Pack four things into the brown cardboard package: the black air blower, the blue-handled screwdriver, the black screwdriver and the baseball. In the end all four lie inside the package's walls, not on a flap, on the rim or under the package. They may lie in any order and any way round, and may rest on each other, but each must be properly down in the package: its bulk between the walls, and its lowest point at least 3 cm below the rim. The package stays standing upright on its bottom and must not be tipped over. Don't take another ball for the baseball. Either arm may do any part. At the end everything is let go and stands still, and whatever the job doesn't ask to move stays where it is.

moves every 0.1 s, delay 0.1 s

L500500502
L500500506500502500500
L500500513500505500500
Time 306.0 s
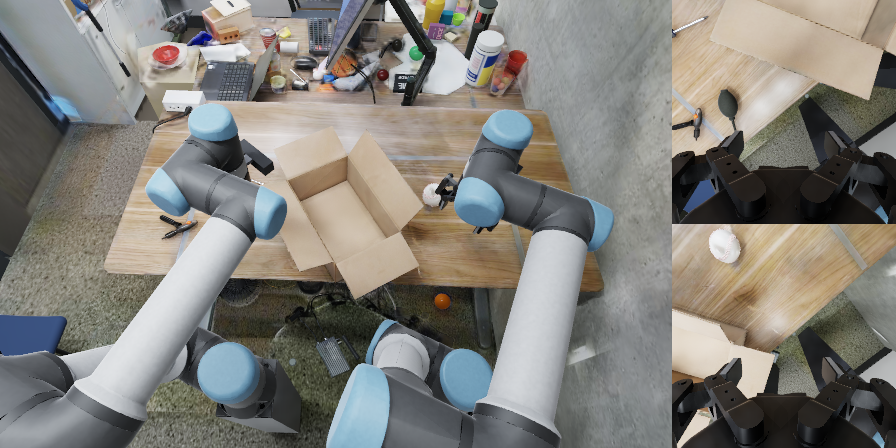C559 R572691368500600501571501430085 L446693373499600499573501431085

L500501522500508500500
L499502531500512500500
L498503541500515500500
L497506550500519500500
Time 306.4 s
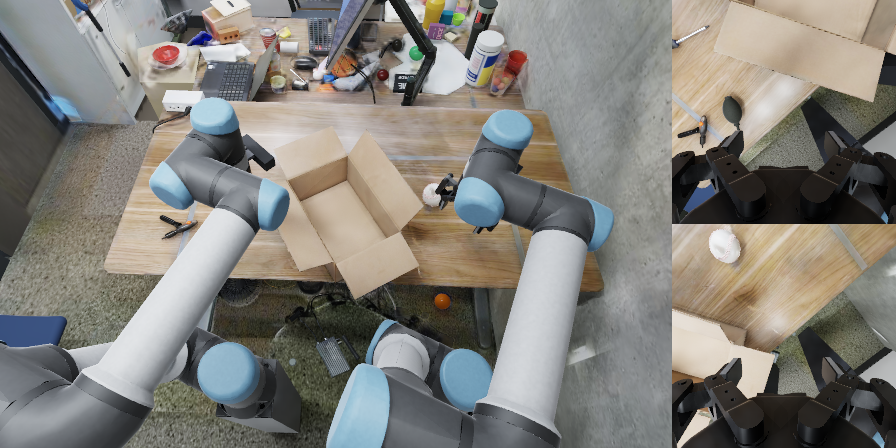C559 R572691368500600501571501430085 L446693378499600499568501427085

L494509559499521500500
L491513567499524500500
L487518574499526499500
L483523579500528499500
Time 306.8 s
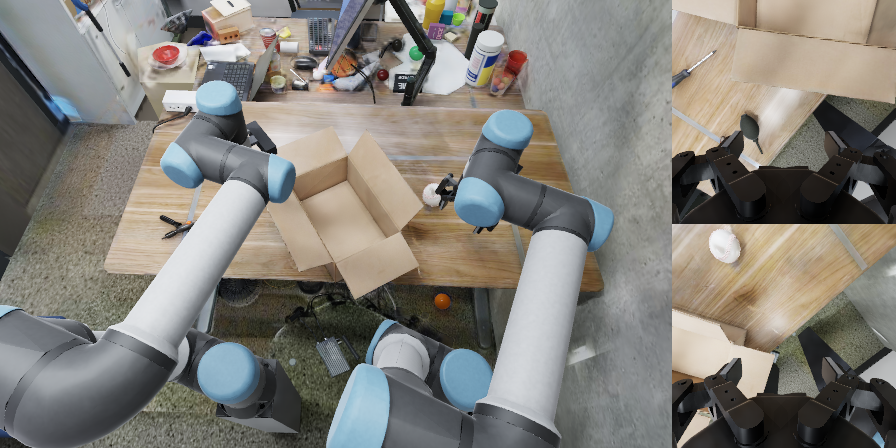C559 R572691368500600501571501430085 L446695391499600499555500416085

L478529584500530499500
L473536586500531499500
L468542588500532500500
L462548587500532500500
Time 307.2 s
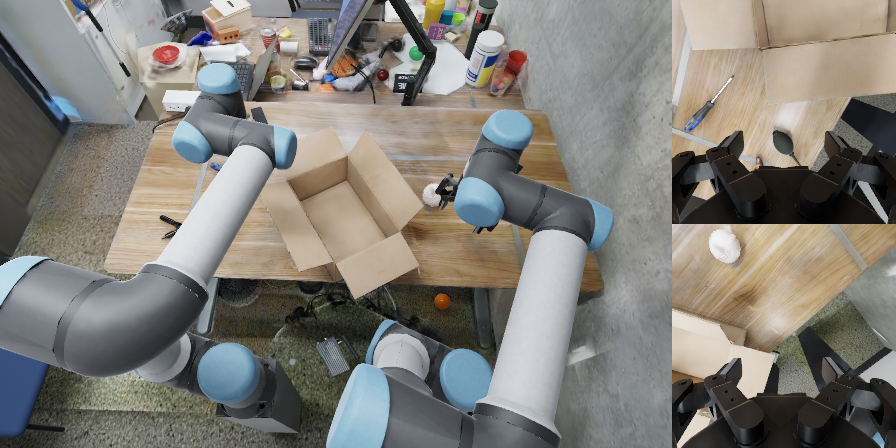C559 R572691368500600501571501430085 L442701411499600500533500405085

L457554585500532500500
L453559582500532500500
L449564577500531500500
L446567572499531500500
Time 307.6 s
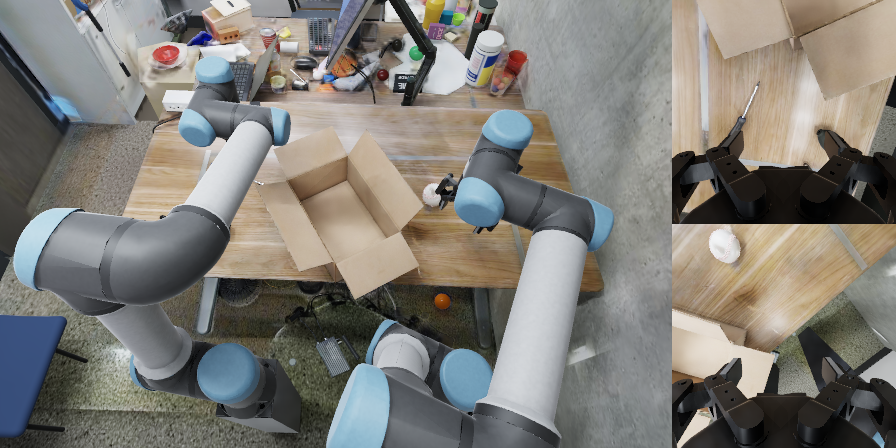C559 R572691368500600501571501430085 L433713432499600500506500400085

L445568565499529500500
L445568558499528500500
L446566551500525499500
L449563543500523499500
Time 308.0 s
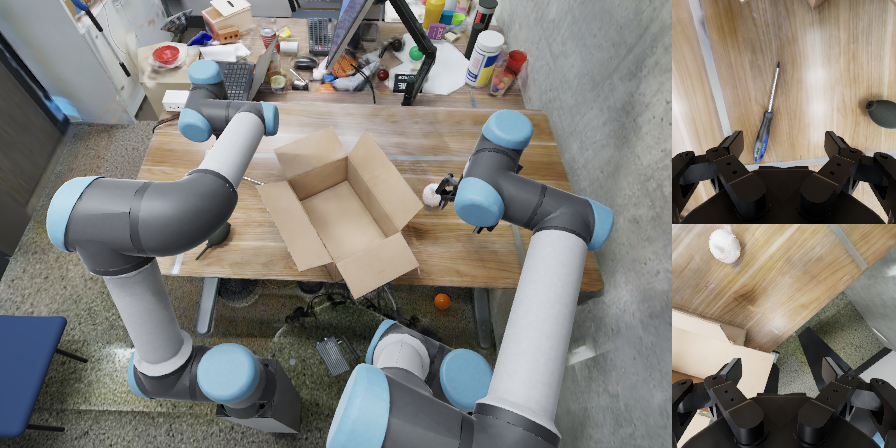C559 R572691368500600501571501430085 L421729449499600500481500402085

L454558536500520499500
L460550528500517500500
L468541521500514500500
L476531514500510500500
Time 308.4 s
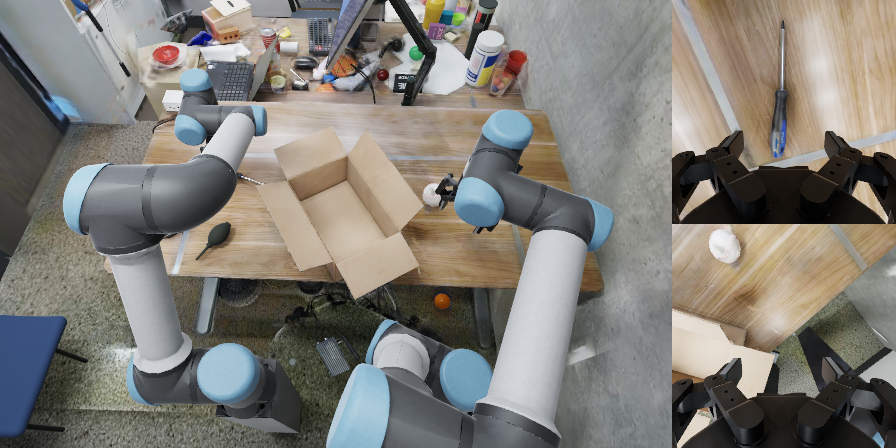C559 R572691368500600501571501430085 L410742459500600500464500407085

L484521508500506500500
L490513504499503500500
L495508502
L497505501
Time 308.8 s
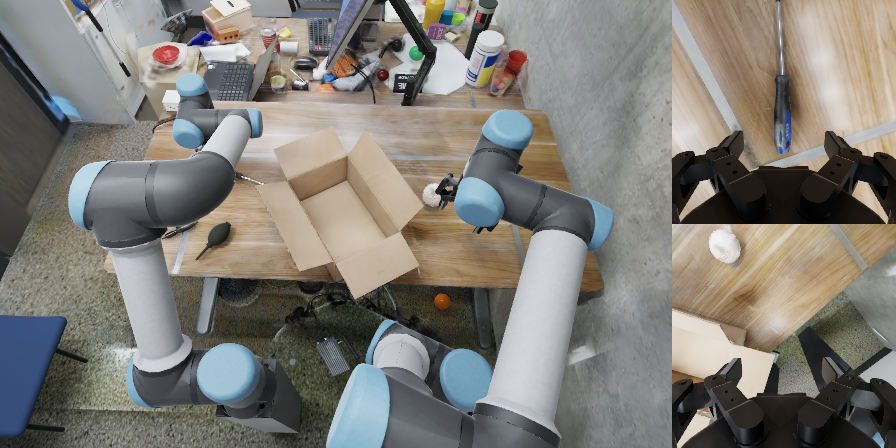C559 R572691368500600501571501430085 L406748462500600500458500409085

L498503500
L498503499
L499502499
L499503498
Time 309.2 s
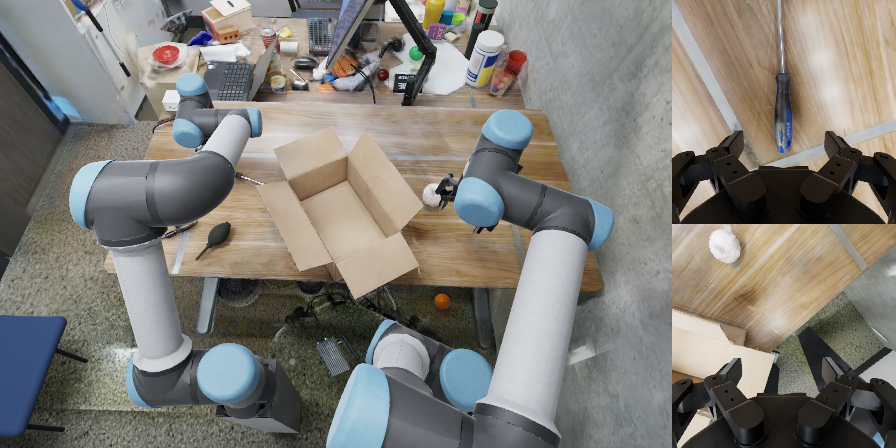C559 R572691368500600501571501430085 L405748462500600500458500409085

L499503498
L499503498
L499503498
L499503498
L499503498
L499502498
L499502499
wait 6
L501505500501500500473
L501510501501500500473
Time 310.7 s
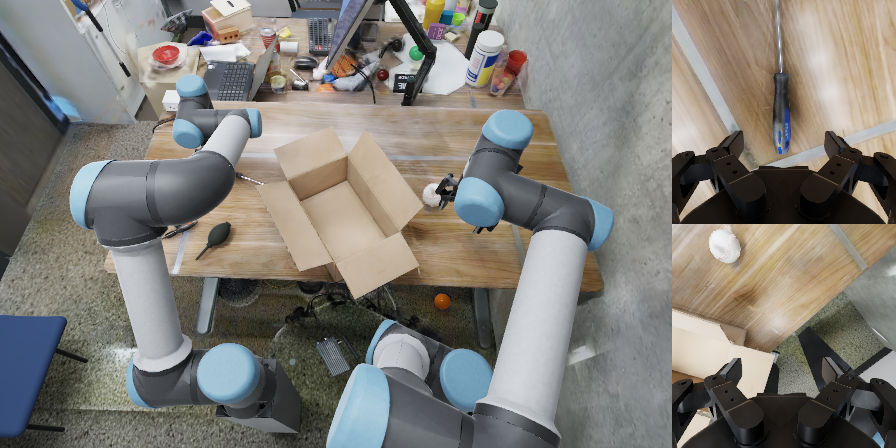C559 R572691368500600501571501430085 L405749462500600499458499409085

L501511501501500500473
L501514501
L502516500500500500487
L502516500
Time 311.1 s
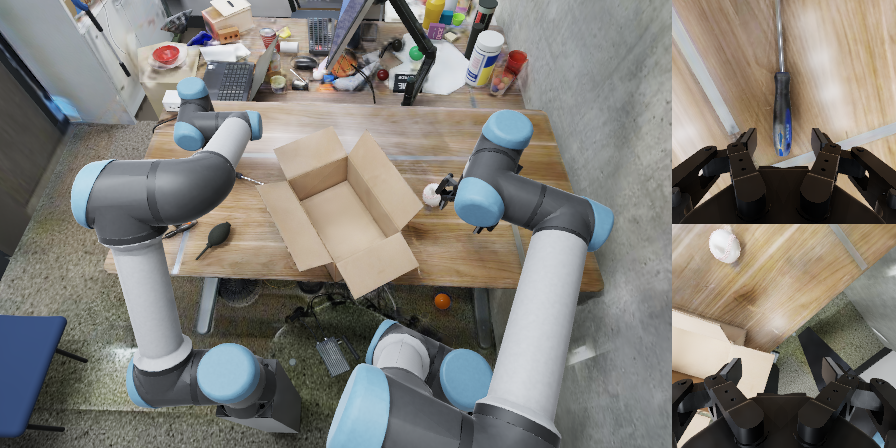C559 R572691368500600501571501430085 L405751462500600500458500409058

L502516500
L502515500
L502514500
L502513500
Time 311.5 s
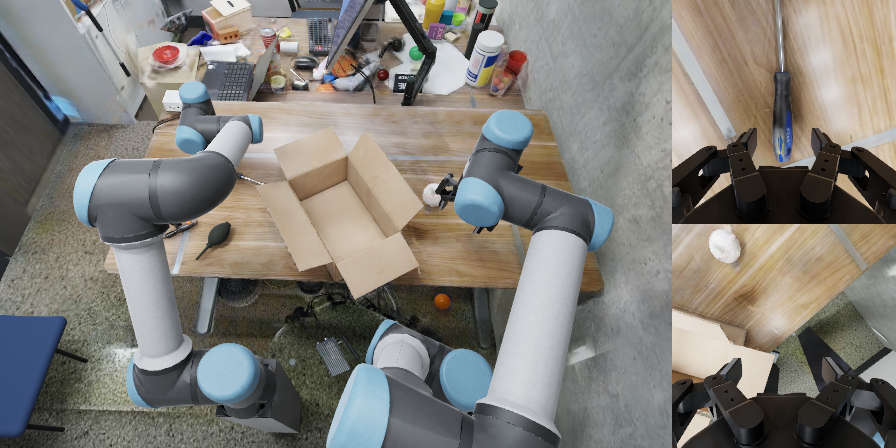C559 R572691368500600501571501430085 L405754462500600500458500409058

L502512500
L502512500
L502511500
L502510500
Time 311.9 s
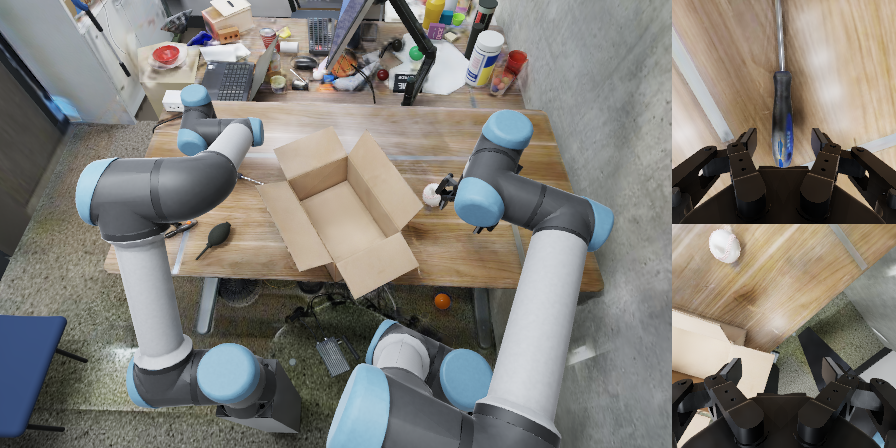C559 R572691368500600501571501430085 L405757462500600500458500409058

L502509500
L502508500500499500500
L502507500
L502507500
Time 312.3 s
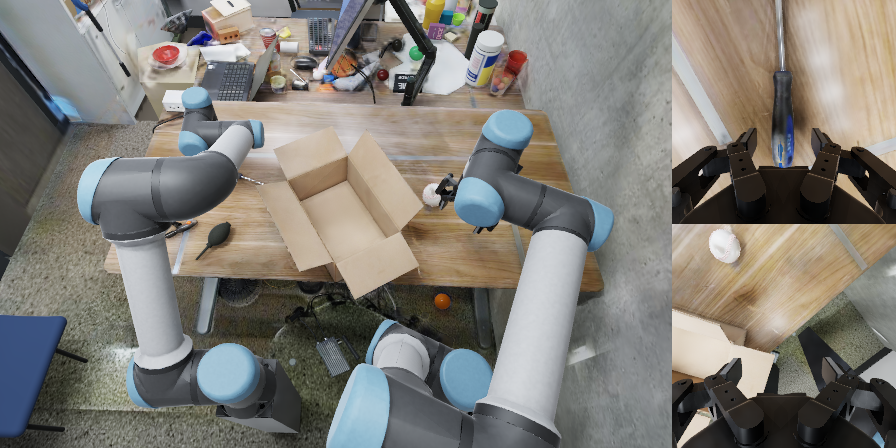C559 R572691368500600501571501430085 L405759462500600500458500409058

L502506500
L502506499
L502506499
L502505499
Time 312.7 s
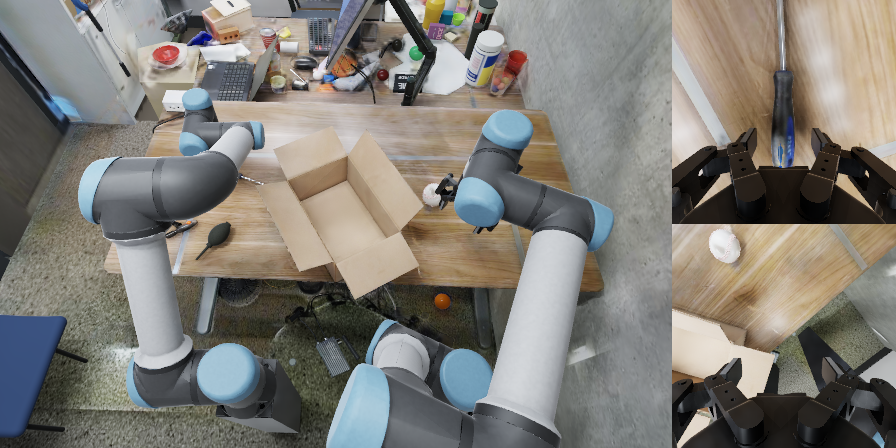C559 R572691368500600501571501430085 L405760462500600500459500409058

L502505500
L502505500
L502505500
L502506500
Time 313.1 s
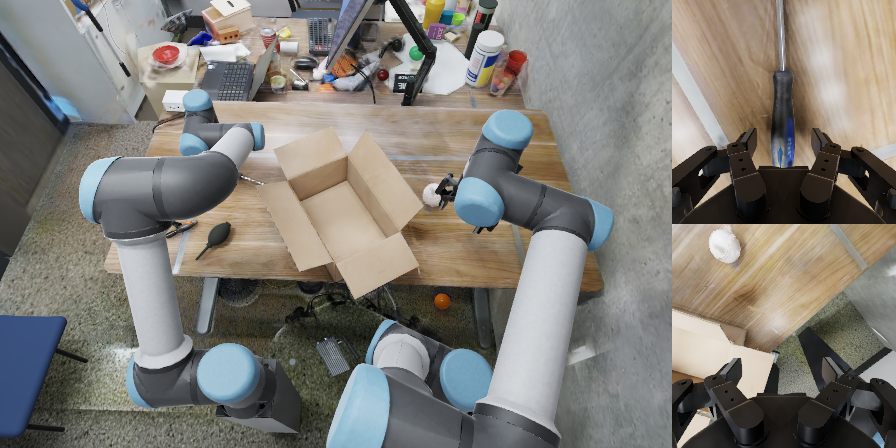C559 R572691368500600501571501430085 L405761462500600500459500409058

L502506499
L502505499
L502505499500500500460
L502504500500500500460
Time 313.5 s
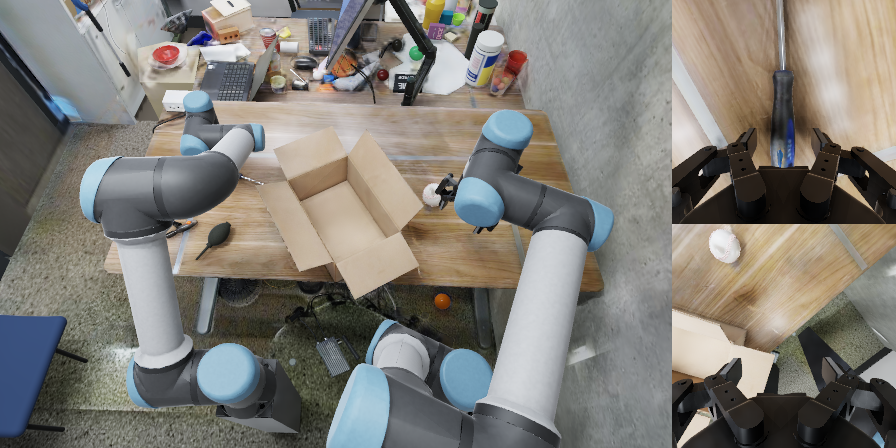C559 R572691368500600501571501430085 L405762462500600500459500409058

L502503500500500500460
L502502500
L502502500500500500460
L502501500500500500471
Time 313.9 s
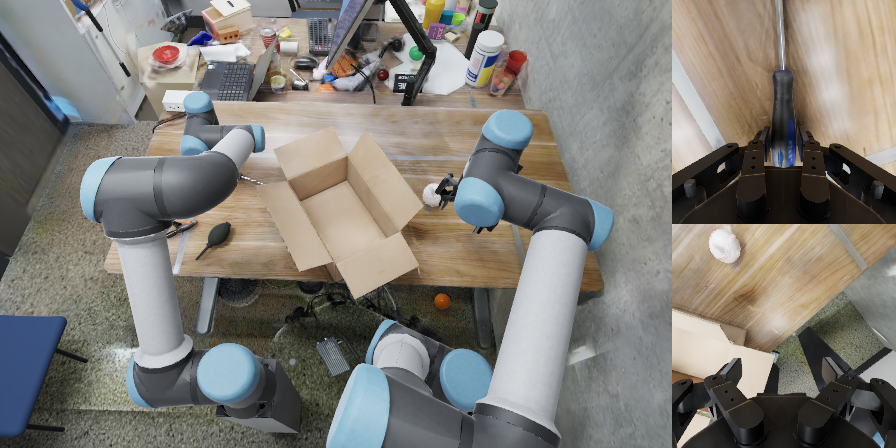C559 R572691368500600501571501430085 L405763462500600500459500409028

L502501500500500500474
L502501499500500500474
L502501499500500500474
L502501499
L502486499
L502472499
L502448499
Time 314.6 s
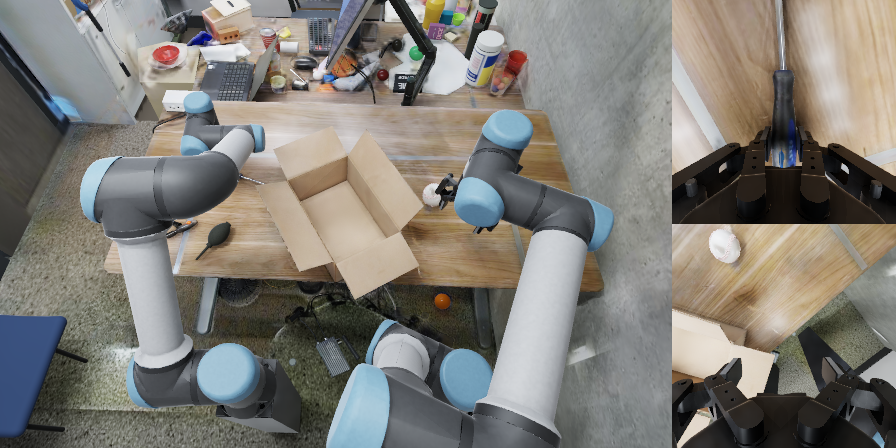C559 R572691368500600501571501430085 L405763462500600500459500409026

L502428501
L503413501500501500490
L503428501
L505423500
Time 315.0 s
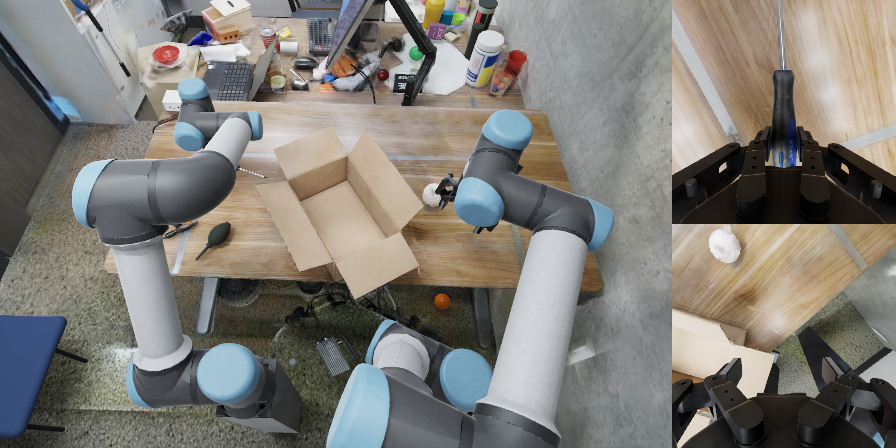C559 R572691368500600501571501430085 L405749462500600499459499409026

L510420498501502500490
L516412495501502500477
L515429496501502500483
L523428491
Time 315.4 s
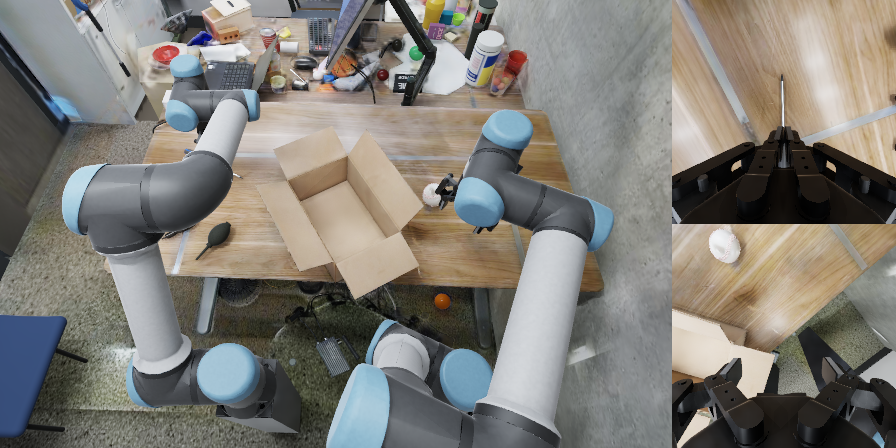C559 R572691368500600501571501430085 L407731461500600499458499409003

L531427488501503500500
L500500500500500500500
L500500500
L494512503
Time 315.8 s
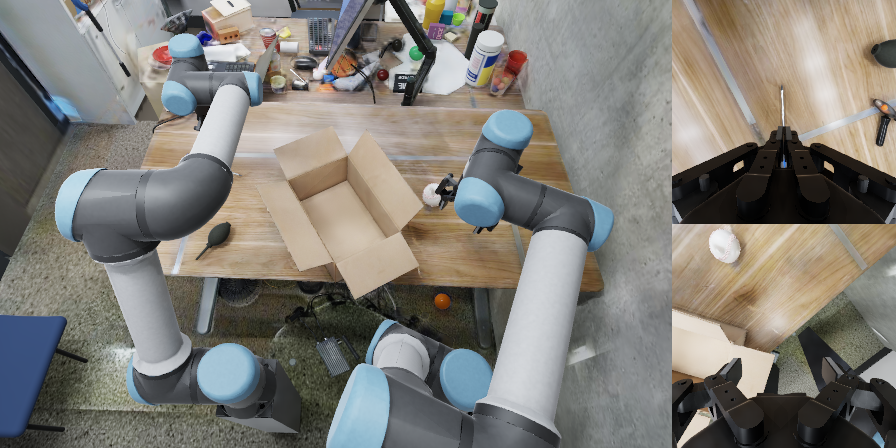C559 R572691368500600501571501430085 L411719459500600499457499410001

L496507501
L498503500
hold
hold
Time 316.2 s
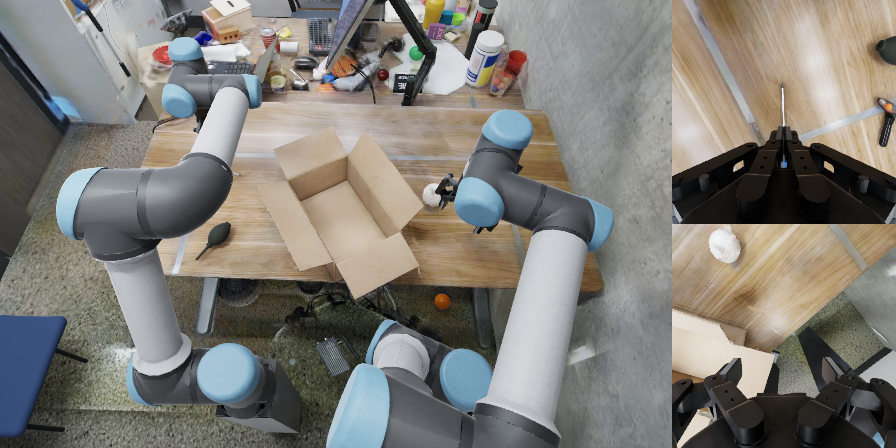C559 R572691368500600501571501430085 L410721460500600499457499410001

hold
L499501500500500500540
L498502500500500500540
L498502501500500500540
L497503501500500500540
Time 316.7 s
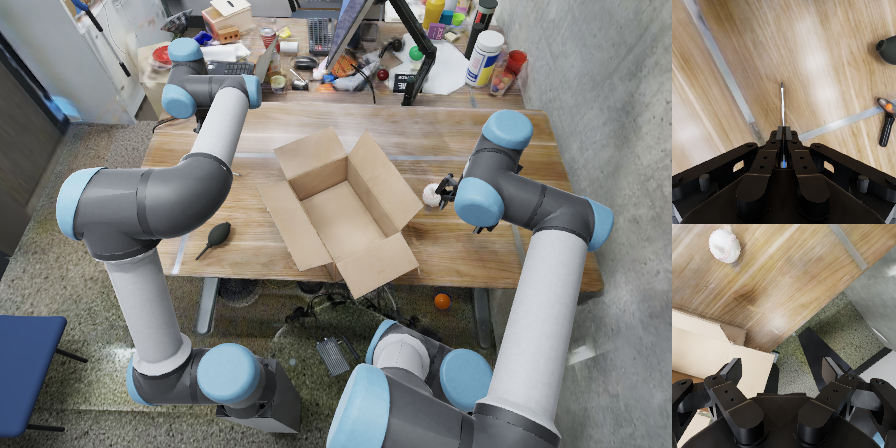C559 R572691368500600501571501430085 L410721460500600499457499409007

L498502501500500500540
L498501501500500500529
L499501501500500500517
L500500500500500500517
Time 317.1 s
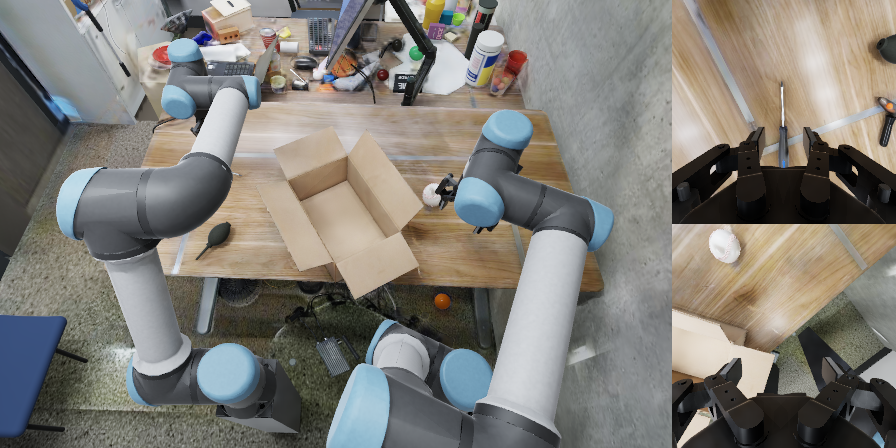C559 R572691368500600501571501430085 L409722460500600499458499409047

L500500501500501500506
L485515510
L449550527
L413587539501502500500
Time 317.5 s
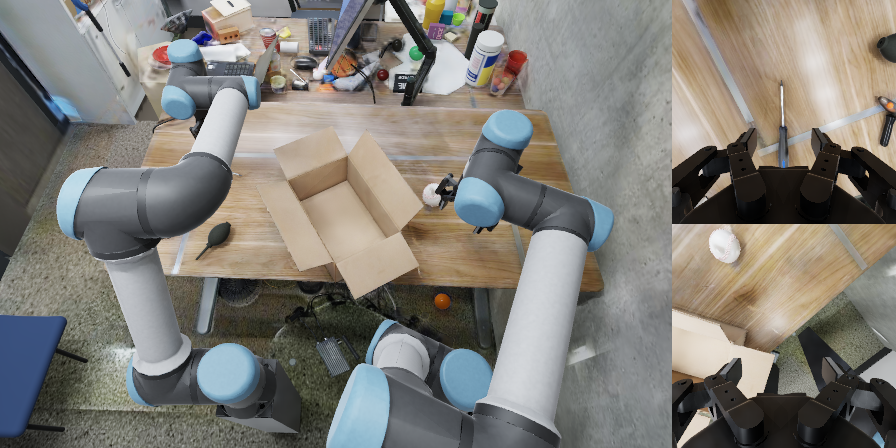C559 R572691368500600501571501430085 L408724461500600498457499410058

L420579535
L421579530
L445554519
L465534512
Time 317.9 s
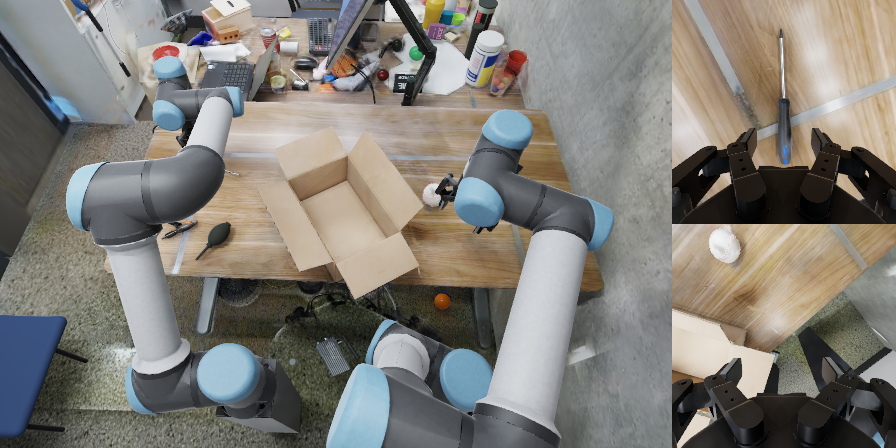C559 R572691368500600501571501430085 L390742469500600499456499410058

L480518507
L490508505
L496502503
L500498502
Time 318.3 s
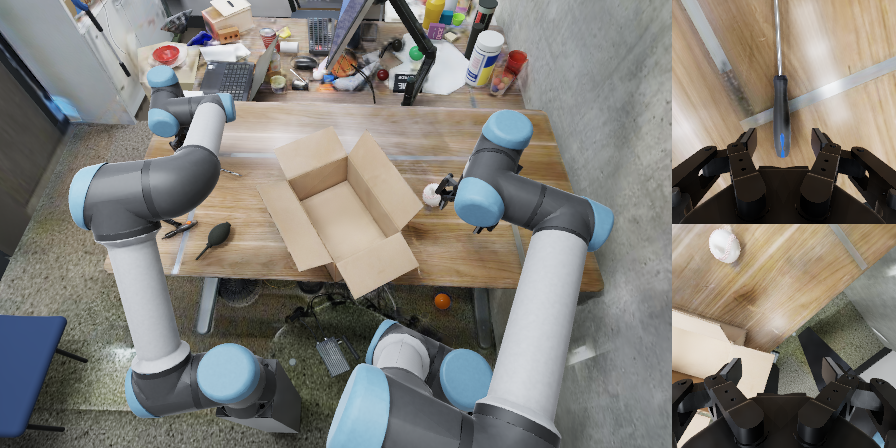C559 R572691368500600501571501430085 L383750472500600499456499410058

L503496500
L504495500
L505494499
L505494499
L505494499
L505494499
L505494499
L505494499
L505495499
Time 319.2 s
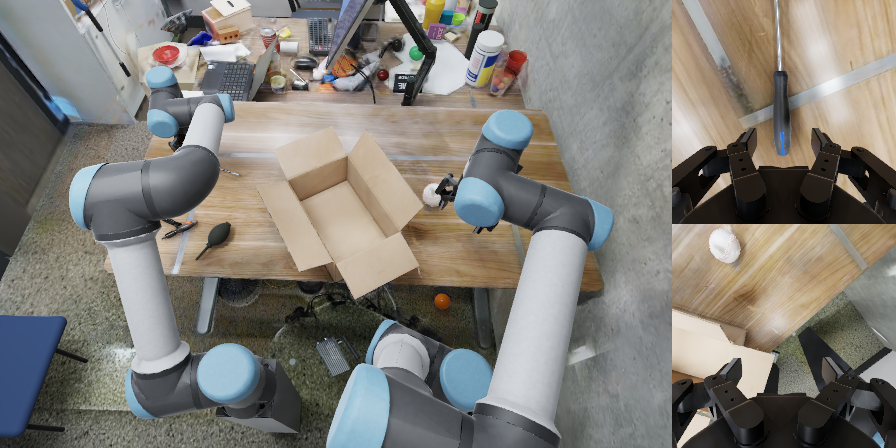C559 R572691368500600501571501430085 L382750472500600499456499410058

L504496499
L503498500
hold
hold
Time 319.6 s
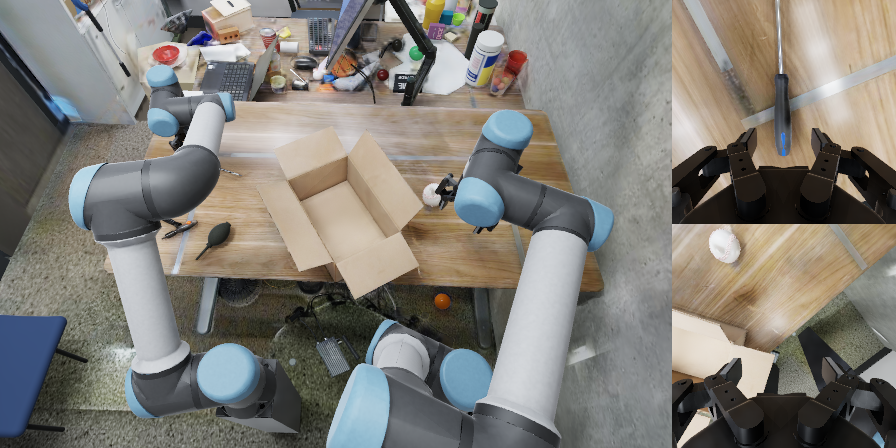C559 R572691368500600501571501430085 L383749472500600499456499410058

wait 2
L500505500
L499510501501499500500
L499511501
L499515501500498500500
L498517501
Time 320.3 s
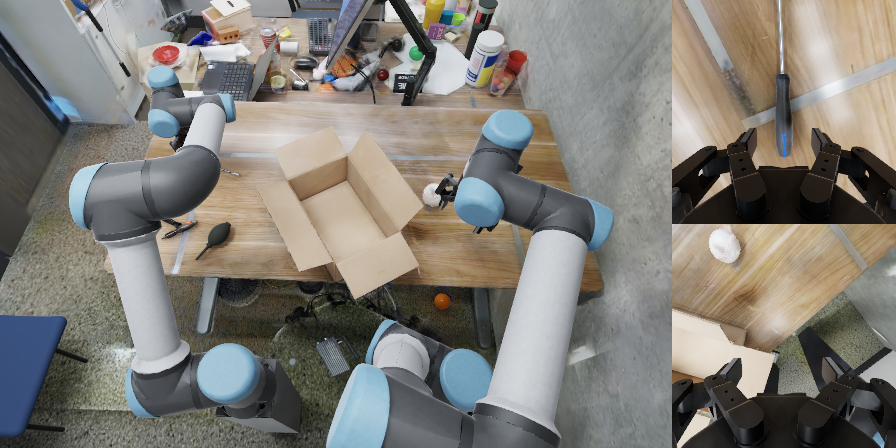C559 R572691368500600501571501430085 L383750472500600500456500410058

L498518500
L498519500500498500500
L498519500
L498518500
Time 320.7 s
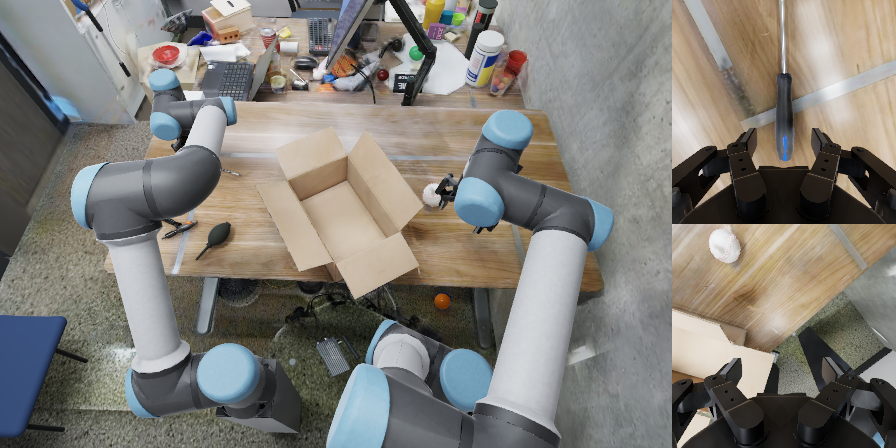C559 R572691368500600501571501430085 L383753472500600500457500409058

L498517500
L498516499499498500500
L498515499
L498514499
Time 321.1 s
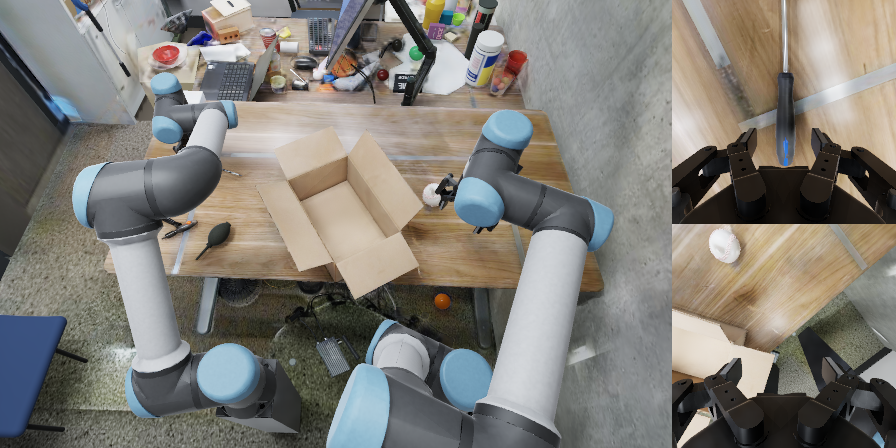C559 R572691368500600501571501430085 L383756473500600501458500409058

L498514499
L498513499
L498512499
L498511499
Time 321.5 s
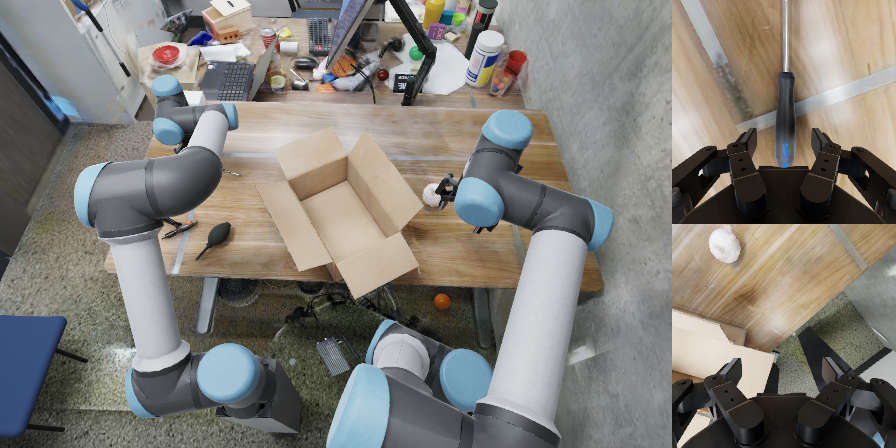C559 R572691368500600501571501430085 L383758473500600500459500409058

L498511499
L498510499
L498510499
L498510498
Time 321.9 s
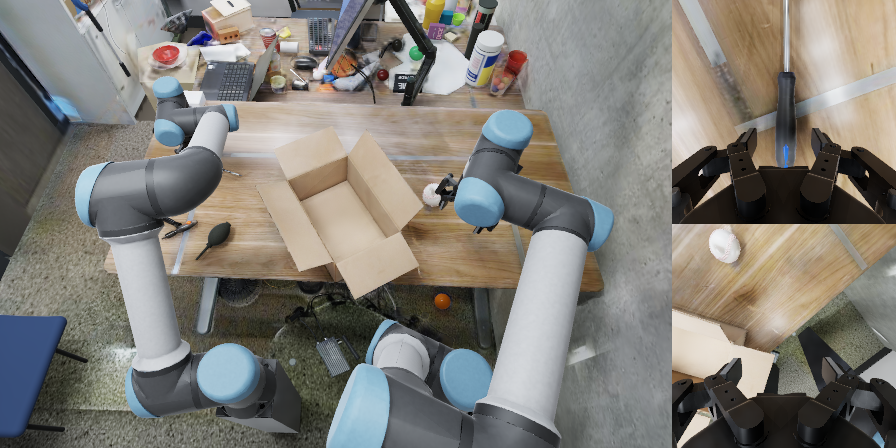C559 R572691368500600501571501430085 L383759473500600500459500409058

L498510498
L498509498
L498509498
L498509499
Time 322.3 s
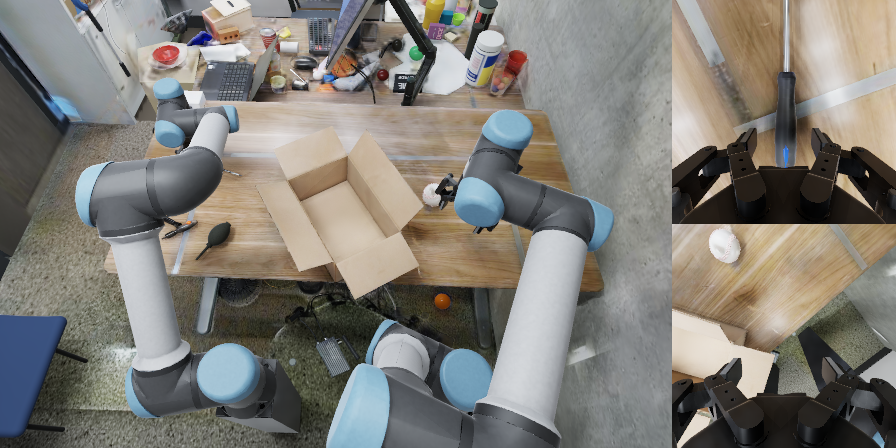C559 R572691368500600501571501430085 L383760473500600500459500409058

L498509499
L498510499
L498509499
L498509498500500500460
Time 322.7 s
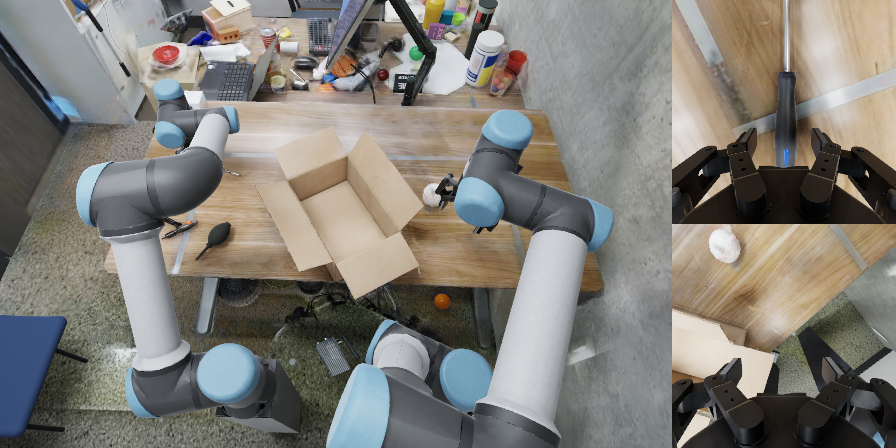C559 R572691368500600501571501430085 L383761473500600500459500409058

L498508498500500500460
L498507498500500500460
L498506498
L498505499499500500460
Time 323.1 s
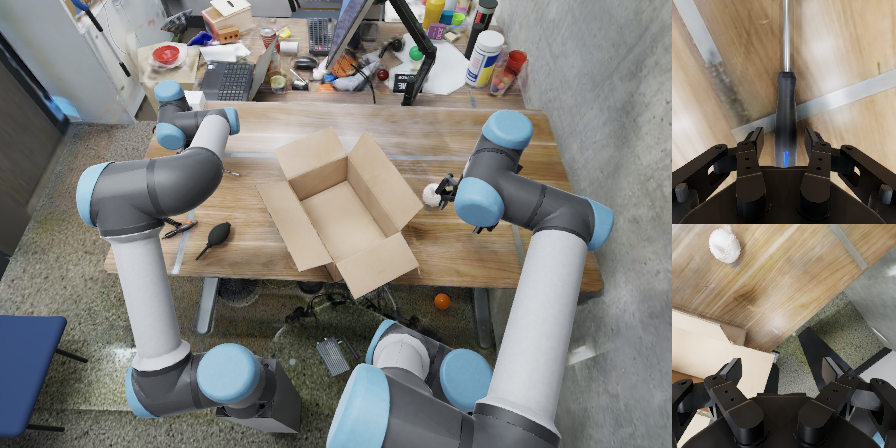C559 R572691368500600501571501430085 L383762473500600500459500409036

L498505499499500500471
L499505499499500499476
L499505498499500499476
L499505498499500499476
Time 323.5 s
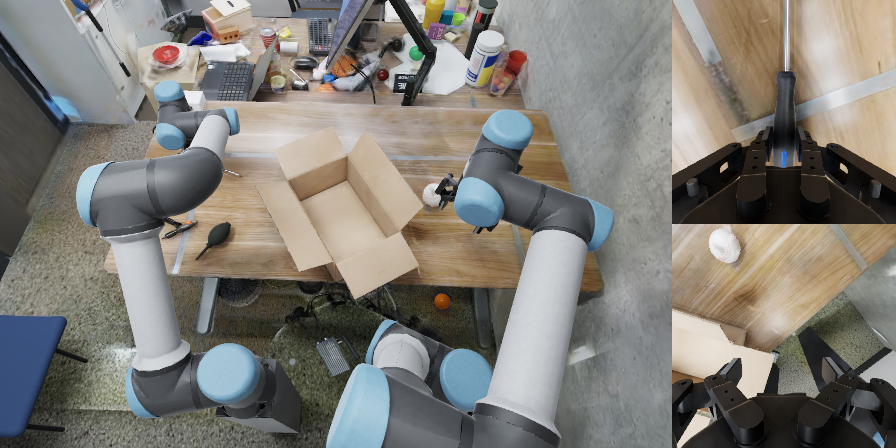C559 R572691368500600501571501430085 L383762473500600501459500409025

L499505498
L499505498
L499505498
L499489498
L499473498
L503450497
L507429497
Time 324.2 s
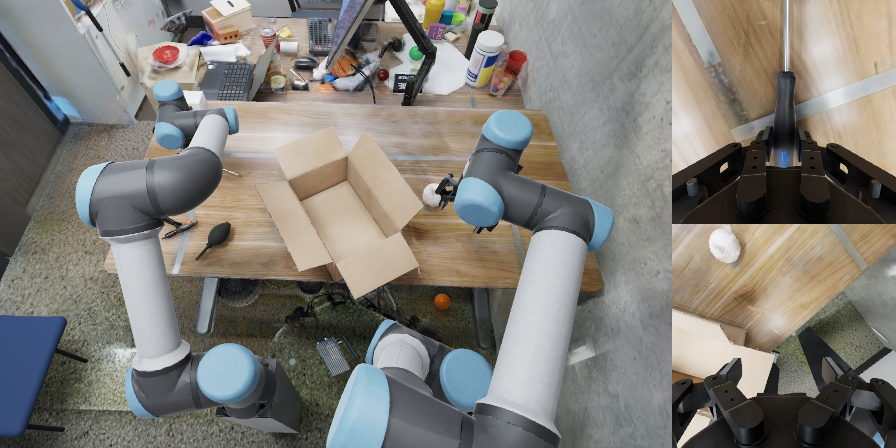C559 R572691368500600501571501430085 L383760472500600500459500409025

L516417494
L516431495
L523429492501501500490
L533430488501502500490
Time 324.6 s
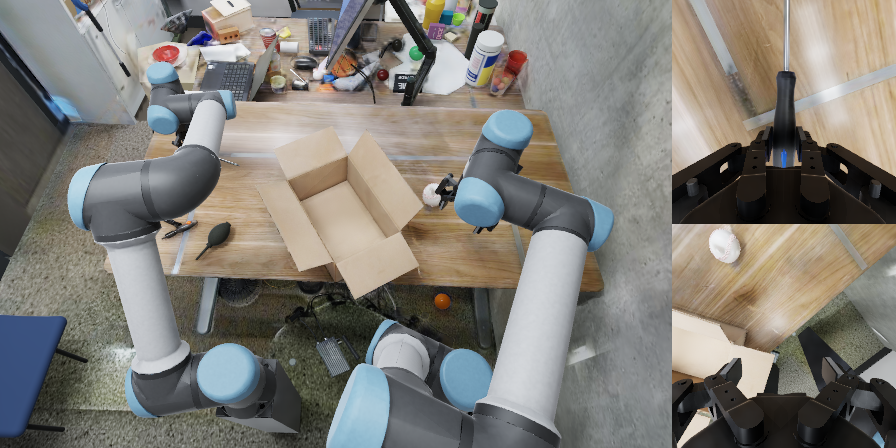C559 R572691368500600501571501430085 L385745471500600499459499409025

L543427484
L537442486
L546446482500503500490
L553448479500503500490
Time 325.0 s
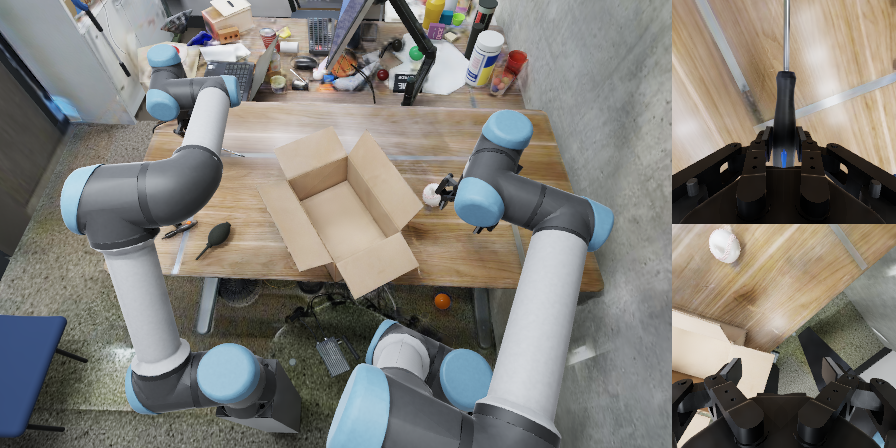C559 R572691368500600501571501430085 L393729468500600499458500409025

L562447475500503500490
L570445471500504500490
L555457477
L557457476
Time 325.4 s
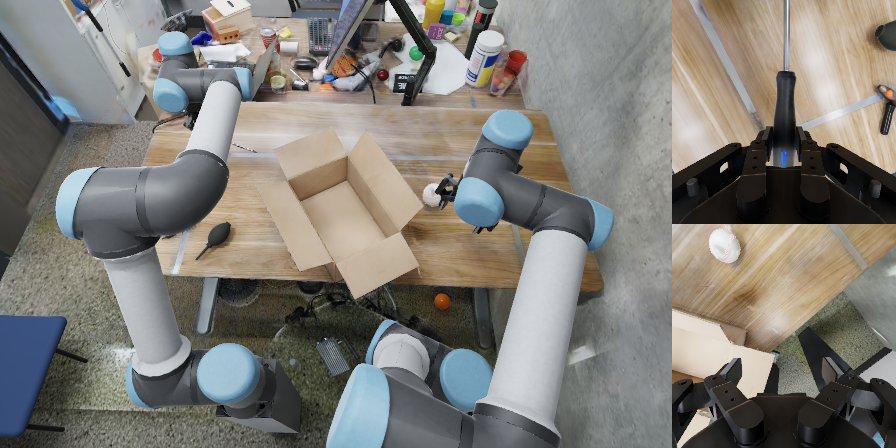C559 R572691368500600501571501430085 L407718462500600499455499410025

L559457475500503500490
L558458475
L556460476
L541470482
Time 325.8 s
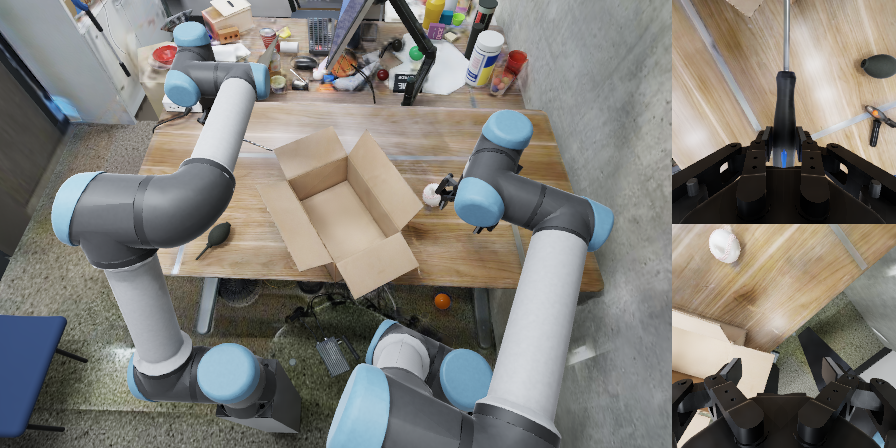C559 R572691368500600501571501430085 L420708456500600499453499412025

L527479488
L515487493
L508492496
L504495497
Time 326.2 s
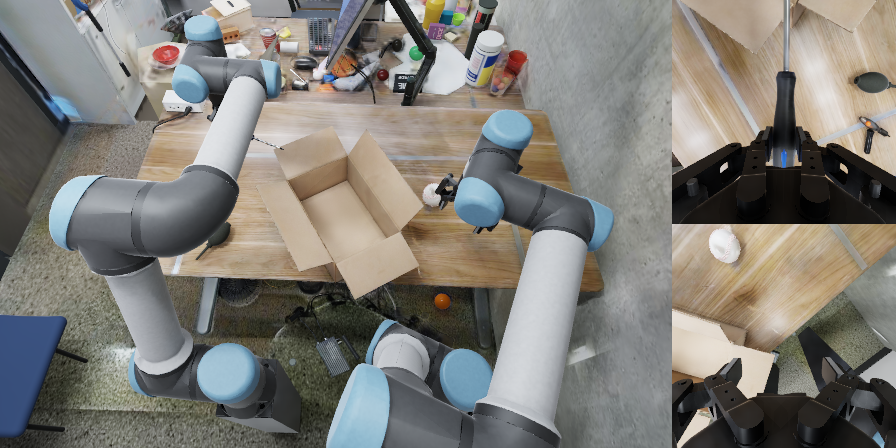C559 R572691368500600501571501430085 L428703452500600499453499412025

L503496498
L502497499
L501498499
L501498500
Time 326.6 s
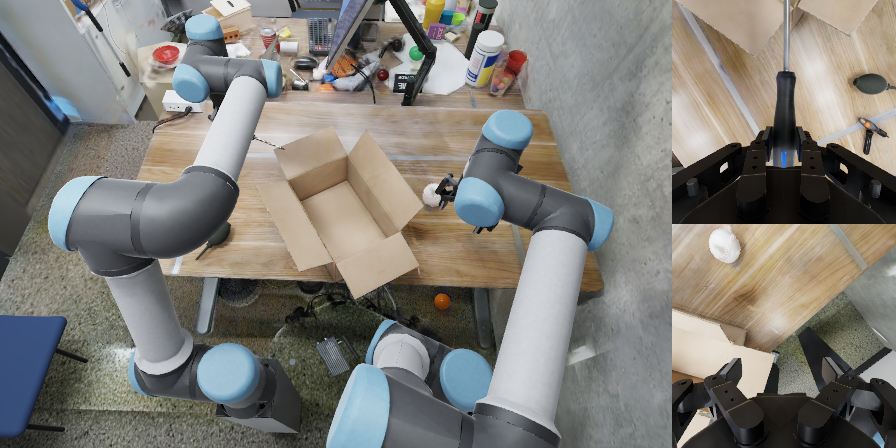C559 R572691368500600501571501430085 L429702452500600499453499412025

L501498500
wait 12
L516506498500501500490
L559521490500502500490
L614542474500504500490
L606540474500504500490
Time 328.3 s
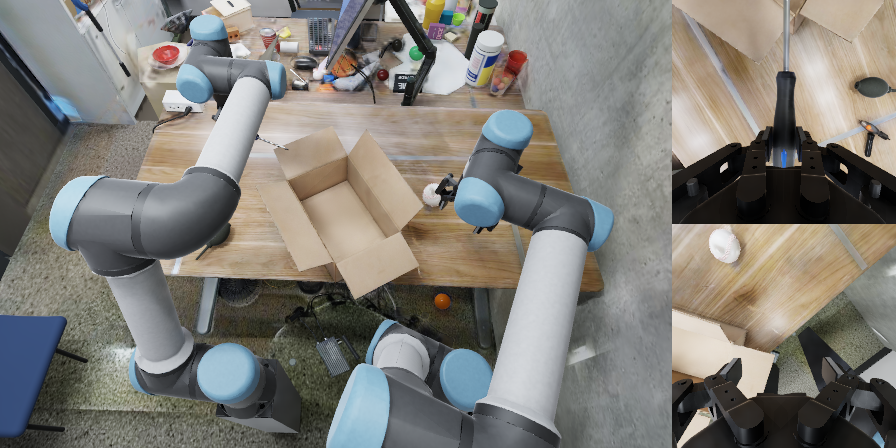C559 R572691368500600501571501430085 L434703451500600499452500412025

L639554453500505500490
L606543459500504500490
L624552439500504500490
L592540450
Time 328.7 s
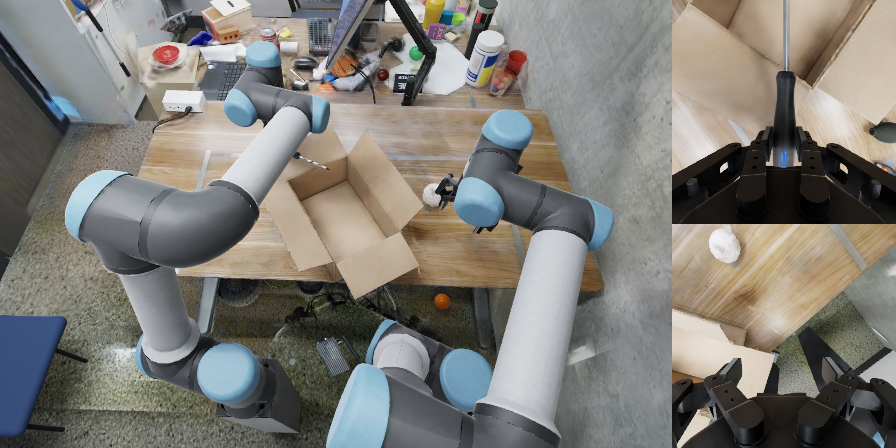C559 R572691368500600501571501430085 L463714442500600500449500414025

L597545437500503500490
L580539442
L558530454
L536520469
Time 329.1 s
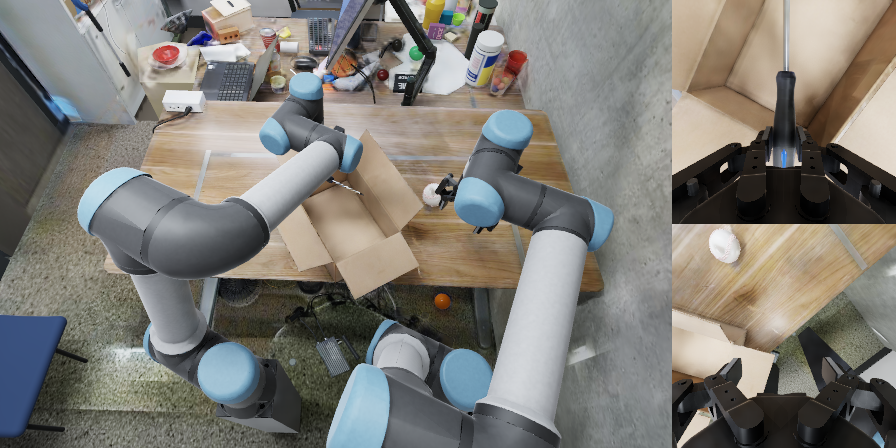C559 R572691368500600501571501430085 L486723428501600500447500415025

L519512482
L508507490
L503505495
L501504497
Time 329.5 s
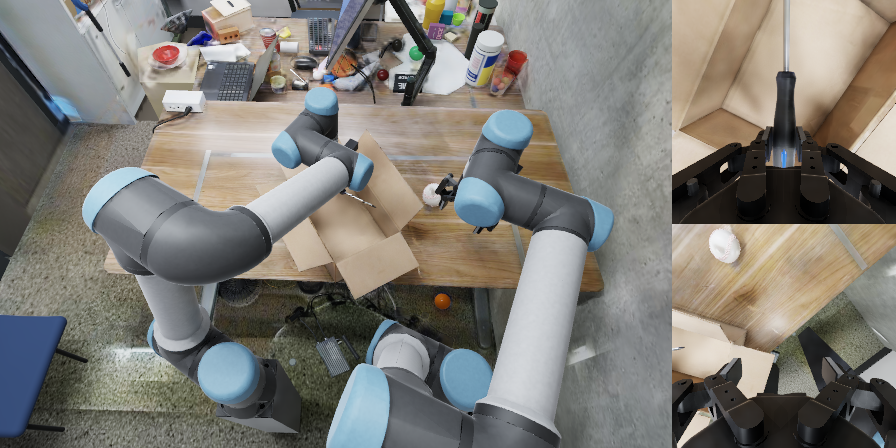C559 R572691368500600501571501430085 L493727423501600500446500416025

L500503498
L500503498
L499503498
L499503498
L499502499
hold
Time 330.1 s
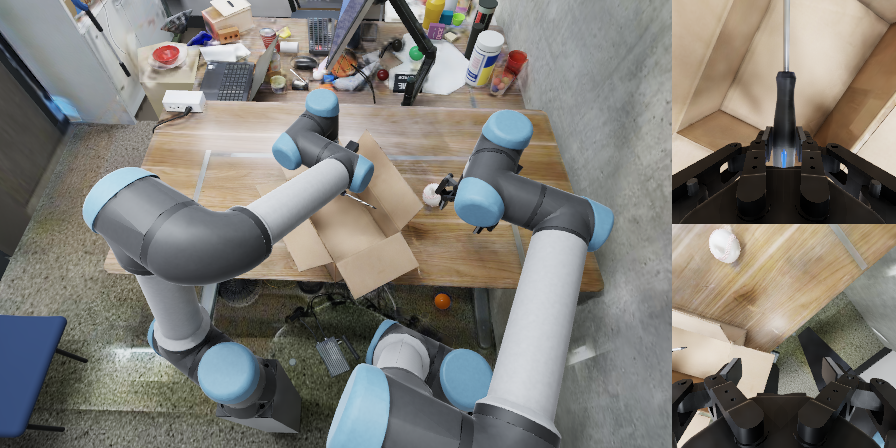C559 R572691368500600501571501430085 L493727422500600500446500416025

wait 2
L501517502
L502556503
L501593502
L499602499
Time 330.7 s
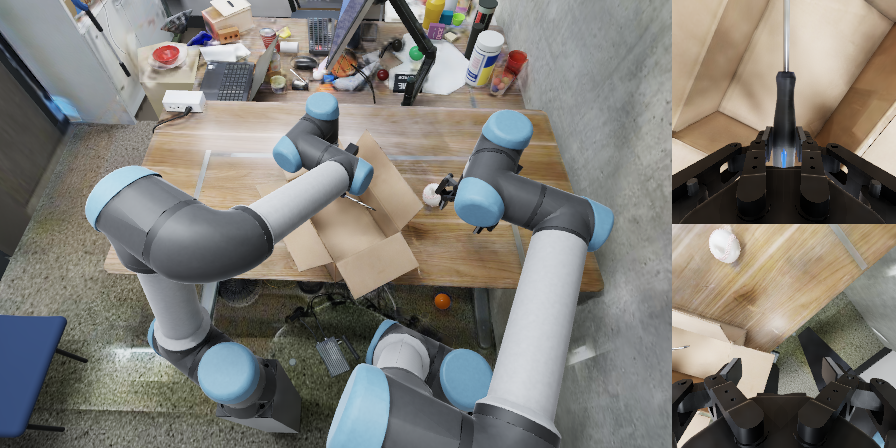C559 R572691368500600501571501430085 L493732422500600500446500416025

L499582498
L498555497
L498531498
L499516499
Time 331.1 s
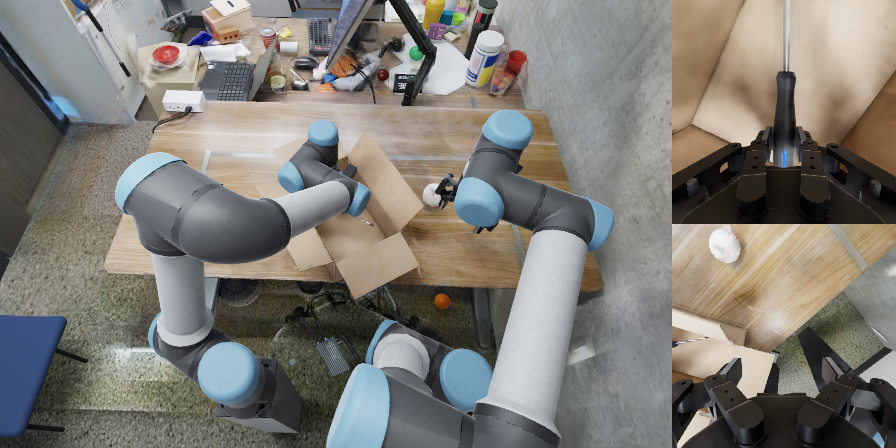C559 R572691368500600501571501430085 L493752422501600500446500416025

L499509499
L500505500
L500502500
hold
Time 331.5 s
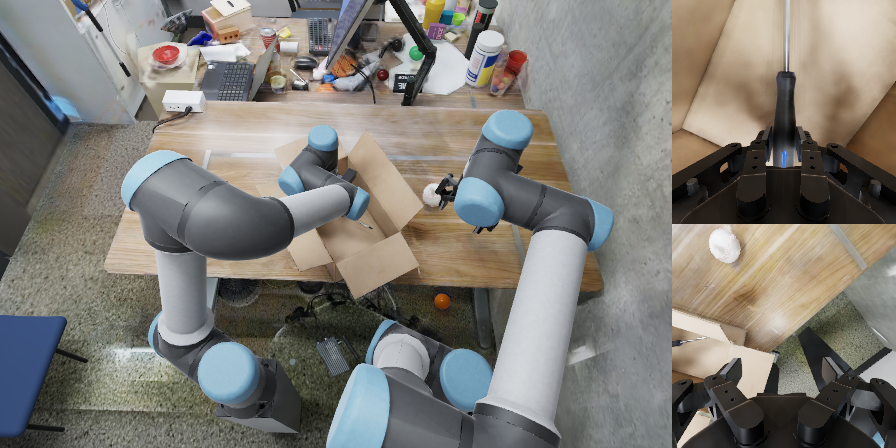C559 R572691368500600501571501430085 L493755422500600500446500416025

hold
L500497500
L500497500
L500497500
L500497500
L500497501
L500497501
L500497501
L501497501
L501497501
L501497501
L501497501
L501497501
L501497501
L501498501
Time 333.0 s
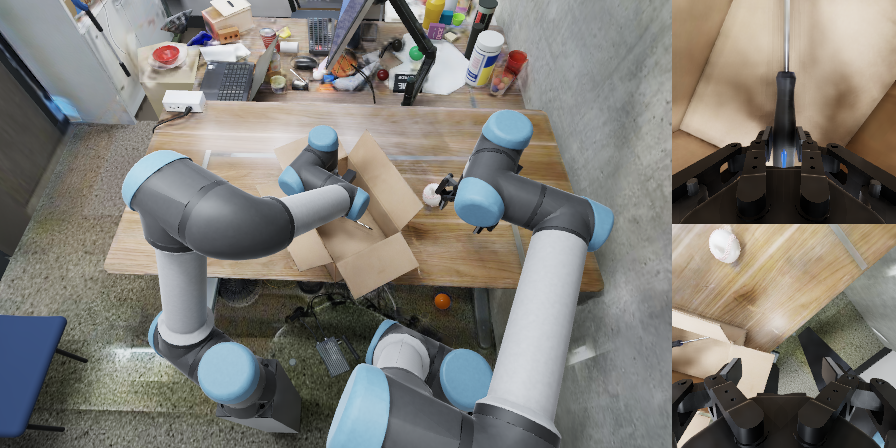C559 R572691368500600501571501430085 L493756422500600499446500416025

hold
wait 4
L499506500
L499511500
L499516500
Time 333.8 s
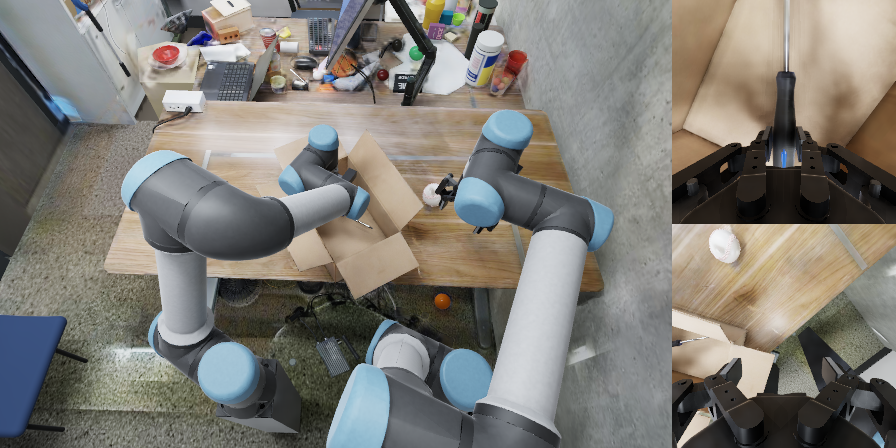C559 R572691368500600501571501430085 L493755422500600500446500416025

L499521499
L499519499500501501519
L498515498500501501519
L498511498499501501519
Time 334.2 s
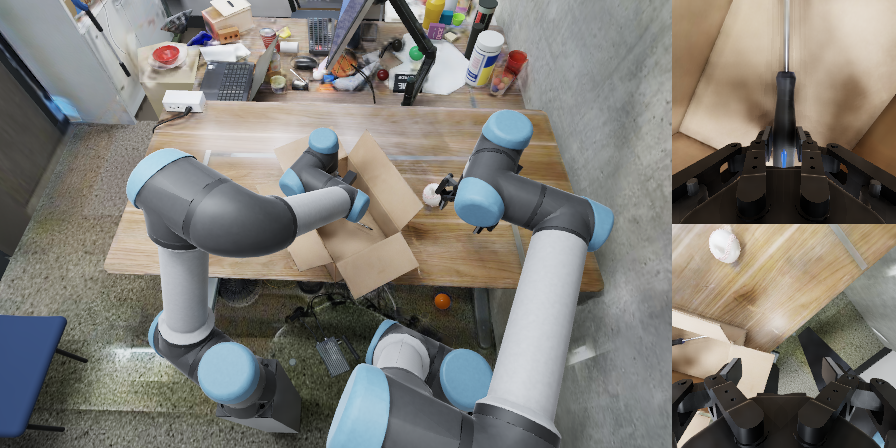C559 R572691368500600501571501430085 L494758423501600500446501416025

L498508498499500501519
L498493498499498501514
L498478498499496500500
L497457498499492500500
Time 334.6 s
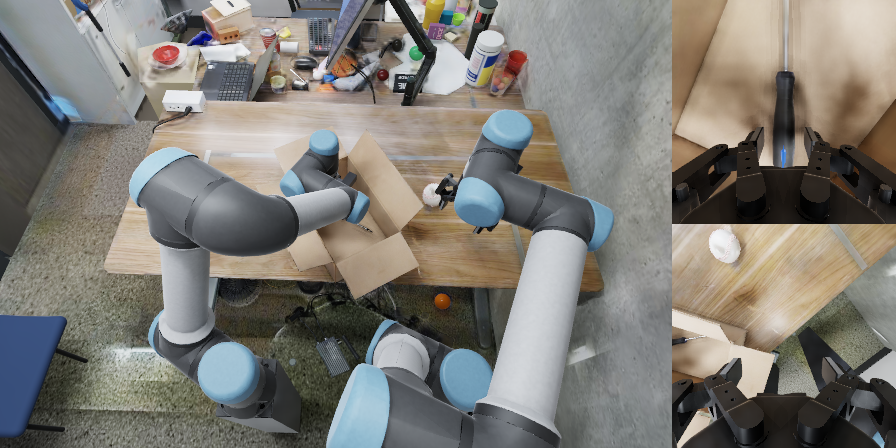C559 R572691368500600501571501430085 L493759422500600500446500416043

L496438498500489500500
L489427496500486500500
L483420494500483500500
L473419491500481500540
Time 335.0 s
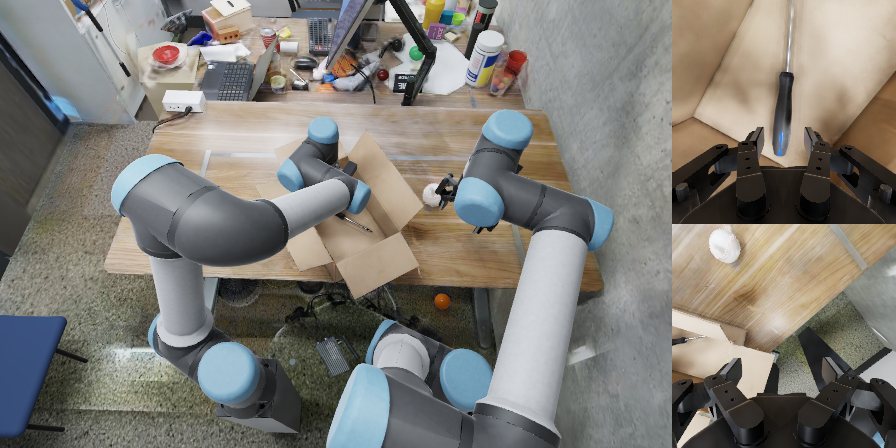C559 R572691368500600501571501430085 L493746422500600500453500412043

L464421488500479500540
L454426485500478500540
L446431482500477500540
L439438479500476500528
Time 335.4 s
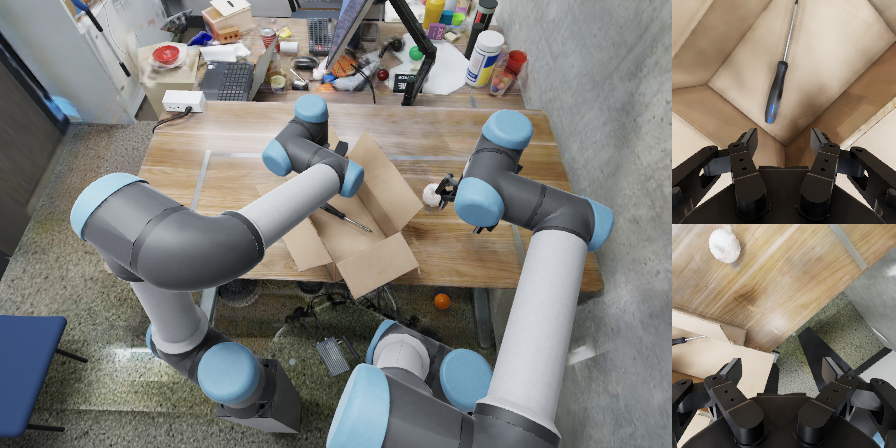C559 R572691368500600501571501430085 L485727420500600500468500405064

L434443478500476500513
L430448476500476500500
L429451476500476500500
L435457478500478500500
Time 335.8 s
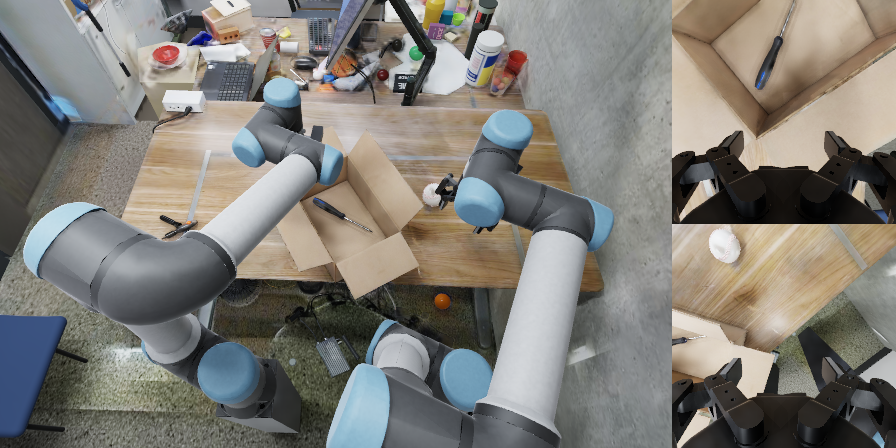C559 R572691368500600501571501430085 L470713415500600500488500401085

L442462480500481500500
L458474485500486500500
L472483490500491500500
L484491495499495500500
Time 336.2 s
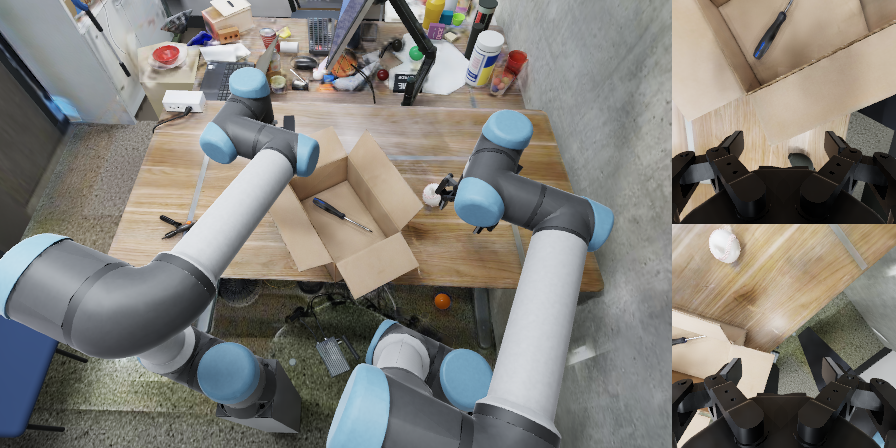C559 R572691368500600501571501430085 L456703411500600500504500400085

L491496497
L495498499
L497499499
hold
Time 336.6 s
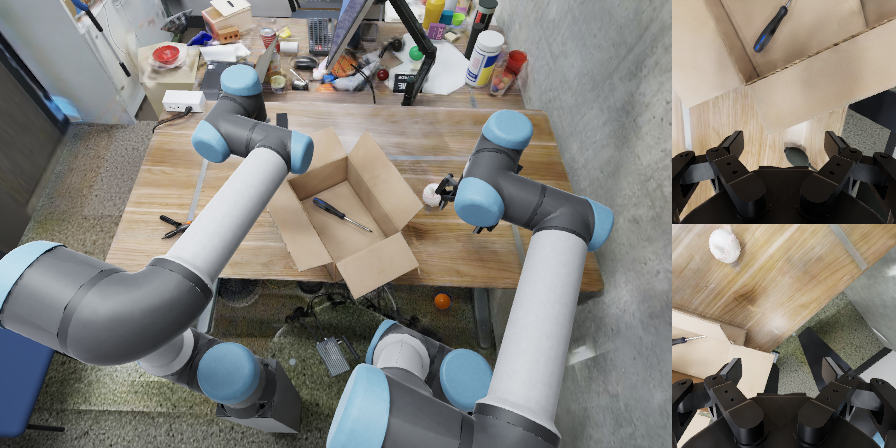C559 R572691368500600501571501430085 L454702410500600500507500400085

hold
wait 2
L494506501500497500500
L482521502500488500500
L464543501500476500500
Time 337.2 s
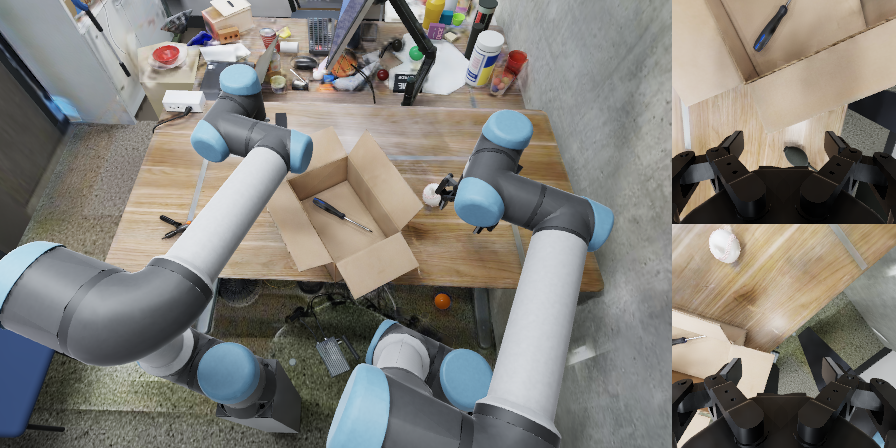C559 R572691368500600501571501430085 L453702410500600500508500400085

L443567497500463500500
L424588490500451500500
L411601479500443500500
L428582479499454500500
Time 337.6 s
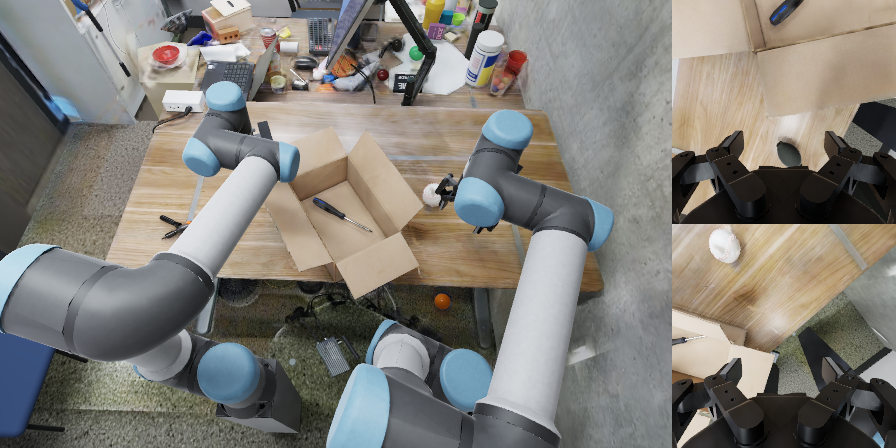C559 R572691368500600501571501430085 L441715410501600500534500406085

L427582470499453500500
L431577463499454500500
L436572459499457500500
L448559463499464500500
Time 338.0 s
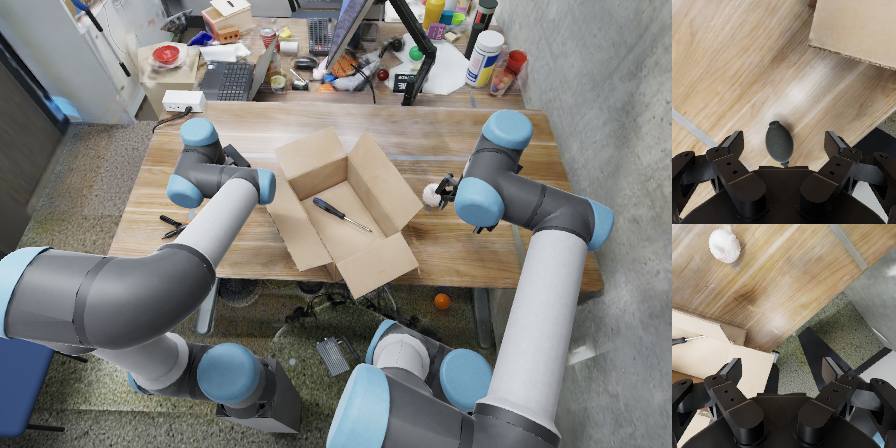C559 R572691368500600501571501430085 L423735405500600500569500428085

L464541472499475500500
L479526482499485500500
L489515489499492501500
L495509494499496501500
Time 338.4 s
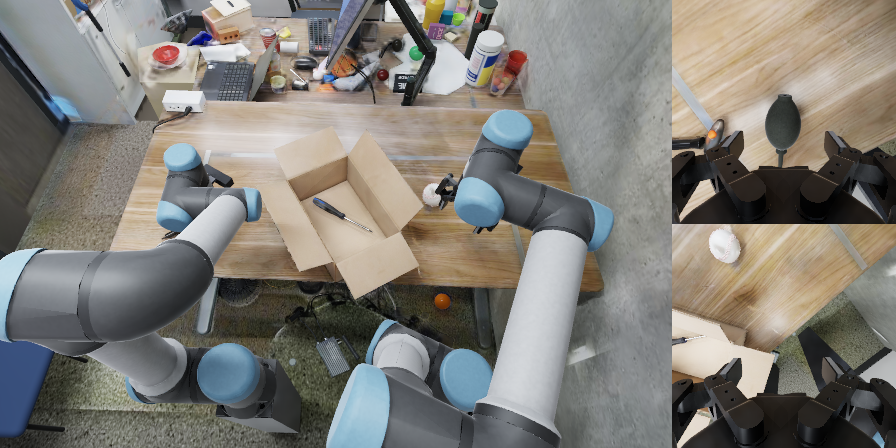C559 R572691368500600501571501430085 L412745398500600500584500446085

L498506496
L499504497
L500504497
L500504497
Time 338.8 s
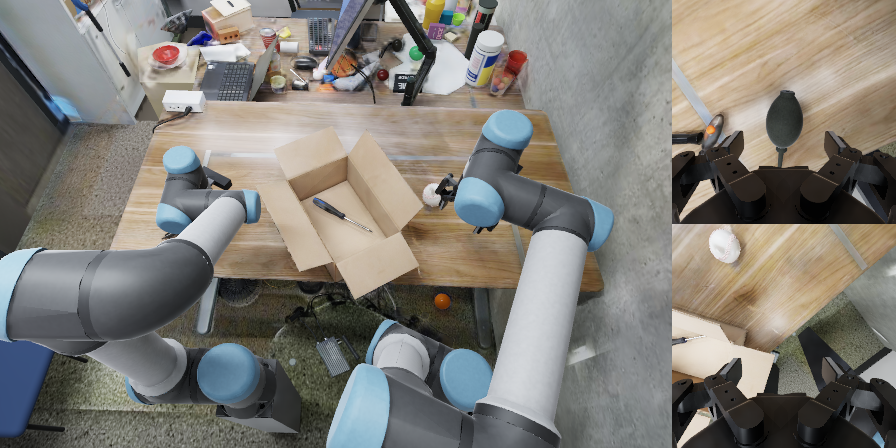C559 R572691368500600501571501430085 L412746397500600500586500449085

L500503498
L500503498
L500503498
L500503498
L500503498
L500503498
L500502499
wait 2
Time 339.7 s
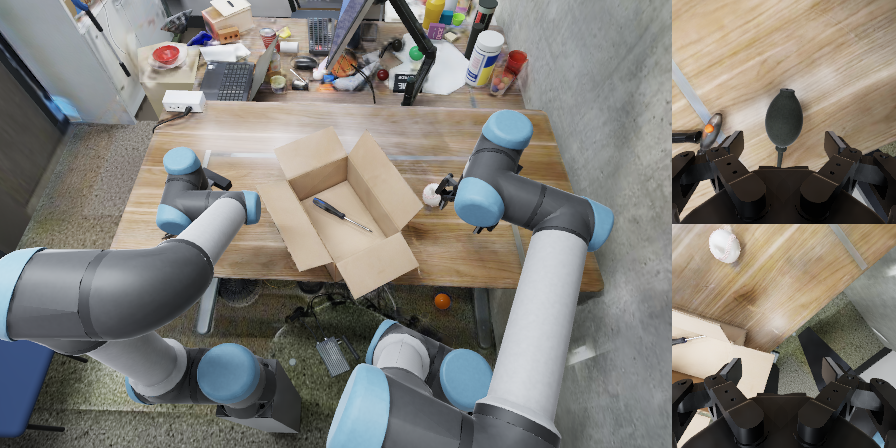C559 R572691368500600501571501430085 L411747397500600500586500449085

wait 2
L501506500501503499500
L501511501501505499500
L500511501500505500500
L500514501500505500500
L500514500500505500500
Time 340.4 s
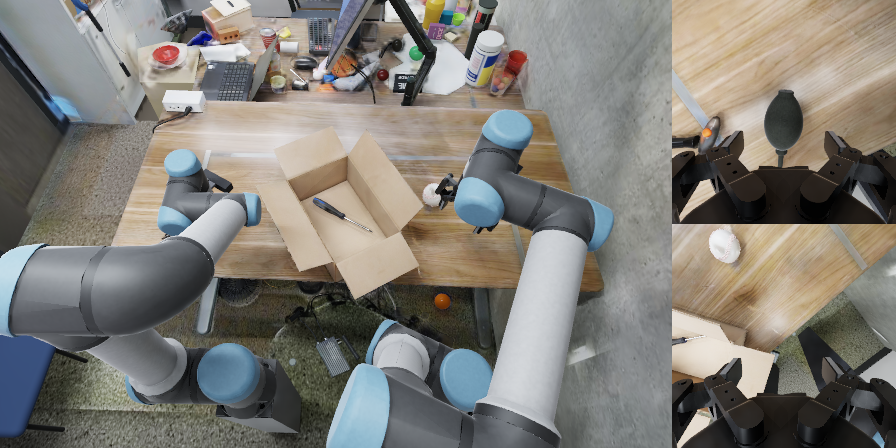C559 R572691368500600501571501430085 L411749397500600500584500446085

L500514500500505500500
L500514500500504500500
L500514500500504500500
L500513501500503500500
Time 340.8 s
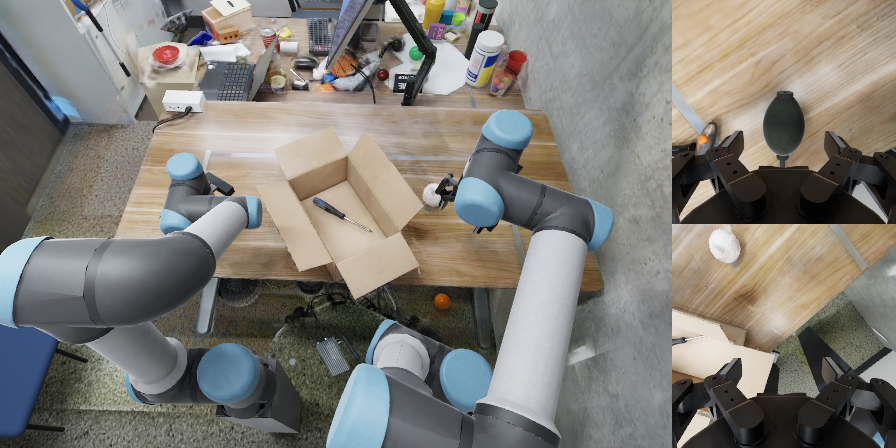C559 R572691368500600501571501430085 L411752397500600500582500443085

L500512501
L500511500
L500510500
L500509500
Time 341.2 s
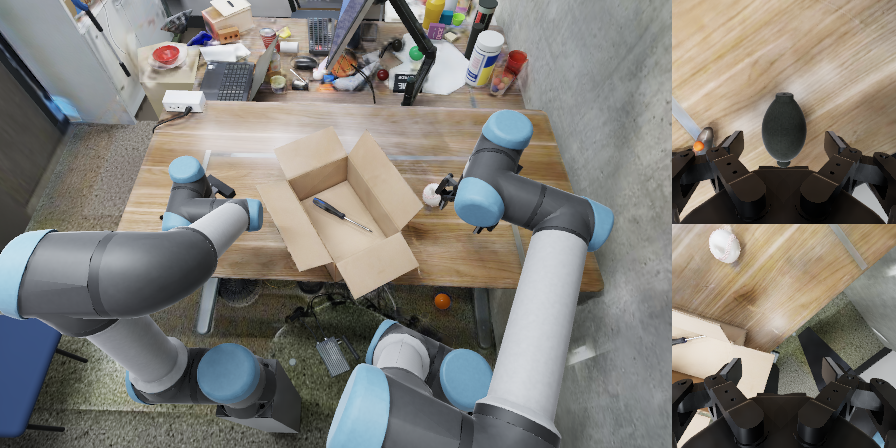C559 R572691368500600501571501430085 L411755397500600500581500441085

L500509500
L500508500500501500500
L500507500
L500506500
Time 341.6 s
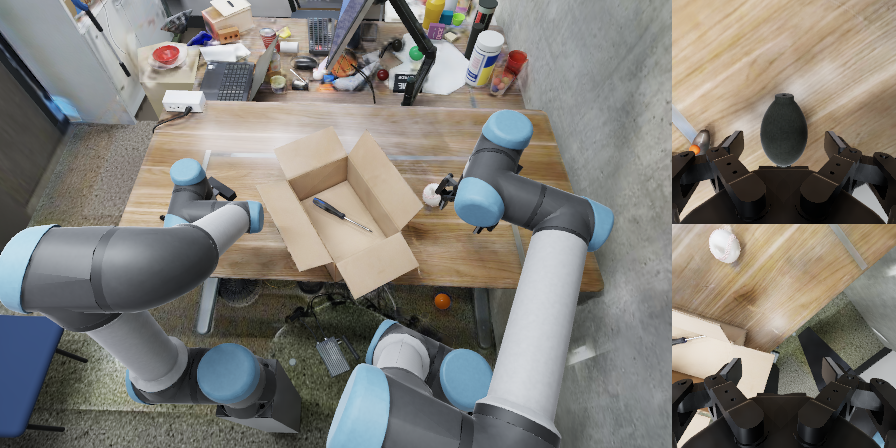C559 R572691368500600501571501430085 L411757397500600500581500441085

L500505500
L500505500
L500505500
L500504500
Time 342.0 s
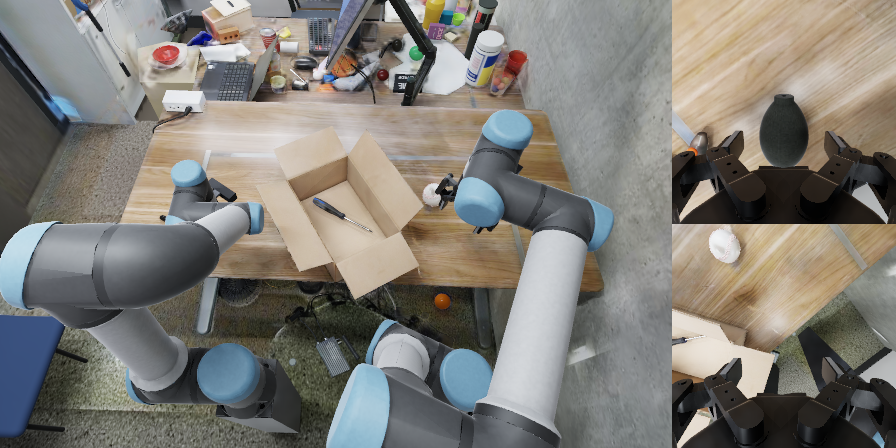C559 R572691368500600501571501430085 L411759397500600500580500441085

L500504500
L500504500
L500504500
L500504500
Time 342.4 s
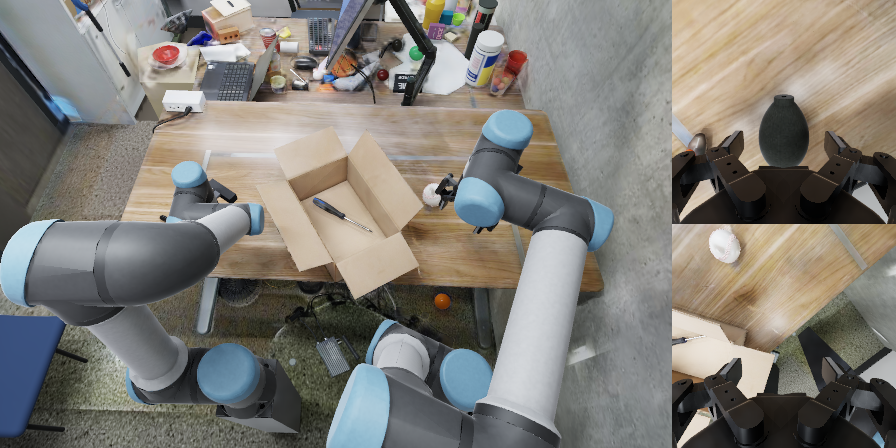C559 R572691368500600501571501430085 L411760397500600500580500441085

L500504500
L500504500
L500504500
L500503500500500500460
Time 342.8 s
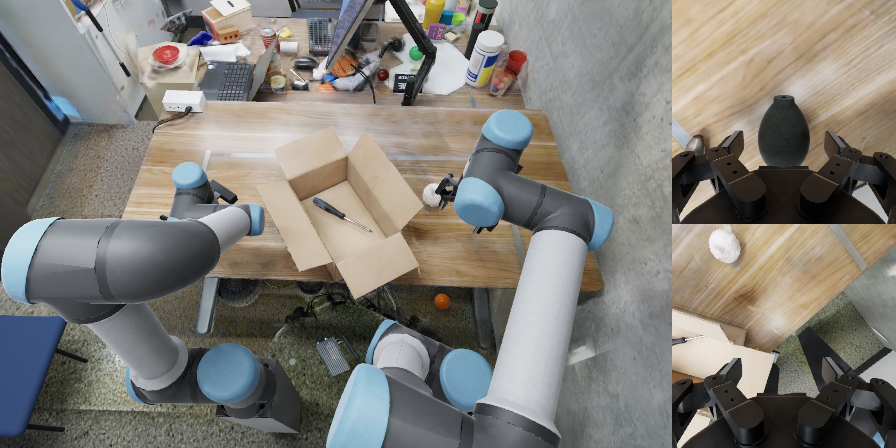C559 R572691368500600501571501430085 L411761397500600500580500441085

L500503500500500500460
L500502500500500500460
hold
L500501500500500500460
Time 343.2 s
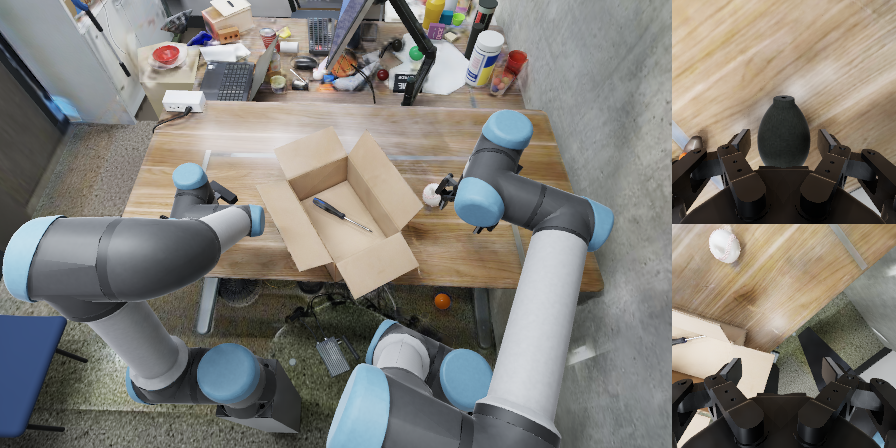C559 R572691368500600501571501430085 L411762397500600500580500441063

L500500500500500500460
L500500500500500500460
L500500500500500500460
L500500500500500500460
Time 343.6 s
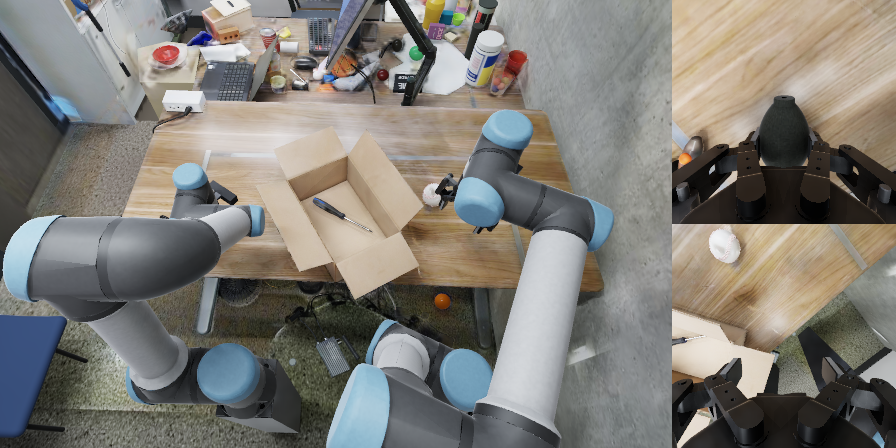C559 R572691368500600501571501430085 L411762397500600500580500441042

L500500500500500500460
L500486500500500500460
L500472500
L503450500
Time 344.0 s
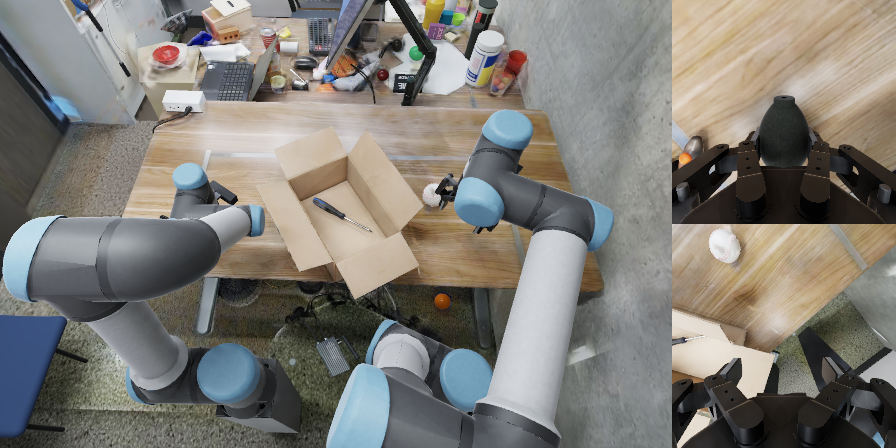C559 R572691368500600501571501430085 L411761397500600500580500441042

L507432501
L515421501
L523415501
L534416500
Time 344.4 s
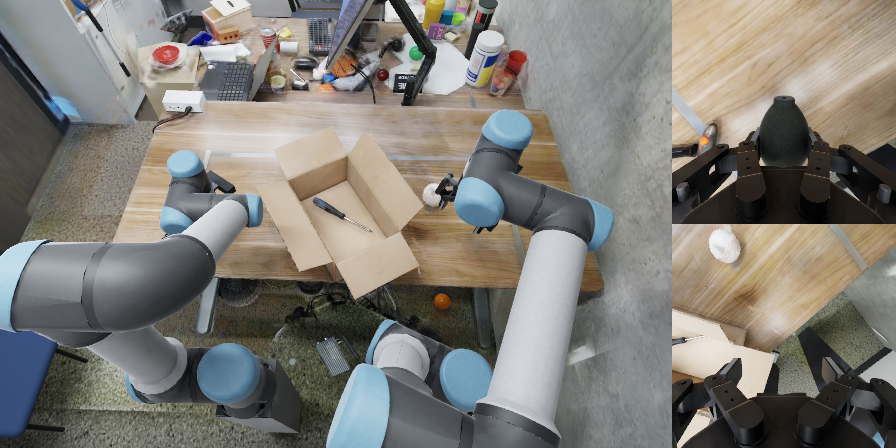C559 R572691368500600501571501430085 L413748397500600499580500441042

L529436500
L536439499501499500490
L545443499
L555442499501498500490
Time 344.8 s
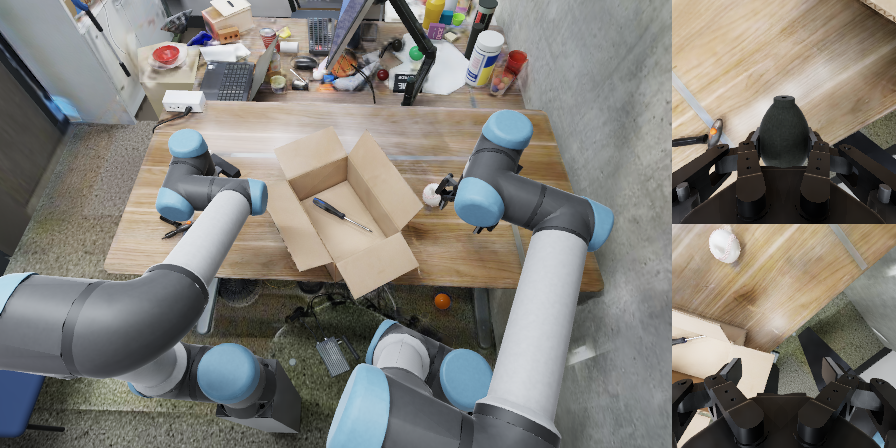C559 R572691368500600501571501430085 L421731396500600499580500441042

L565443499
L571444499
L556457499
L558458499501498500490
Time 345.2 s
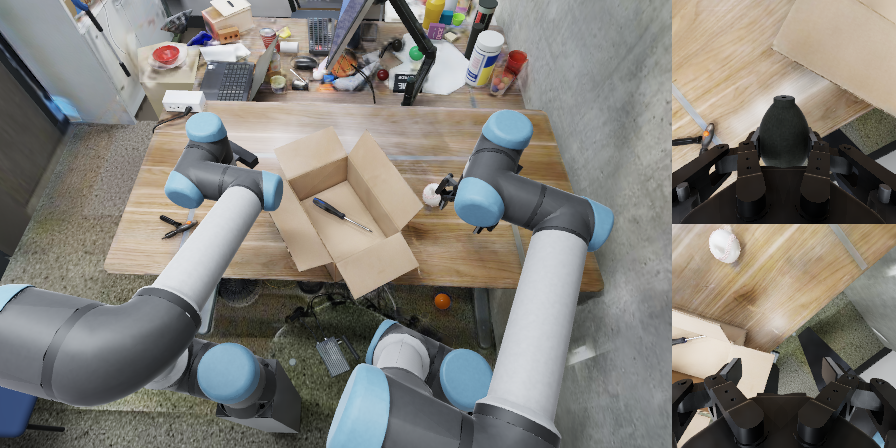C559 R572691368500600501571501430085 L435718396500600499581500442042

L560458499
L566454499
L572451498501498499490
L575449498
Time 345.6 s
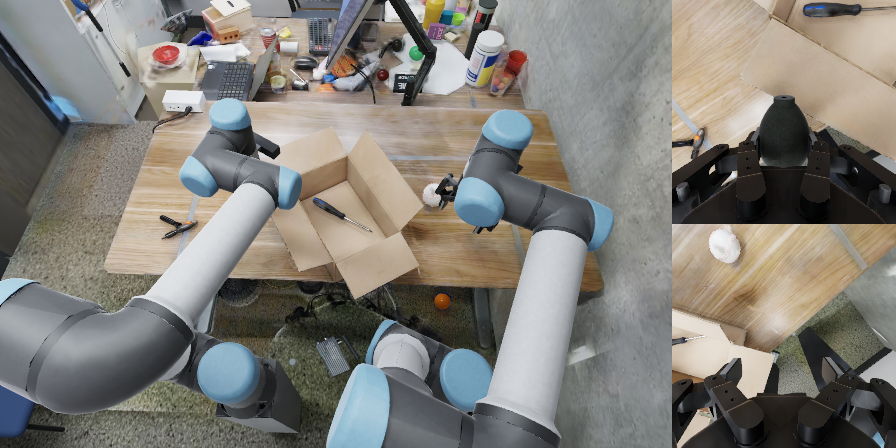C559 R572691368500600501571501430085 L449709395499600499582500443042

L558460498
L559459498
L561458498500498500490
L567455498
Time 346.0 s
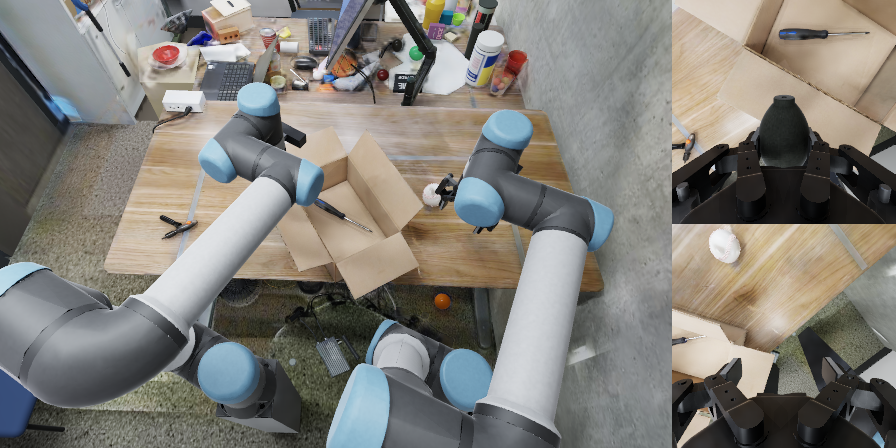C559 R572691368500600501571501430085 L465699394500600500583500444042

L572452498
L574451497
L566456497500498500490
L557462498
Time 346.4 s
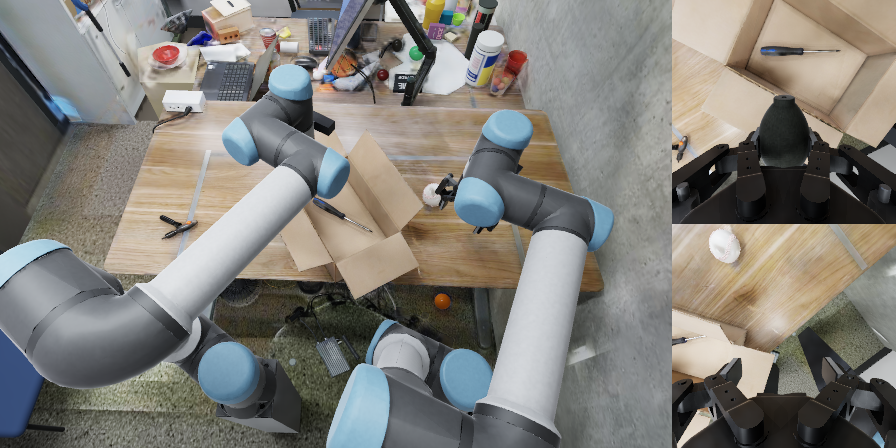C559 R572691368500600501571501430085 L482688394499600500583500445042

L540473498
L525482499
L514489499
L507493500
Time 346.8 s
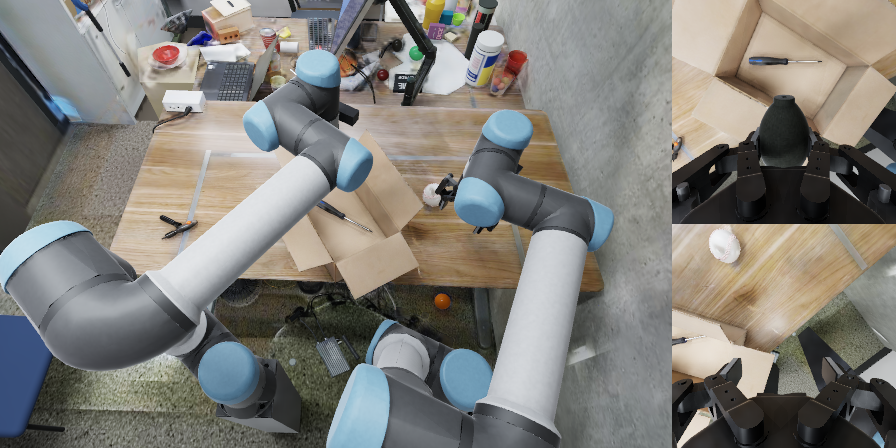C559 R572691368500600501571501430085 L493682393499600499584500446042

L503496500
L502497500
L501497500
L501497500
L501497500
L501497500
L501497500
L501498500
hold
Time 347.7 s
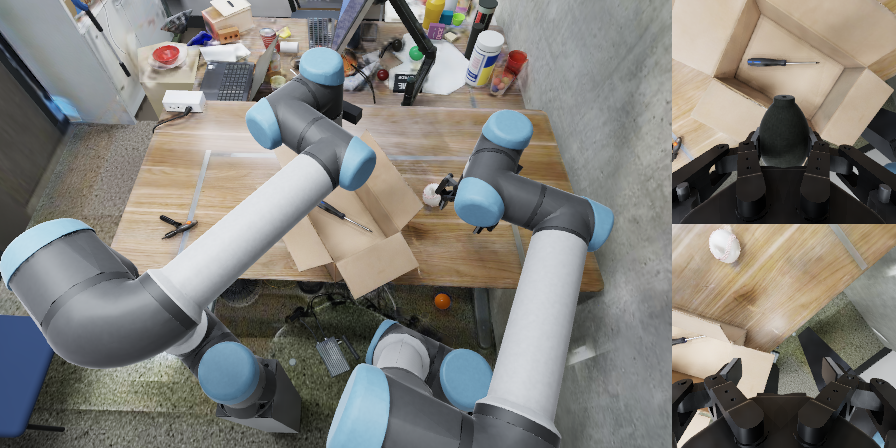C559 R572691368500600501571501430085 L494681393499600500584500446042

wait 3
L503505502
L511522506
L523546512
L535576516
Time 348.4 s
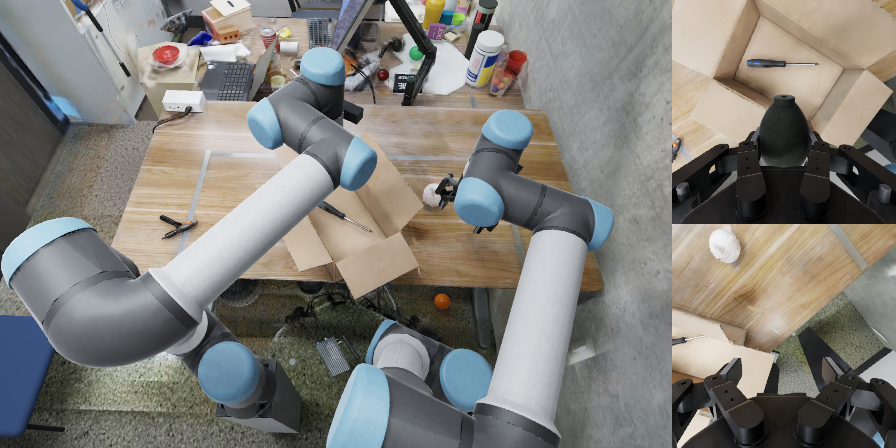C559 R572691368500600501571501430085 L495682393500600500584500446042

L544603517
L547626513
L537603508
L533612501
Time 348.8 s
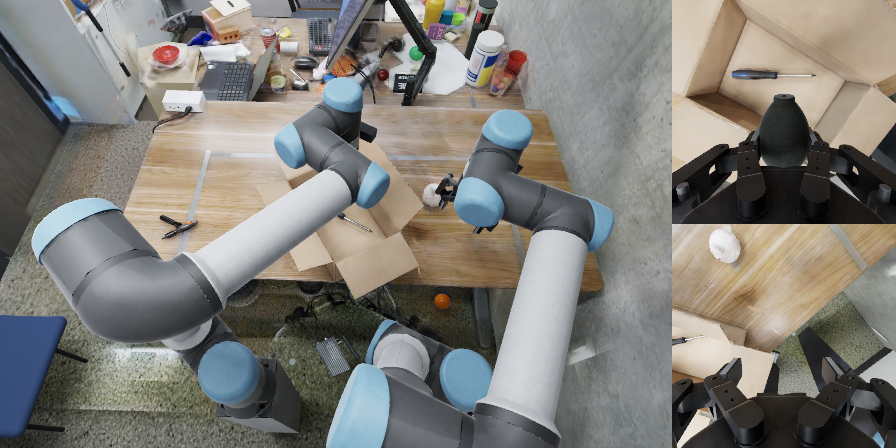C559 R572691368500600501571501430085 L505703397500600500584500446042

L528615493
L524621487
L518618481
L511603479
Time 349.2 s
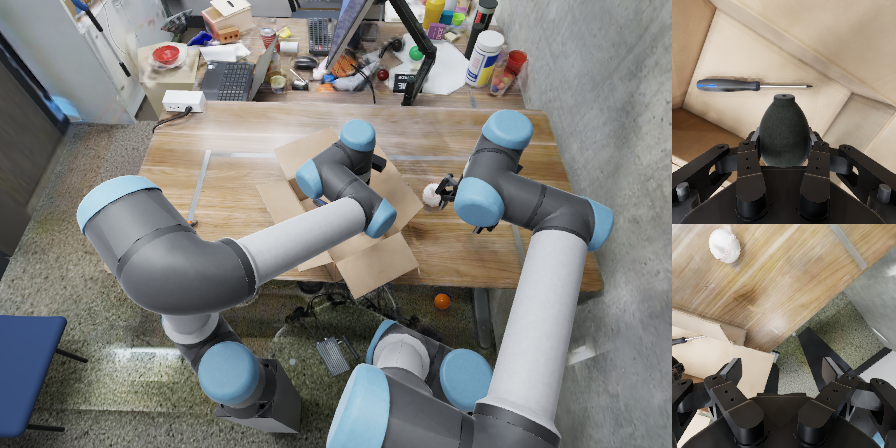C559 R572691368500600501571501430085 L513730397500600500584500446042

L505578481
L501552486
L499531491
L499517494
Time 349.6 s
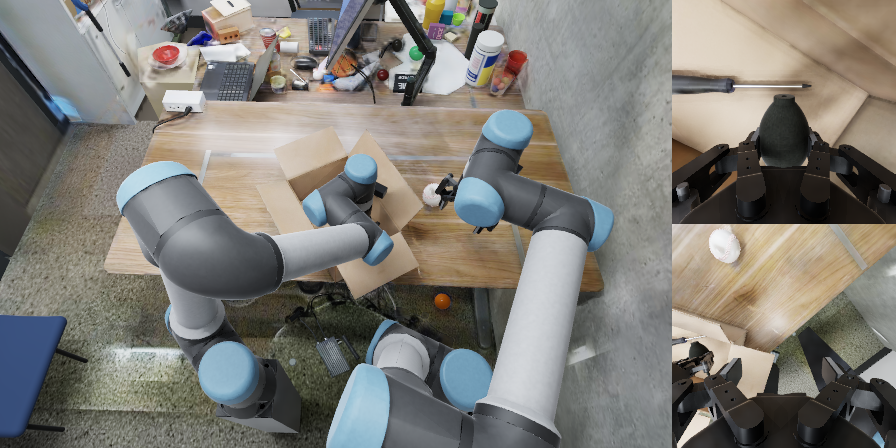C559 R572691368500600501571501430085 L515750393500600500584500446042

L499509496
L499505497
L498503498
L498503499
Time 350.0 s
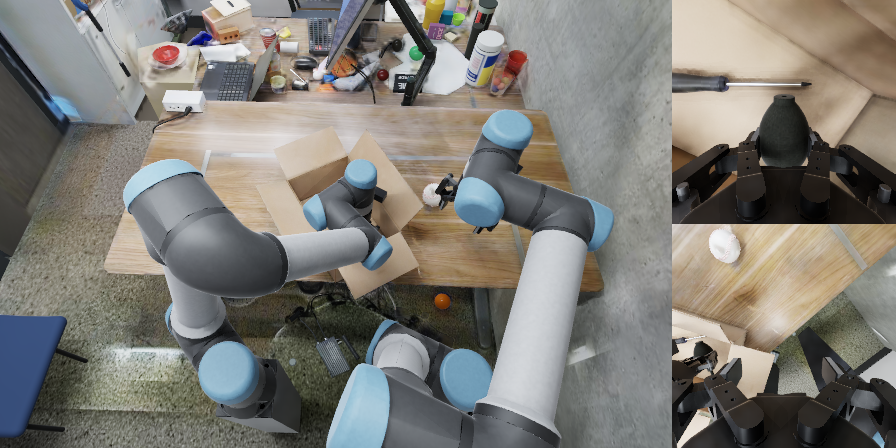C559 R572691368500600501571501430085 L515753392500600500584500446042

L498502499
L498502499
L499502499
L499501499
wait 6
L499506500
L499512500
L499516500
L500519501
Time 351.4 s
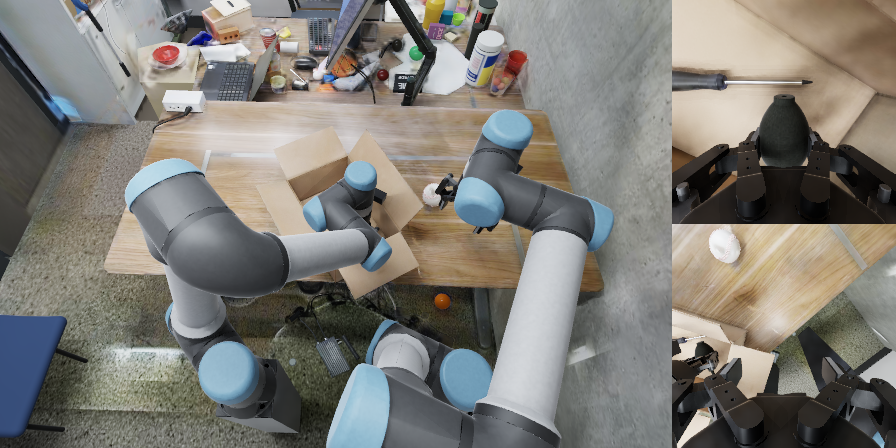C559 R572691368500600501571501430085 L515755392499600500584500446042

L500516501500500499531
L500511501500500499531
L500507501500500499531
L499504501501500500531
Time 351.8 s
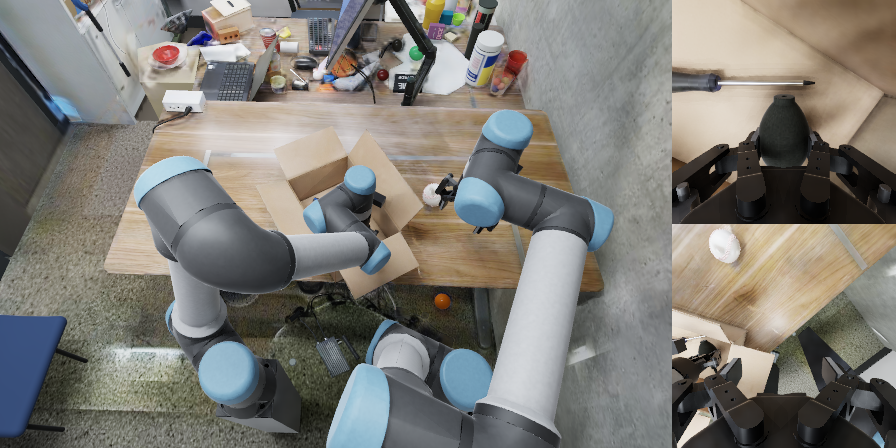C559 R572691368500600501571501430085 L515758391500600500584500446044

L499502501501500500526
L499501501500500500511
L499484501
L498467501500501500500
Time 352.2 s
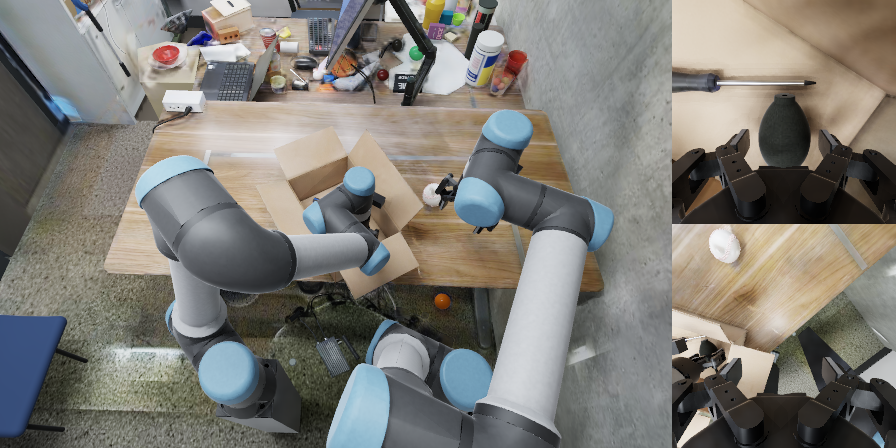C559 R572691368500600501571501430085 L515759391500600500584500446073

L490446502500502500480
L483428503501504500480
L469422505501506500480
L456420506501508500490
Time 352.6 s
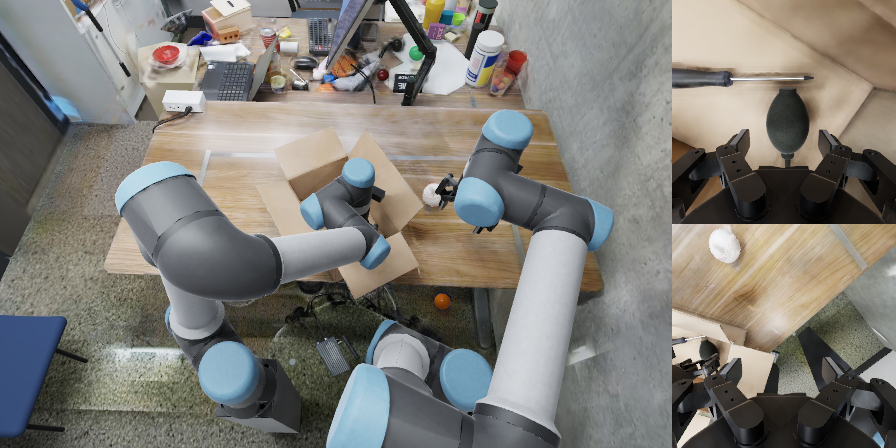C559 R572691368500600501571501430085 L513749391499600499583500444066

L462438505501507499494
L452444506501509499500
L444448507501510499500
L433448508500512499500
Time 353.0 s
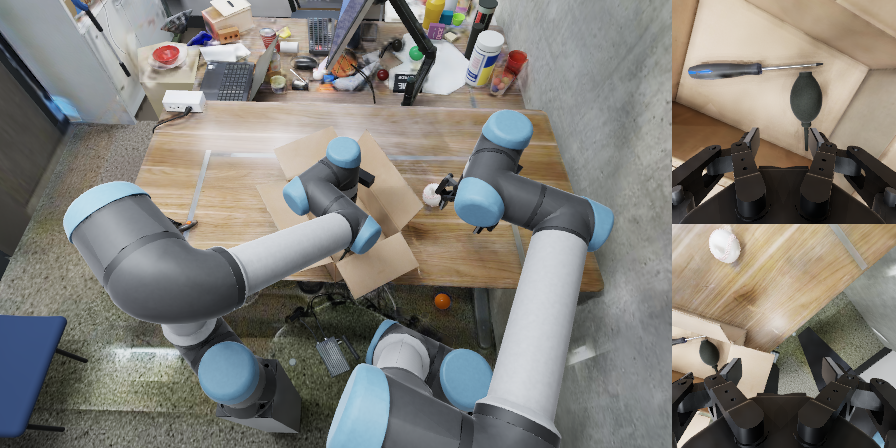C559 R572691368500600501571501430085 L503733393500600500579500439053

L426446509500513500500
L441458507500510500500
L439457507501511500500
L436456507501511500500
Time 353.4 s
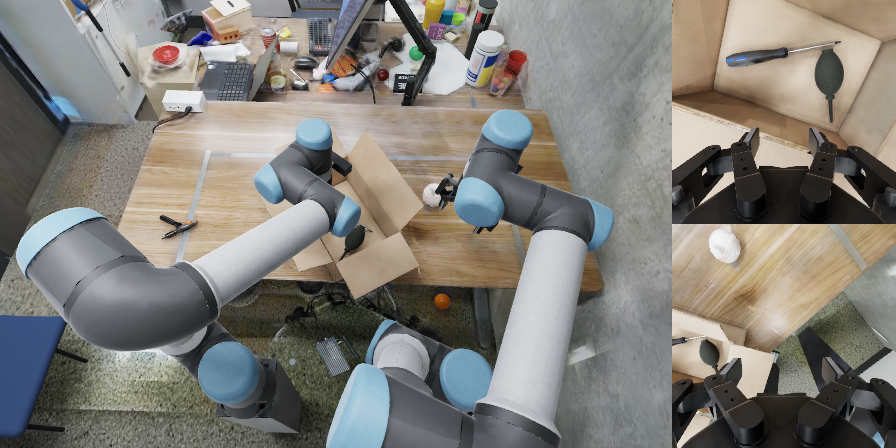C559 R572691368500600501571501430085 L487722395500600499573500431053

L430452508501512499500
L424449508501513499500
L440459506501510499500
L447463505501509500500
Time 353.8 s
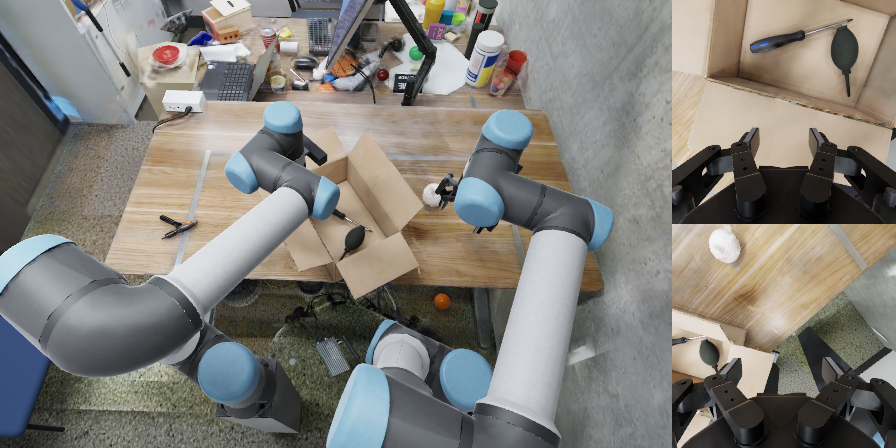C559 R572691368500600501571501430085 L471712397500600499566500425053

L454467505501508500500
L466475504501506500500
L477482503501504500500
L486488502
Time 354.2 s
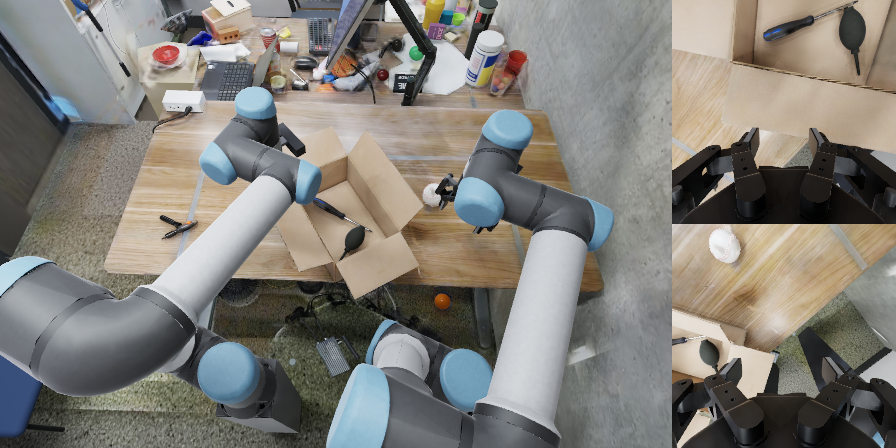C559 R572691368500600501571501430085 L460705398500600499560500420053

L492492502
L496494502
L497495502
L498496502
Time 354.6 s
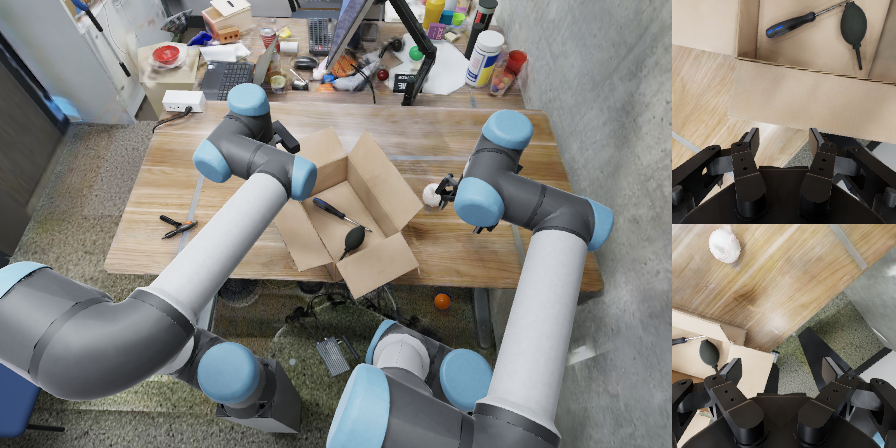C559 R572691368500600501571501430085 L458703398500600500559500419053

L499496502
L499496502
L499496502
L499497501
L499497501
L499497501
L499497501
L499497501
L499498501
L499498501
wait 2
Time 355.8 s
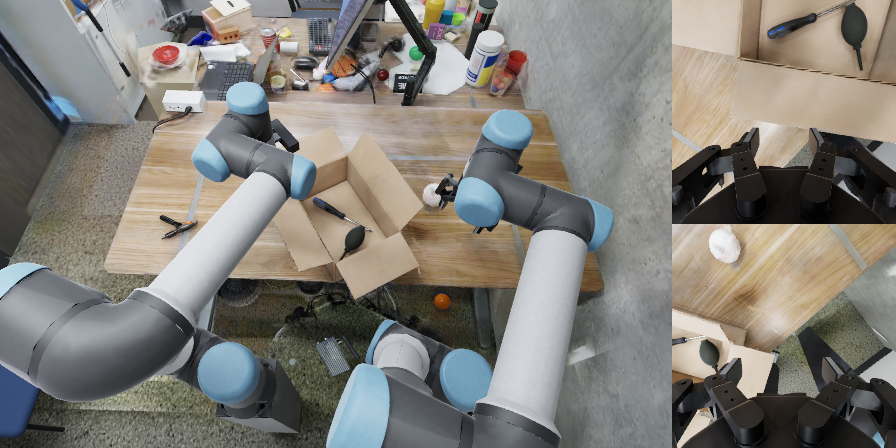C559 R572691368500600501571501430085 L458702398500600500559500419053

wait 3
L494505504
L476518514
L448538527499501500500
L414561537499502500500
L380583538499503500500
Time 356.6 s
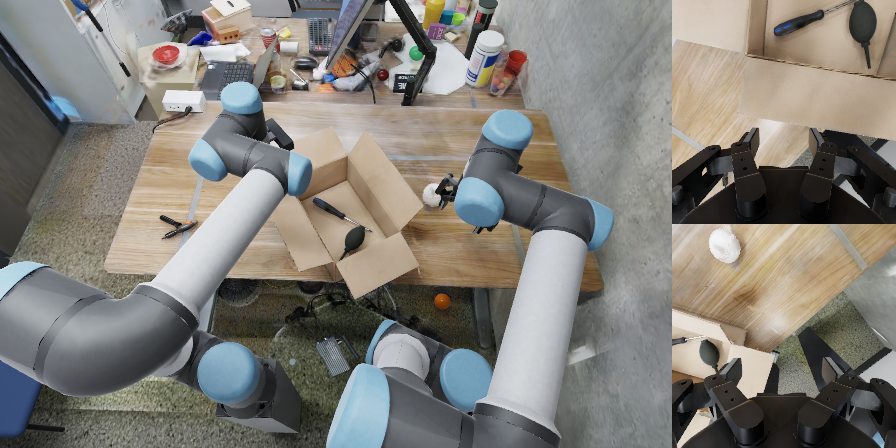C559 R572691368500600501571501430085 L452705402500600501559501419053

L397571529499503500500
L378581518499503500500
L409561508
L393570498500503500500
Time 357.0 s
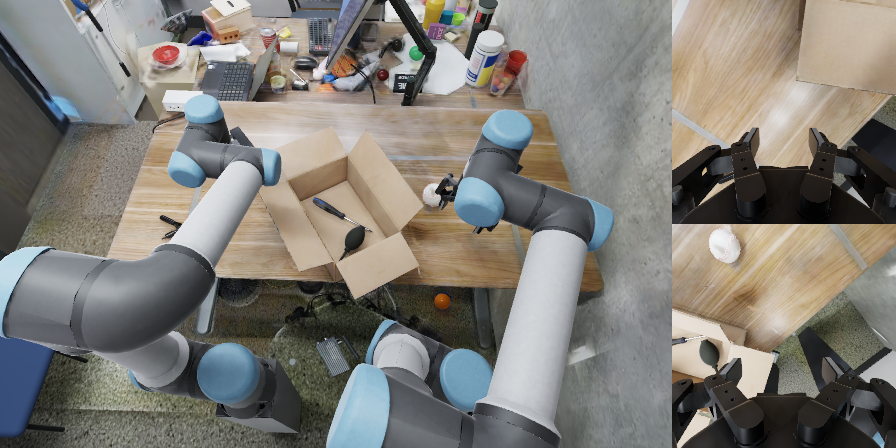C559 R572691368500600501571501430085 L426723411500600500557500418053

L385575487
L407562486
L410560480499502500500
L430548480
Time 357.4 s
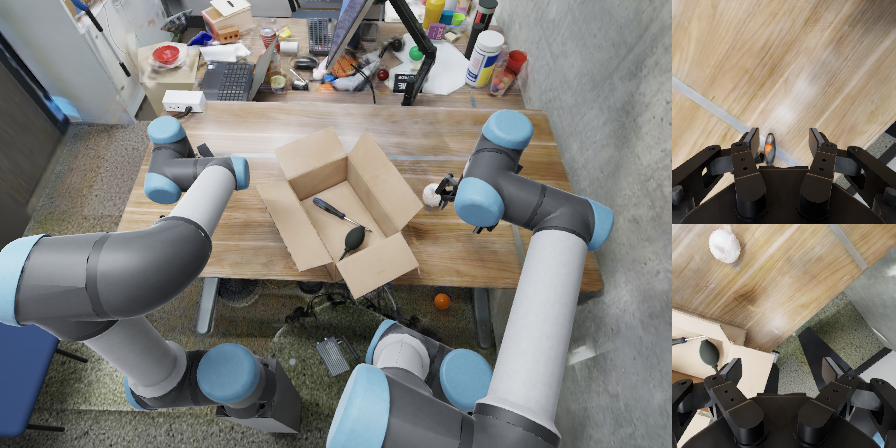C559 R572691368500600501571501430085 L401738411500600501555501417053

L451535484
L470524488
L484515492
L493509495
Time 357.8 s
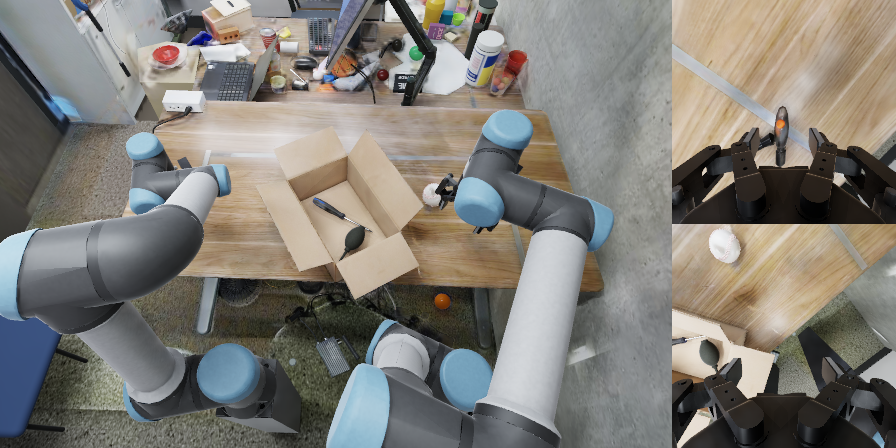C559 R572691368500600501571501430085 L387747408500600500555501416053

L497506496
L499505497
L500504497
L501504498
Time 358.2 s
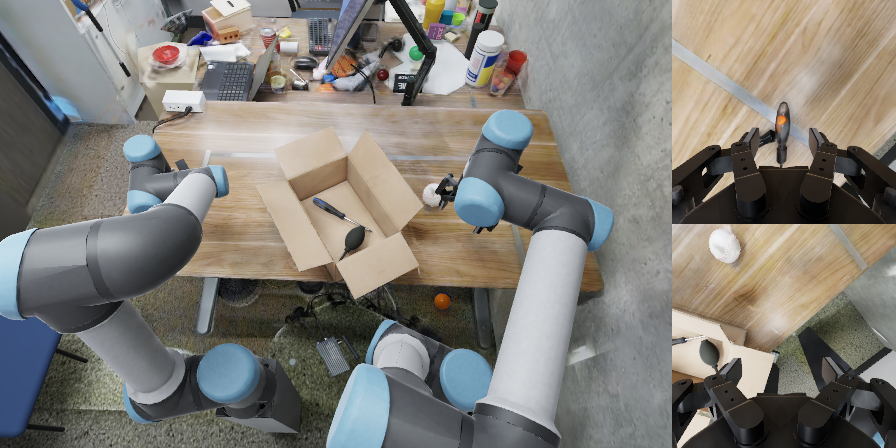C559 R572691368500600501571501430085 L386748407500600500554500416053

L501504498
L501503498
L501503499
L501503499
L501502499
L501502499
L501502499
L501502499
L501502499
L501502499
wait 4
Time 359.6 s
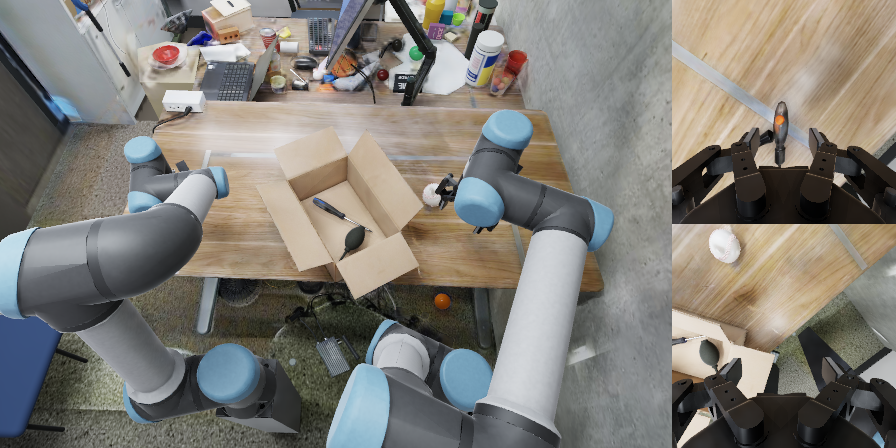C559 R572691368500600501571501430085 L386749407500600500554500416053

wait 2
L499505501
L499511501500501500500
L499511501
L499514501
L499514501500502500500
L499514501
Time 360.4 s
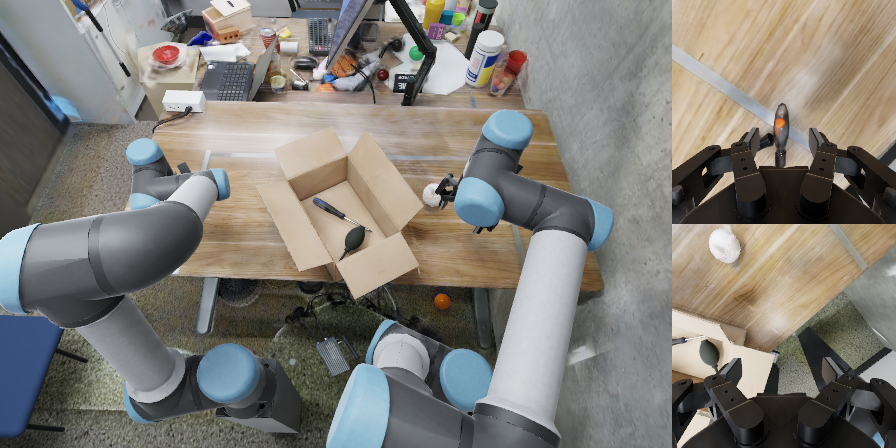C559 R572691368500600501571501430085 L386751407500600500554500416053

L499514501
L499514501
L498514501
L498512500
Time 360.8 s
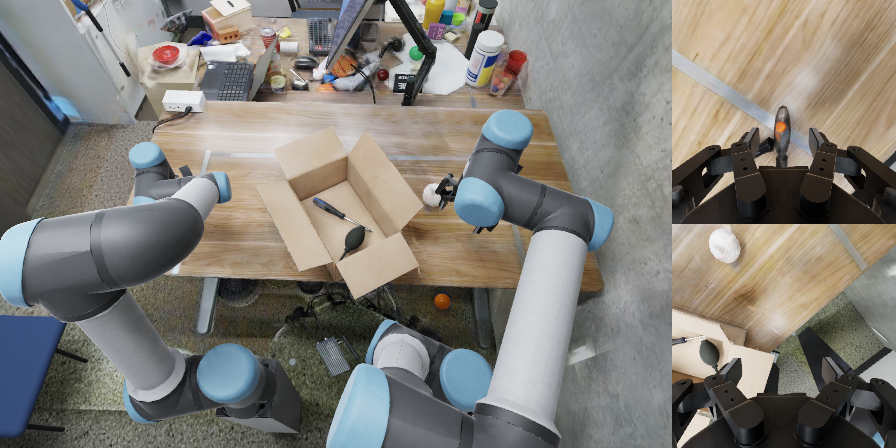C559 R572691368500600501571501430085 L386755407500600500553500415053

L499511500
L499510500
L499509500
L499509500
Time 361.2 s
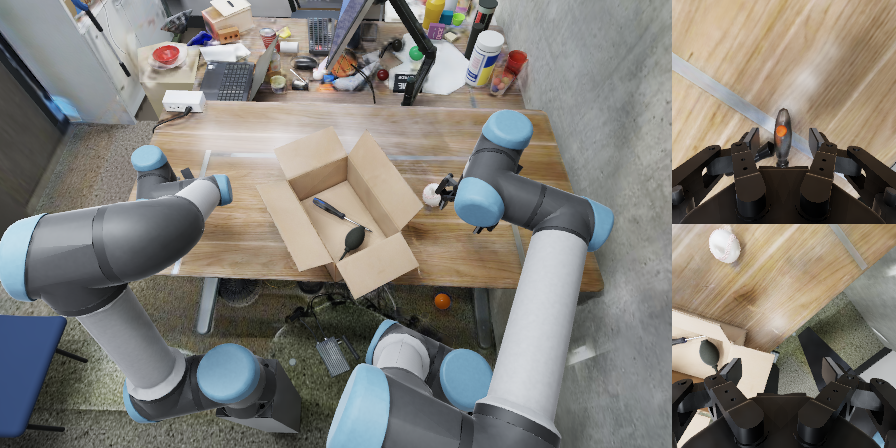C559 R572691368500600501571501430085 L386757408500600500553500415053

L499508500
L499507500
L499506499
L499505499
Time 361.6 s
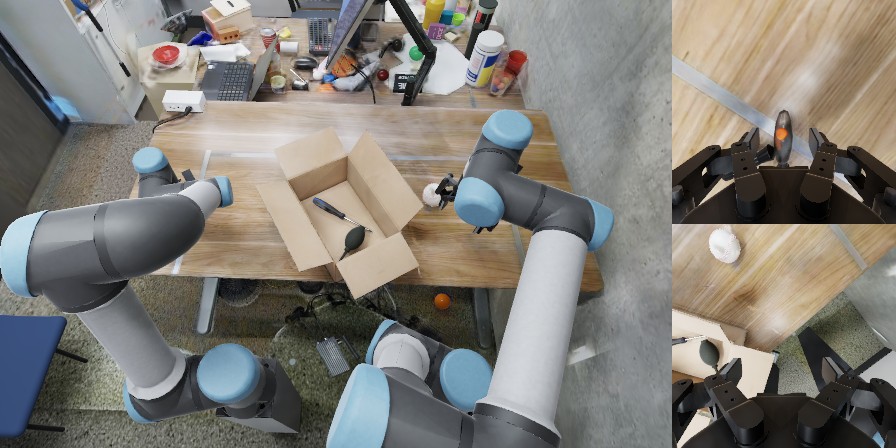C559 R572691368500600501571501430085 L386759408500600500553500415053

L499505499
L499505499
L499505500
L499504500
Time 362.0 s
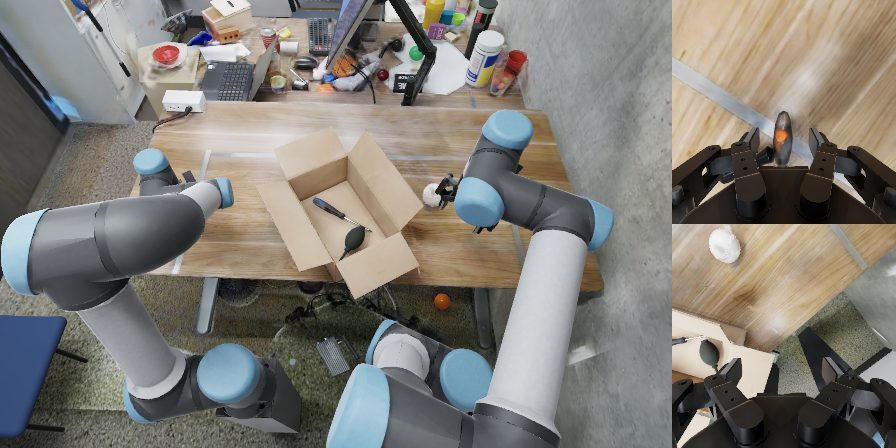C559 R572691368500600501571501430085 L386761408500600500553500415053

L499504500
L499504499
L499504499
L499504499
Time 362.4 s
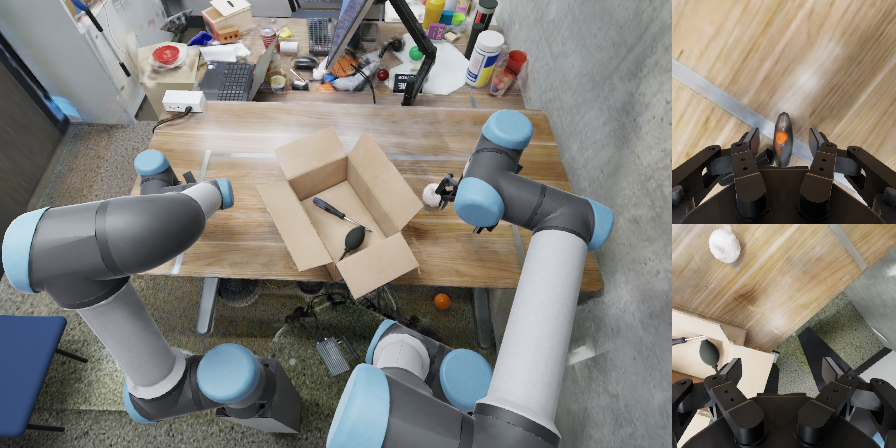C559 R572691368500600501571501430085 L386762408500600500553500415053

L499504499
L499504500
L499503500500501500460
L499503500500501500460
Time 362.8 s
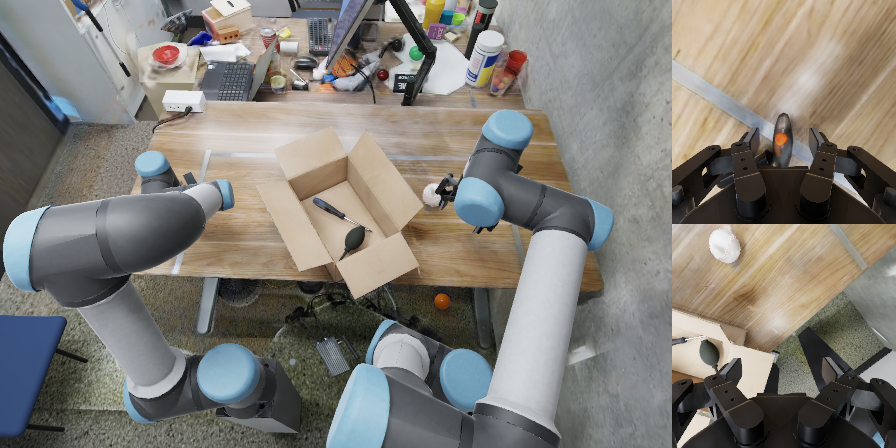C559 R572691368500600501571501430085 L386763408500600500553500415053

L499502499500501500460
L499501499
L499501499500500500461
L499500499500500500476
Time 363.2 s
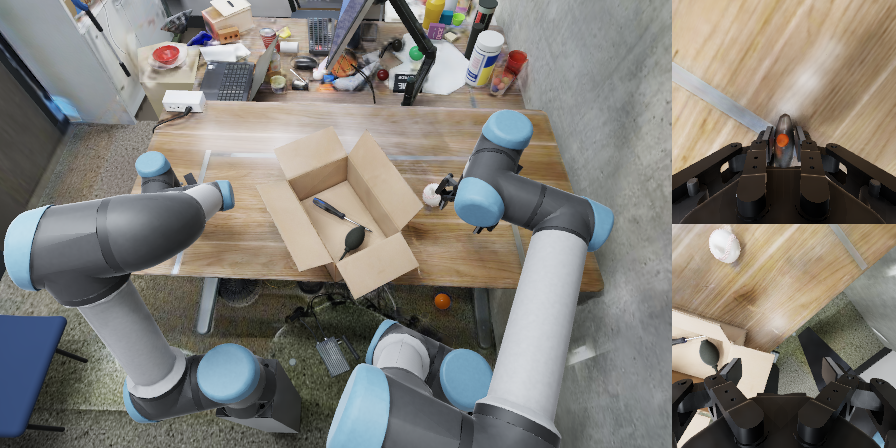C559 R572691368500600501571501430085 L386763408500600500552500415023

L499500499500500500478
L499500499500500500478
L499500499500500500478
hold
L499484499
L500468499
L505446500
L510428502
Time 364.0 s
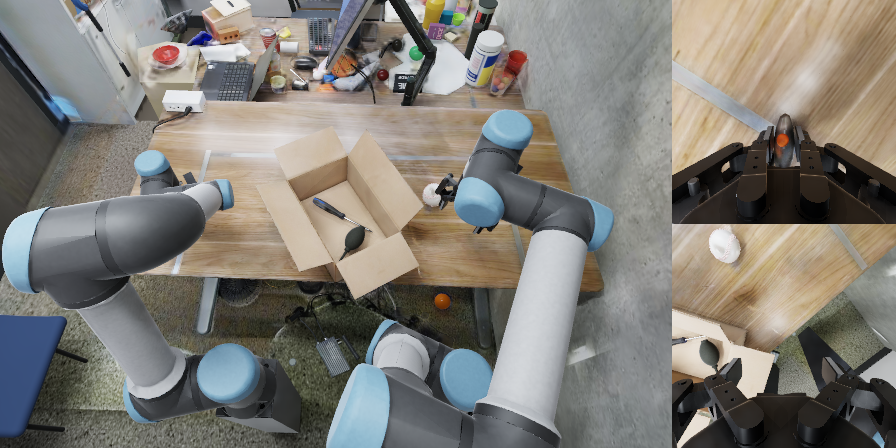C559 R572691368500600501571501430085 L386761407500600499552499415022

L521418504501501500490
L530413505
L526432504
L536436505
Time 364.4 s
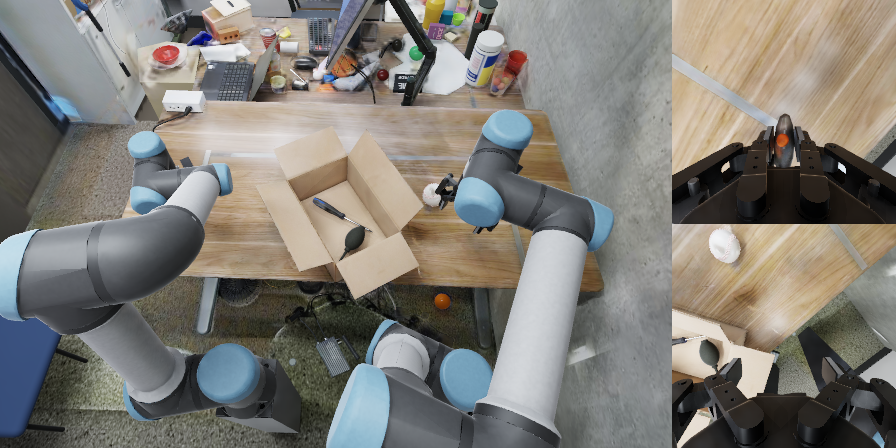C559 R572691368500600501571501430085 L390743408500600499552499414022

L545438505
L558439507501501500490
L568439508
L554453506
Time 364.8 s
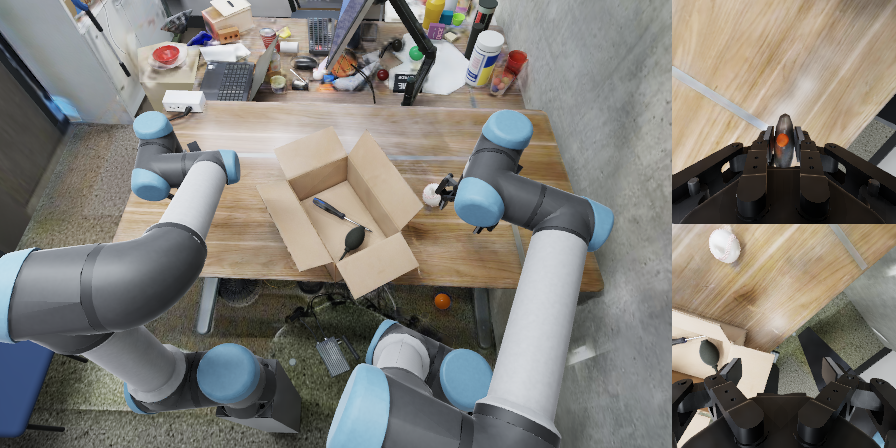C559 R572691368500600501571501430085 L401729409500600499551500414022

L558455507501502500490
L561455507
L569452508
L575448508
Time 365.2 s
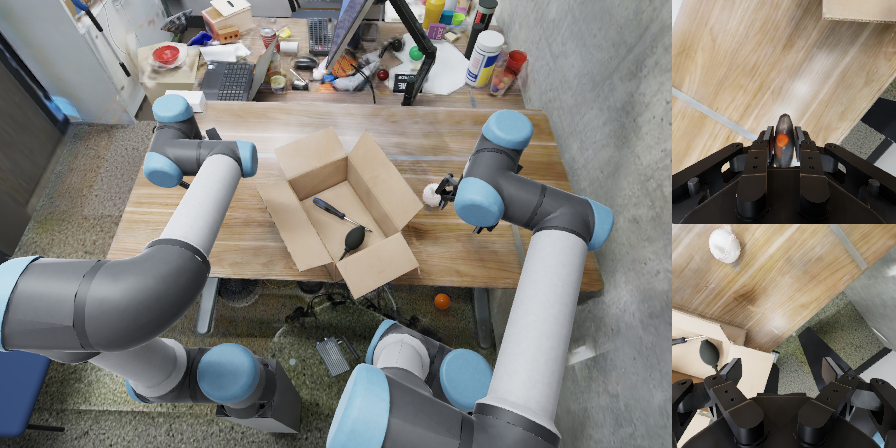C559 R572691368500600501571501430085 L415718410500600499550500413022

L559458506
L552463505
L546467505500501500490
L533475504
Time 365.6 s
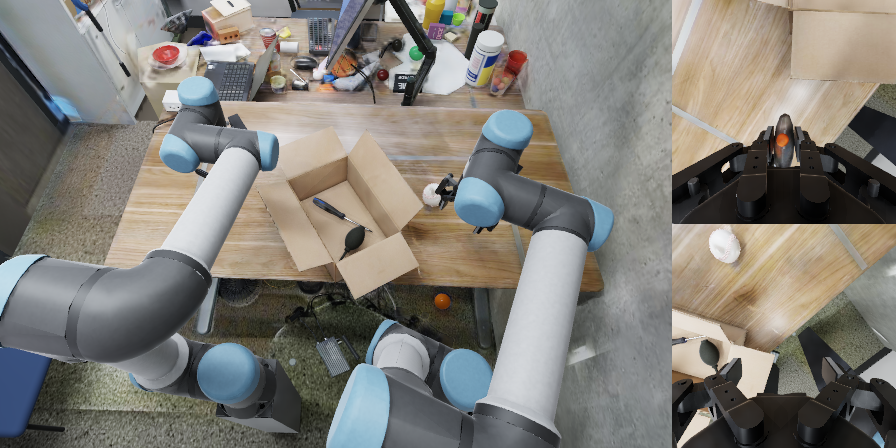C559 R572691368500600501571501430085 L431709411500600499549500413022

L523481503
L513487502
L506491501
L503493501
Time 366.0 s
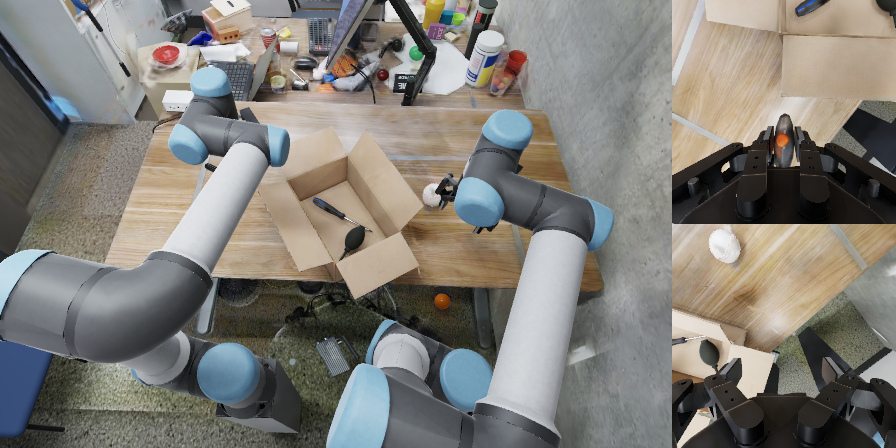C559 R572691368500600501571501430085 L437705411499600499549499413022

L501495501
L500495501
L500497500
L500497500
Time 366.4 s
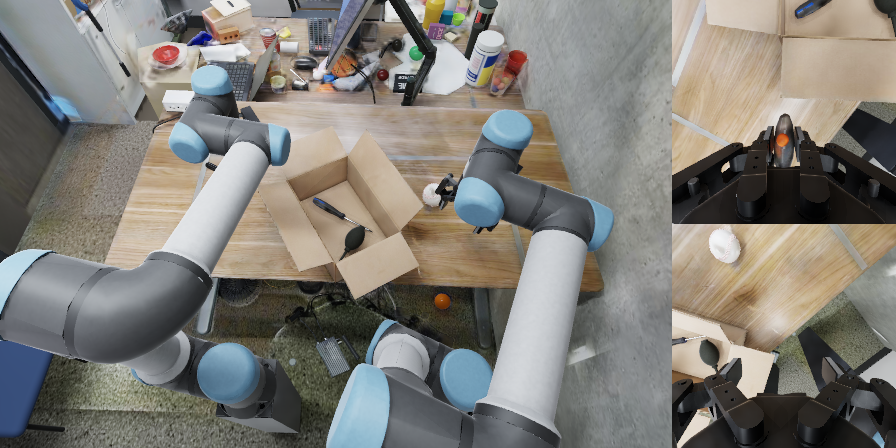C559 R572691368500600501571501430085 L438704412499600499549500413022

L500497500
L500498500
L500498500
L500498500
L500498500
L500498500
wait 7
L513506506
L547519517500501500490
L595539528
L644559532500502500490
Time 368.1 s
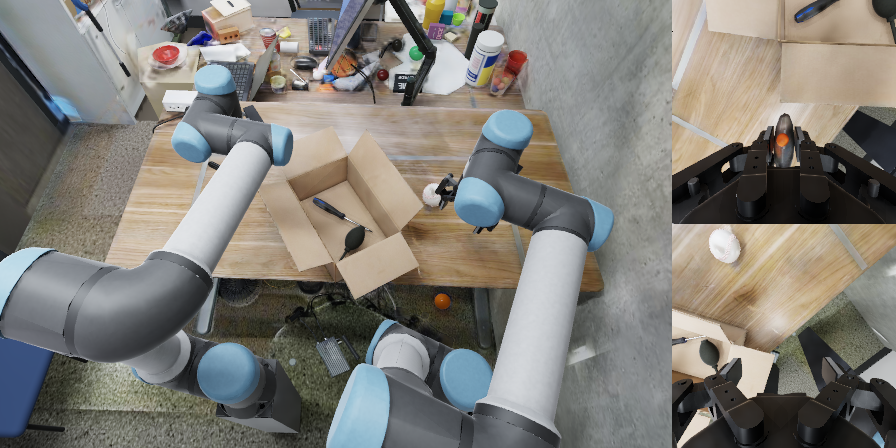C559 R572691368500600501571501430085 L442705413500600500549500413022

L626552525
L595540515
L608546506500502500490
L618551497
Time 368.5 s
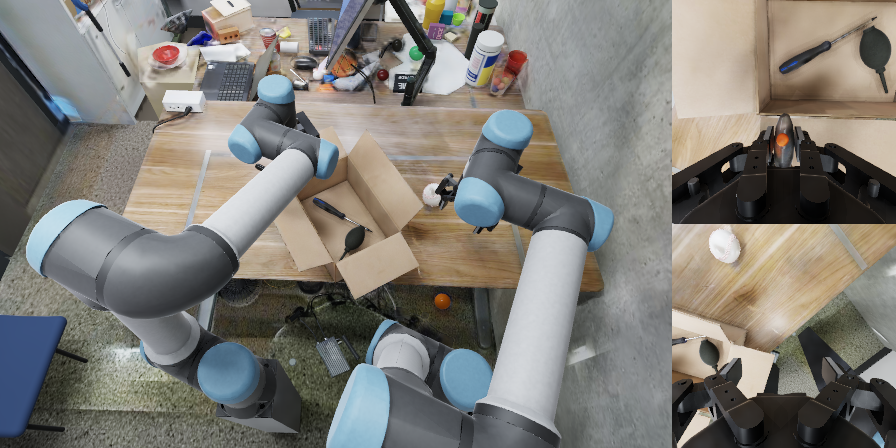C559 R572691368500600501571501430085 L471716419500600500547500412022

L599544496
L587540492
L556528492
L534519494
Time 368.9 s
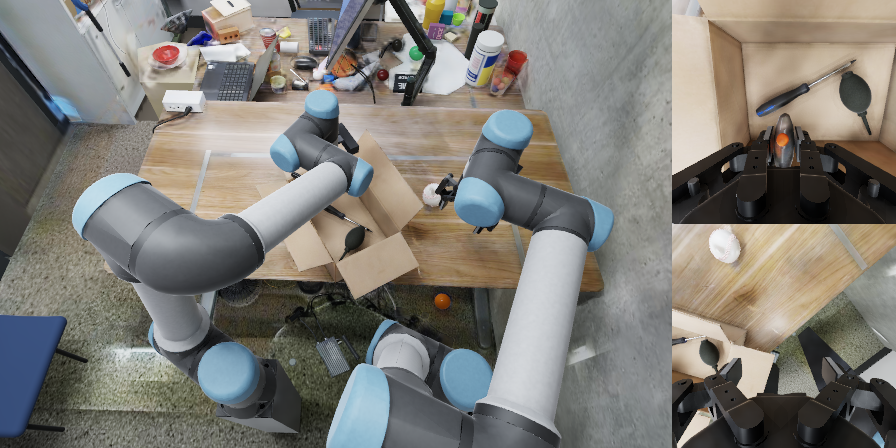C559 R572691368500600501571501430085 L495725418500600500547500411022

L518512495
L508508497
L503506498
L501505498
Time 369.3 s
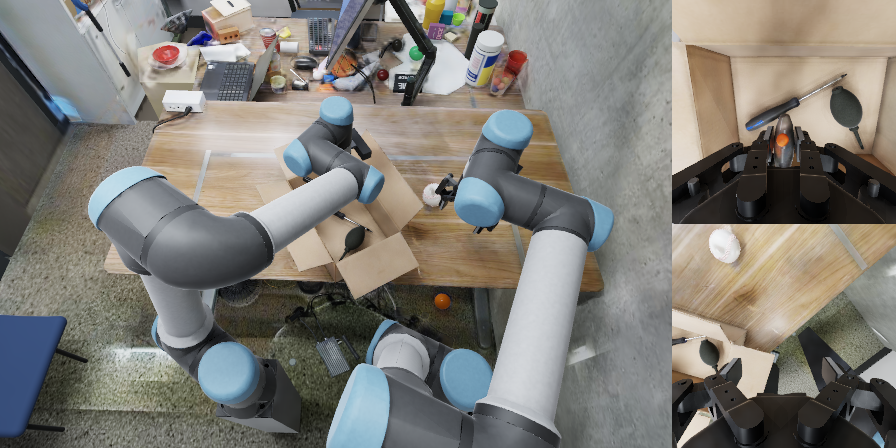C559 R572691368500600501571501430085 L501728417500600500546500411022

L500505498
L500504498
L500503499
L500502499
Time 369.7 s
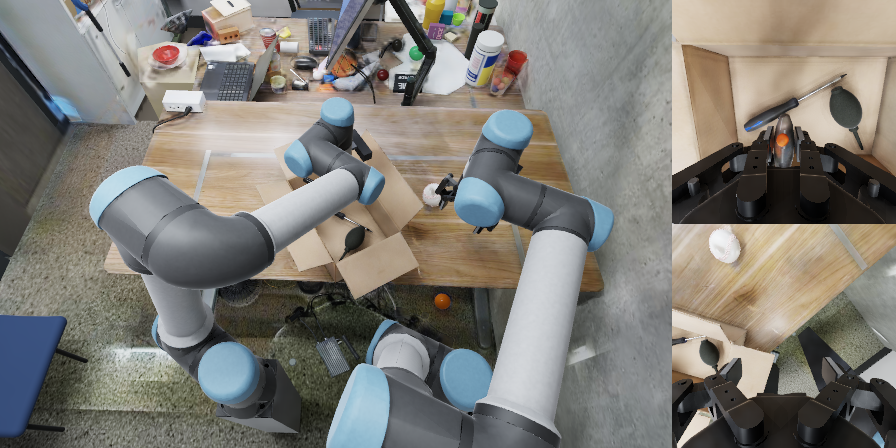C559 R572691368500600501571501430085 L501729417500600500546500411022

hold
hold
L501513501
L504542502
L505569502
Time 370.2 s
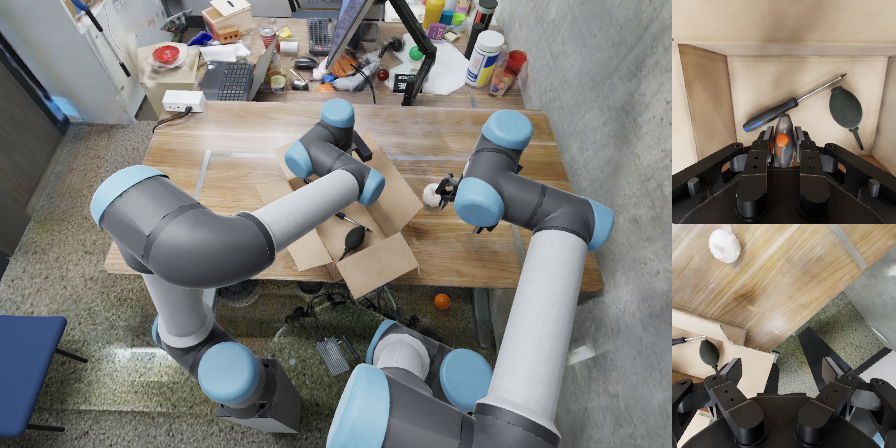C559 R572691368500600501571501430085 L501730417500600500546500411022

L505576501
L504561500
L502540499
L501522499
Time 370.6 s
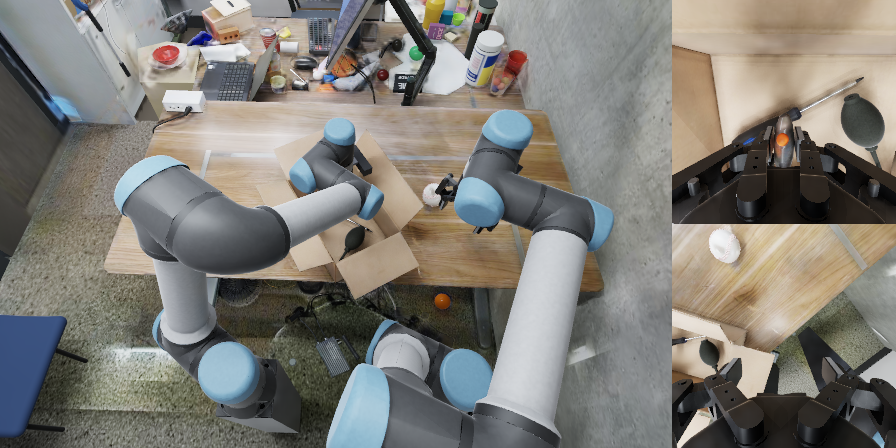C559 R572691368500600501571501430085 L503746417500600500546500411022

L500510499
L500505500
hold
hold
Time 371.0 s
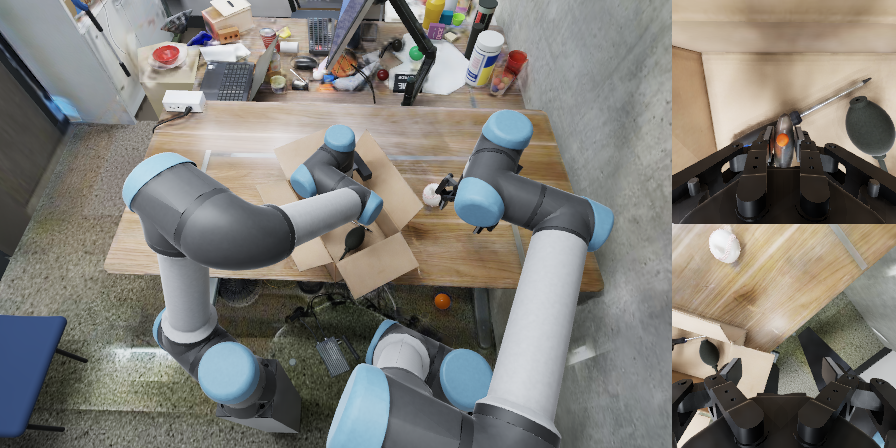C559 R572691368500600501571501430085 L503750417500600500546500411022

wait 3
L500505500
L500510500
L500515500
L499518500
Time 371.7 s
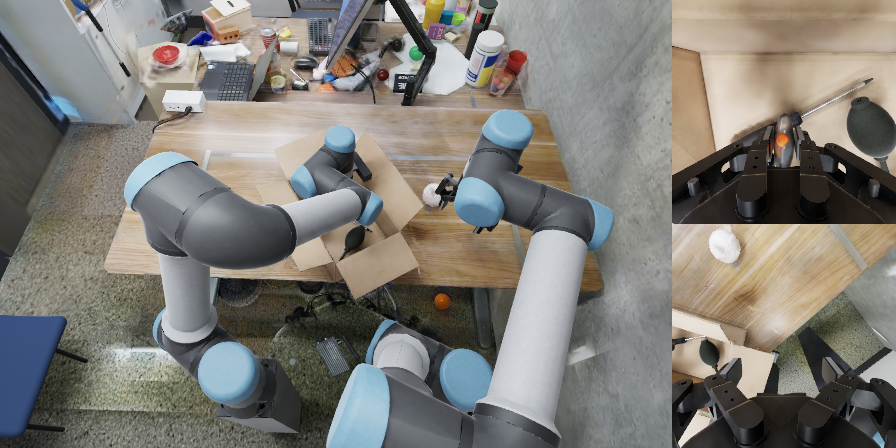C559 R572691368500600501571501430085 L503751417500600500546500411022

L499515500500501500519
L499511500500501500519
L500507500500501500519
L500504500500500500519
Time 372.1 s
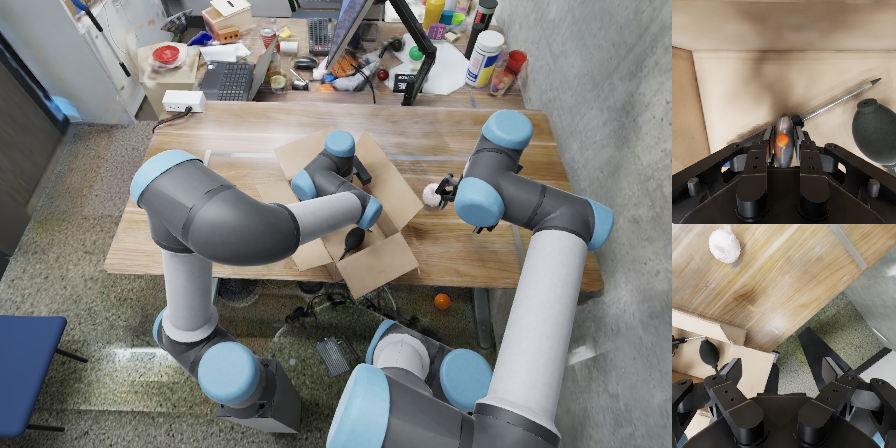C559 R572691368500600501571501430085 L503755417500600500546500411024

L498486500500499500513
L497468499
L487447495500496500500
L478430492500495499500
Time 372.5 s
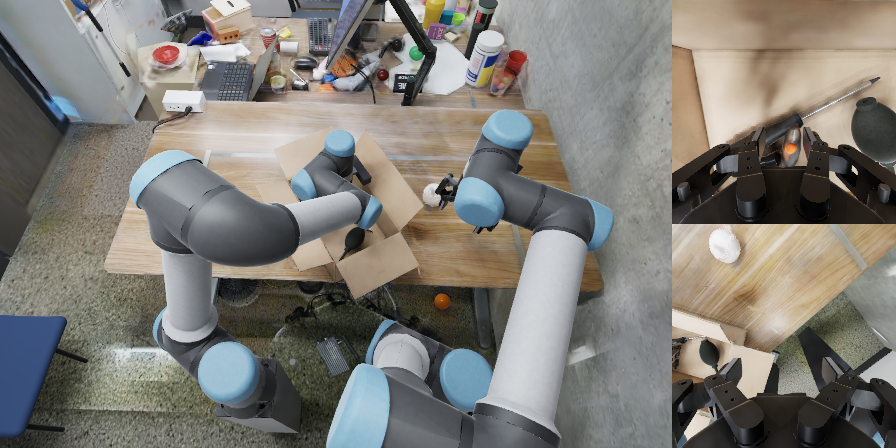C559 R572691368500600501571501430085 L503753416499600500546500411040

L461426487500493499500
L448427482501492499500
L455445484501493500500
L448450481501492500500
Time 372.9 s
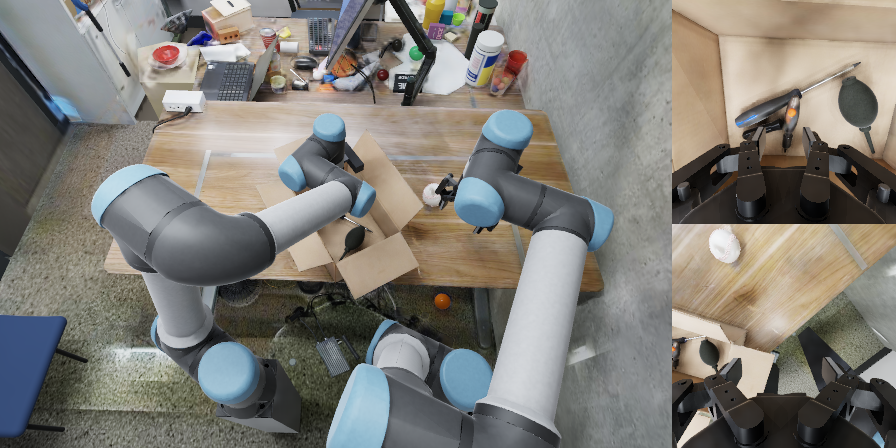C559 R572691368500600501571501430085 L495737414500600499550500414040

L442453478500492500500
L434452475500491500500
L427449472500491500500
L442460477500493500500
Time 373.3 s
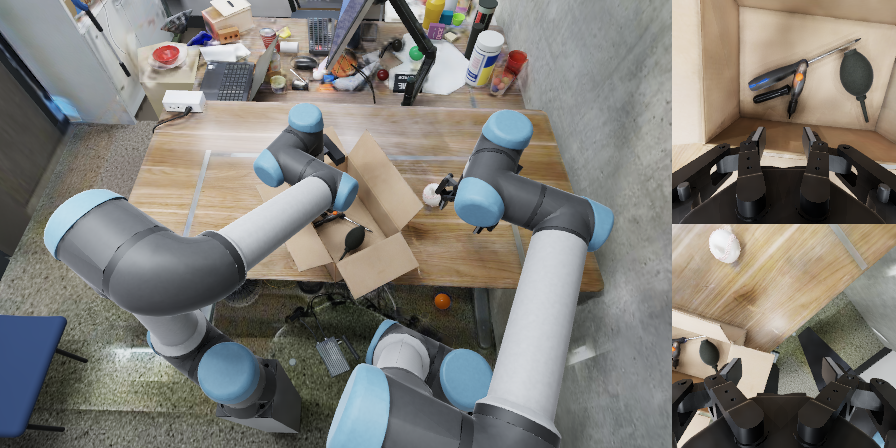C559 R572691368500600501571501430085 L482725409500600500556500417040

L440459476500492500500
L438458475500492500500
L432454473500491500500
L426451471500491500500
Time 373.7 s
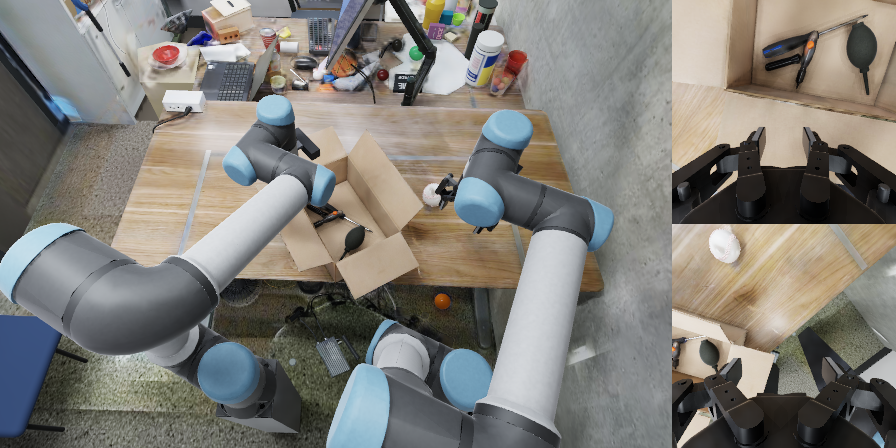C559 R572691368500600501571501430085 L467715404500600500561500421040

L442461477501493500500
L441459477501493500500
L439457476501492500500
L433453474501491500500
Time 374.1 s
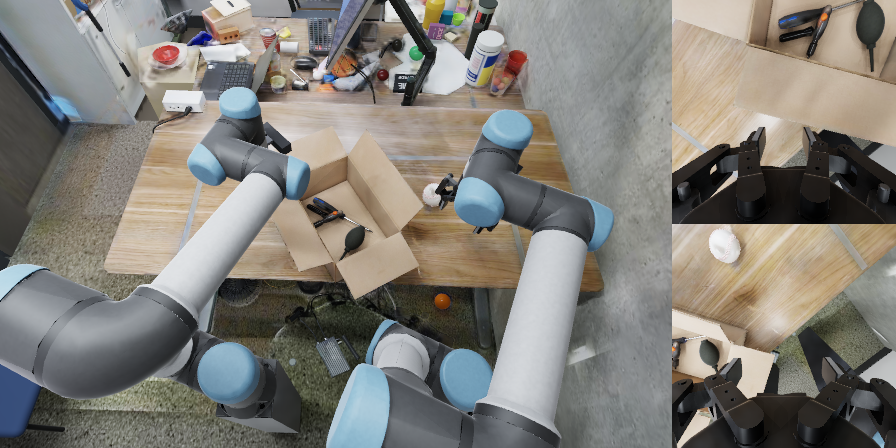C559 R572691368500600501571501430085 L451705398500600499566500425040

L428449472501491500500
L444459478501493500500
L452464481501494500500
L459469484500495500500
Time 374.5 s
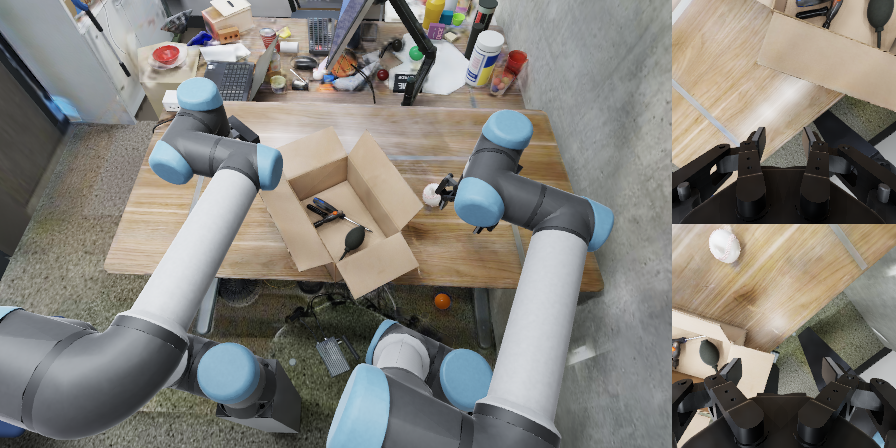C559 R572691368500600501571501430085 L436695393500600500571500430040

L470477489500496500500
L479484492
L488489495
L493493497
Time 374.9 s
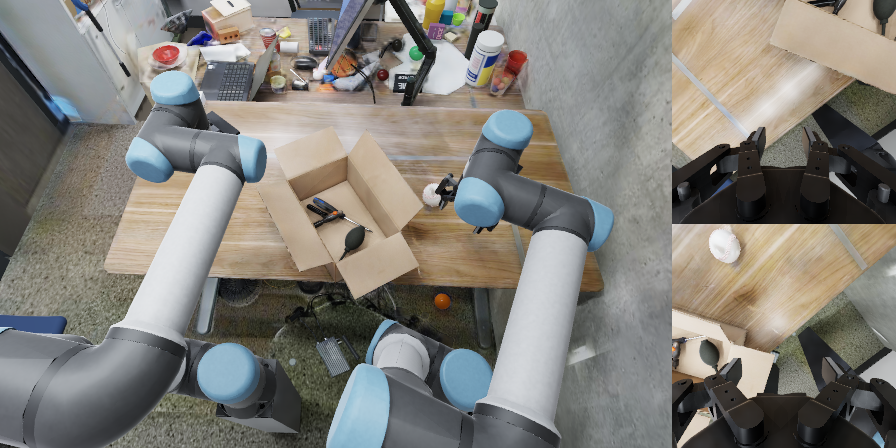C559 R572691368500600501571501430085 L428690390500600499574500432040

L496495499
L498496499
L498496500
L499496500
L499496500
L499496500
L499496500
L499497500
L499497499
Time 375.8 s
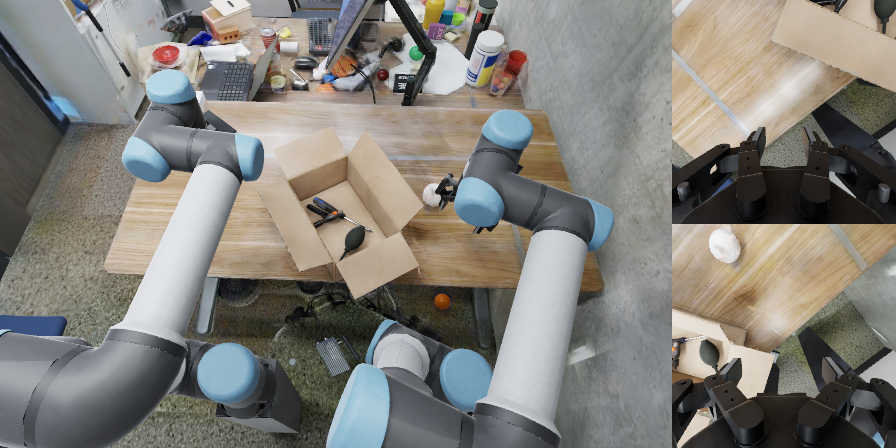C559 R572691368500600501571501430085 L427689390500600499574500433040

L499498499
L499498499
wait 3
R501502505
R505506518
R511514539
R516526562
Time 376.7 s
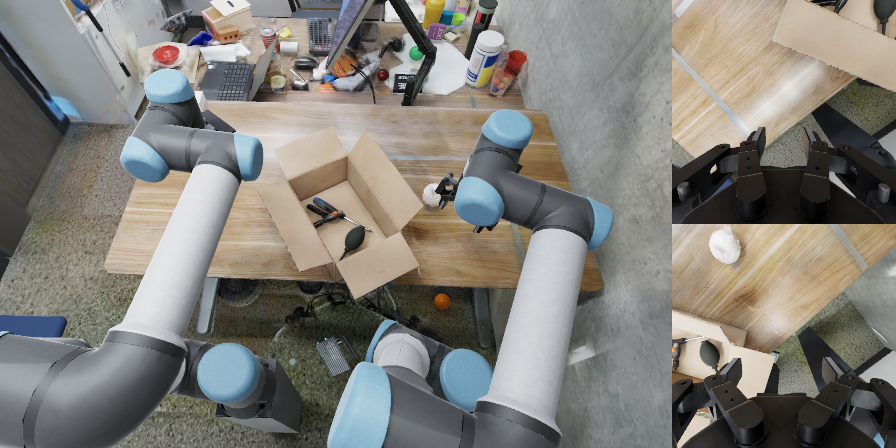C559 R572692369499600501571501430085 L427689390500600499574500433040

R520540585
R521557602
R519574614
R514562590
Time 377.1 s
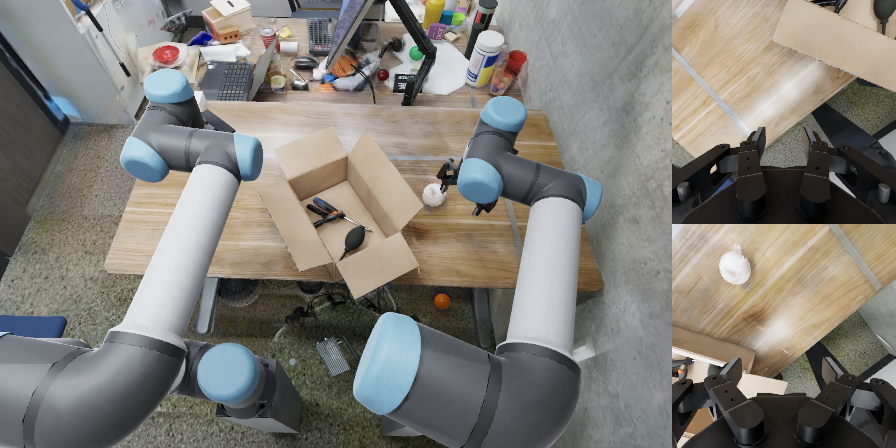C559 R577700387499600501571501430085 L427688389500600500574500433040

R510574591499500500500
R506584589
R502595589
R500577568
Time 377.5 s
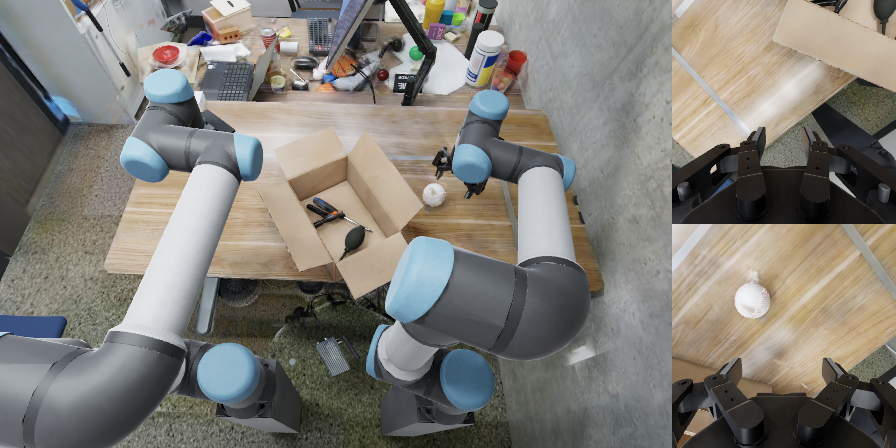C559 R581718410499600501571501430085 L427688389500600500574500433040

R497577560
R496570549
R496558538
R496541527
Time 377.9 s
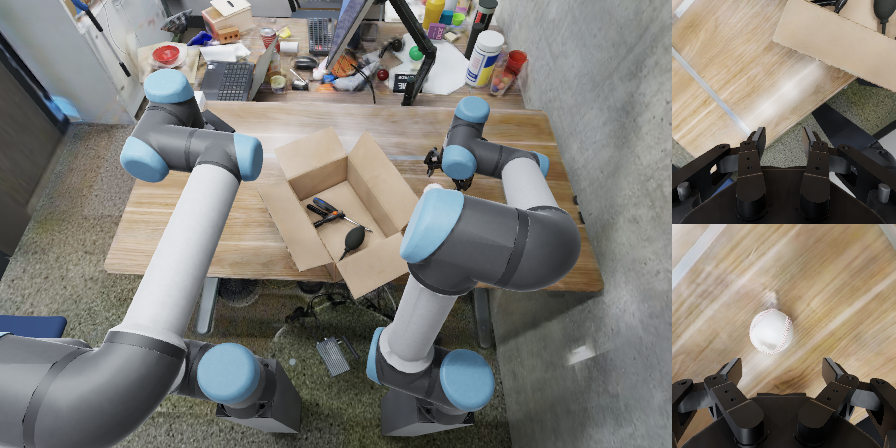C559 R581737425499600500571501430085 L427688389500600500574500433040

R497525516
R498514509
R499507505
R500504503
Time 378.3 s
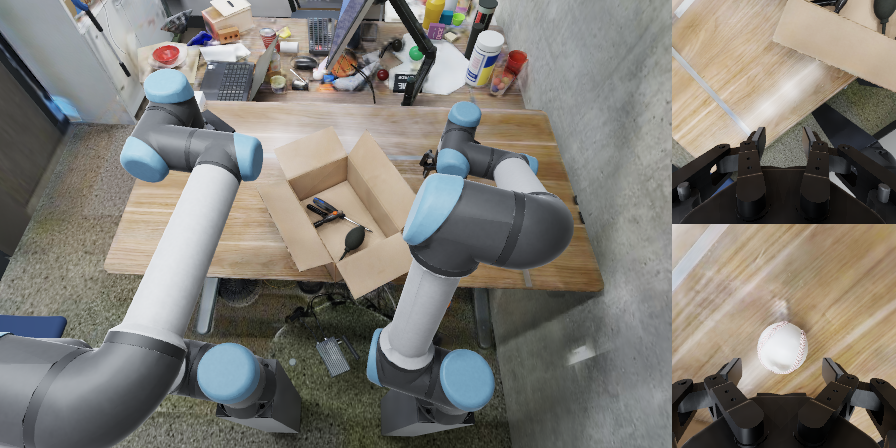C559 R580745430499600500571501430085 L427688389500600500574500433040

R500502502
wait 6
R500506499
R499512498
R499513498
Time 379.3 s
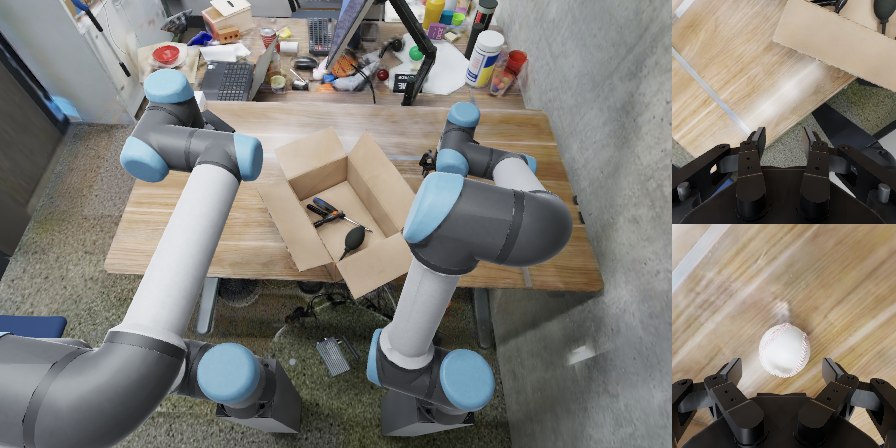C559 R580746431499600500571501430085 L427688389500600500574500433040

R499516497
R498518497
R498517497
R499518497
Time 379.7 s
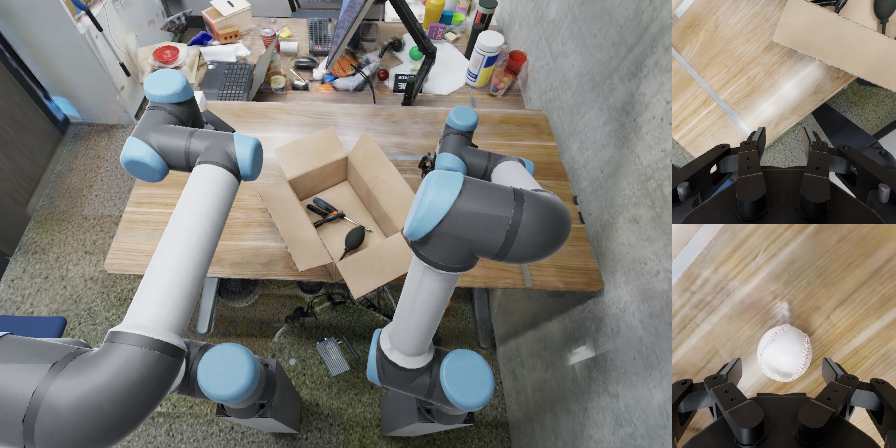C559 R580749431500600501571501430085 L427688389500600500574500433040

R499517497
R499517497
R499515498
R499514498
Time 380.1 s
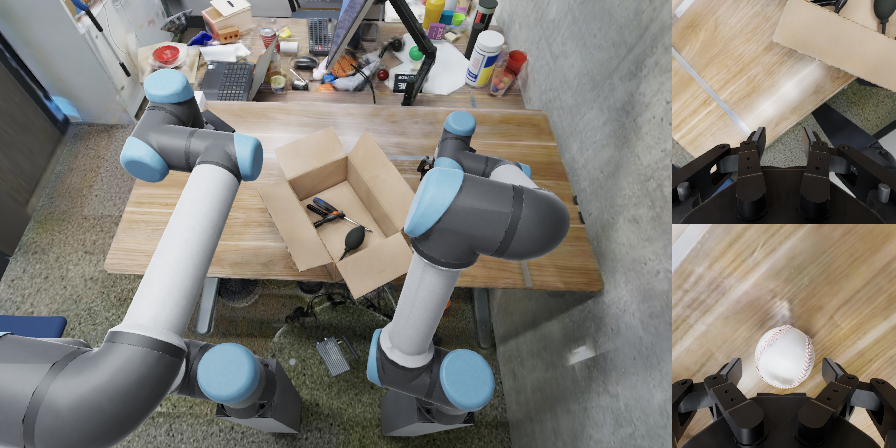C559 R580753431500600501571501430085 L427689389500600500574500433040

R499513498
R499512498
R500511498
R500511498
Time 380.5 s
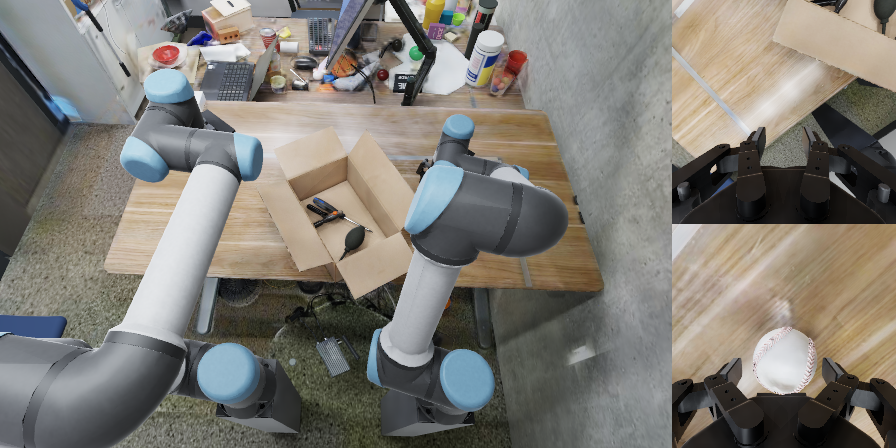C559 R580756431500600501571501430085 L427689389500600500574500433040

R500510498
R500508498
R500508498
R500507498
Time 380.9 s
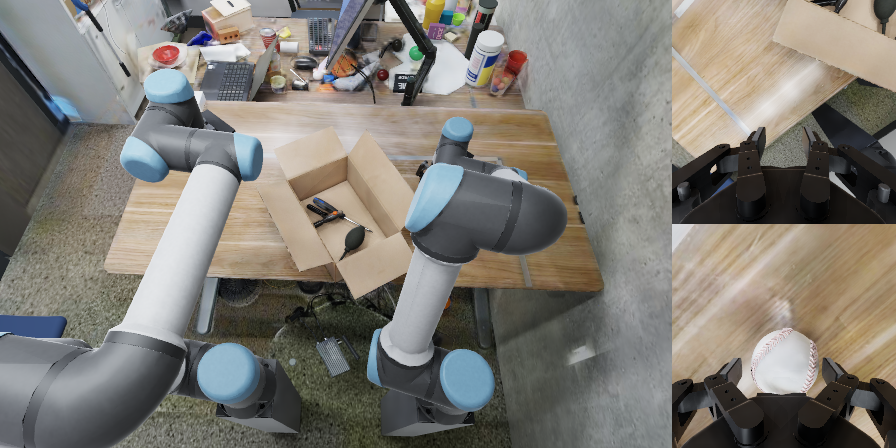C559 R580758431500600501571501430085 L427689389500600500574500433040

R500507498
R500506498
R500506498
R500506498
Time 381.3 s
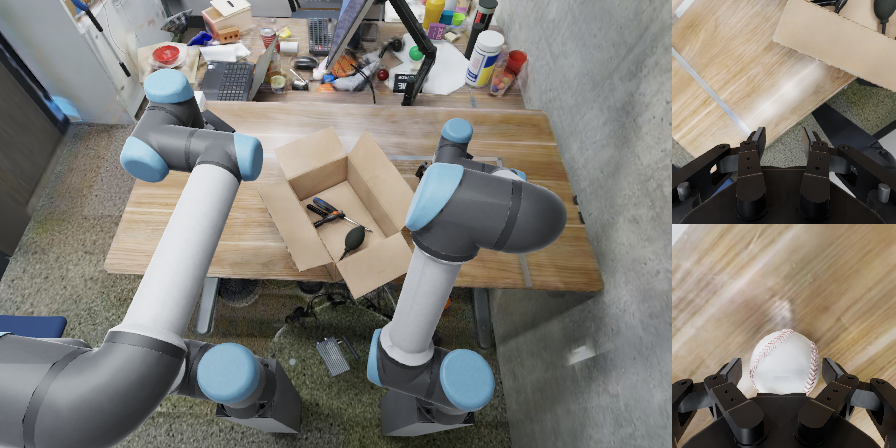C559 R580759431500600501571501430085 L427689390500600500574500433040

R500506498
R500506498
R500506498
R500506498
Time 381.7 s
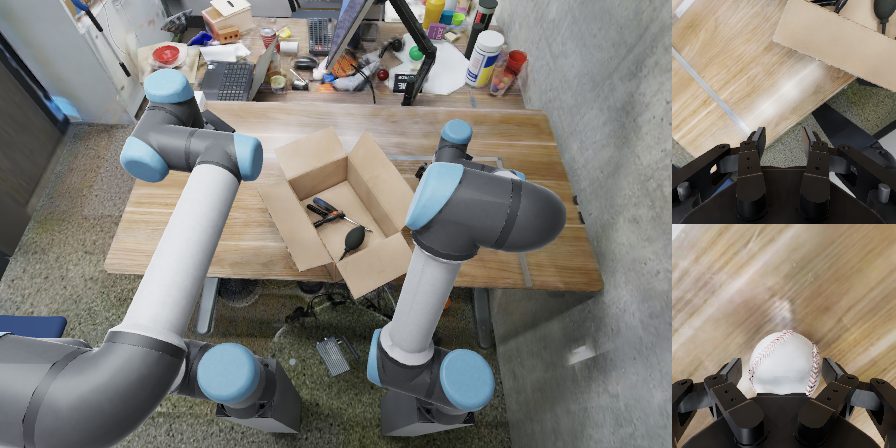C559 R580760431500600501571501430085 L427689390500600500574500433040

R500506498
R500505498
R500505498499500499460
R500504498499500499460
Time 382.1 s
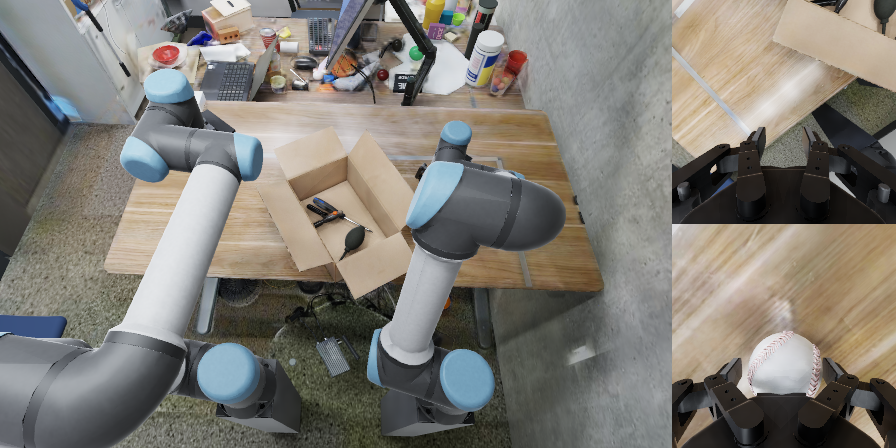C559 R580761431500600501571501430085 L427689390500600500574500433040

R499503497499500500460
R499502498
R499502498500500500460
R499502498500500500460
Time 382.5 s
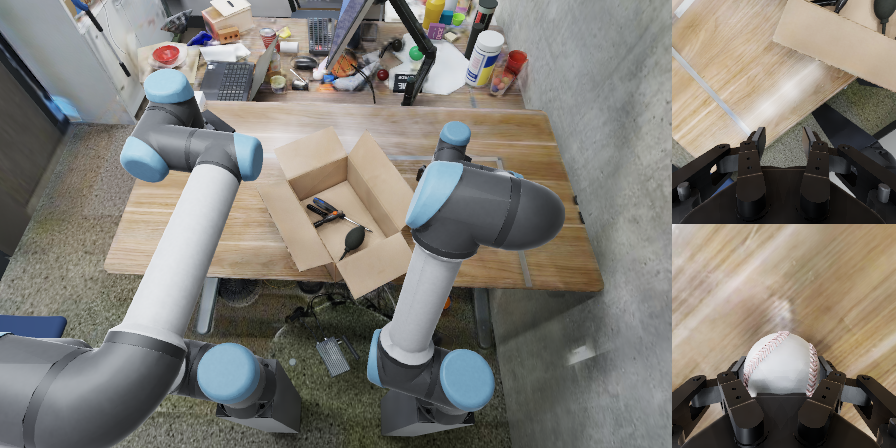C559 R580762431500600500571500430068 L427689390500600500574500433040

R500501498500500500460
R500501498499500500460
hold
hold
hold
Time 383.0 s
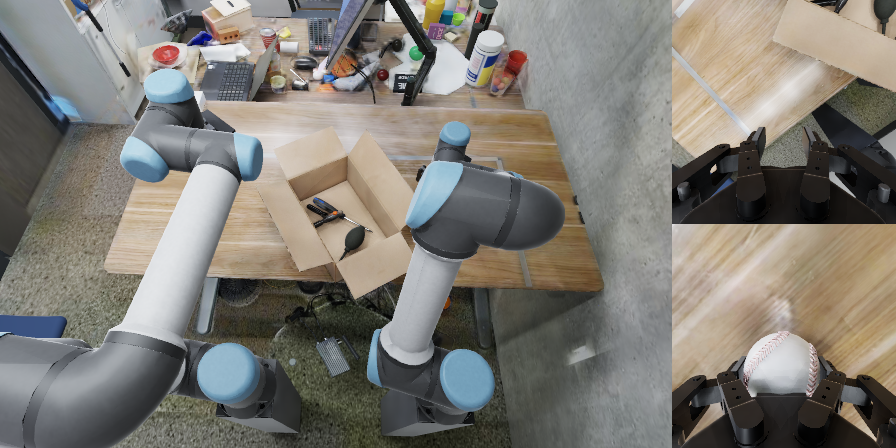C559 R580762430500600500571500430068 L427689390500600500574500433040

hold
hold
R500488499
R500475499
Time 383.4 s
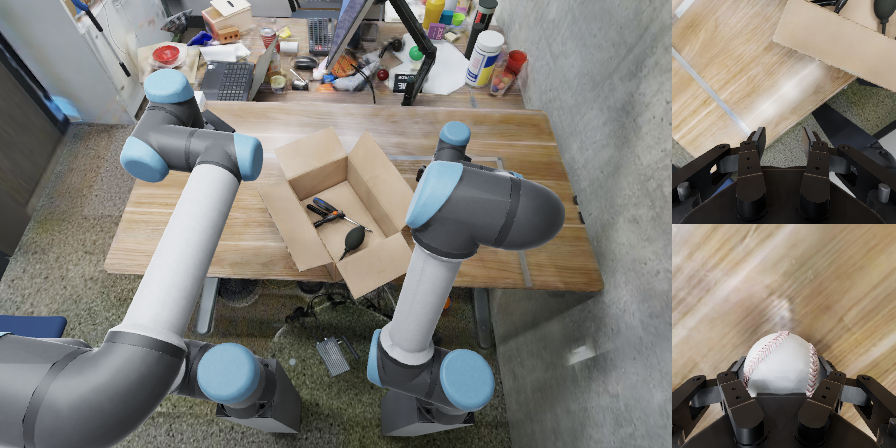C559 R580762430500600500571500430068 L427689390500600500574500433040

R500454500
R500435501501501500490
R498422501
R496413500502502500490
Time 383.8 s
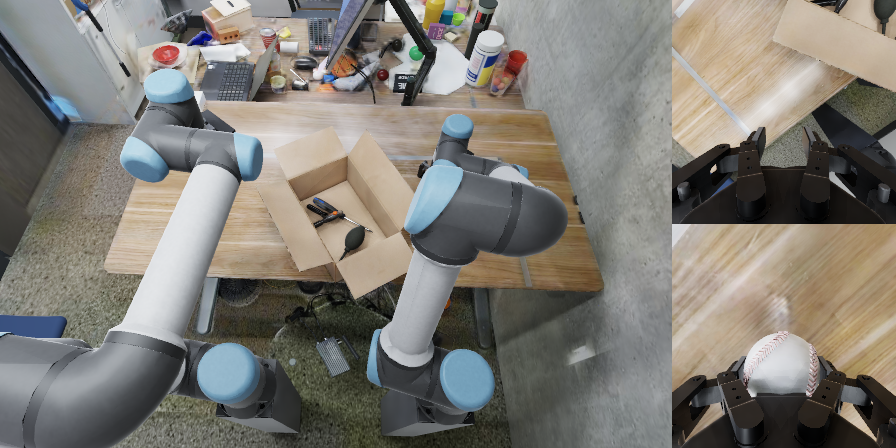C559 R580754430500600498571499430068 L427689390500600500574500433040

R490410496502503500490
R491430496501503500490
R486430494501504500490
R478432490501505500490
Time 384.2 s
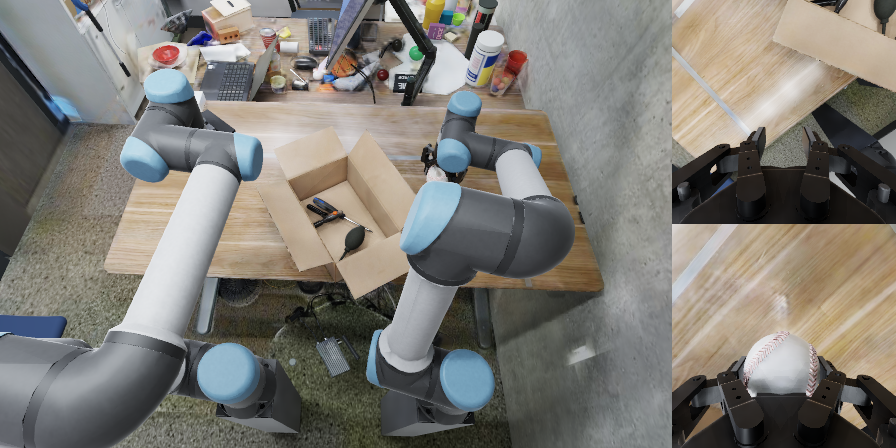C559 R578735429500600499570499428068 L427689390500600500574500433040

R470428486501506500490
R459428481502508500490
R451429477502509500490
R444434473502510500490
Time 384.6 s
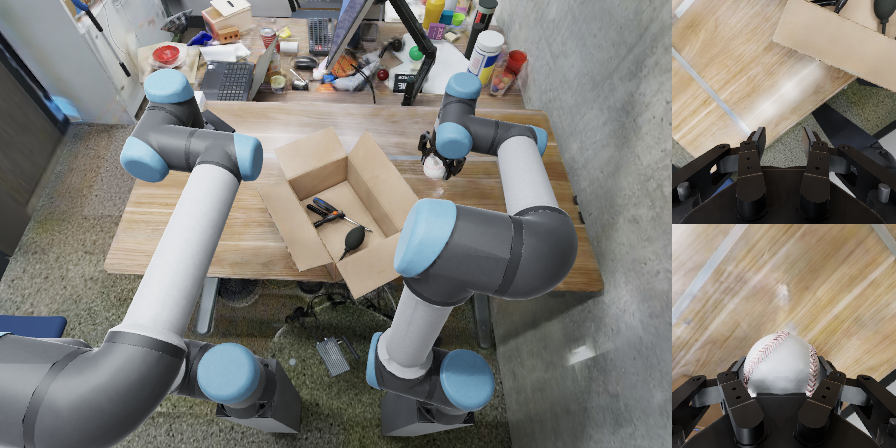C559 R572719426500600499566499425068 L427689390500600500574500433040

R455450479501508500490
R452454477501508500490
R449456475501509500490
R443453472501510500490
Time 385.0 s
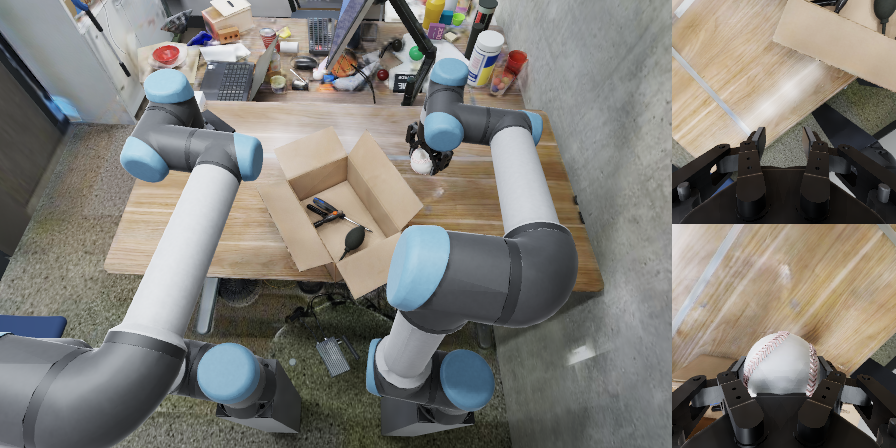C559 R559707421500600499560499420068 L427689390500600500574500433040

R445455473501510500490
R449458475502509500490
R463469482502507500490
R476479488502504500490
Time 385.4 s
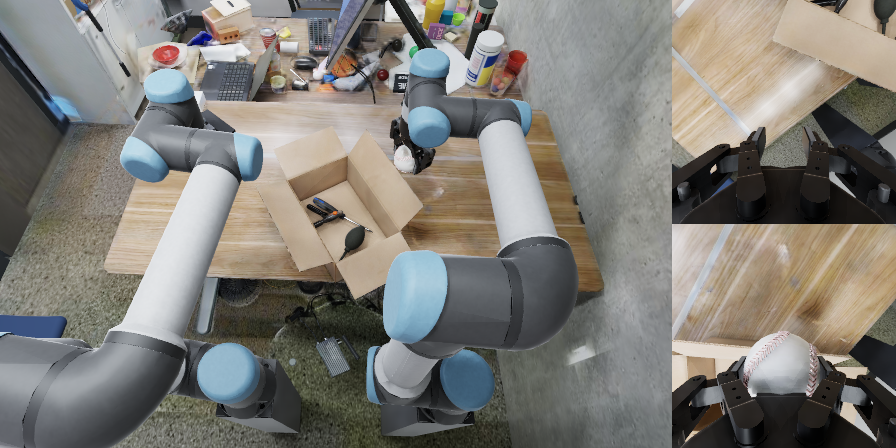C559 R546697415500600499554499416068 L427689390500600500574500433040

R487486494
R493491497
R497493499
R498495500
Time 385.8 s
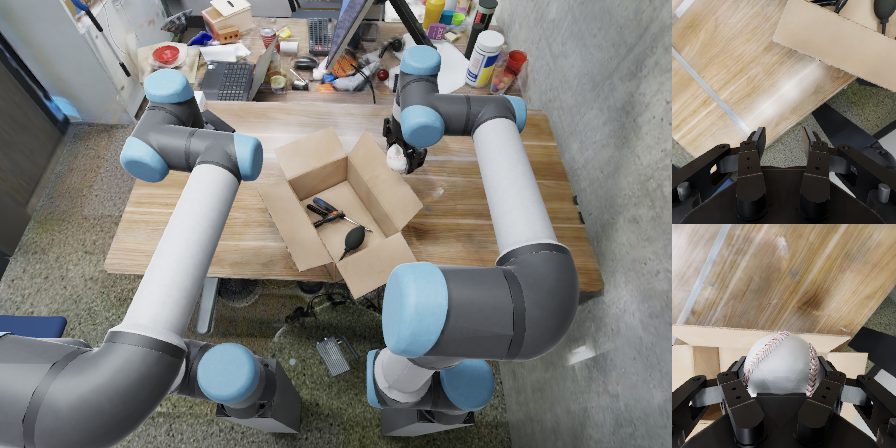C559 R542694413500600499551499414068 L427689390500600500574500433040

R499495500
R499495500
R499495500
R500495500
R500495500
R500496500
R500497501
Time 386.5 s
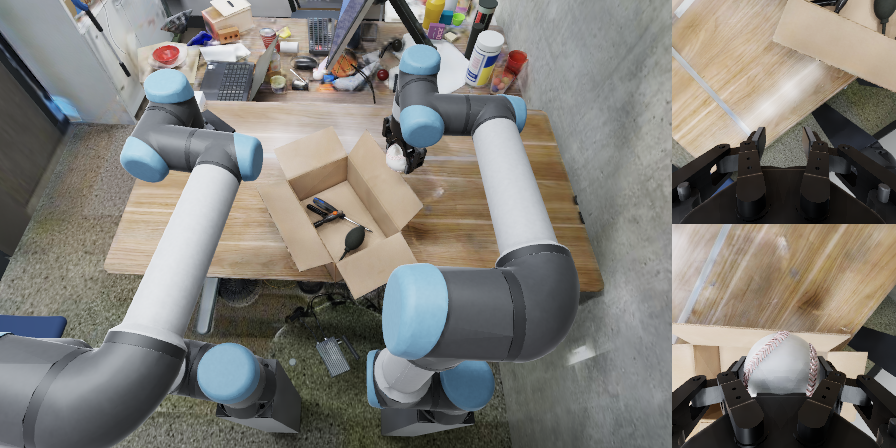C559 R542693412500600499551499414068 L427689390500600500574500433040

R500497501
R500497501
R500497501
R500497501
R500498500
R500498500
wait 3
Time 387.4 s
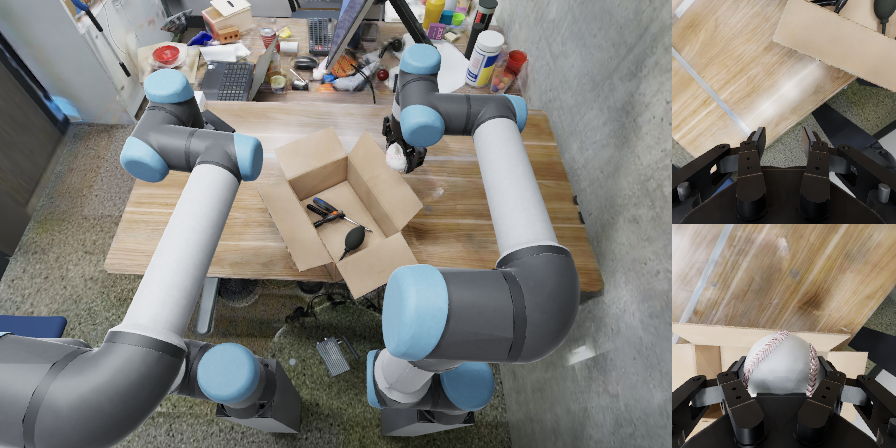C559 R542692413500600500551500414068 L427689390500600500574500433040

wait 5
R495508501
R481527502499501500490
R460555500
R437587495499503500490
R417614483499503500490
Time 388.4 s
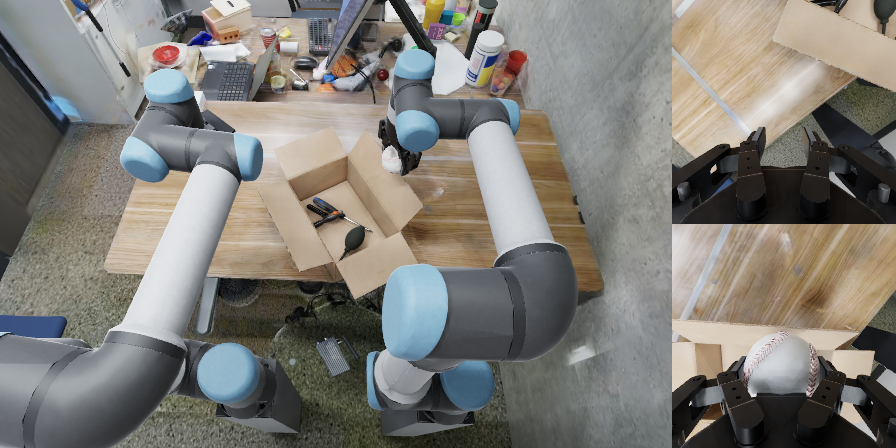C559 R538698413500600500551500414068 L427689390500600500574500433040

R430596483
R423607469500503500490
R422610455500503500490
R439588461
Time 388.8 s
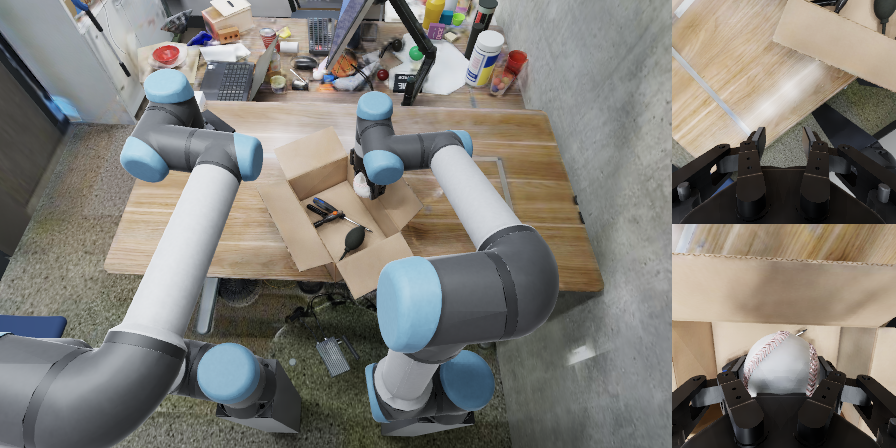C559 R520722410500600500549500413068 L427689390500600500574500433040

R440588451499503500490
R448579449
R458566454
R471547466
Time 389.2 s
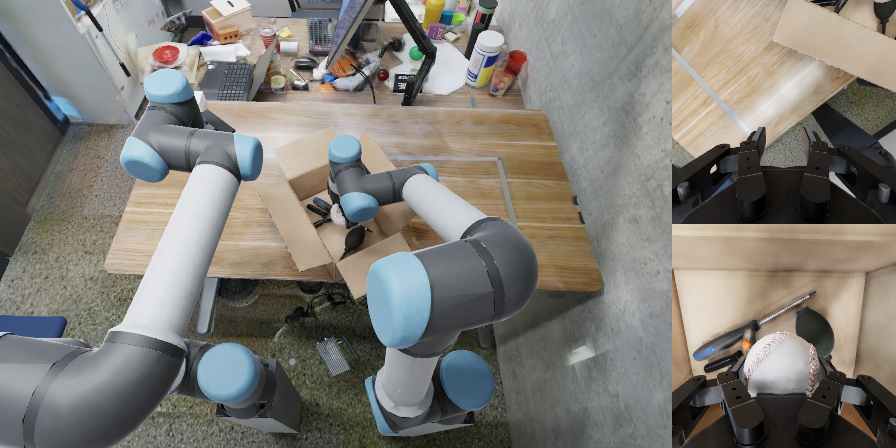C559 R504743399500600500547501412068 L427689390500600500574500433040

R482530478
R491517488
R495509494
R498506496
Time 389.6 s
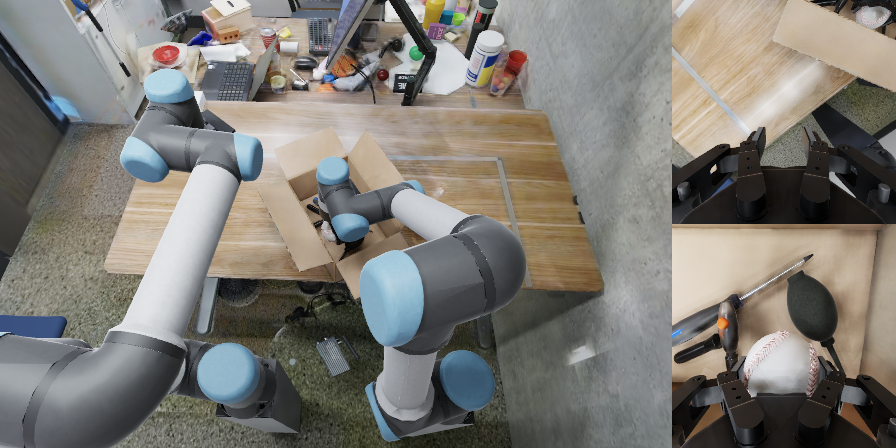C559 R499752393500600500546500411068 L427689390500600500574500433040

R498504498
R499503498
R499503499
R499503499
R499503499
R499503499
R499503499
R499503499
R500502499
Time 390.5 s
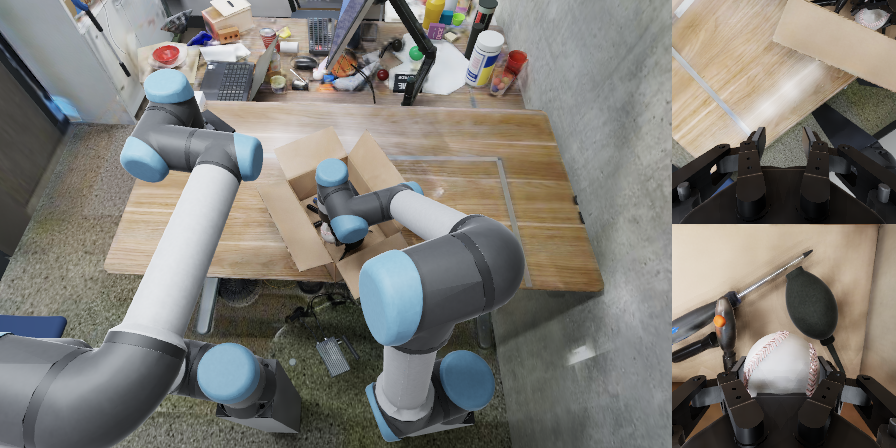C559 R498753393500600500546500411068 L427689390500600500574500433040

hold
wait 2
R500505500
R500510500
R500515500
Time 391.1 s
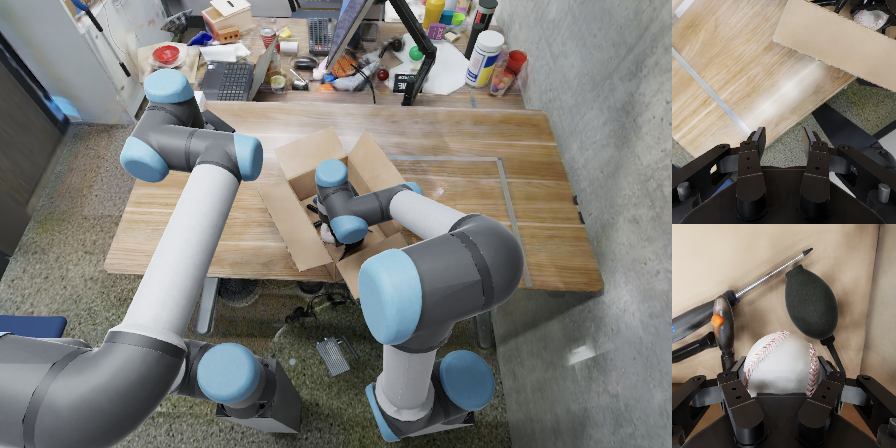C559 R498753392500600499546500411068 L427689390500600500574500433040

R500518500
R500515500500501500516
R500511500500501500516
R500507500500500500516
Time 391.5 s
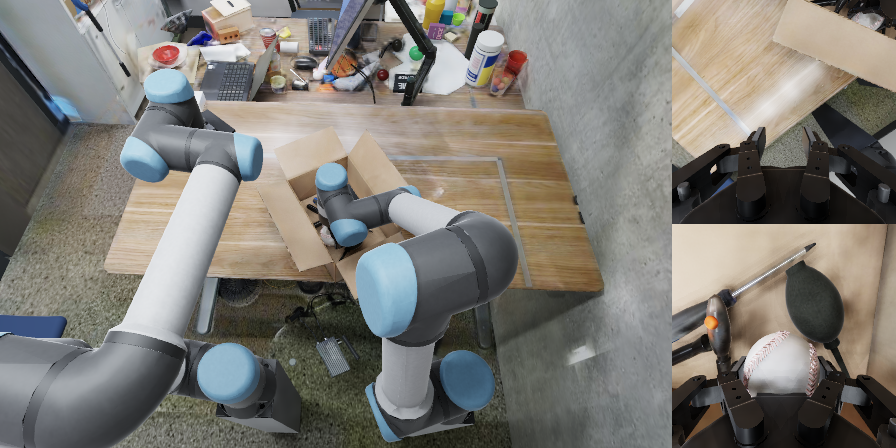C559 R498757392500600500546500411068 L427689390500600500574500433040

R500504500500500500516
R500489500500500500516
R500476500
R500455500
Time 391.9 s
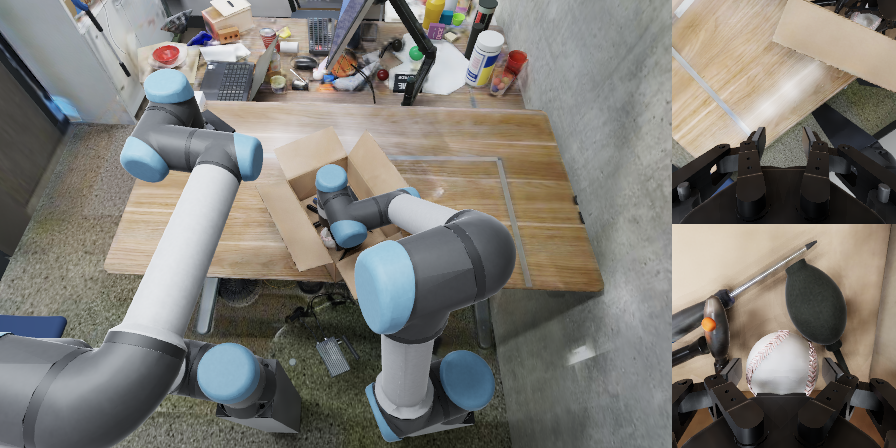C559 R498758392500600499546500411084 L427689390500600500574500433040

R500437501
R500424501
R500416501
R500412500
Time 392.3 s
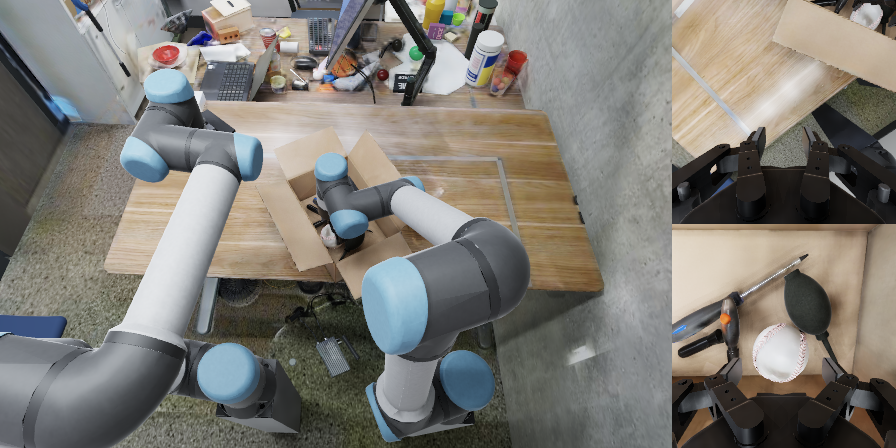C559 R498746392500600499546499411084 L427689390500600500574500433040

R500410500
R500430500
R500430500
R500428500
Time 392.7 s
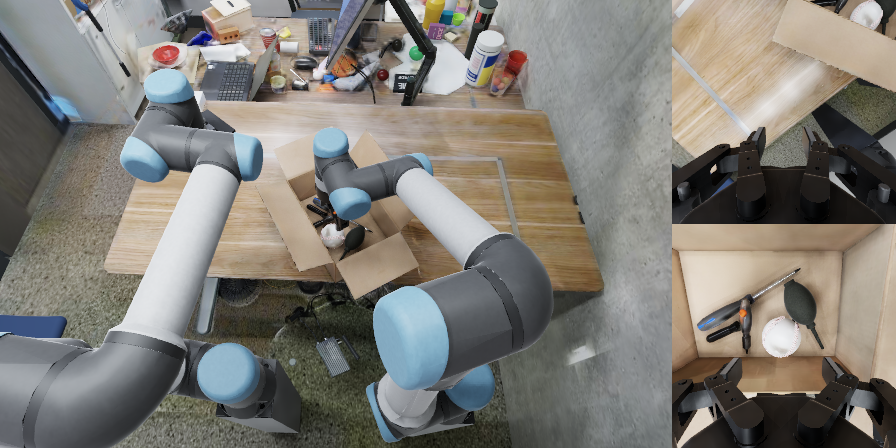C559 R498726393500600499546499411084 L427689390500600500574500433040

R500430500
R501432500
R501449499
R501465499
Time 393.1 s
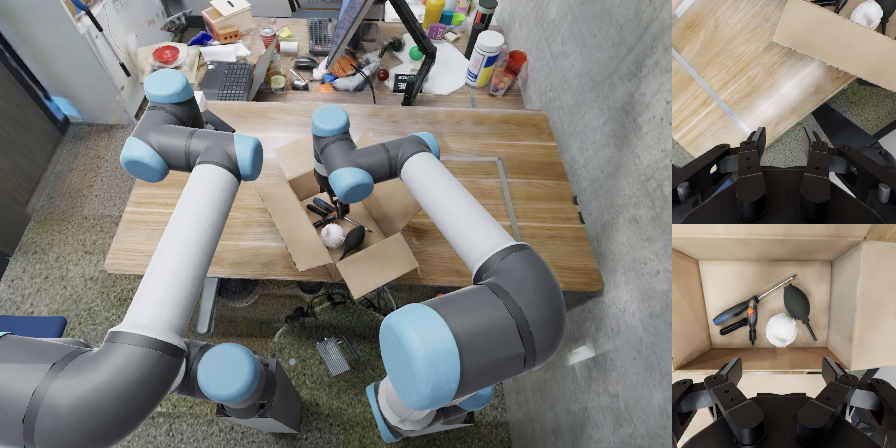C559 R498711393500600499546499411084 L427689390500600500574500433040

R501479499
R500488500
R500492500
R500495500
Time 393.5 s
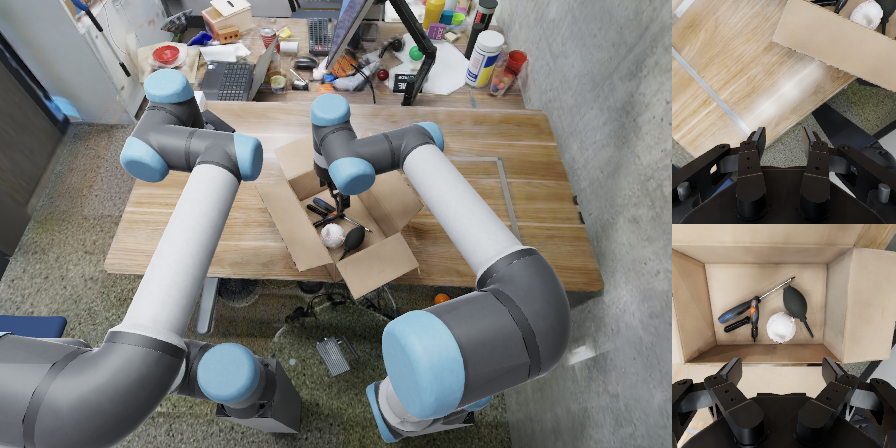C559 R498705392500600499546499411084 L427689390500600500574500433040

R500497500
R500498500
hold
hold
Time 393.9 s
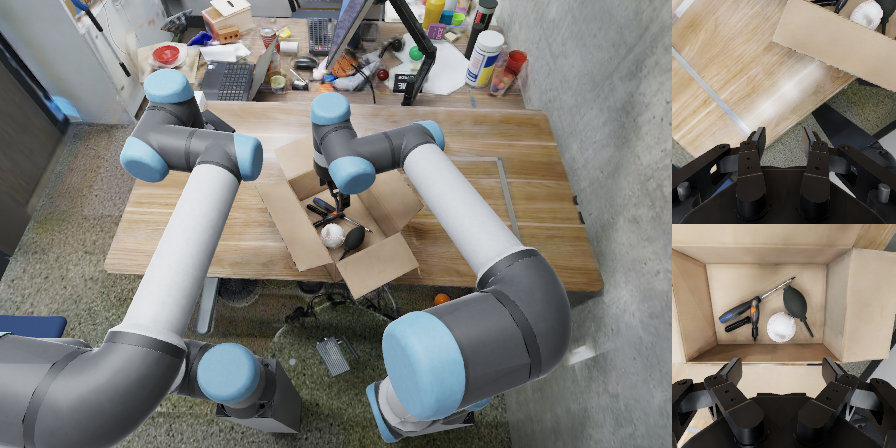C559 R498704392500600499546499411084 L427689390500600500574500433040

hold
hold
hold
hold
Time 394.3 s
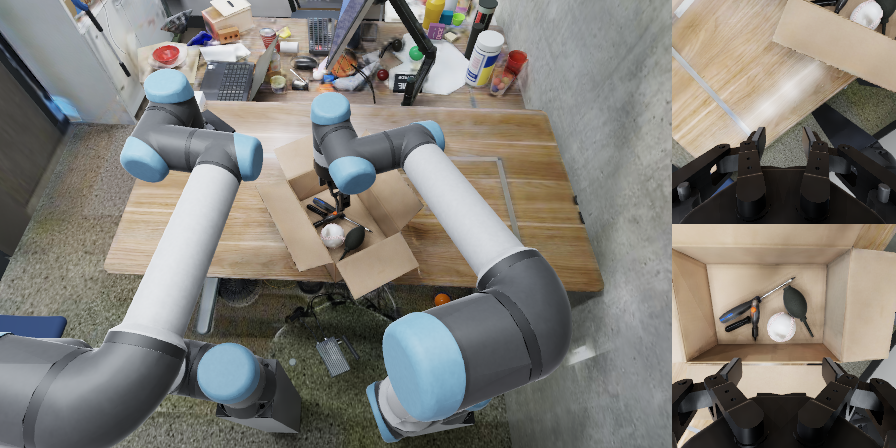C559 R498704392500600499546500411084 L427689390500600500574500433040

hold
hold
hold
hold
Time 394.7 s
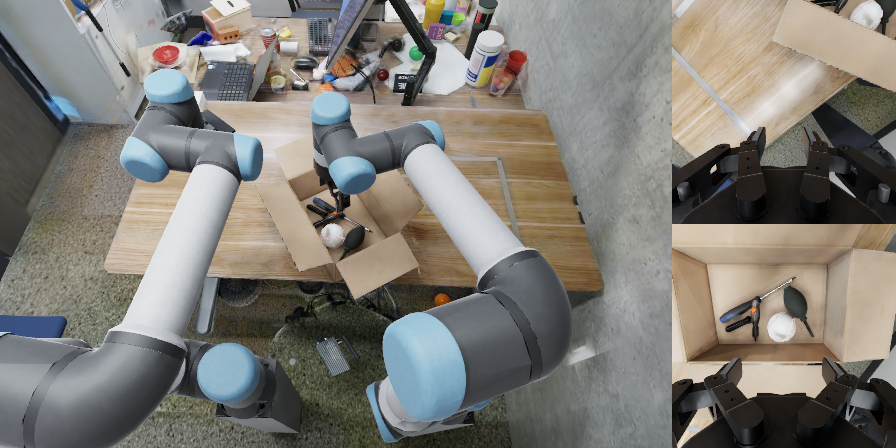C559 R498704392500600500546500411084 L427689390500600500574500433040

hold
hold
hold
hold
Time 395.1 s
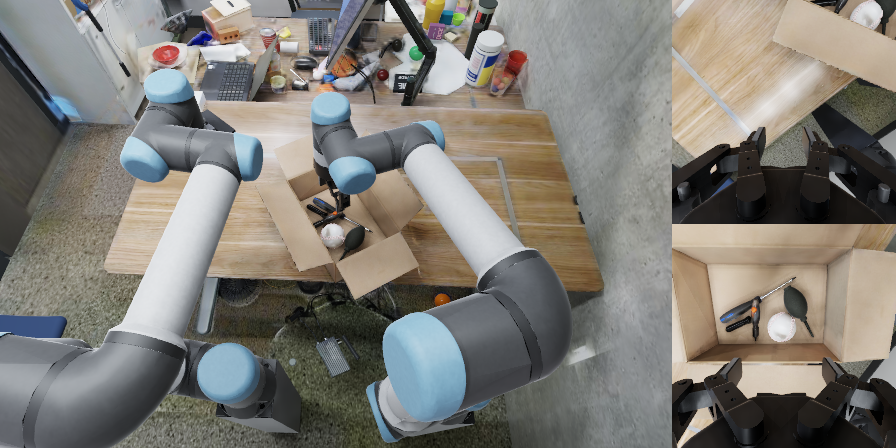C559 R498704392500600500546500411084 L427689390500600500574500433040

done
